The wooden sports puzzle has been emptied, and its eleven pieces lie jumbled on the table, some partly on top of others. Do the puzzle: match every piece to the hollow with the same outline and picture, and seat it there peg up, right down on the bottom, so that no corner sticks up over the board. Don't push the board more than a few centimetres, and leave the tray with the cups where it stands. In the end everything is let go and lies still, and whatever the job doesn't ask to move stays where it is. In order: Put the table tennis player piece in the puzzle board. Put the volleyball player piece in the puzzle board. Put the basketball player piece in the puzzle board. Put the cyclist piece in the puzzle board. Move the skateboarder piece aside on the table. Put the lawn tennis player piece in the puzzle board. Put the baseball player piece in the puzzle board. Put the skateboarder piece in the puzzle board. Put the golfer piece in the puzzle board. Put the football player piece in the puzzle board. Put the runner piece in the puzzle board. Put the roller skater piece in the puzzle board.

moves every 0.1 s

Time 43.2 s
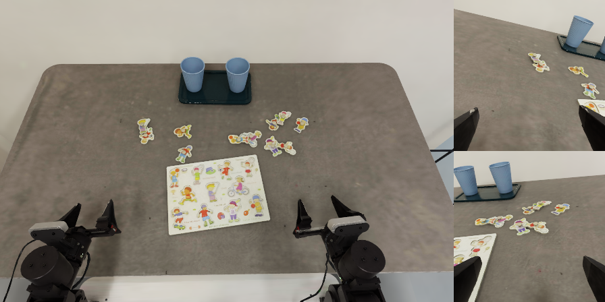C562 R555667304481525595598514516089 L417668300504528596597476503089

R501503511496500499460
R503506522491501498460
R505502540488501496460
R507494555487501495468
R508494563486501494480
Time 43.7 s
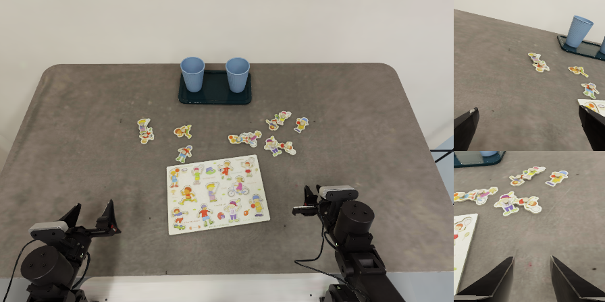C562 R557675318484551584599513511028 L417668300504528596597476503089

R509500562484501494493
R509506560481502494500
R509510557478502495500
R509512555477501495500
R509514554476501495500
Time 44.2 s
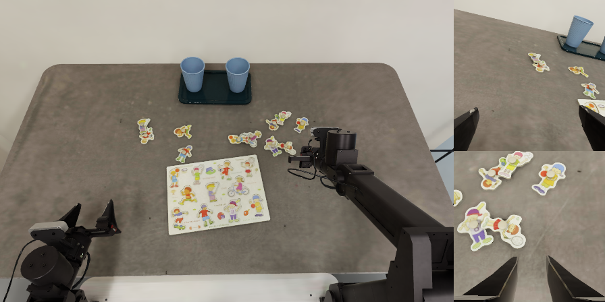C562 R559680347491578562600508505024 L417668300504528596597476503089

R510515553476502495500
R510515551475502496500
R510516550475501496500
R510517548474501496500
R508515534478501497500
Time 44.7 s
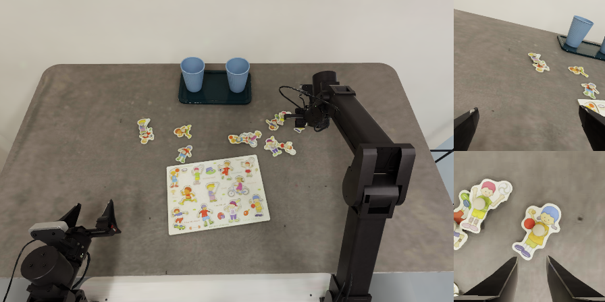C562 R562687375498595530600502501024 L417668300504528596597476503089

R506512518482501498500
R504506505490500499500
R503503496495500499500
R503500499
R502499501
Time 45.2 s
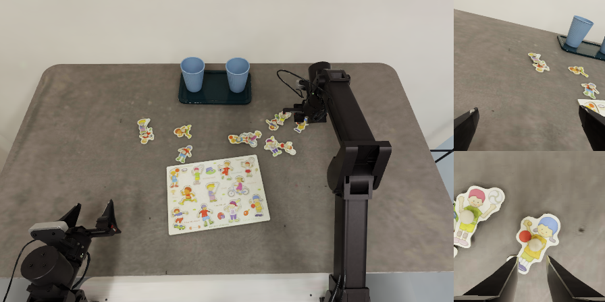C562 R562690378499598519600501501024 L417668300504528596597476503089

R502499502
R502500502
R502501501
R501502500
hold
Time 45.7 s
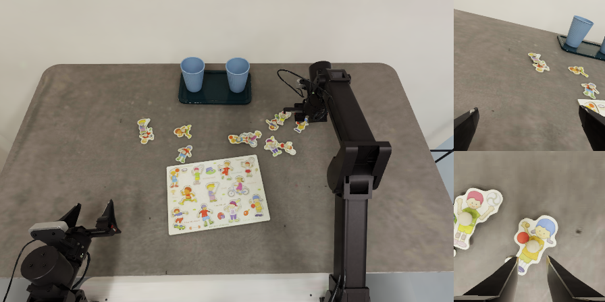C562 R563690378500598519600500501024 L417668300504528596597476503089

hold
hold
R500503503
R501505505
R501507505
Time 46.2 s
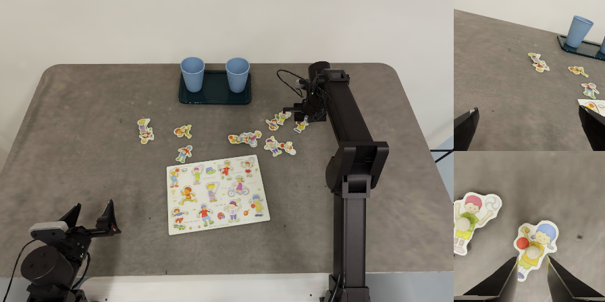C562 R563691379500598519600500501024 L417668300504528596597476503089

R501506503
R500506502
R500506502
R500507503
R500504502
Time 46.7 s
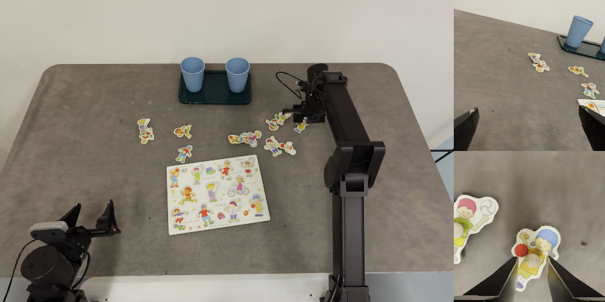C562 R563694380500598518600500501024 L417668300504528596597476503089

R500502502
hold
hold
hold
R500500500500500500475
R500500500500500500475
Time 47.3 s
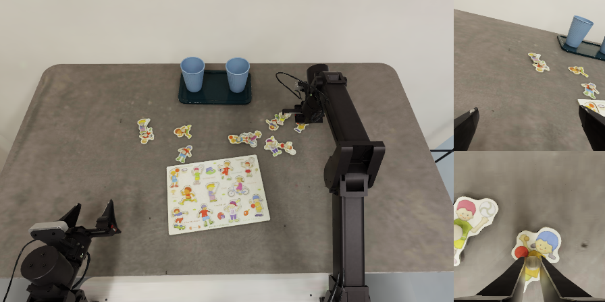C562 R563694380500598519600500501012 L417668300504528596597476503089

R500500500500500500488
R500500500500500500488
R500493500500500500488
R500485500
R494484489500497500490
R487489476499494500490
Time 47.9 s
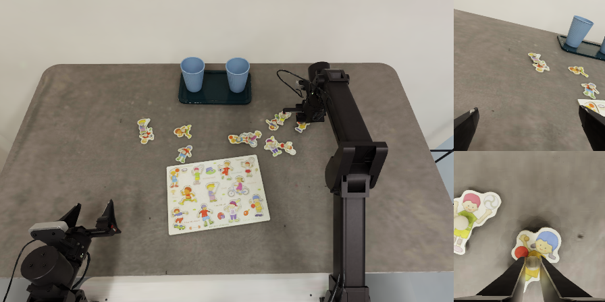C562 R563691377500599517600500502012 L417668300504528596597476503089

R477491464500489500490
R467492458502485500490
R464494454503484501490
R465495453503484501490
R465495452503484501490
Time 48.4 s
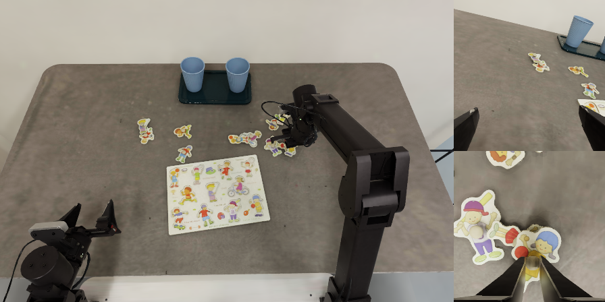C562 R549690353497599516597499525012 L417668300504528596597476503089

R466495452502484501490
R466495451502483501490
R465495450501483502490
R464496450501484502490
R465497449501484501490
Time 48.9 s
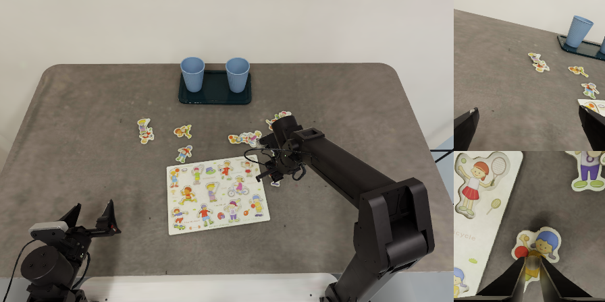C562 R534689327492599514587500550012 L417668300504528596597476503089

R466497449501484501490
R467496449501485501490
R476496462501489501490
R484497475501493501490
R492503487501497501490
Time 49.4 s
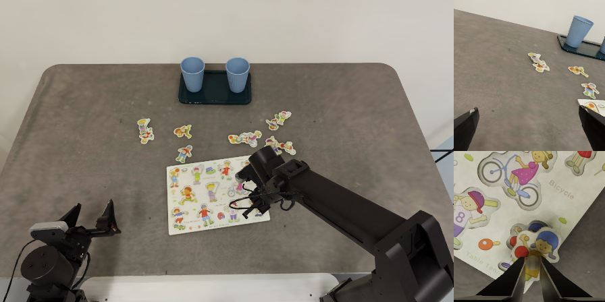C562 R523689308489599512575500567012 L417668300504528596597476503089

R495508493
R497505498
hold
hold
hold
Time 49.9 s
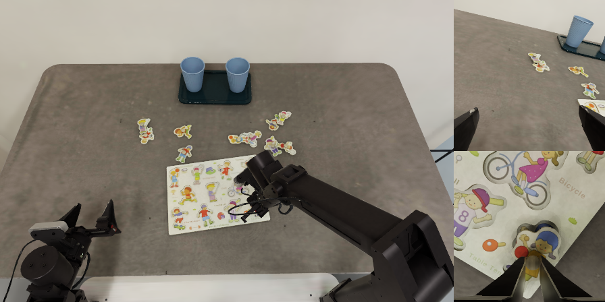C562 R522691307488598513574500567012 L417668300504528596597476503089

hold
R499502500
R498504502
R498504503500499501490
R499503502
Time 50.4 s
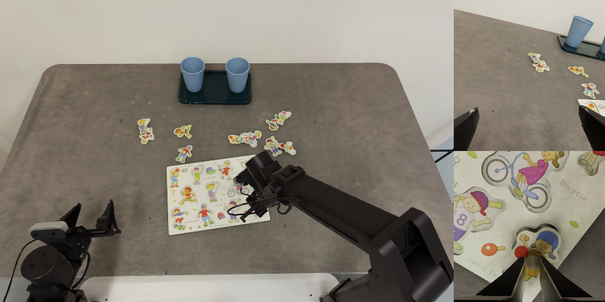C562 R522692307488598513574500567012 L417668300504528596597476503089

R499502500
R499502499
R499503499
R499503500
R499503499
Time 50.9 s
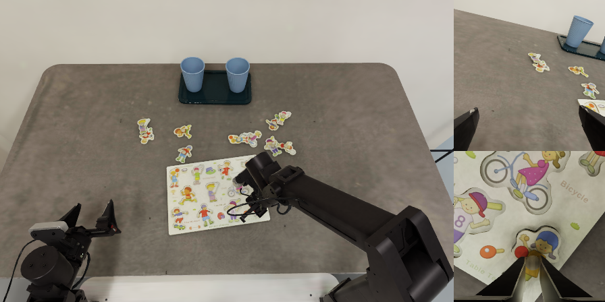C562 R521693308488598513574500567012 L417668300504528596597476503089

R499503499
R499503499
R499502499
hold
hold
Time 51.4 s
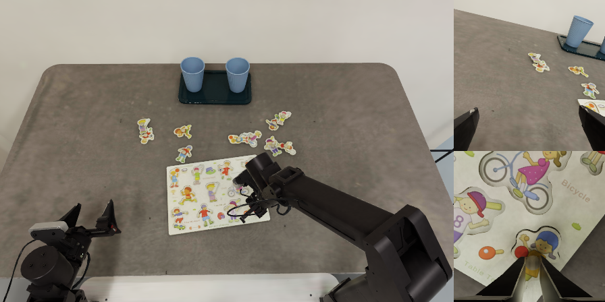C562 R522693307488598513574500567012 L417668300504528596597476503089

hold
R499501499
R499502500
hold
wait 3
R500500500500500500514
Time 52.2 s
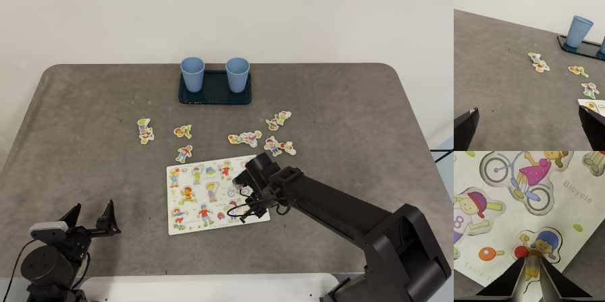C562 R521694307488598513574501567013 L417668300504528596597476503089

R500499500500500500512
R500492500500500500509
R500485500
R504480511501503500500
R508479522501505501500
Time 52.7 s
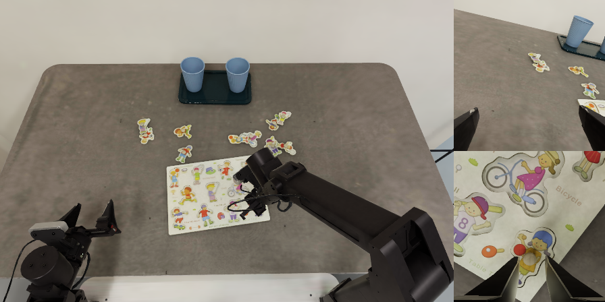C562 R522689310487598513575501566022 L417668300504528596597476503089

R516487539502509502500
R521495549502512502500
R523499555502513502500
R521498556503513503500
R520498555503513503500
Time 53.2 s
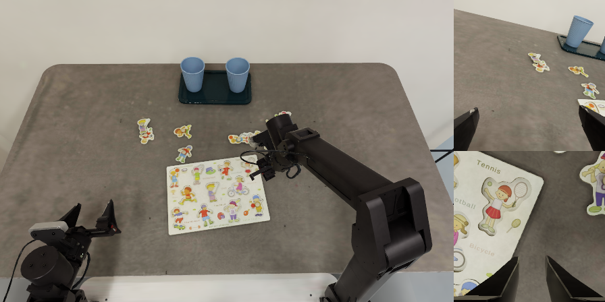C562 R531687335486597519587503550022 L417668300504528596597476503089

R520498555503513503500
R521498555502513503500
R522499555502514503500
R522499554502514502500
R522499554502514502500
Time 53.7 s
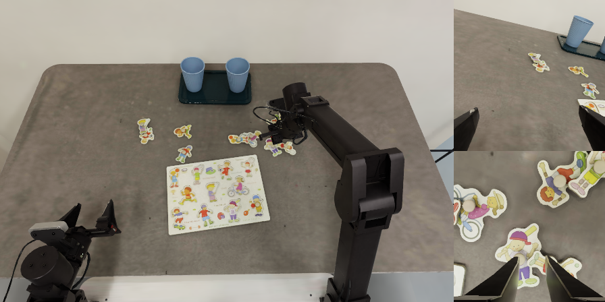C562 R540687363487595527595505530022 L417668300504528596597476503089

R522497553502514502500
R522496553502515502500
R517497540501512502500
R513499526500509501500
R507501511499505500500
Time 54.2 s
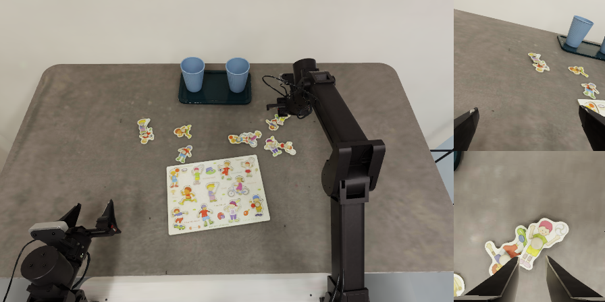C562 R547685384488594533599507514022 L417668300504528596597476503089

R503501502
R502501499
hold
hold
R502501501
hold
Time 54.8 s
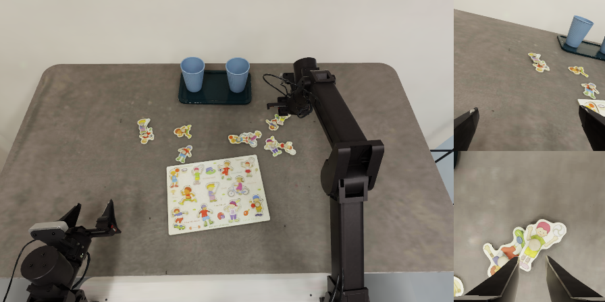C562 R547686384489594532599507513022 L417668300504528596597476503089

hold
hold
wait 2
R499506503499500499500
R499510504498500499500
R499513503497500499500
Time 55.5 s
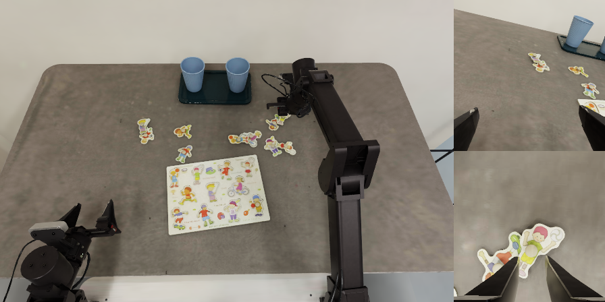C562 R548688386490594531599506512022 L417668300504528596597476503089

R499510502
R499507502498500499500
R498505502
R499506500
R498507501
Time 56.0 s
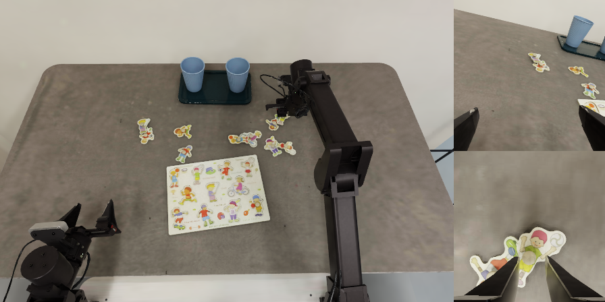C562 R548692387491595529599505511022 L417668300504528596597476503089

R498507502
R498505502
R499501502
hold
hold
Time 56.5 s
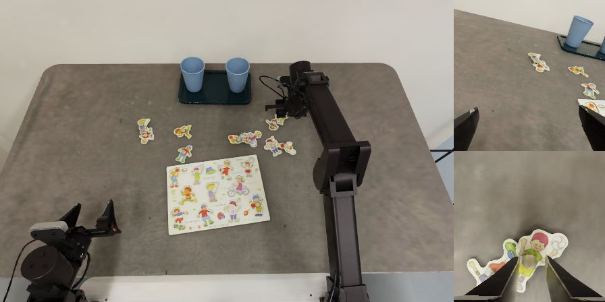C562 R548693387491595529599506511022 L417668300504528596597476503089

hold
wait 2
R499500501500499500477
R499501500500499500477
R500501498500500500489
R500501498500500500489
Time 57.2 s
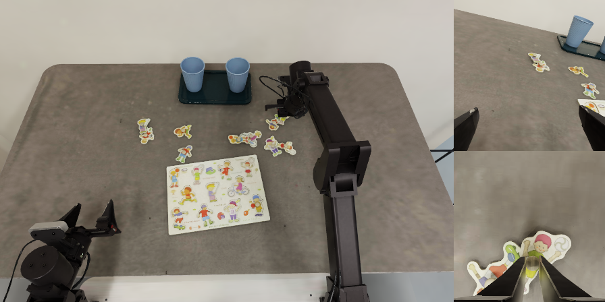C562 R548693388491595530599505511011 L417668300504528596597476503089

R500493498499500500489
R499486498
R489485491500498500490
R478489483500496500490
R460491475502493500490
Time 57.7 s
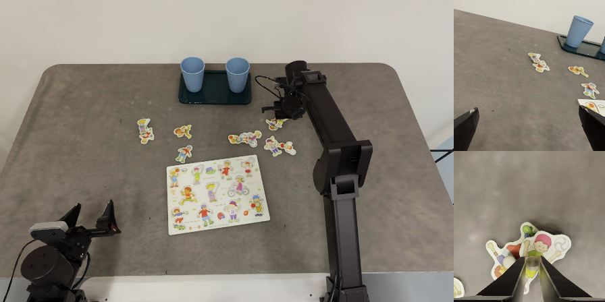C562 R543690381491596526599505515011 L417668300504528596597476503089

R449491470504491500490
R444493467504490500490
R445494466504490500490
R447494466504491500490
R447494466504491500490
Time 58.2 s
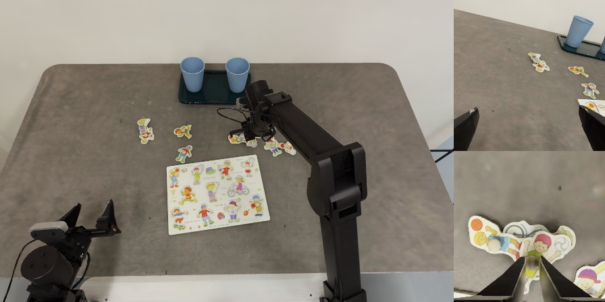C562 R516689362487596526594504533011 L417668300504528596597476503089

R447494465504492500490
R448495465503492500490
R446495464503491500490
R447495464503491500490
R448495463503492500490
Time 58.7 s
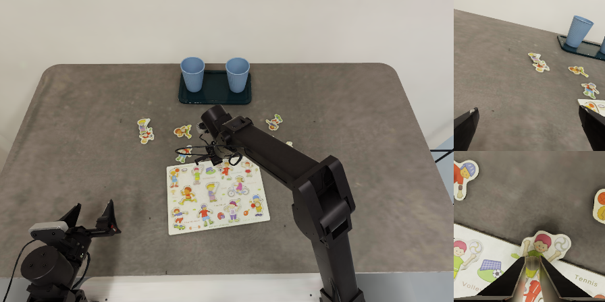C562 R490689342484595525587502549011 L417668300504528596597476503089

R448495463503492501490
R461497474503494501490
R474500484502496501490
R489506495
R495510499
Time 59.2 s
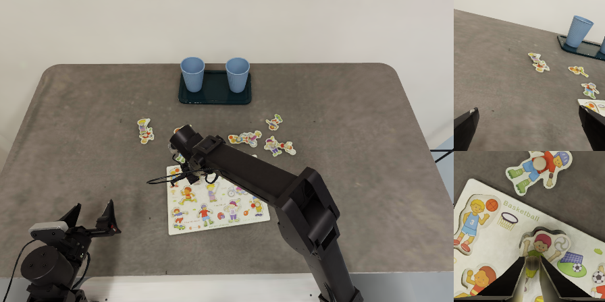C562 R476690331481595525582501557011 L417668300504528596597476503089

R498506501
R500502502
R500499502
hold
hold
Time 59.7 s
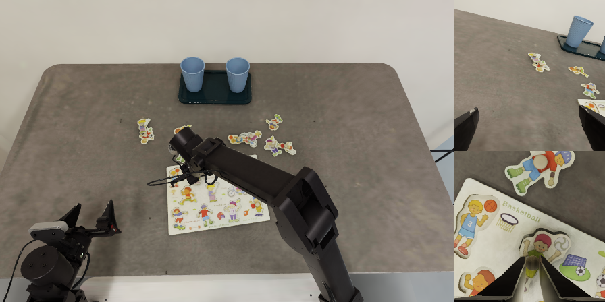C562 R475691331481595525583501556011 L417668300504528596597476503089

hold
hold
hold
hold
hold
R499499500502500500490
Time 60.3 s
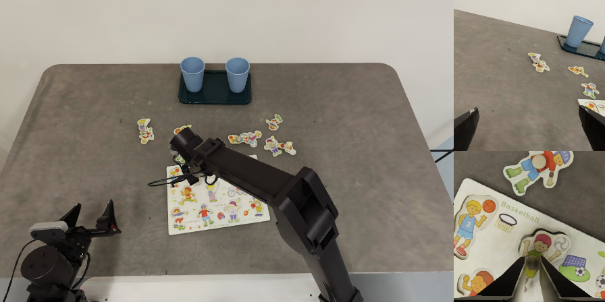C562 R476692331481595526583501556011 L417668300504528596597476503089

R498499500503501500490
R498500500
R498501500
hold
R500502500
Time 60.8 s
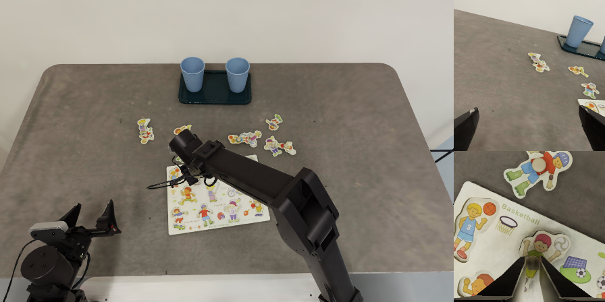C562 R475692331481594529583500555011 L417668300504528596597476503089

R500503500
R500504500
R500503500
R500503500
R500503500
R500503500
R500503500
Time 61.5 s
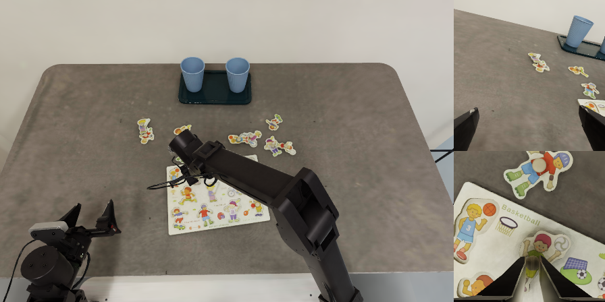C562 R475692331481594529583500555011 L417668300504528596597476503089

R500502500
R500502499
R500501500
hold
R501500499500500500514
R501500498
hold
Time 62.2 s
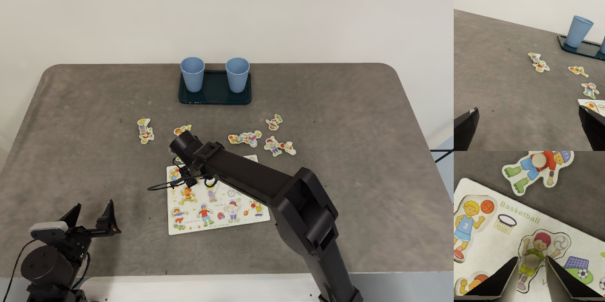C562 R475693331482594528583499555023 L417668300504528596597476503089

R499498500500500500490
R499497500500500500489
R499497500500500500493
hold
hold
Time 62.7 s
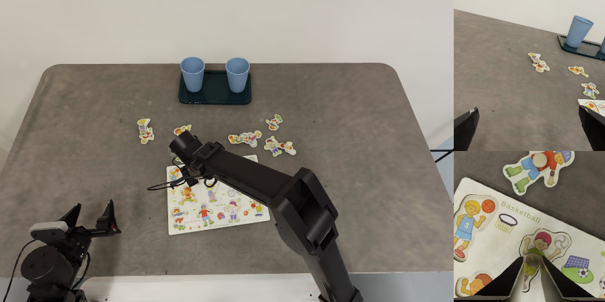C562 R475693331482594528583499555014 L417668300504528596597476503089

hold
hold
hold
R500500500500500500510
R500500500500500500510
R500492500500500500506
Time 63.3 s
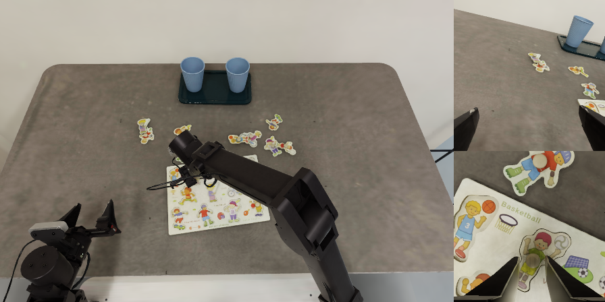C562 R475692331482594528583499555022 L417668300504528596597476503089

R500485500
R510483507500493499500
R519485514500487499500
R534492527500476497500
R543497535501468496500
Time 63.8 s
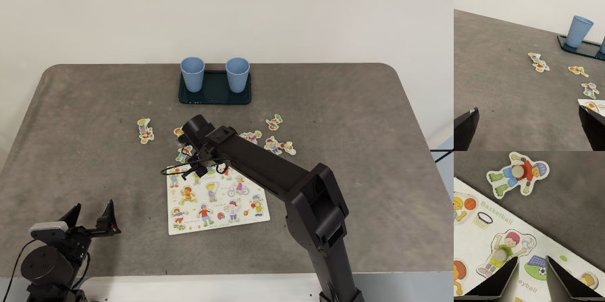C562 R484686339479595525572497570023 L417668300504528596597476503089

R547499537501463496500
R545502535500462496500
R544504533500461496500
R544504532500460496500
R534503523500468497500
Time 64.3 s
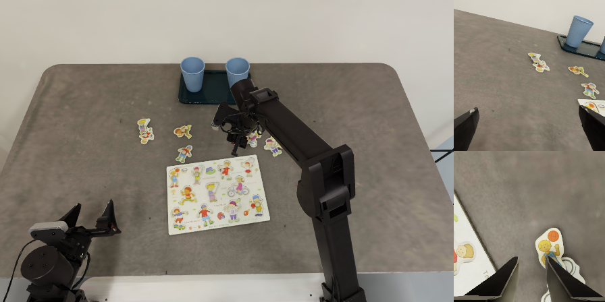C562 R506686359474595515526492596023 L417668300504528596597476503089

R524503512499475498500
R508502502498485500500
R500503496497492502500
R497503495498497502500
R496503497498498502500
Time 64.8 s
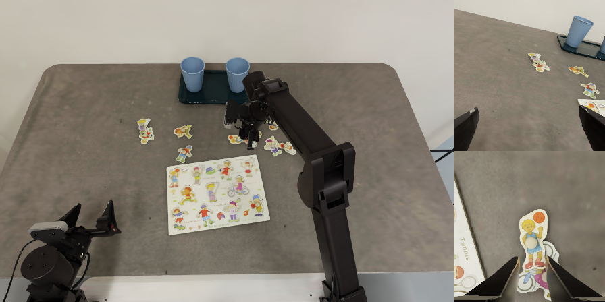C562 R511686362474596511510491599023 L417668300504528596597476503089

R497503497
R497502497
R498503497
R499502498
R499502499
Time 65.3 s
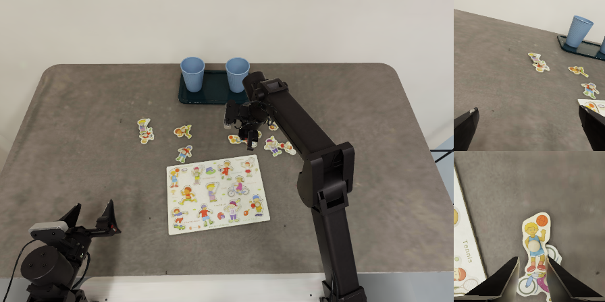C562 R510686361473596509509493599023 L417668300504528596597476503089

hold
hold
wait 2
R499505502499500501500
R497509504
R497511503498500501500
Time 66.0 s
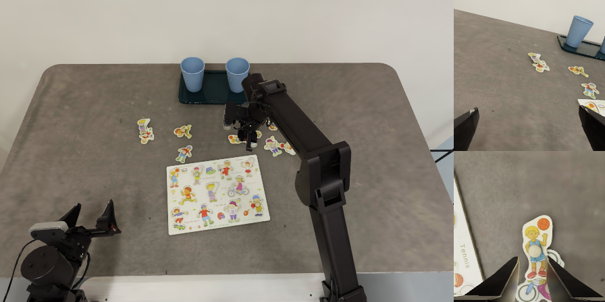C562 R510689362472596507509495599023 L417668300504528596597476503089

R498508503
R497506503499500502500
R498504502
R499505502
R499506502
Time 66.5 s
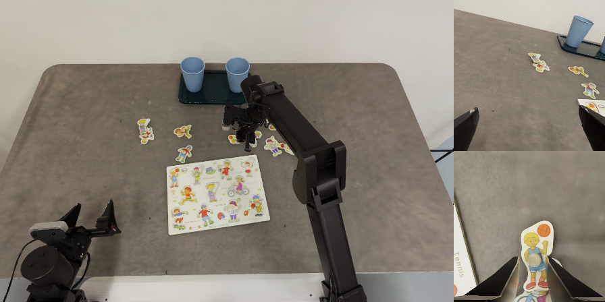C562 R508692362470595506508496600023 L417668300504528596597476503089

R498508502
R499506501
R500503501
hold
hold
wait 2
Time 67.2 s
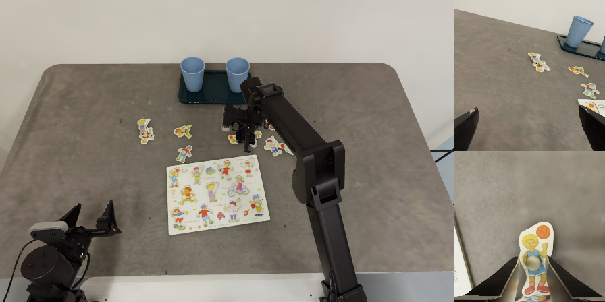C562 R508693363470595506508496600023 L417668300504528596597476503089

R499501501500501500477
R499501501500501500477
R500500501500500500488
R500500500500500500489
R500493499500500500488
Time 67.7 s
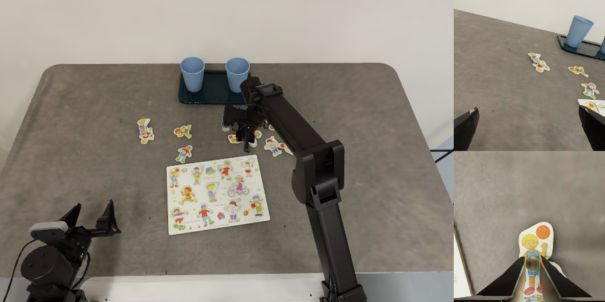C562 R508693363470595506509496600012 L417668300504528596597476503089

R501485499
R490480493500508500490
R480480486499517501490
R461486477499530502490
R450492471500540503490
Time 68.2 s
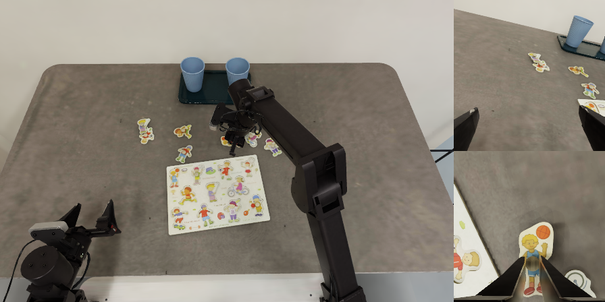C562 R499688355472595511533499594012 L417668300504528596597476503089

R446495470501546503490
R447494473501548504490
R449494474502550504490
R451495473502550504490
R452495472502550504490
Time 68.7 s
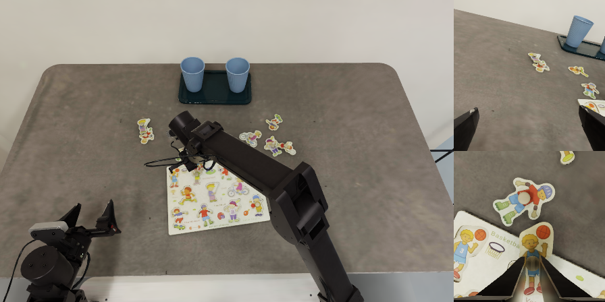C562 R471687338483595527586501551012 L417668300504528596597476503089

R452497471502550503490
R467502479501540501490
R483507486501529500490
R497510497502518499490
R502510503503510499490
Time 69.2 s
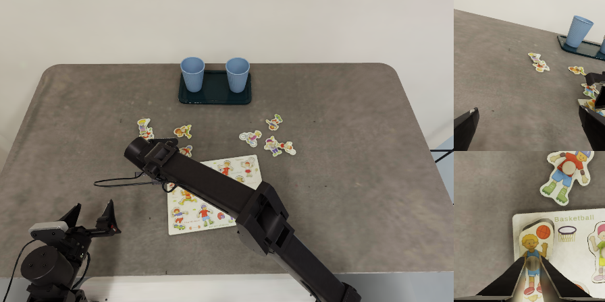C562 R457690328495595532600503508012 L417668300504528596597476503089

R502505504503505499490
R502501504503503499490
R503499504503501498490
R503498504503501498490
R503498504503501498490
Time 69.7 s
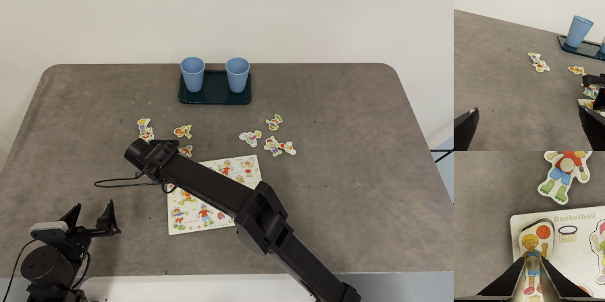C562 R457691328495594533600503505012 L417668300504528596597476503089

R503499504503501498490
R502499503
hold
hold
hold
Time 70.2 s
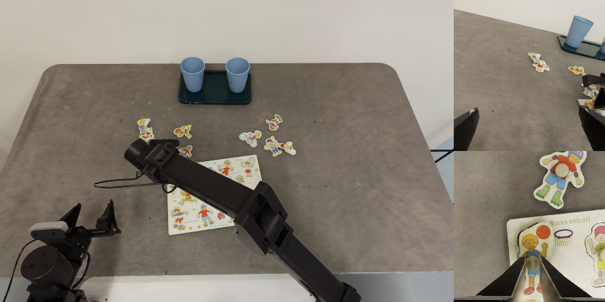C562 R458691329497594535600502504012 L417668300504528596597476503089

hold
R499500500501500500490
R498501499502499501490
R498503499
R499501500
R499499500
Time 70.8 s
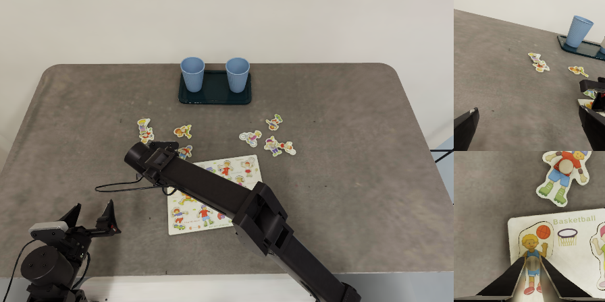C562 R458693329497593536600502505012 L417668300504528596597476503089

R500499500
R500498501
R500499500
hold
hold
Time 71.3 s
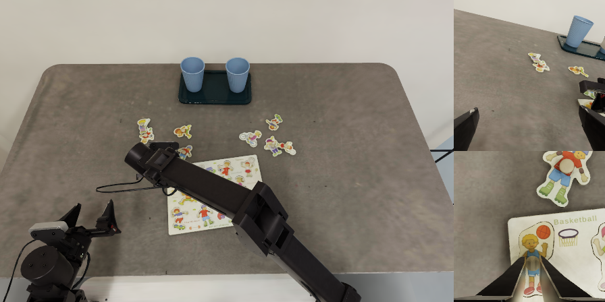C562 R457694329496593537600502505012 L417668300504528596597476503089

hold
hold
hold
hold
R500498500500500500514
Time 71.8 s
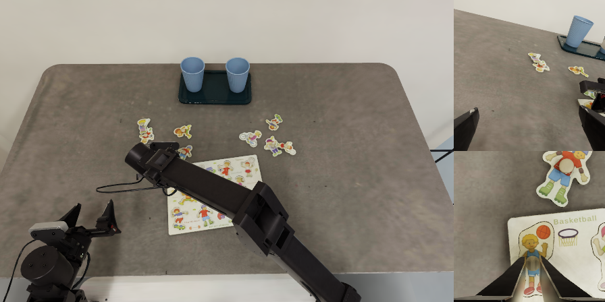C562 R457694329496593537600502505012 L417668300504528596597476503089

R500498500500500500512
R500491500500500500510
R499484500
R510482506499499500500
R522484512498499499500
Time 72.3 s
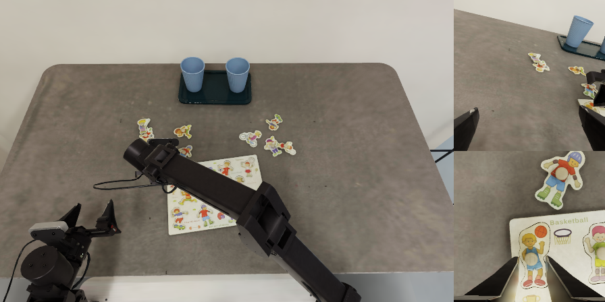C562 R459688329495593536600503506023 L417668300504528596597476503089

R539491522496498499500
R551499528494497498500
R554501531494496499500
R552501531495495499500
R551500530495494500500
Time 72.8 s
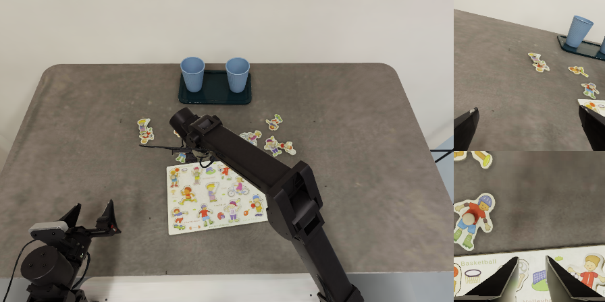C562 R484687344497596528600501508023 L417668300504528596597476503089

R550500529494494499500
R550500528494494499500
R552501528493494499500
R553505527492494498500
R553505527492494498500
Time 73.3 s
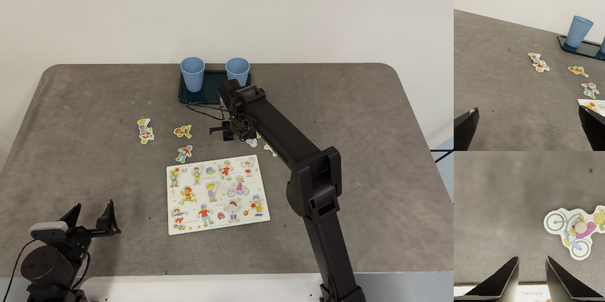C562 R509686360497598519599500513023 L417668300504528596597476503089

R540503519494495498500
R528503512495496499500
R510503504497496500500
R501504499497497501500
R497503498
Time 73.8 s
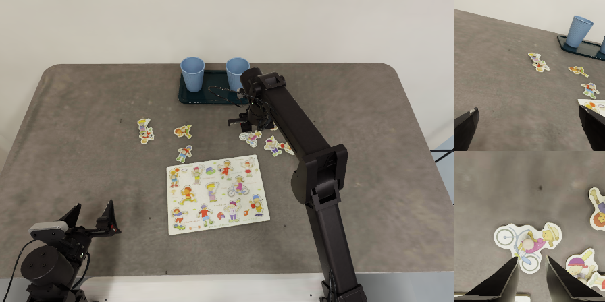C562 R520686366498599514599500517023 L417668300504528596597476503089

R497503499
R498504499
R498504499
R498503500
R499502500
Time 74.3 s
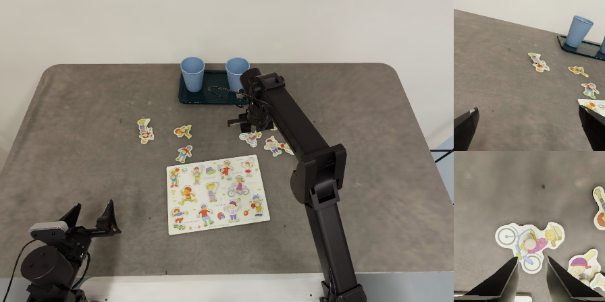C562 R519686365497599513598500517023 L417668300504528596597476503089

hold
hold
hold
R499506502
R498510503
R498513503
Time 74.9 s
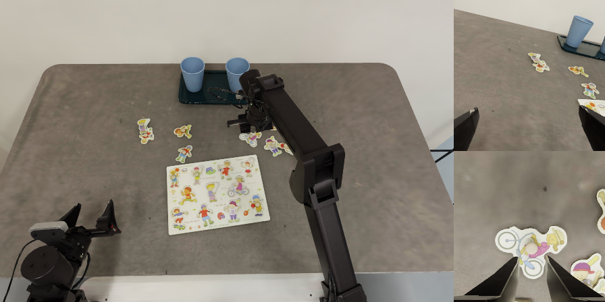C562 R519688366497599513598500518023 L417668300504528596597476503089

R499512503
R499510503
R500507502
R500506502
R500508501
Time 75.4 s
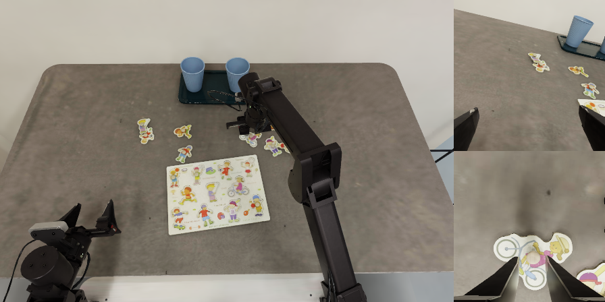C562 R518692367497599513598500518023 L417668300504528596597476503089

R500510501
R500507501
R500503501
hold
hold
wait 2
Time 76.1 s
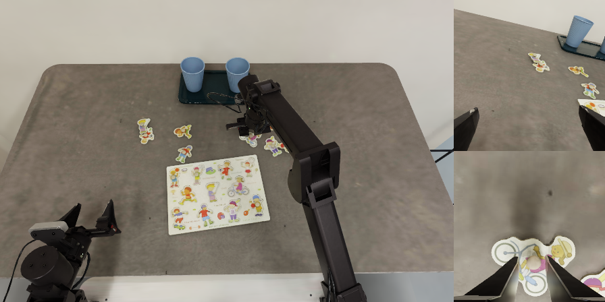C562 R518694367497599513598500518023 L417668300504528596597476503089

hold
hold
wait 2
R500501500501500500476
R500501500501501500476
R500498501501501500488
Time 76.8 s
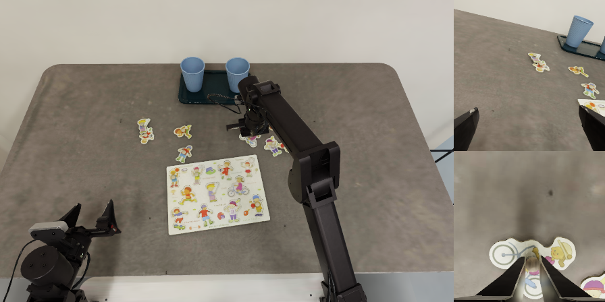C562 R518695367497599513598500518012 L417668300504528596597476503089

R500498501500500500488
R500491500500500500488
R501486499
R498483487499494499490
R494483475499488499490
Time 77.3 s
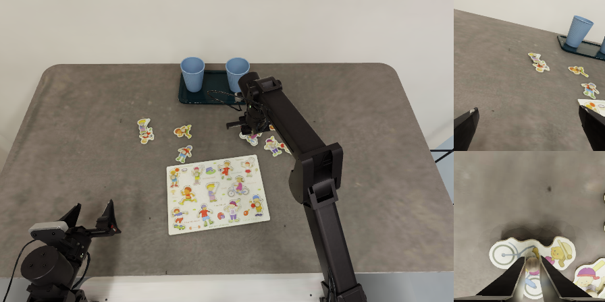C562 R518690364497599512598500521012 L417668300504528596597476503089

R487488458500478499490
R482492450502471501490
R480497445502467501490
R480498446502467501490
R480498446502467501490
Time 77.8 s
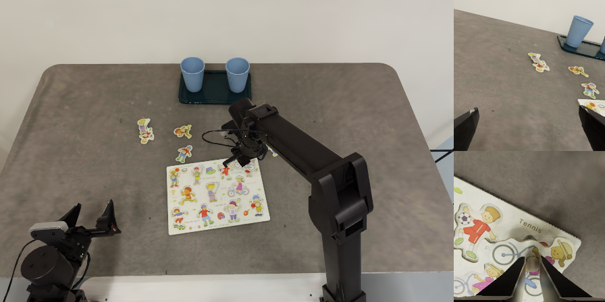C562 R512688337493599509578500562012 L417668300504528596597476503089

R480498445502467501490
R485501459502474501490
R489505473501482502490
R495509488501491502490
R497511494501495501490
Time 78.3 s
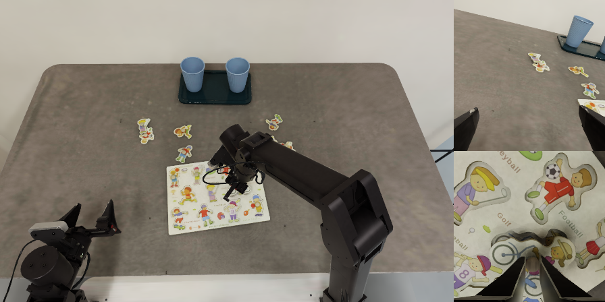C562 R508690321490599506555500583012 L417668300504528596597476503089

R497506499
R498501500
hold
hold
hold
R499502499
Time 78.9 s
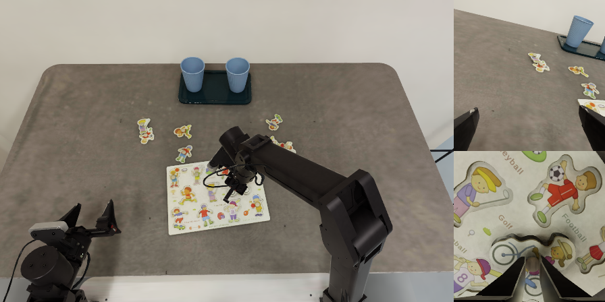C562 R507691321489599507554500584012 L417668300504528596597476503089

R499505499
R499505500
R499504500
R499503500
R500503499
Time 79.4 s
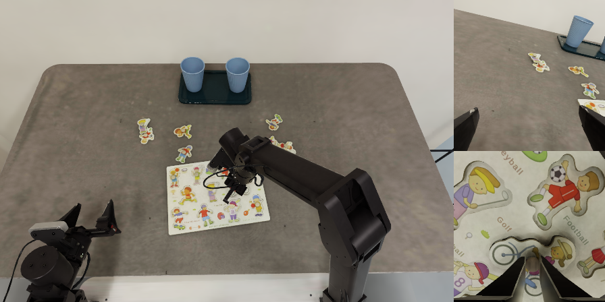C562 R507693322489599508554500584012 L417668300504528596597476503089

R500503499
R500503499
R499502500
hold
hold
hold
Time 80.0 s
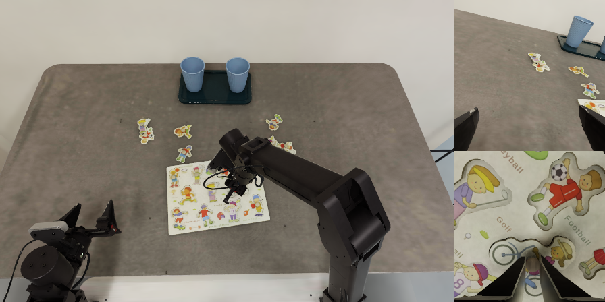C562 R507694321489599507554500584012 L417668300504528596597476503089

R499500499500500501514
R499499499
R499499499500500500496
R499498499500500500490
R499498499500501500495
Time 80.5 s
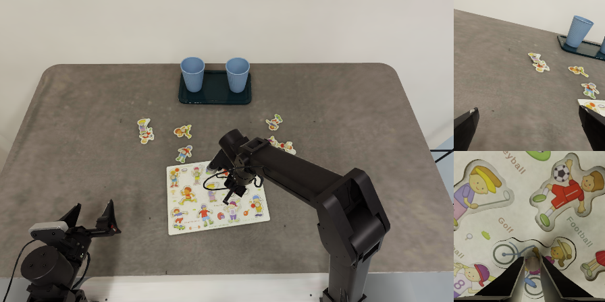C562 R507694321488599507554500584013 L417668300504528596597476503089

R500499500
hold
R500498500500500500510
R500498500500500500510
R500491500500500500506
R500484501
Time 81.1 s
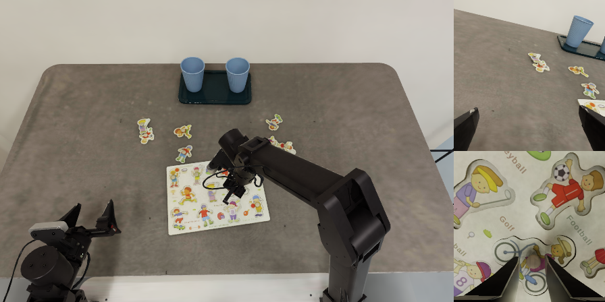C562 R507692321489599507554500584022 L417668300504528596597476503089

R506481510501504501500
R513483519501508501500
R523490534501515502500
R529497544501519503500
R532502547501521502500
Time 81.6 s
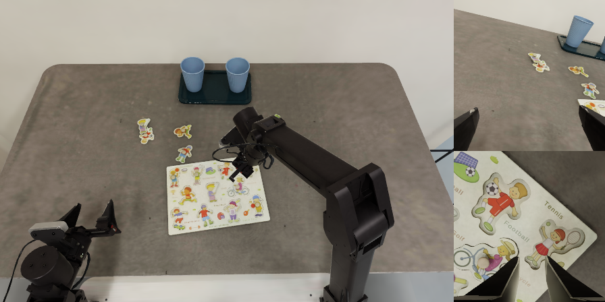C562 R514686336487598512569500572022 L417668300504528596597476503089

R531502547502521502500
R530501548503521502500
R531501548502521502500
R532501549502521502500
R533502548502521501500
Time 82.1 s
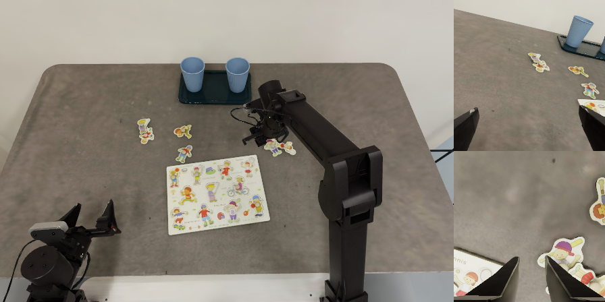C562 R528686360489597521589501545022 L417668300504528596597476503089

R533500547502522501500
R533497546502522501500
R526497535502517500500
R520500523500513499500
R511502511499507499500
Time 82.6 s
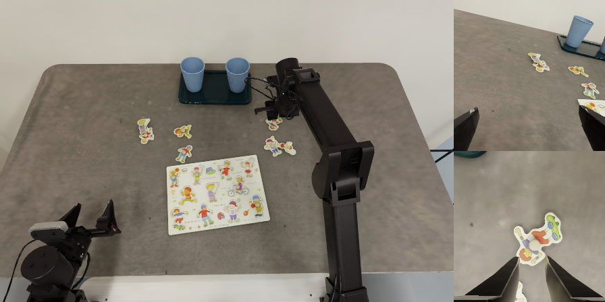C562 R539684379494596528598500520022 L417668300504528596597476503089

R505504502499503499500
R503504499
R502504500
R502502501
R502500502
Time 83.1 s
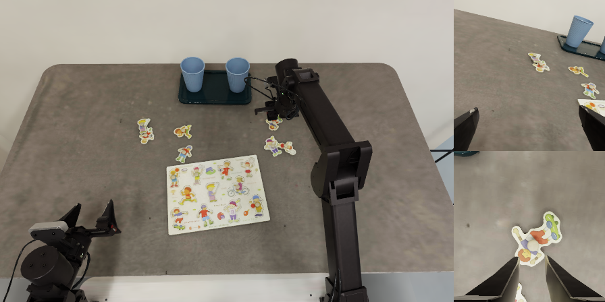C562 R539685379495596527598500518022 L417668300504528596597476503089

hold
hold
hold
hold
R500507502499500499500
R499513503
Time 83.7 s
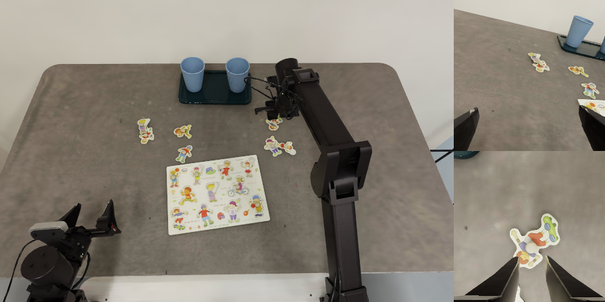C562 R539685380496596527598499518022 L417668300504528596597476503089

R500517503498500498500
R500517502497500498500
R500514501
R499511500
R500508501
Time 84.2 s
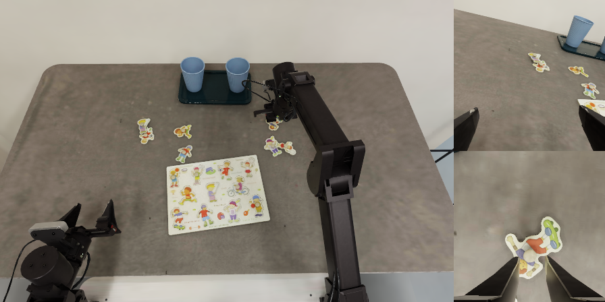C562 R540690381497597526598498518022 L417668300504528596597476503089

R500510501
R500511502
R500512502
R500510500
R500507500
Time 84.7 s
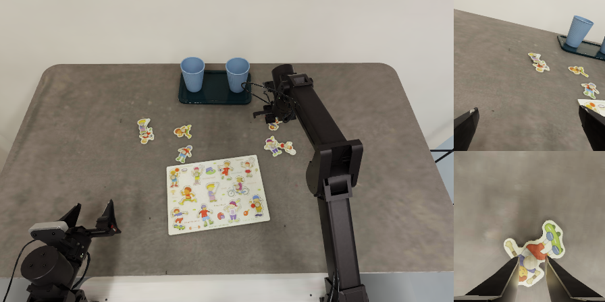C562 R539693381497597526598498518022 L417668300504528596597476503089

R500505500
R500505500
R500504499
R500504499
R500504499
R500503499
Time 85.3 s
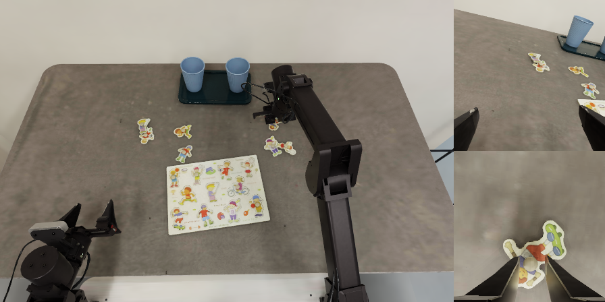C562 R539694381497597525598498518022 L417668300504528596597476503089

hold
hold
R500501500500500499477
R500501500500500499477
R500500500500500500489
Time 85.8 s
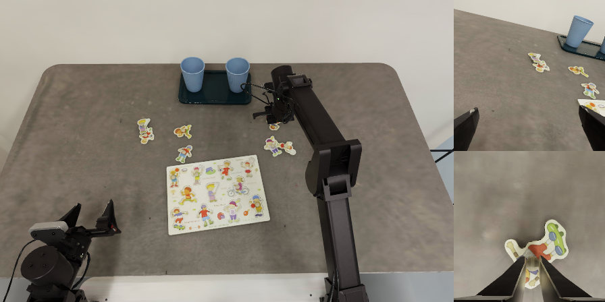C562 R539694381498597525598497518011 L417668300504528596597476503089

R500500500500500500489
R499493500500500500489
R500485500
R502481488500501500490
R504481476499503500490
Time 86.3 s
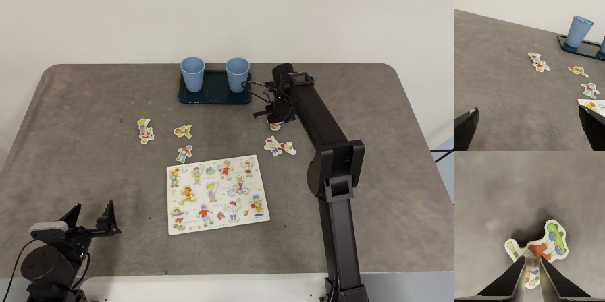C562 R540690378499597523598497517011 L417668300504528596597476503089

R506485470501505501490
R506489469503505501490
R506494468503505501490
R504495482503504500490
R504494482504504501490
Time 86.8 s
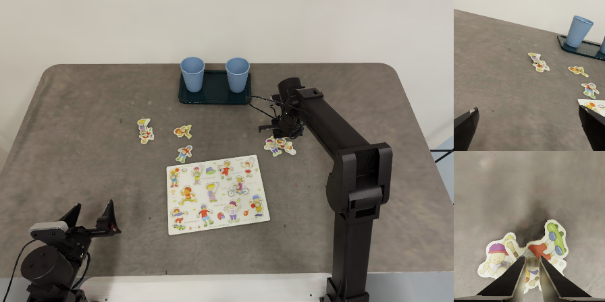C562 R543689363500597523599498511011 L417668300504528596597476503089

R505495474503504501490
R506494467502505501490
R504493481503504500490
R505494481503504500490
R506495473503505500490
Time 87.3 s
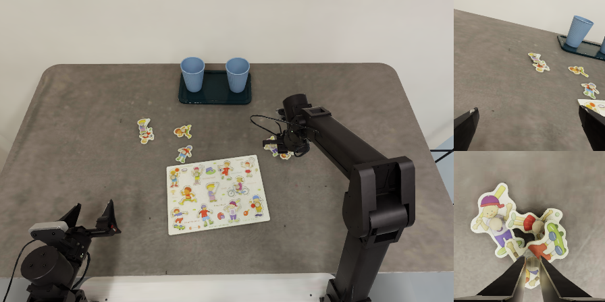C562 R546688349501597524600498505011 L417668300504528596597476503089

R507495466502505501490
R504494481502504501490
R504495481502504501490
R505496472502504501490
R507496465502505500490
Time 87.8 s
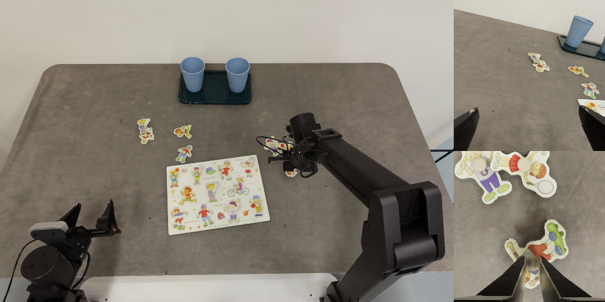C562 R549688334501597524600499498011 L417668300504528596597476503089

R504495480503504500490
R505496480503504500490
R506496473502505500490
R507496465502505500490
R505496478502504500490
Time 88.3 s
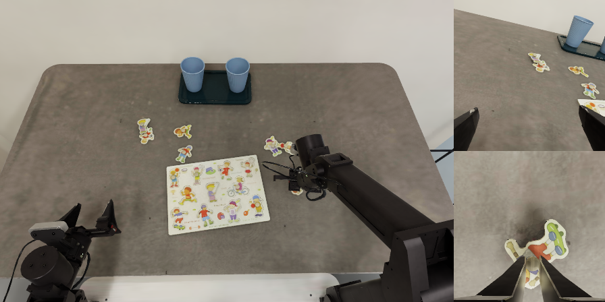C562 R552688320503597525600499492011 L417668300504528596597476503089

R505498478502504500490
R506499474502504500490
R506499472501504500490
R505498478501504500490
R504498488501503500490
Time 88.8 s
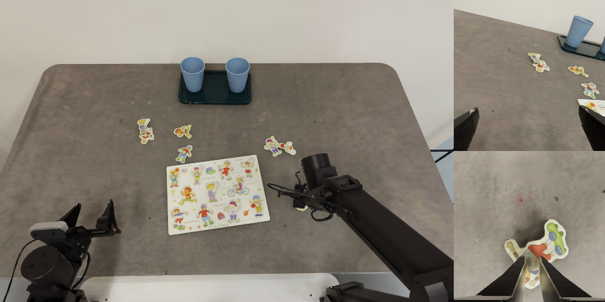C562 R554688309504597525599500487011 L417668300504528596597476503089

R503501491
R503503490502502500490
R503503491
R502502494
R502500497
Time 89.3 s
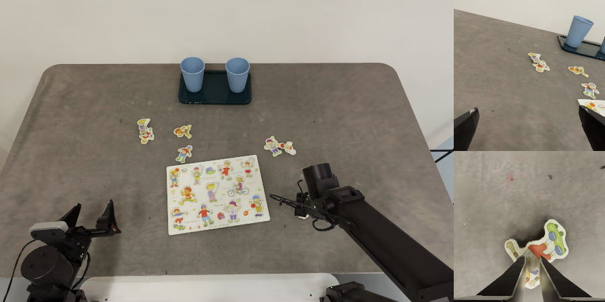C562 R555691304504597525599500485011 L417668300504528596597476503089

R502501499
R501503500
R501504500502501500490
R501504500
hold
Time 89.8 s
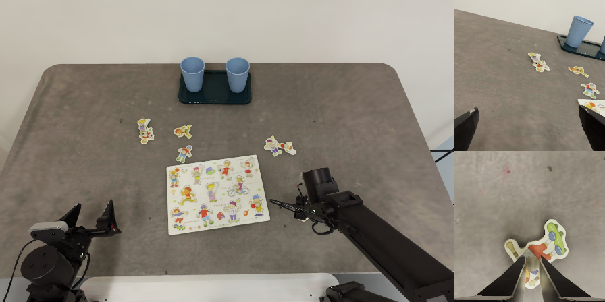C562 R555694303504597525599500485011 L417668300504528596597476503089

R501499502
R501498502
R500498501
R500498501
R501498501
R501498501
hold
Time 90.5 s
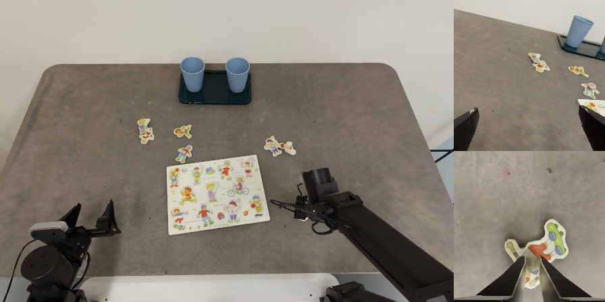C562 R555693303504596526599500485011 L417668300504528596597476503089

hold
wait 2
R500499500500500500514
R500499500500500500513
R500492500500500500510
R500485499
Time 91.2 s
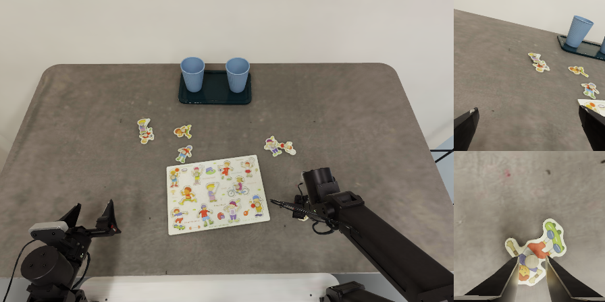C562 R555692304504596527599500485023 L417668300504528596597476503089

R499483511498507500500
R497486520496513501500
R496492536495523503500
R494497546493530504500
R494500552493533505500
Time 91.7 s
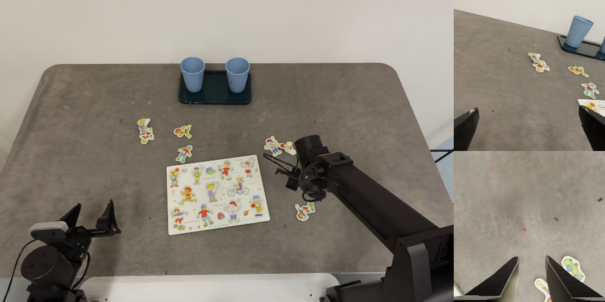C562 R552686321507598519590501456023 L417668300504528596597476503089

R495500551493535505500
R495500550493535506500
R493501549493535508500
R493502548494535508500
R493502547494535508500
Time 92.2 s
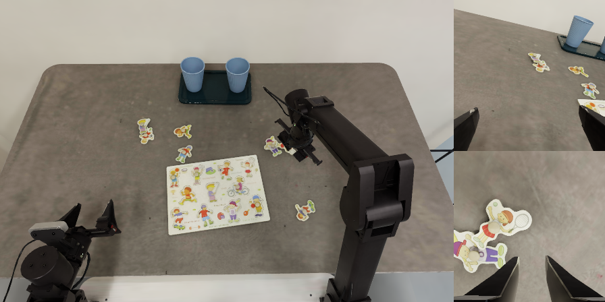C562 R548686349505599509554505416023 L417668300504528596597476503089

R495501535494528507500
R497501521494521505500
R499502506495512503500
R500504498496505501500
R501504496497502500500
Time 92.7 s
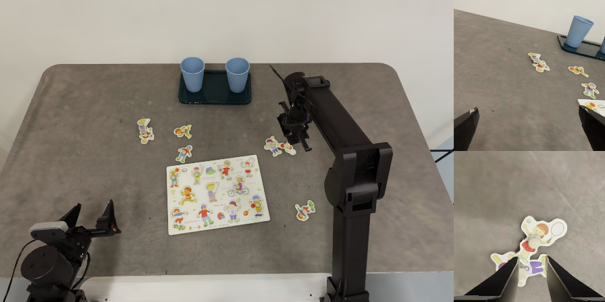C562 R546685358501600505533504406023 L417668300504528596597476503089

R501504497
R501505497
R501505497
R501504498
R501502498
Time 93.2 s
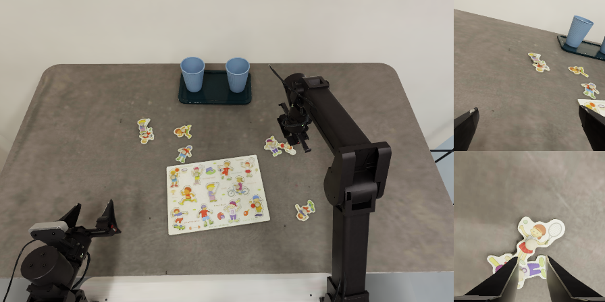C562 R547686357501600503532503405023 L417668300504528596597476503089

hold
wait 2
R500506501499500501500
R500511502498499501500
R501513502498499501500
R500510502498499500500
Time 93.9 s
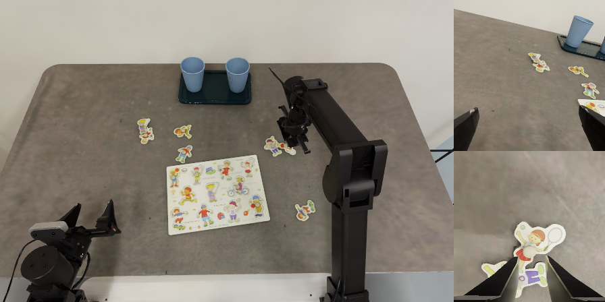C562 R547690357500600500532500405023 L417668300504528596597476503089

R500507503
R500505502
R500505501
R500507502
R500509501
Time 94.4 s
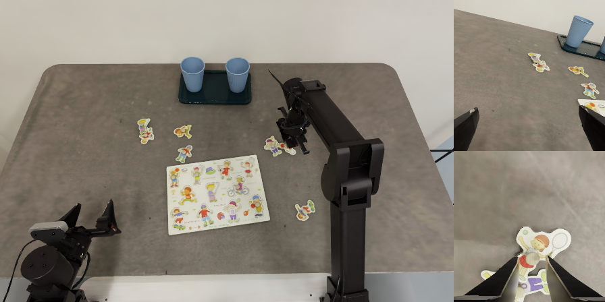C562 R547692358501600499532499405023 L417668300504528596597476503089

R500506501
R500503501
hold
hold
hold
R500501501500500500477
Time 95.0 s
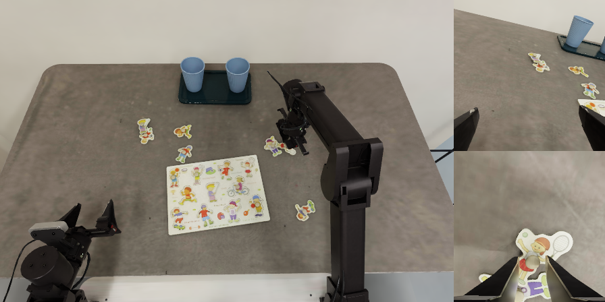C562 R547693358501600499532499405017 L417668300504528596597476503089

R500501501500500500477
R500500500500500500489
R500500500500500500489
R500493500500500500489
R500485500
R495481496500492500490
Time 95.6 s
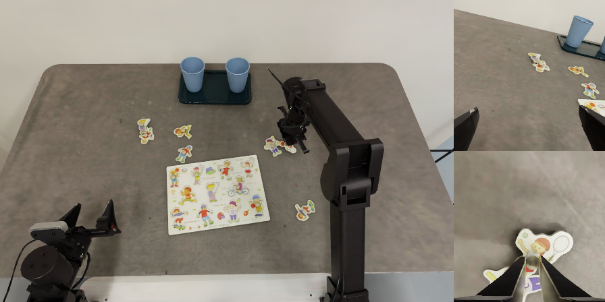C562 R547691358500600499533499406011 L417668300504528596597476503089

R491481492499485500490
R483486489500473499490
R476492486501463499490
R474496485502458498490
R476497487503458498490
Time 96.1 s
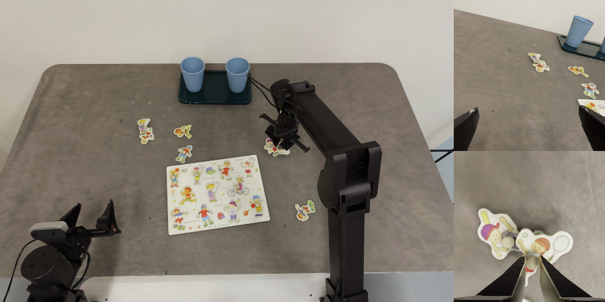C562 R538688352501600499574499432011 L417668300504528596597476503089

R477496489503458498490
R476496489503458499490
R476497488503458499490
R476496488503458499490
R475496488504457500490
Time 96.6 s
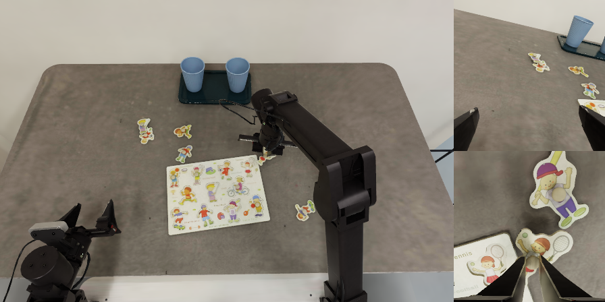C562 R527688344501600502600499492011 L417668300504528596597476503089

R475496488504457500490
R474496489503458500490
R474497488503458501490
R480500491502467501490
R485502495502477502490
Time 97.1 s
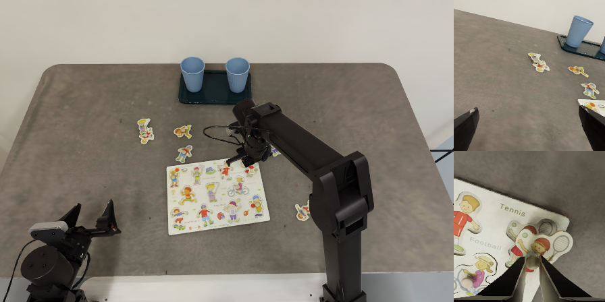C562 R517688338499600504587499549011 L417668300504528596597476503089

R491507498502487502490
R493510499501493502490
R495505501501497502490
R495501501
R496500499
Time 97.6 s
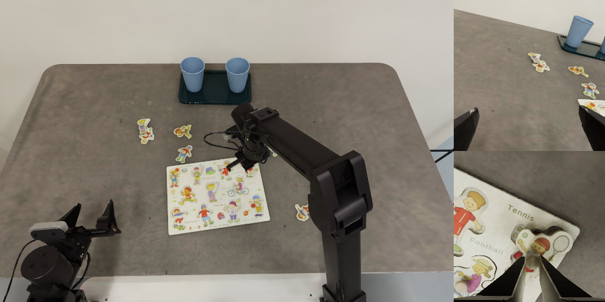C562 R517691338498600505583499556011 L417668300504528596597476503089

R496500499
R496500499
R496499499
R497499499
hold
hold
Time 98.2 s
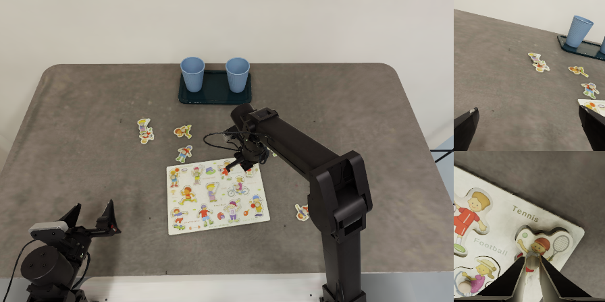C562 R516692337497600505582500557011 L417668300504528596597476503089

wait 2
R499500500501500499490
R499501500
R500502501
R501502501
R501503501
R502503501
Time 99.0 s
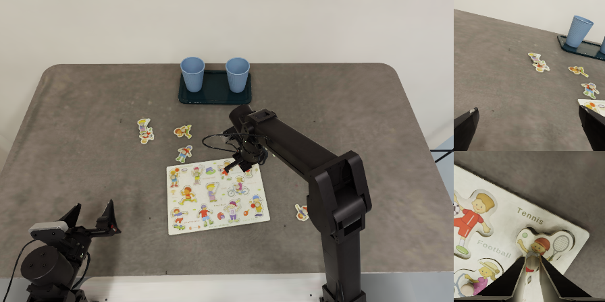C562 R515692337497600505582500557011 L417668300504528596597476503089

R502503501
R502504501
R502503501
R502503501
R502503500
R502503500
R502503500
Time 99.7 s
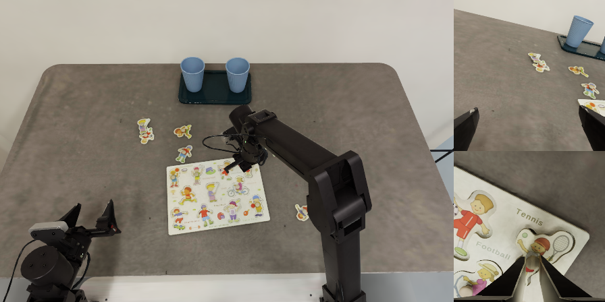C562 R515693337497600506582499557011 L417668300504528596597476503089

R501502500
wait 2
R502501500500500499514
R503501501
R503501501
R501499500500500500490
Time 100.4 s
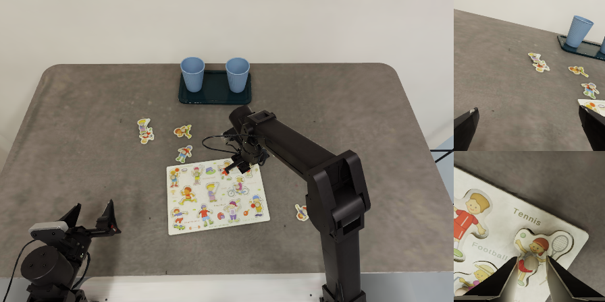C562 R515693338498600506582498557022 L417668300504528596597476503089

R501499500500500500489
R500499500500500500493
hold
hold
hold
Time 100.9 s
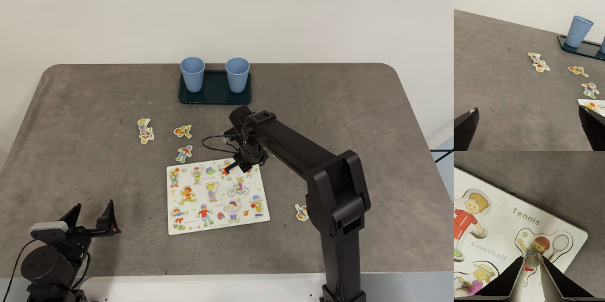C562 R516693338498600506582498557014 L417668300504528596597476503089

R500499500500500500510
R500498501500500500510
R500491501501500500506
R500485501
R507482506500505501500
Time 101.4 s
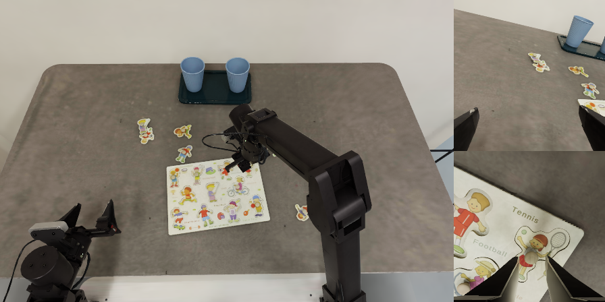C562 R516691338499600506582498557023 L417668300504528596597476503089

R514481512500510501500
R527489522500519501500
R534497527499525502500
R538501529499529502500
R536500529499529502500
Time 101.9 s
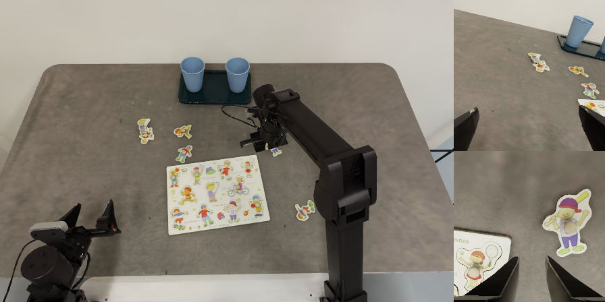C562 R530687351499600507597499526023 L417668300504528596597476503089

R526499523500522502500
R518500515499516501500
R508500506499509501500
R501500501499504501500
hold
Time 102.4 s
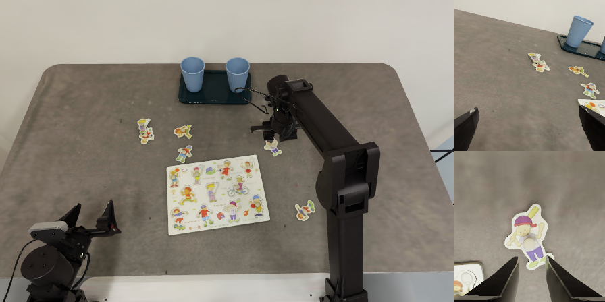C562 R537686357500600507600500507023 L417668300504528596597476503089

hold
hold
R498501500
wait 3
R499506502
R499511503
R499513503
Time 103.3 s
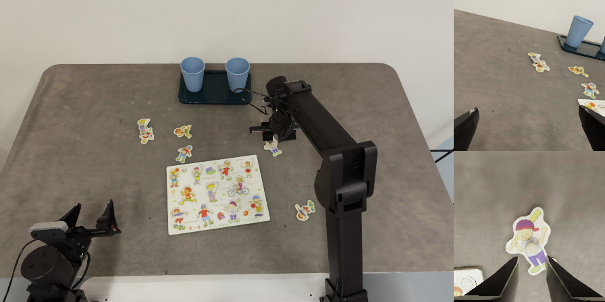C562 R536689357499600507600500506023 L417668300504528596597476503089

R499511502
R499509502
R499507502
R500507501
R500508500
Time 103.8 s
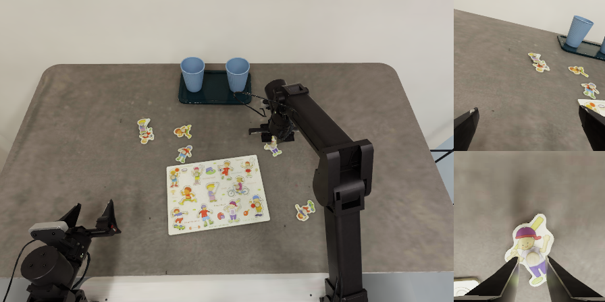C562 R536692358499600507600500506023 L417668300504528596597476503089

R500509500
R500507500
R500504500
hold
hold
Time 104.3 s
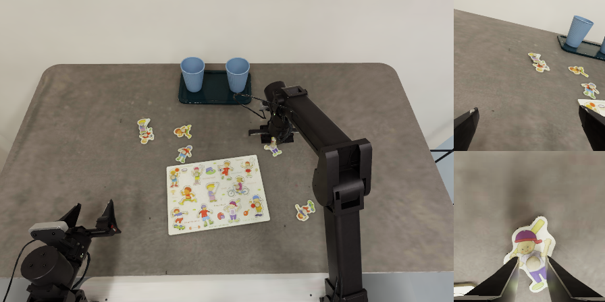C562 R536694358499600507600500506023 L417668300504528596597476503089

hold
hold
hold
R500500500500500500477
R500500500500500500477
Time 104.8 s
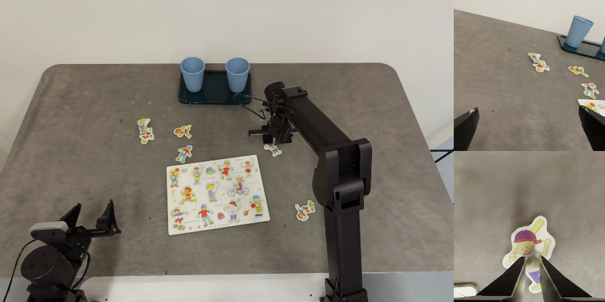C562 R536694358499600507600500506012 L417668300504528596597476503089

R500500500500500500488
R500500500500500500488
R500492500500500500488
R500485500
R494480489500502500490
R487479477500504500490
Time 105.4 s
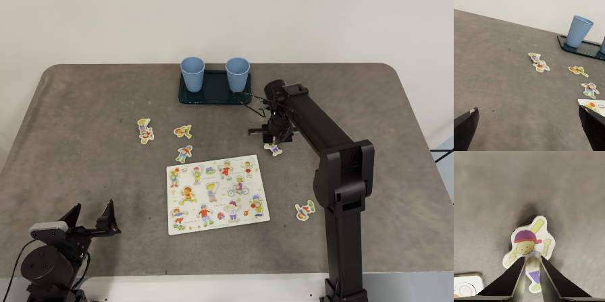C562 R535690356499600506600500505012 L417668300504528596597476503089

R475484461501508500490
R468492451501512500490
R465497448501514500490
R466497450502514501490
R467496450502515500490
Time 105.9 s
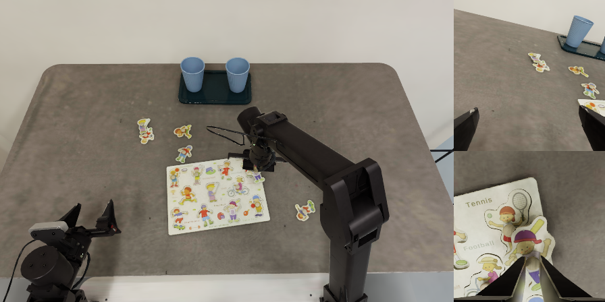C562 R519688329500600504599500489012 L417668300504528596597476503089

R467496450502515500490
R468496449502516500490
R468496448502516500490
R477500463502513500490
R485504476502510500490
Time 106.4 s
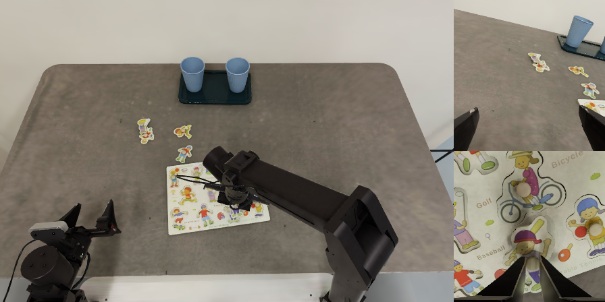C562 R504689305501600504596500471012 L417668300504528596597476503089

R494507491502507500490
R498509497502504499490
R500505501502502499490
R502501502
R503498502
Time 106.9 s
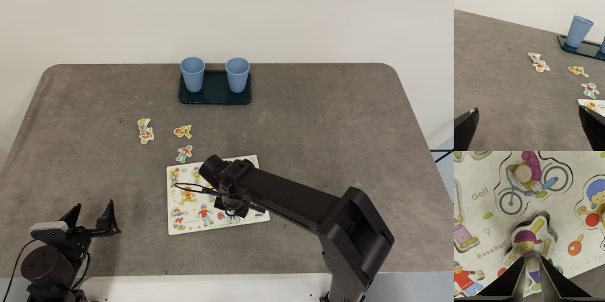C562 R503692303501600505594501466012 L417668300504528596597476503089

R503498502
R503498502
R503498502
R502499501
R502499501
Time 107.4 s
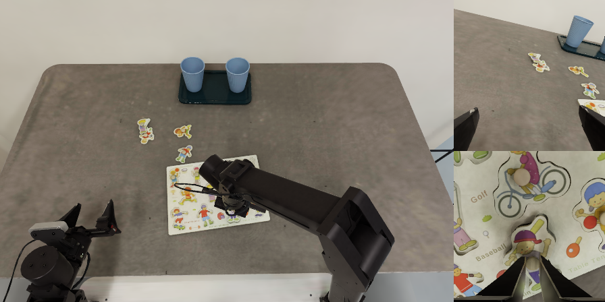C562 R503692304502600506594500466012 L417668300504528596597476503089

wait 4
R500501500
R500502499
R500502500
R500502501
R499503501
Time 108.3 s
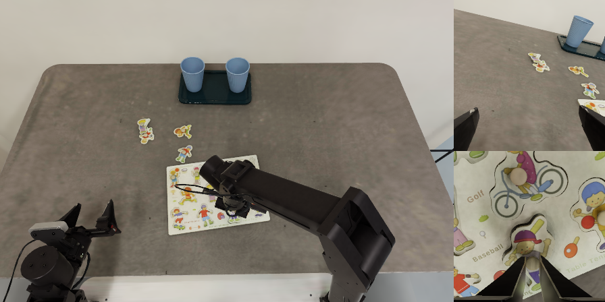C562 R504692303502600506594500466012 L417668300504528596597476503089

R499503501
R499503501
R499504501
R499503500
R499503500
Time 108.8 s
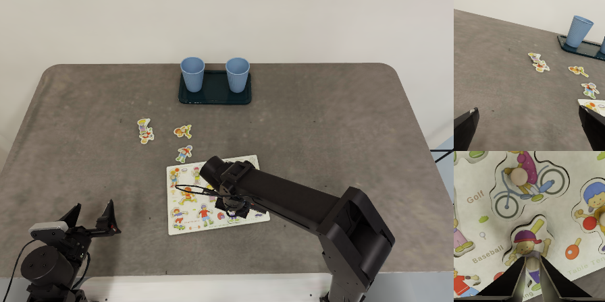C562 R504693304502600506594500466012 L417668300504528596597476503089

R499502500
R500502501
R500502501
R499502500
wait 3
R500500500500500500514
R499500501
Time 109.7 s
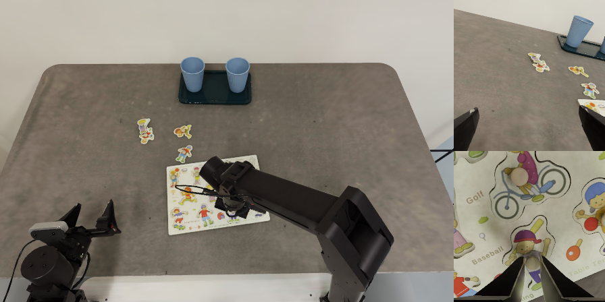C562 R504693304502600506594500466018 L417668300504528596597476503089

hold
R499500501501500500490
R499499501501500500489
R500499501500500500493
hold
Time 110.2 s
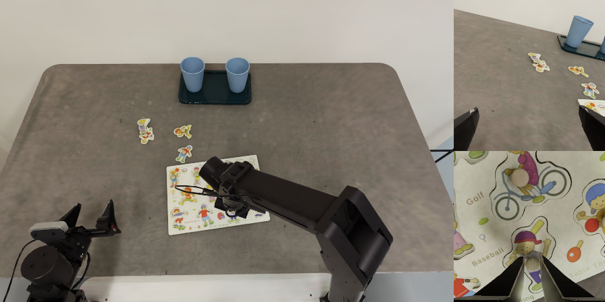C562 R503693304502600507594500466014 L417668300504528596597476503089

hold
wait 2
R499500499500500500510
R499499499500500500510
R500492500500501500506
R500485500
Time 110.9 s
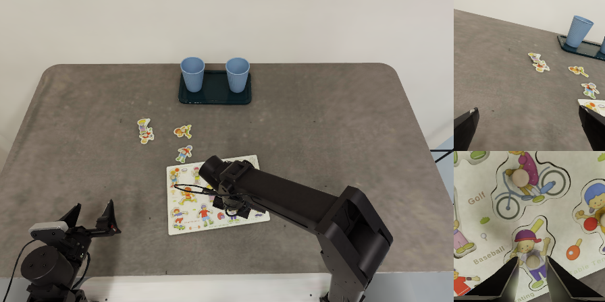C562 R503692304502600506594500466023 L417668300504528596597476503089

R514483499500495500500
R527484498500490500500
R549492496500482499500
R562499495500476499500
R567501497501472499500
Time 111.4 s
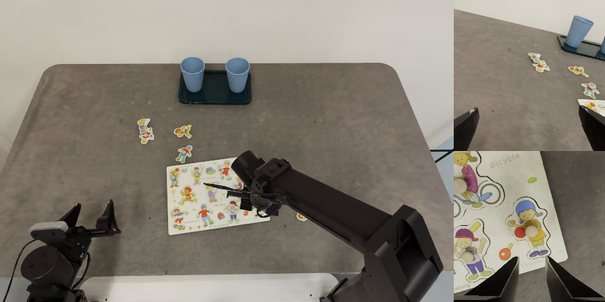C562 R524687303502600506599499486023 L417668300504528596597476503089

R564500498501471500500
R564500498501470500500
R564500498501469500500
R549500498501474501500
R533500499501479501500
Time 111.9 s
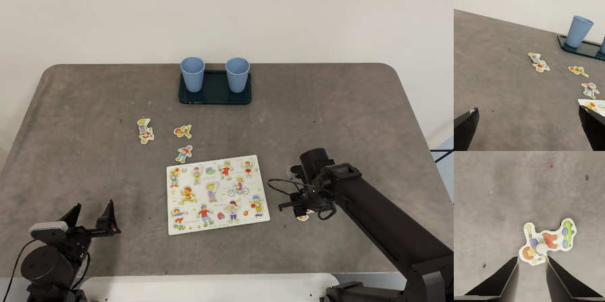C562 R554687302500600506597498523023 L417668300504528596597476503089

R513501499501487502500
R503500500501494502500
R497500501501497502500
R497499501
R497499501
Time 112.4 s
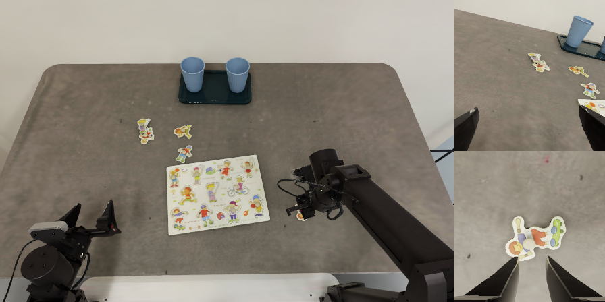C562 R556687302499600506595499531023 L417668300504528596597476503089

R497499501
R497500501
hold
hold
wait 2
R500506501
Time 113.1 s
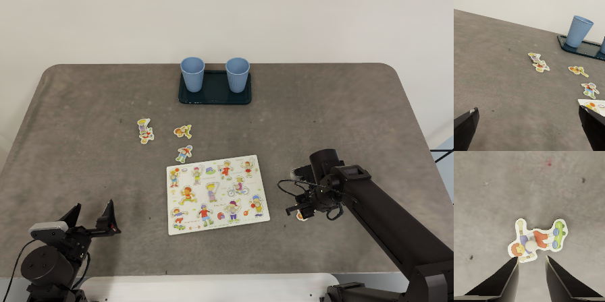C562 R556687302498600507595500532023 L417668300504528596597476503089

R499510502
R499512502
R499510502
R499509502
R499506501
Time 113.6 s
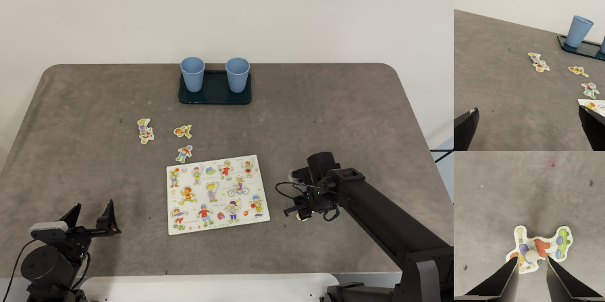C562 R555692303498600507595500532023 L417668300504528596597476503089

R500506501
R500507501
R500508501
R500505501
R500503500
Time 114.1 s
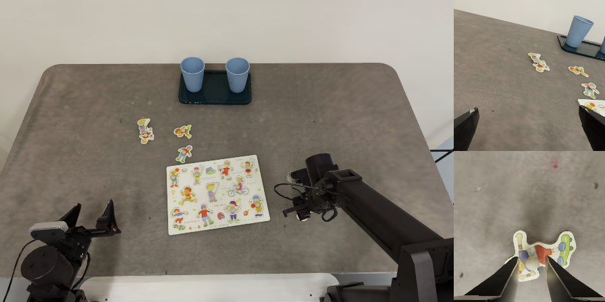C562 R555694303498600507595500532023 L417668300504528596597476503089

hold
hold
hold
hold
R500501500500501500477
R500501500500501500477
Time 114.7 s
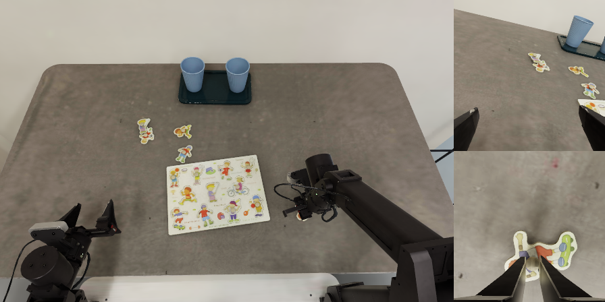C562 R555694303498600507595500532011 L417668300504528596597476503089

R500500500500500500489
R500500500500500500489
R500493500500500500489
R500485500
R487479499500508500490
R474479498500517501490
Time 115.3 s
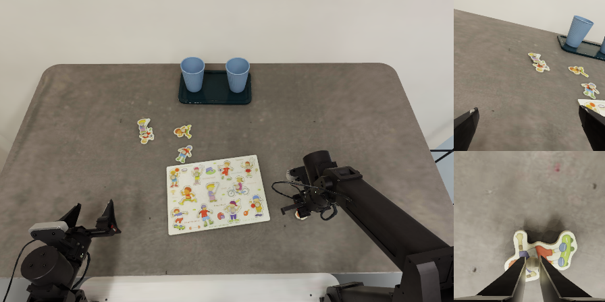C562 R552689303497600507596501527011 L417668300504528596597476503089

R455487498500531501490
R443493498500541500490
R437497498500547500490
R438498499500550500490
R439498499501551500490
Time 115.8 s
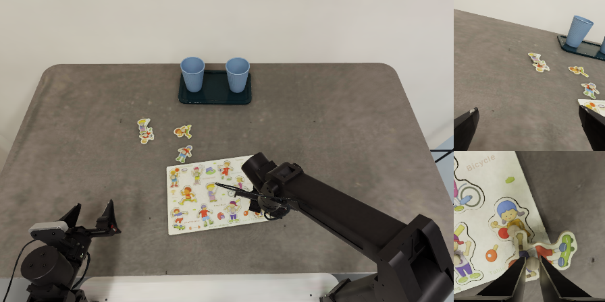C562 R521687301500600507595502468011 L417668300504528596597476503089

R439498499501550499490
R440498499500550498490
R441498499500550498490
R442498498500549498490
R442498498500549497490
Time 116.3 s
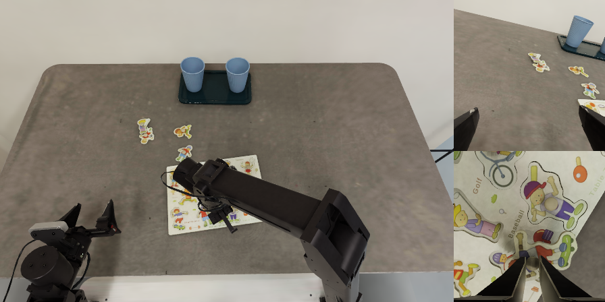C562 R488687300504600504548502412011 L417668300504528596597476503089

R442499497499549496490
R443499496499548496490
R461504495498537496490
R478508495498527496490
R493511497498516496490
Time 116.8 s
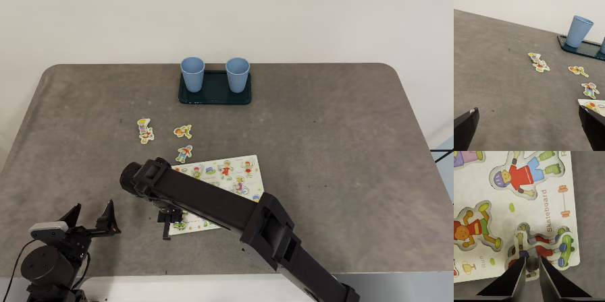C562 R464688299506600501494501400011 L417668300504528596597476503089

R500514498499508496490
R503509499499503497490
R503505499
R503501499
R504501499
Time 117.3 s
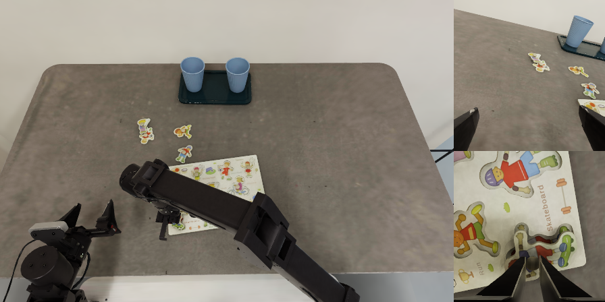C562 R464691299507600500489501401011 L417668300504528596597476503089

R504501499
R504501499
R504501499
R503501500
R502501500
hold
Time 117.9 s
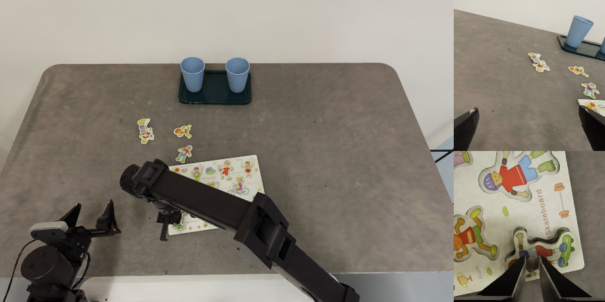C562 R465691299509600499489500401011 L417668300504528596597476503089

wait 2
R500502501
R500504500500498501490
R499504500
R498502501
R498500502
R499501501
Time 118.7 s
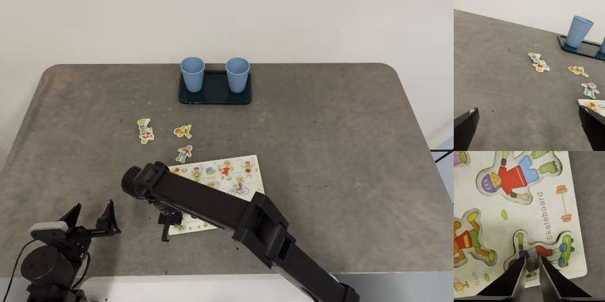C562 R465693299509600499490500401011 L417668300504528596597476503089

R498501501
R498502501
R498502501
R498501501
R498501501
R498501501
R498501500
R499501500
hold
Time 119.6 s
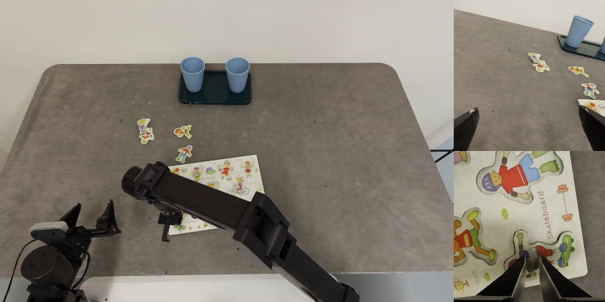C562 R465693299509600500490500400011 L417668300504528596597476503089

hold
hold
R498501501500500501514
R498500502
hold
R501498499500500499490
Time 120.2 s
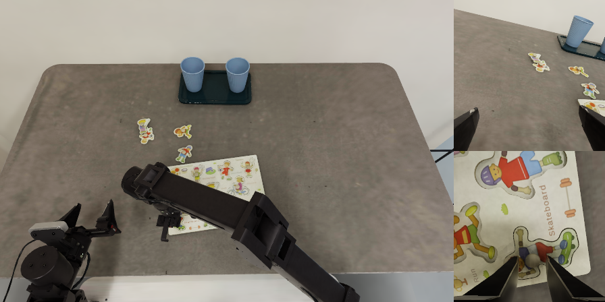C562 R464694299507600500491501400022 L417668300504528596597476503089

R502497499500500499489
R502497500500500499493
R502497500
hold
hold
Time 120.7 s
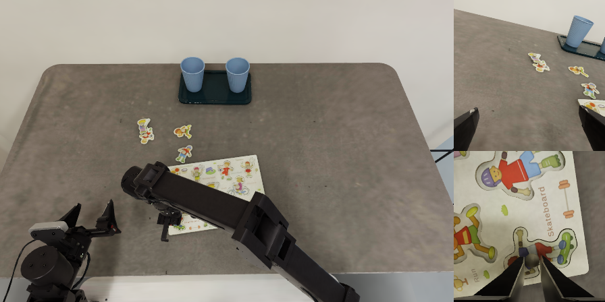C562 R464694299508600500491500400014 L417668300504528596597476503089

hold
hold
hold
R500499500500501500510 L500500500500500500460
R499499500500500500510 L500500500500500500460
R500492500500500500506 L500500500500500500460
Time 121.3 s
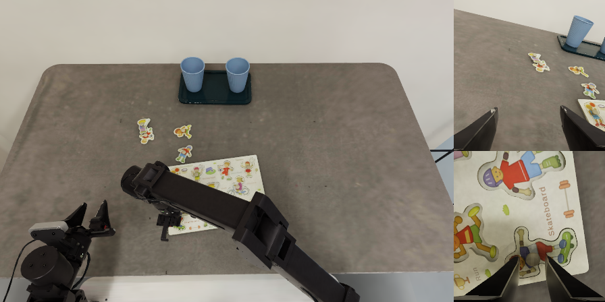C562 R464693299508600500491501400022 L417668300504528596597476503049

R501486500 L500500500500500500469
R514484497500495498500 L502503511496501501482
R526484495500489497500 L504506522491502502494
R545490492500480495500 L507503540488504503500
R557497492501474494500 L508501554486505505500
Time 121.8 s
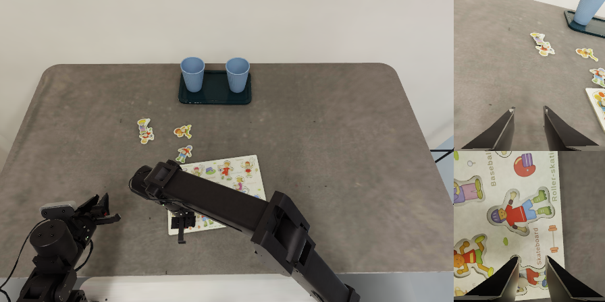C562 R477687296514599500507499400022 L418673309506546588598478504025

R561494492502470494500 L510503560485506505500
R560489493503469495500 L510507559483506505500
R560483493504469495500 L511512556481506506500
R561482493504469495500 L511517552478506506500
R562481493505468495500 L510519550477506506500
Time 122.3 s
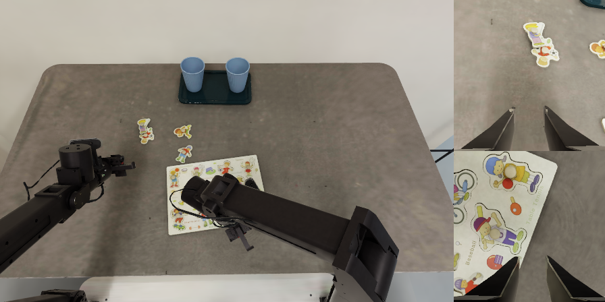C562 R508681292520597512551500414022 L422677339509571569599486501025

R563481493505468494500 L509520549476506507500
R562481493506468494500 L509521547476506507500
R562481493506469494500 L508521546475506507500
R548485495506475496500 L508522544474506508500
R534489497505480497500 L508523543474506508500
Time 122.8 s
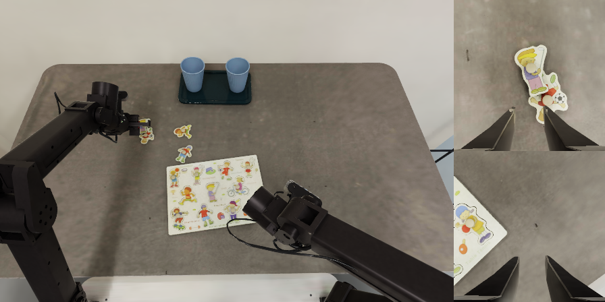C562 R536672288517595527583501444022 L425683368506591540600495496025

R516495500503489498500 L507521528478505506500
R505497502502495499500 L504518514482504505500
R500499503 L501512501488502503500
R500499503 L500510493493501502500
R499499503 L500507493496501501500
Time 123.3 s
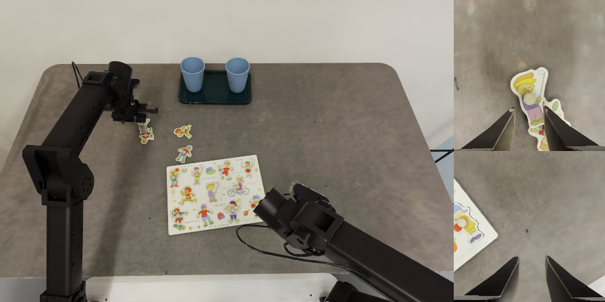C562 R539671287517594529586500450022 L426687375504597524600498493025

R499499502 L501506497
R499499502 L501506497
L501506497
L501505498
L500503498
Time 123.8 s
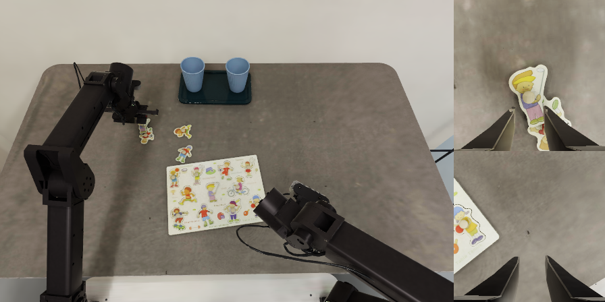C562 R539671288517594530586501450022 L426688375503597522600498492025

hold
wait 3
L500504503499500499500
L500507505498500498500
L500509504497499498500
L500508502497499498500
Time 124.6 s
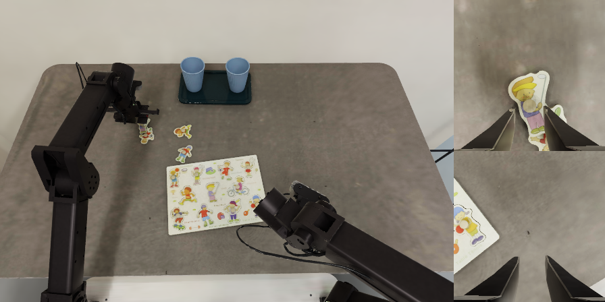C562 R539671288517594530586501450022 L426691376504598520600497492025

L500504501
L500505501
L500506501
L500508502
L500505502
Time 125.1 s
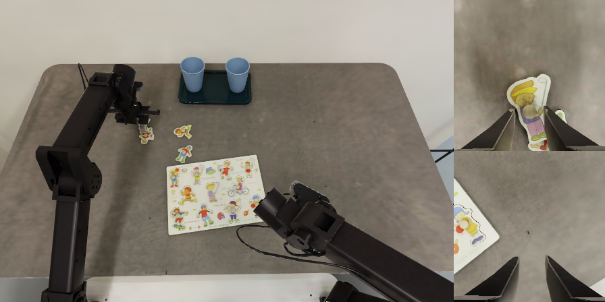C562 R539671288517594530586501450022 L426693377505598519600497492025

L500504501
L500502501
L500502500
hold
hold
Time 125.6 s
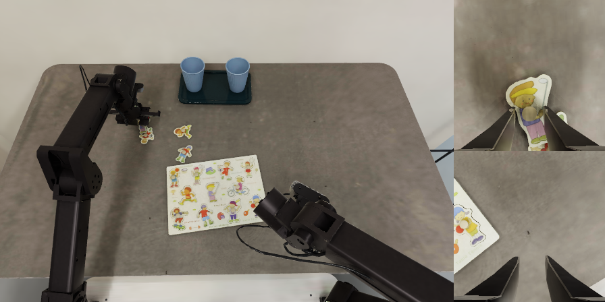C562 R539671288517594530586501450022 L426694377505598519600497492025

L500499502
L500499501500500499476
L500500500500500499476
L500502498499500500489
L500502499499500500489
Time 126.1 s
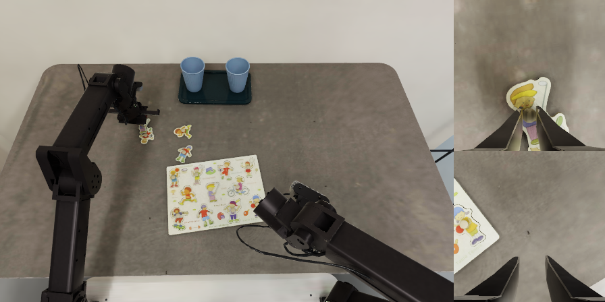C562 R539671288517594530586501450022 L426693377506598520600495492012

L499494499499500500489
L500486499
L508486490
L517490480500501500490
L533493471503502500490
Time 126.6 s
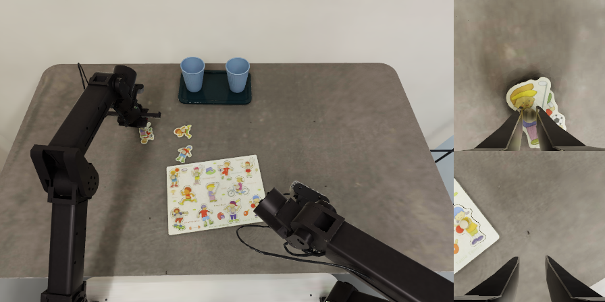C562 R539671288517594530586501450023 L430691370506599516600495492012

L543492467506502501490
L547494463506501501490
L545495463505500500490
L543495462505500500490
L543494462505500500490
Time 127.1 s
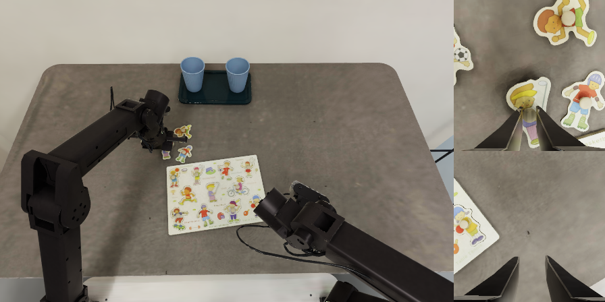C562 R539671288517594530586501450023 L452690350505598519599497488012

L544494461505500500490
L544495461504500500490
L543496460504500501490
L543496459504500500490
L543495459504499500490
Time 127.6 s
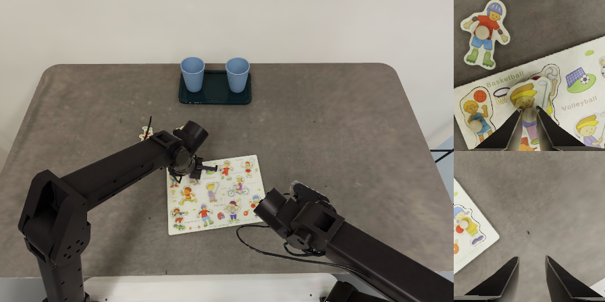C562 R539671288517594530586501450023 L474689329505597522599499485012

L543495459504499500490
L531496470504499500490
L520497481503499500490
L508502494503498500490
L505507498503498500490
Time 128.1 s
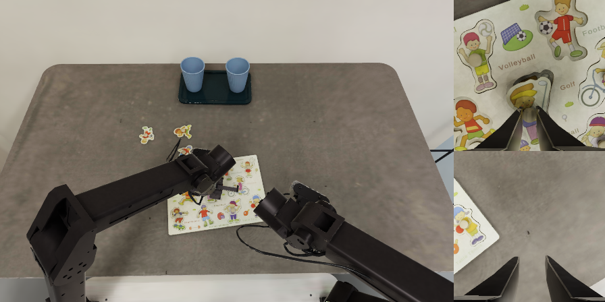C562 R539671288517594530586501450023 L486690317505597524599499484012

L502506501
L501501503
L501498503
L500498503
L500498503
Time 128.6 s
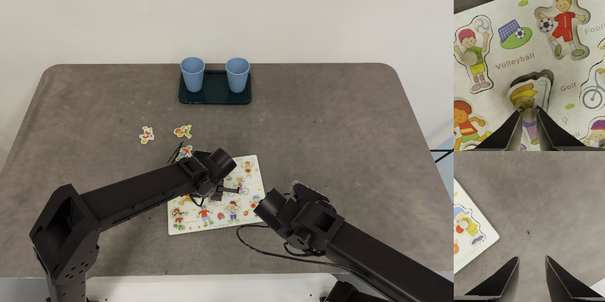C562 R539671288517594530586501450023 L487692317505597525599499485012

L500498502
L500498501
hold
hold
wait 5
L503500502502501500490
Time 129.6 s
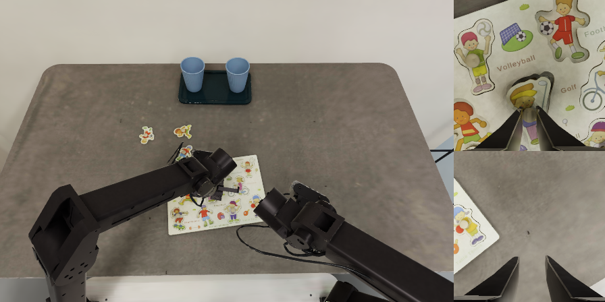C562 R539671288517594530586501450023 L487691317504596526599500485012

L505500503504501500490
L504501502503501500490
L501502501
L499502501
L499503501
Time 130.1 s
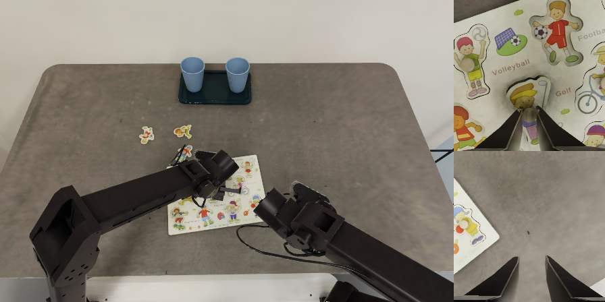C562 R539671288517594530586501450023 L488691318505595529599500485012

L499504501
L499504501
L499504501
L499505501
L499504501
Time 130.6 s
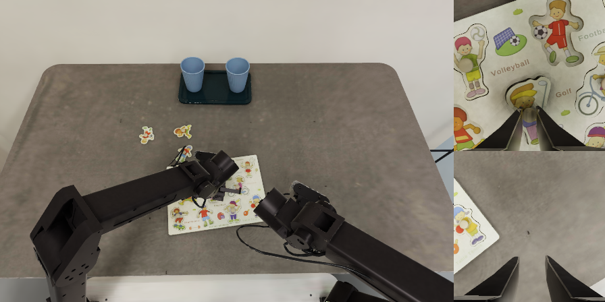C562 R539671288517594530586501450023 L488692318505595530599500485012

L499503501
L499503501
L499502501
L499502501
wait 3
L498501501500500500514
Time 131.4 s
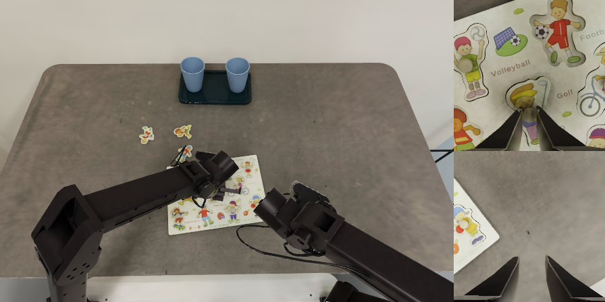C562 R539671288517594530586501450023 L488693318505595529599500485013

L498501501
L498501501500500500496
L500500500500500500489
L500500499500500500495
hold
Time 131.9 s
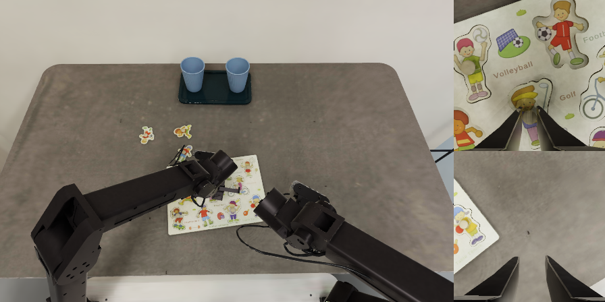C562 R539671288517594530586501450023 L487693319505595530599500485013

hold
hold
L499500498
hold
hold
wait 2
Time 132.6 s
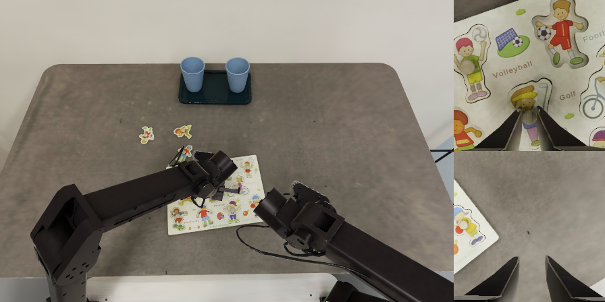C562 R539671288517594530586501450023 L487693318505595530599500485013

L499500500500500500512
L500499500500500500512
L501499501500500500506
L501499501
L502499502
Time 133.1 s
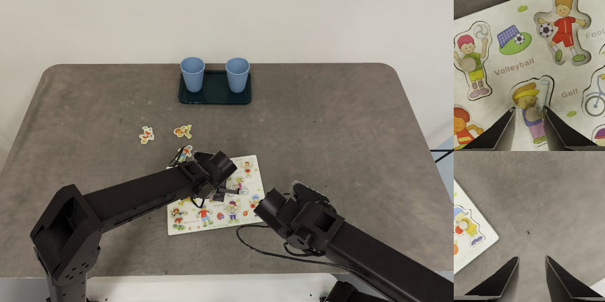C562 R539671288517594530586501450023 L487693318504596529599501485024

L502499501
hold
hold
hold
L500493501
L500485500
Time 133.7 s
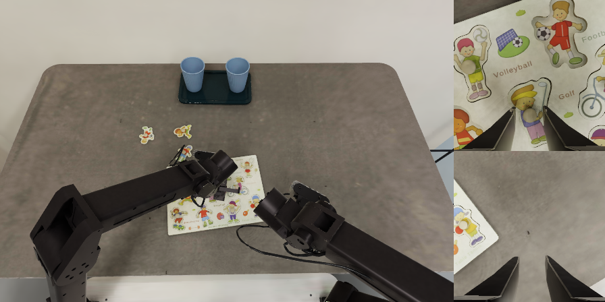C562 R539671288517594530586501450023 L487691318504595529599500485024

L490483508500494500500
L481485515500488500500
L464493529500478500500
L455497537501471500500
L451500541501467500500
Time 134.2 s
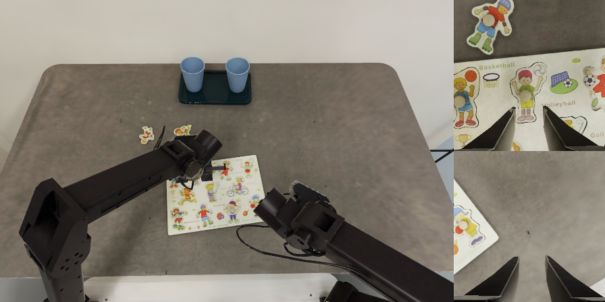C562 R539671288517594530586501450023 L474686330496595531599499513024

L452502540500467501500
L452502539500467500500
L450501539500467501500
L450501538500466501500
L450502537500466501500
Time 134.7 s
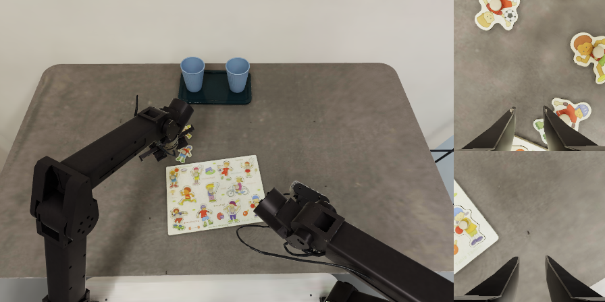C562 R539671288517594530586501450023 L452686351481594527579498561024

L451502536500467501500
L450502536499467501500
L460502525498473502500
L470502514498480502500
L486502503498490501500
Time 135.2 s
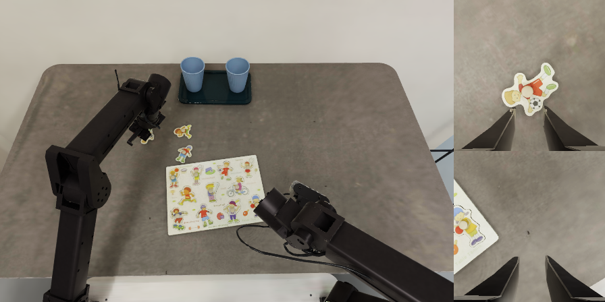C562 R539671288517594530586501450023 L434686365471594519548498587024

L493502498498495501500
L496502497
L497503497
L497503497
L497502497
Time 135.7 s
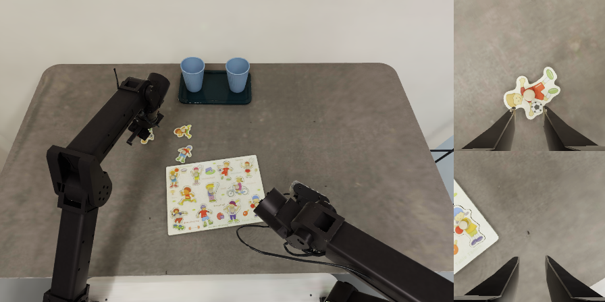C562 R539671288517594530586501450023 L433686365470594517546498589024

L497502498
L498502498
L498501499
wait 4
L499506502
L497512504
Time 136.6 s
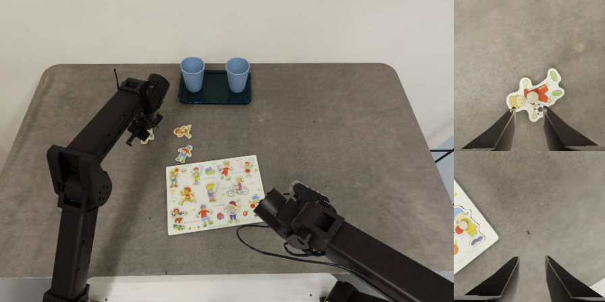C562 R539671288517594530586501450023 L432688365469594516545500589024

L497514504
L498511505
L499508504
L499506504
L498506503
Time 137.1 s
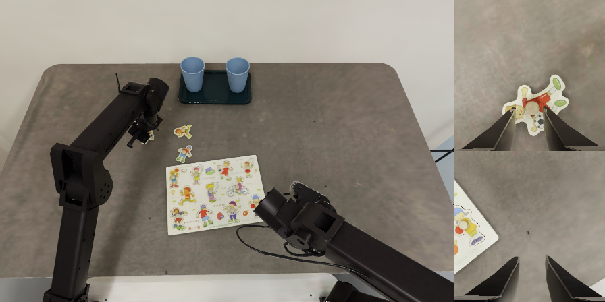C562 R539671288517594530586501450023 L431692366469594516545500589024

L498507503
L499507503
L500505502
L500502501
hold
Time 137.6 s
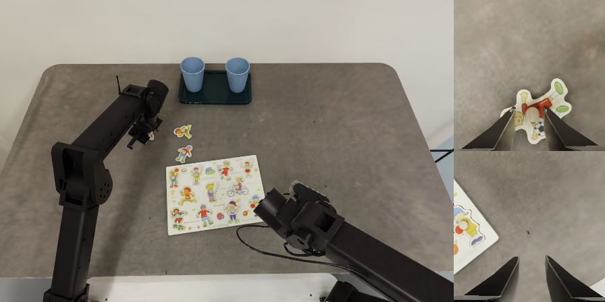C562 R539671288517594530586501450023 L430694366469594516545500589024

hold
hold
hold
hold
L501500501500501500476
L501500501500501500476
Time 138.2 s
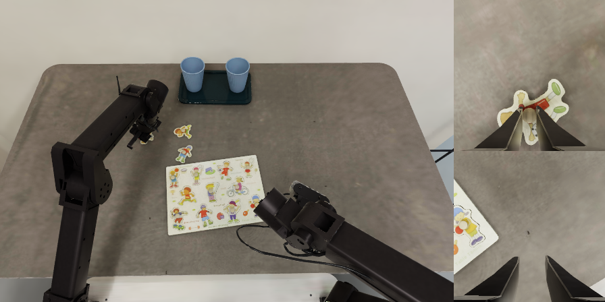C562 R539671288517594530586501450023 L430695366469594516545500589012

L501500501500500500490
L501500501500500500490
L500492500500500500490
L500485499
L506480496500508500490
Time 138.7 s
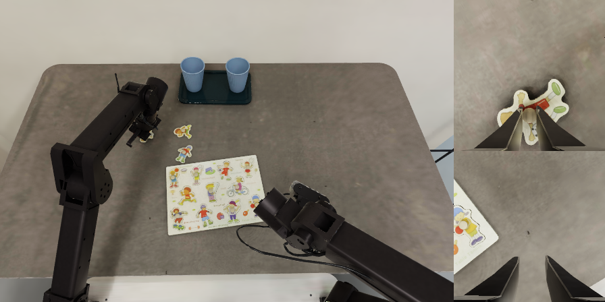C562 R539671288517594530586501450023 L430692367469594517547500588012

L512479493500517500490
L525485490500530500490
L534493489500539500490
L538498489500544500490
L537497490501545499490
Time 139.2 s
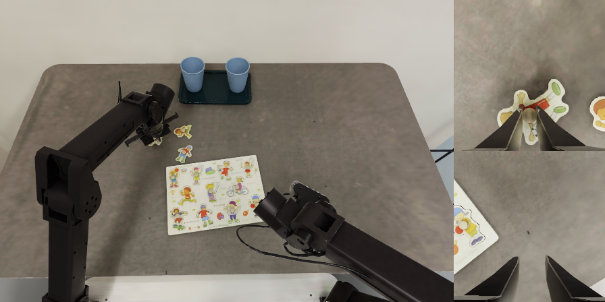C562 R539671288517594530586501450023 L442688360480594527584502554012

L536496491502546499490
L537496491502546499490
L538497490502546499490
L538497488502546499490
L538496487502546499490
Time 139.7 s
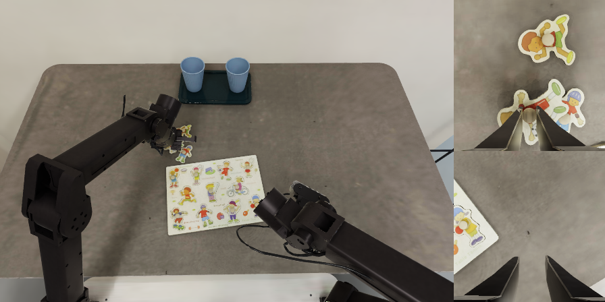C562 R539671288517594530586501450023 L457688354503594533599502486012

L539495487502546499490
L539496486502546499490
L538496485502546499490
L538496484501546499490
L538497484501547499490
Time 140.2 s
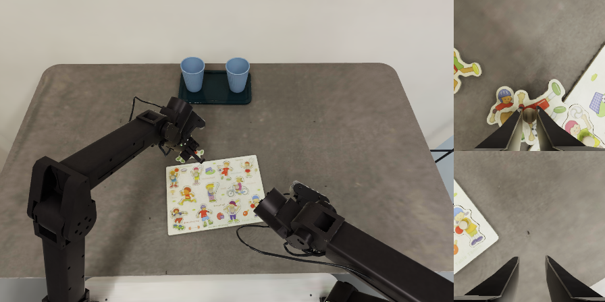C562 R539671288517594530586501450023 L473687348523594524566503425012

L538499482500547499490
L537499480500547499490
L537498479499546499490
L536498479499546499490
L535499477499546498490
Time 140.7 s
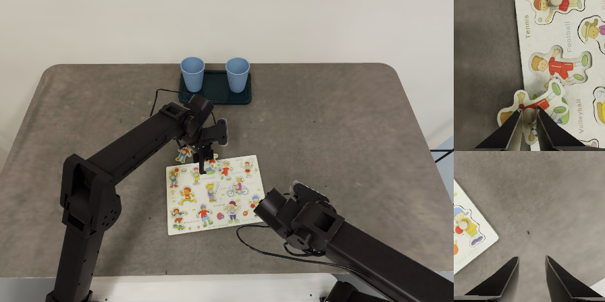C562 R539671288517594530586501450023 L489687342531595504500504400012

L534499476498546498490
L527502480498536499490
L518506483497526499490
L510510488497514498490
L506511492497507498490
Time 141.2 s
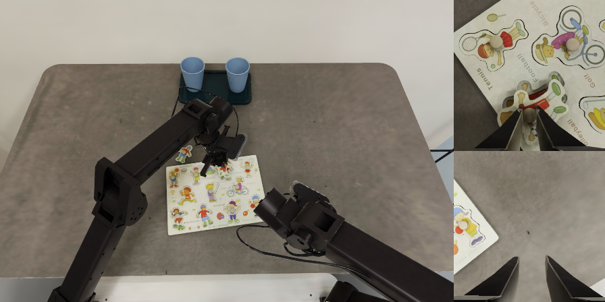C562 R539671288517594530586501450023 L497690337529595490458503409012

L506506494498504497490
L507502495498502497490
L506499496498501497490
L506498496498501497490
L506498496498501497490
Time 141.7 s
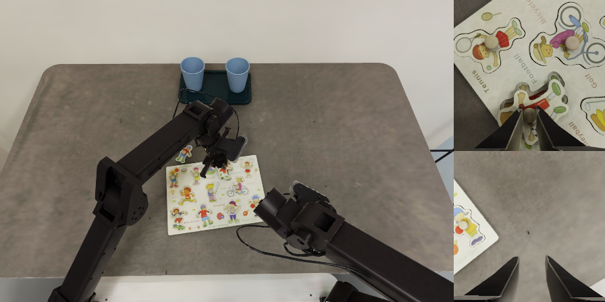C562 R539671288517594530586501450023 L497692337529595489457503410012

L506499496498501497490
L504499496
L502499498
hold
hold
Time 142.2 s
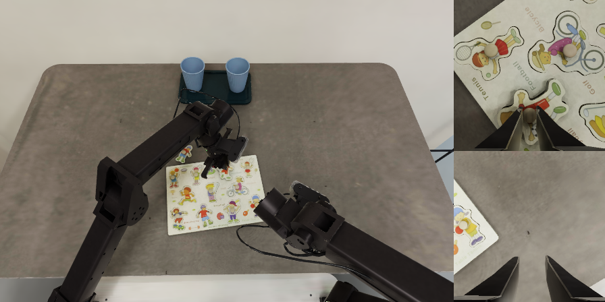C562 R539671288517594530586501450023 L498691336531594487456502410012

hold
L500502500498499501490
L499504501497498502490
L499505500497498502490
L498504499
L498503499
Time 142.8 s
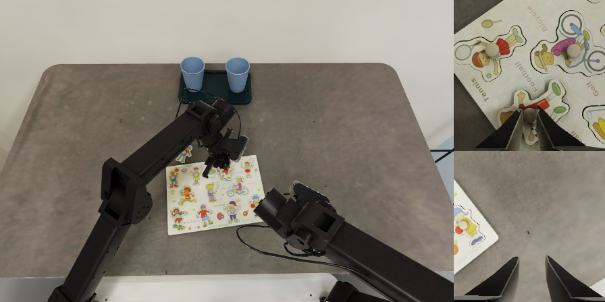C562 R539671288517594530586501450023 L499693336530594486457500410012

L499502500
L499502501
L499502501
L499502501
L499501501
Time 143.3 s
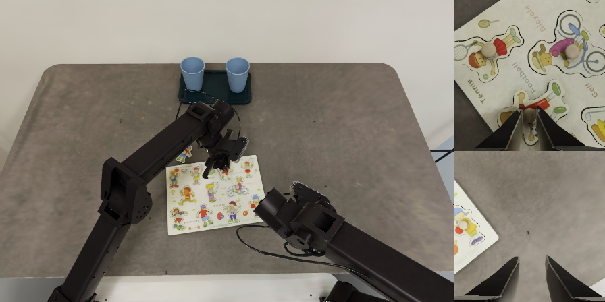C562 R539671288517594530586501450023 L499693336530594485457499410012

L498501501
L498501501
L498501501
L499501501
L498501501
L498501501
L499501501
L499501501
L499501501
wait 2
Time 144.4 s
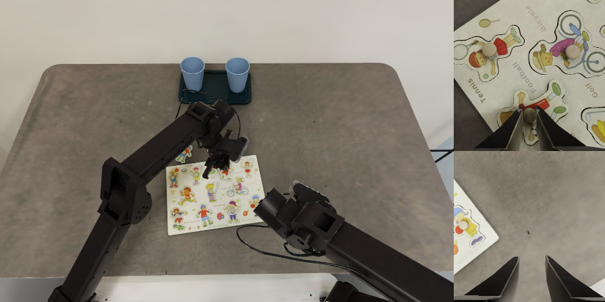C562 R539671288517594530586501450023 L499693336530594485458499409012

L498500502501500500514
L497499503
L498499502500500500496
L500498500500501499490
L503497498500501498495
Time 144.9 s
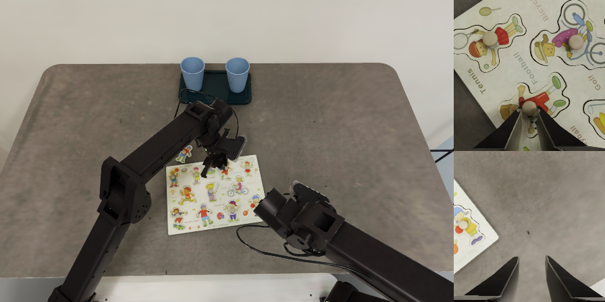C562 R539671288517594530586501450023 L497694337529595486459499409013

L503497498
L504496499
L504496499
L504496499
L503496498
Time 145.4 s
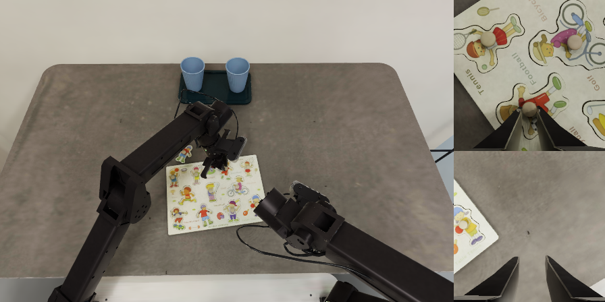C562 R539671288517594530586501450023 L497694337529595486459499409013

L503497499
L502498499
hold
hold
L500500499499501500511
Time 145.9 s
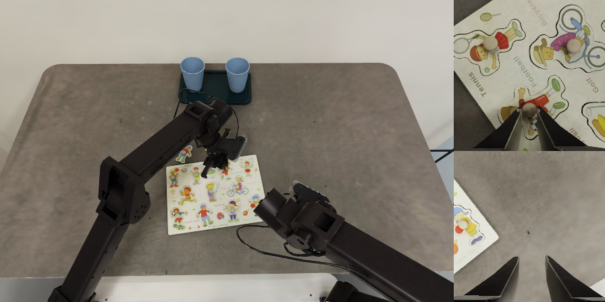C562 R539671288517594530586501450023 L498693337531594486458500409015

L500500499499501500511
L500494499499500501506
L499488499
L491484506500492501500
L483486513500485501500
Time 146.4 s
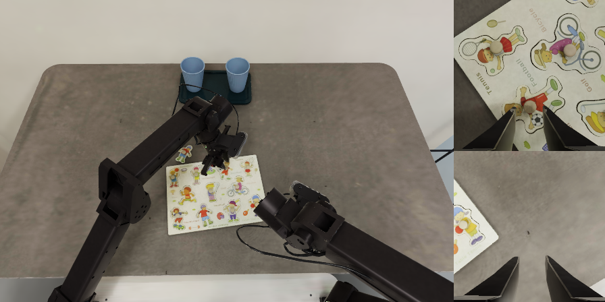C562 R539671288517594530586501450023 L497689337531594486462499408024

L471491527500472502500
L464496537501462502500
L461499541502457503500
L461498543502457502500
L462497542501457502500
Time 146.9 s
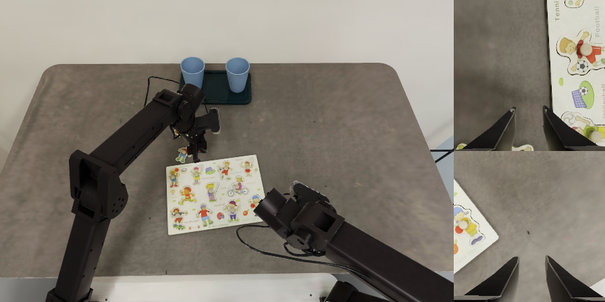C562 R539671288517594530586501450023 L480687352530595504519498402024

L460498541501457502500
L460498540500457502500
L460498541500457502500
L468499533500465502500
L474502522499474502500
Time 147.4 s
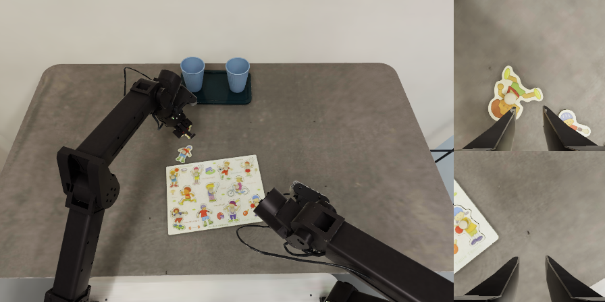C562 R539671288517594530586501450023 L463687367521596519571499430024

L487501511500486502500
L493500506501493502500
L496500504501497501500
L497500503
L497500503
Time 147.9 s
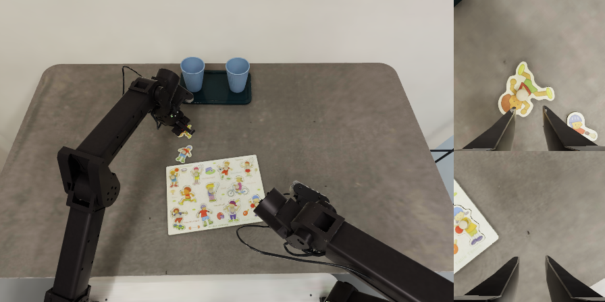C562 R539671288517594530586501450023 L461687368518596520577499436024

L497500504
L498499504
L498499503
L499500502
hold
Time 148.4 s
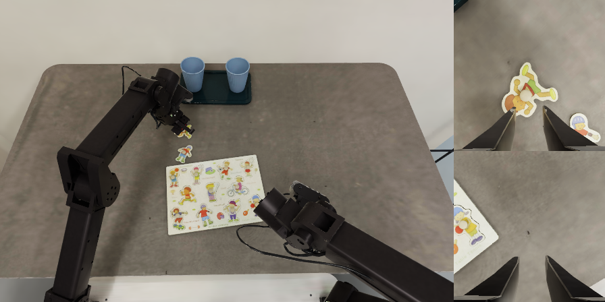C562 R539671288517594530586501450023 L461687369518596521577500436024

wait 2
L501506503
L502510505
L502512504
L501509503
L502507504
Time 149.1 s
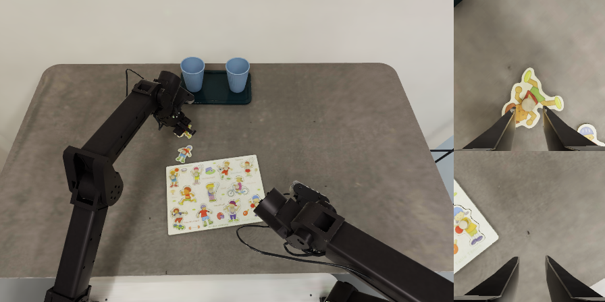C562 R539671288517594530586501450023 L461691371517596521577500437024

L502504503
L501505501
L502506501
L502508501
L502507500
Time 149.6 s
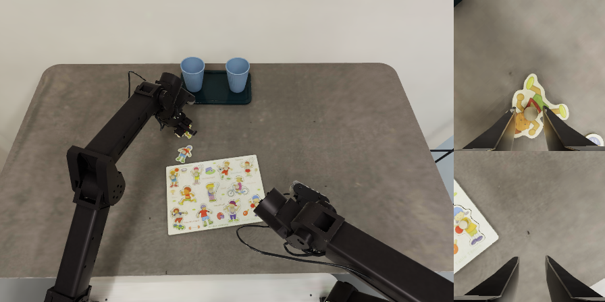C562 R539671288517594530586501450023 L462694372517596521577500437024

L501503499
hold
hold
hold
hold
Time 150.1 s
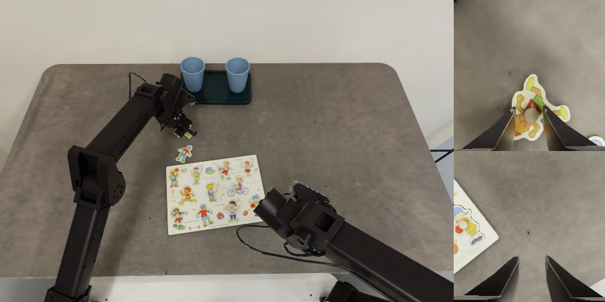C562 R539671288517594530586501450023 L462695372517596521577500437024

hold
L501498500
hold
hold
hold
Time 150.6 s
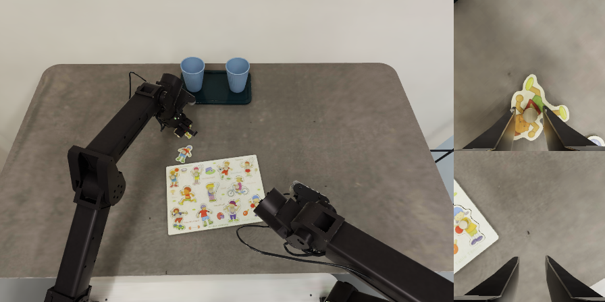C562 R539671288517594530586501450023 L462694372517596521577500437024

hold
hold
L501501500500500500477
L500501500500500500477
L500501500500500500490
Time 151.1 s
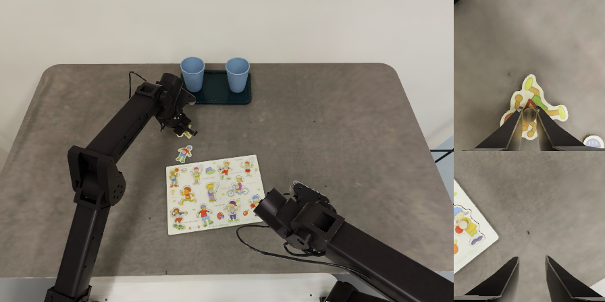C562 R539671288517594530586501450023 L462694372517596521577500437012

L500501500500500500490
L500494499500500500490
L500486499
L501480488500509501490
L502481476500517501490
L506489457500531500490
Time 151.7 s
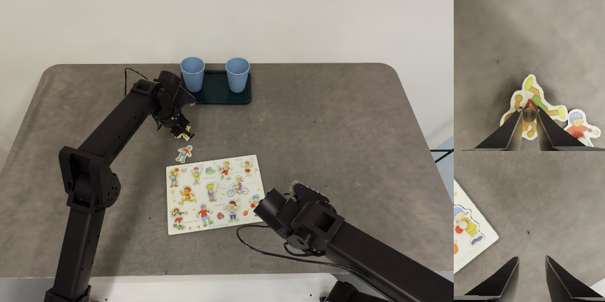C562 R539671288517594530586501450023 L462688365519597517568500427012

L509494447501540499490
L511497443502546499490
L511498442502547499490
L510498441502547498490
L510498440501547498490
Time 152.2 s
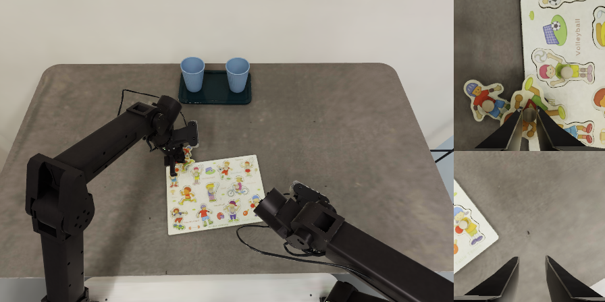C562 R539671288517594530586501450023 L466687337525597501505500400012

L509498440501548498490
L509499438500548498490
L506503452500536498490
L504507466499525499490
L501510482499514499490
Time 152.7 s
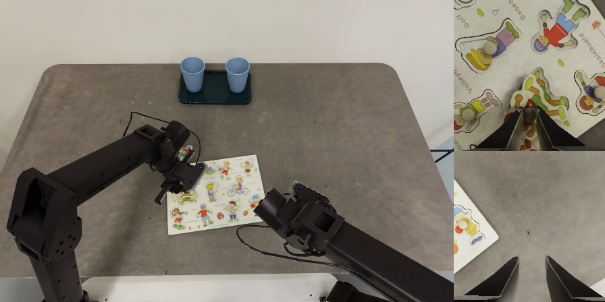C562 R539671288517594530586501450023 L470689316523597487451500413012

L501512491500508499490
L500507496500503499490
L501502497
L500500497
L499500496
L499500497
L499500497
L500500497
L500500497
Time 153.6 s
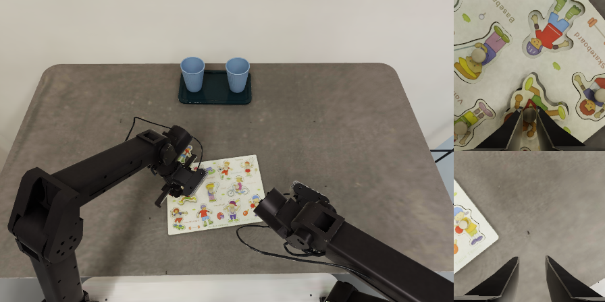C562 R539671288517594530586501450023 L470692315523596487447502415012

L500500498
hold
hold
hold
hold
L499500500499500500490
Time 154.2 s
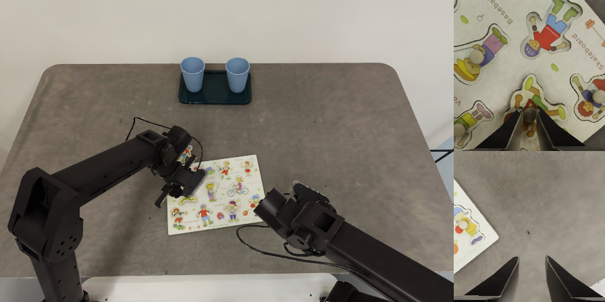C562 R539671288517594530586501450023 L470692314523596486447501415012

hold
L499501501
L500502502
L500503502
L500503502
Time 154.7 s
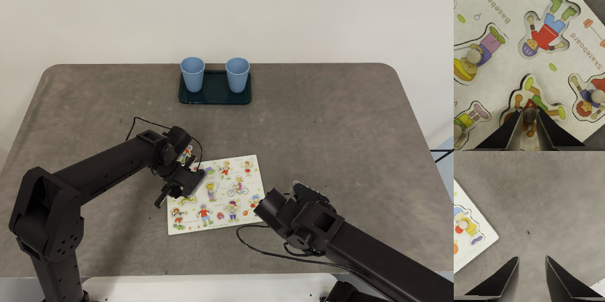C562 R539671288517594530586501450023 L470692314523596486447500415012

L500503501
L500503501
L500503500
L500502500
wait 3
L500501500499499500514
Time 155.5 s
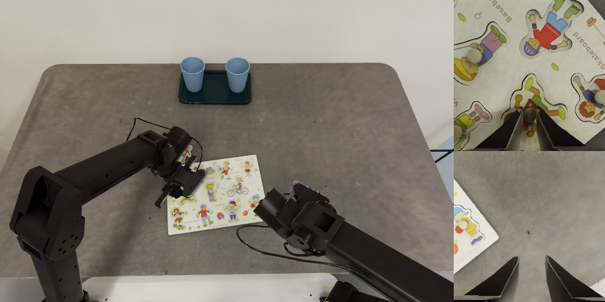C562 R539671288517594530586501450023 L470693314523596486447500415013

L501501500
L500500500499500500496
L500499500500500500490
L500499500500500500495
hold
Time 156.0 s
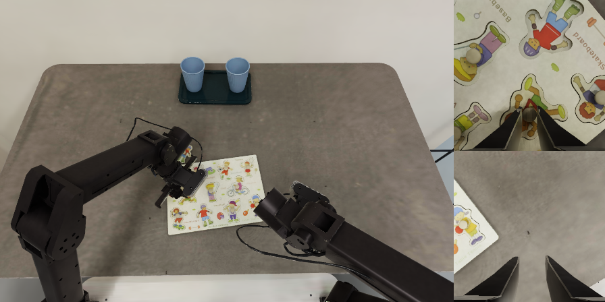C562 R539671288517594530586501450023 L470693314523596485447500415013

hold
L500499500500500500512
L500499500500500500512
L500492500500500500506
L500485500
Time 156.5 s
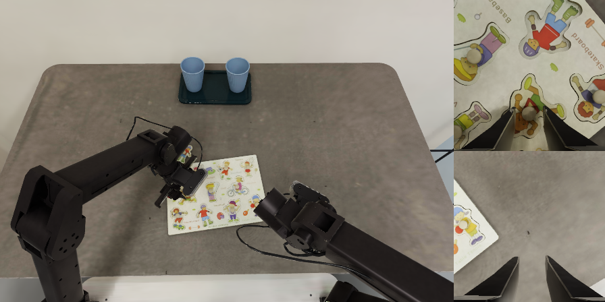C562 R539671288517594530586501450023 L470692314523596485447500415024

L499483512501493502500
L497484524502487504500
L492492543503476507500
L488500555503469510500
L486503561502465512500
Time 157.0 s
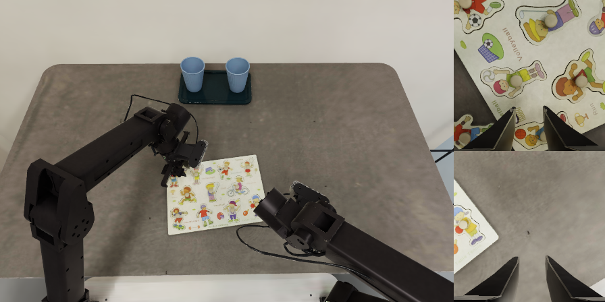C562 R539671288517594530586501450023 L468686333519598496475501403024

L486503560501464513500
L488502545500471510500
L490502530499478508500
L494501513499488505500
L496502503499494503500
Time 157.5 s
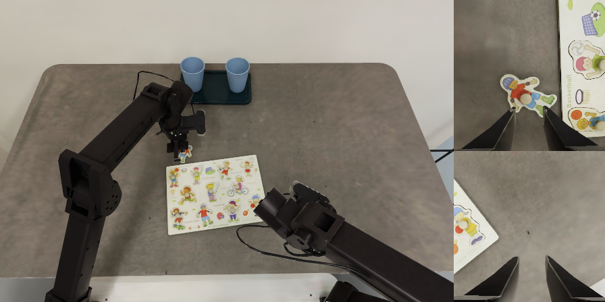C562 R539671288517594530586501450023 L464686349508600501509500400024

L497502500
L498503502
L498503502
L498503502
L499502502
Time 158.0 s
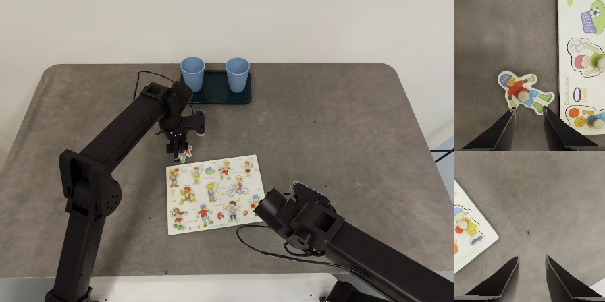C562 R539671288517594530586501450023 L464686349507600500511499401024

L500501502
L500501501
hold
hold
hold
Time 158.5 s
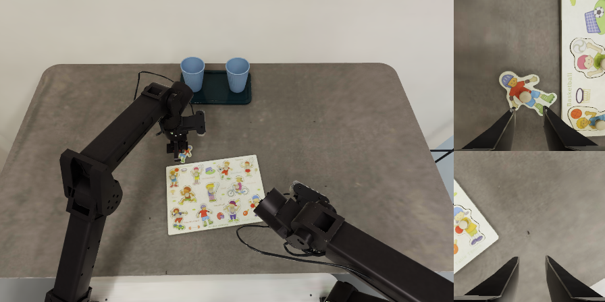C562 R539671288517594530586501450023 L464687349507600501511500401024

L501506501
L501511502
L501513503
L501512503
L501510502
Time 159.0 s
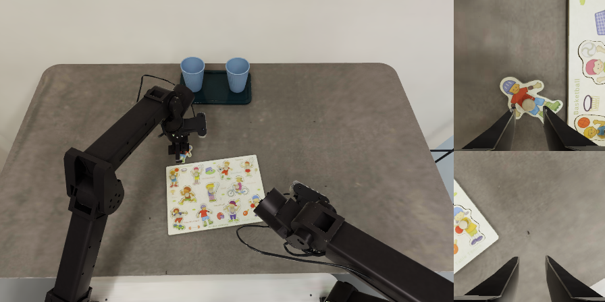C562 R539671288517594530586501450023 L464691350507600501511500401024

L501507501
L501507501
L500508500
L500510500
L501507500
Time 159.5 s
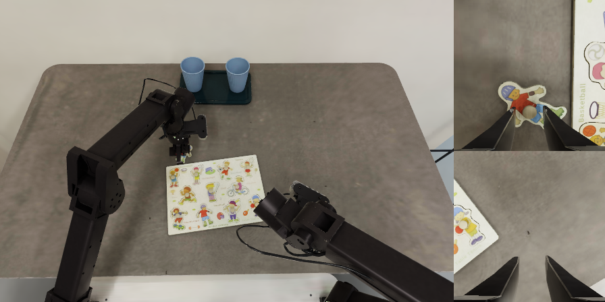C562 R539671288517594530586501450023 L464694351507600501511500401024

L501503500
hold
L500502499
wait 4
L500501500500501500476
L500501500500501500476
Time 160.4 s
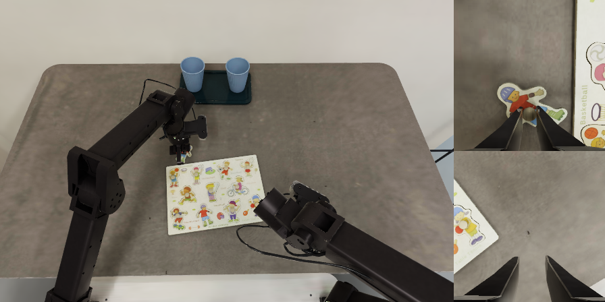C562 R539671288517594530586501450023 L464694351507600501511500401012

L500501500500501500489
L500500500500500500489
L500493500500500500489
L500485500
L504480489500496500490
L507479478499491500490
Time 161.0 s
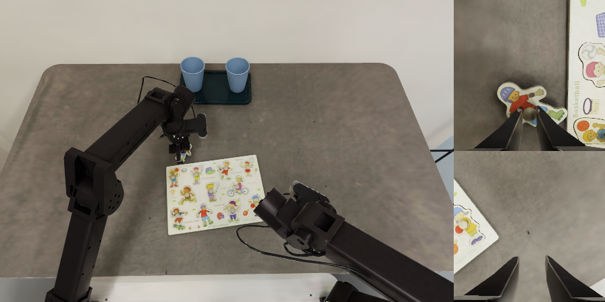C562 R539671288517594530586501450023 L465690348506600501514500401012

L514485462500483500490
L517491453501477499490
L520495450501474499490
L521496453502472498490
L520496453502471499490
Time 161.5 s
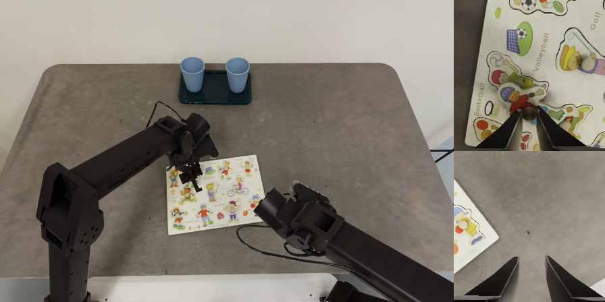C562 R539671288517594530586501450023 L473688324505600501546499411012

L519496452502471499490
L519496452502471498490
L519496452502471498490
L515499465502477499490
L510503478502483499490
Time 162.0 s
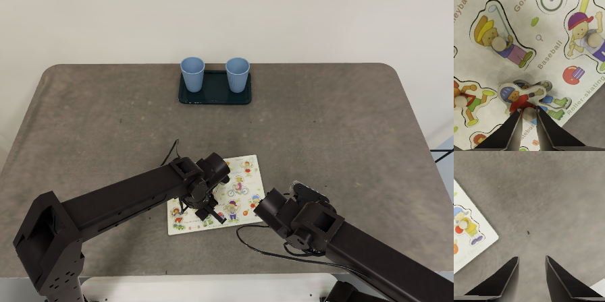C562 R539671288517594530586501450023 L482689301504600503575499434012

L504508492502490499490
L503509498502494499490
L503504502502497499490
L502500503
L501498503
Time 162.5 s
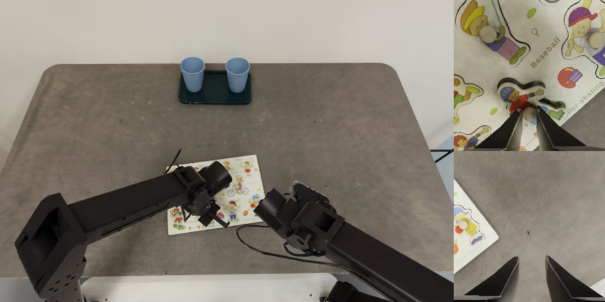C562 R539671288517594530586501450023 L483692299504600504579499439012

L500498503
L500498503
L500498503
L500498502
L500498501
L500498501
hold
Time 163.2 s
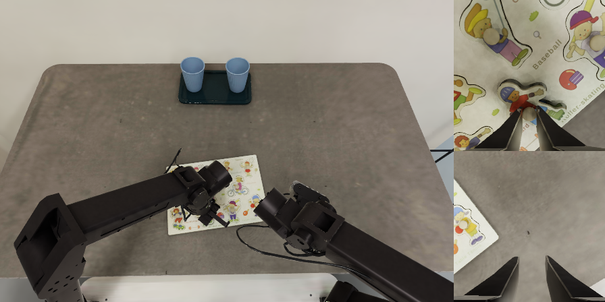C562 R539671288517594530586501450023 L483692300504600505580500440012

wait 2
L500501500
L500502500
L500503500
L500503500
L500504500
L500504500
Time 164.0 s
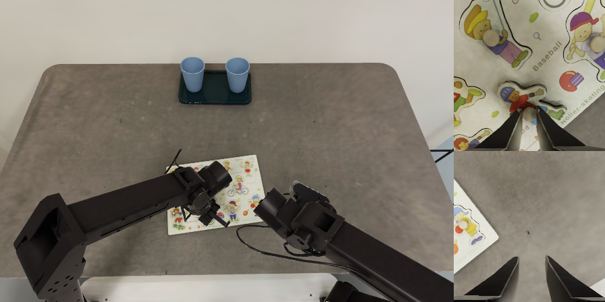C562 R539671288517594530586501450023 L483692300505600506580500440012

L500505499
L500505499
L500504499
L500502499
L500502499
L500502499
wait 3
L500501499500500499514
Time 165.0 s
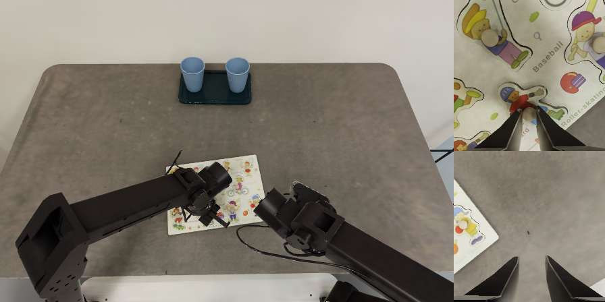C562 R539671288517594530586501450023 L483693300505600506580500440013

L501500498
L501500498499500500496
L501498500500500499490
L501498500500500499495
L501498500
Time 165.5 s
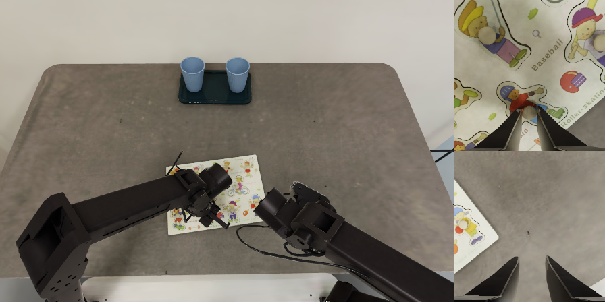C562 R539671288517594530586501450023 L483694300504600505580500440013

L501498500
L501498500
hold
hold
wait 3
L500500500500500500511
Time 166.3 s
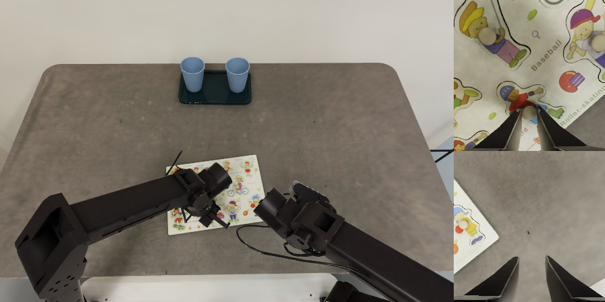C562 R539671288517594530586501450023 L483693299505600505580499440016

L500499500500500500511
L499492501500500501506
L499485501
L494483497
L489485492
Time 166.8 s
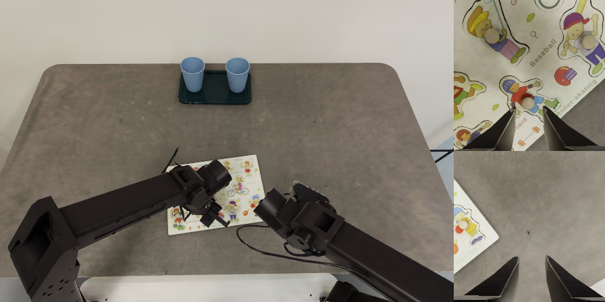C562 R539671288517594530586501450023 L483688299506600506580499440024

L482468486
L476451481
L479454483
L484467487
L491486492
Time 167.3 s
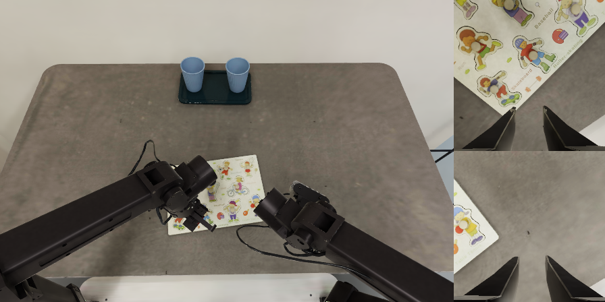C562 R539671288517594530586501450023 L475671293505600506580499440024

L496495496
hold
hold
hold
hold
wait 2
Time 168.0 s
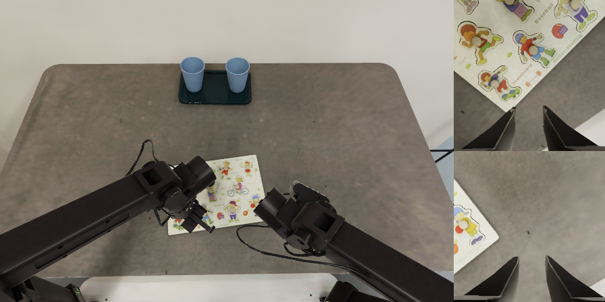C562 R539671288517594530586501450023 L475670292505600505580499440024

hold
hold
hold
hold
hold
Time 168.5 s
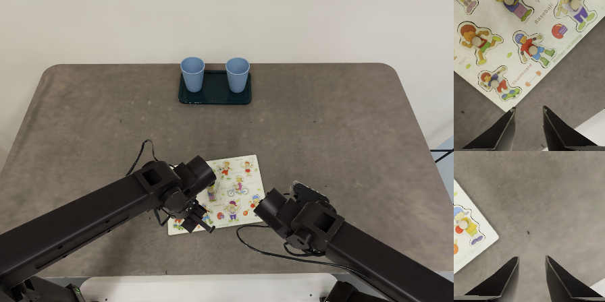C562 R539671288517594530586501450023 L475670292505600505580499440024

hold
hold
hold
hold
hold
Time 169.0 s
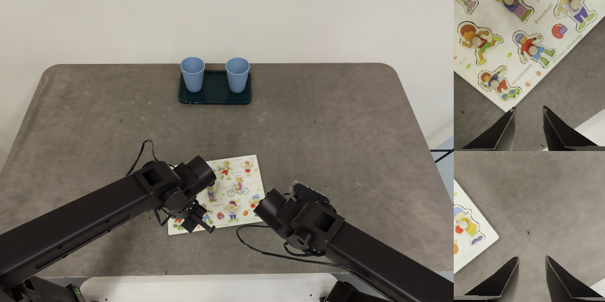C562 R539671288517594530586501450023 L475670292505600505580499440024

done
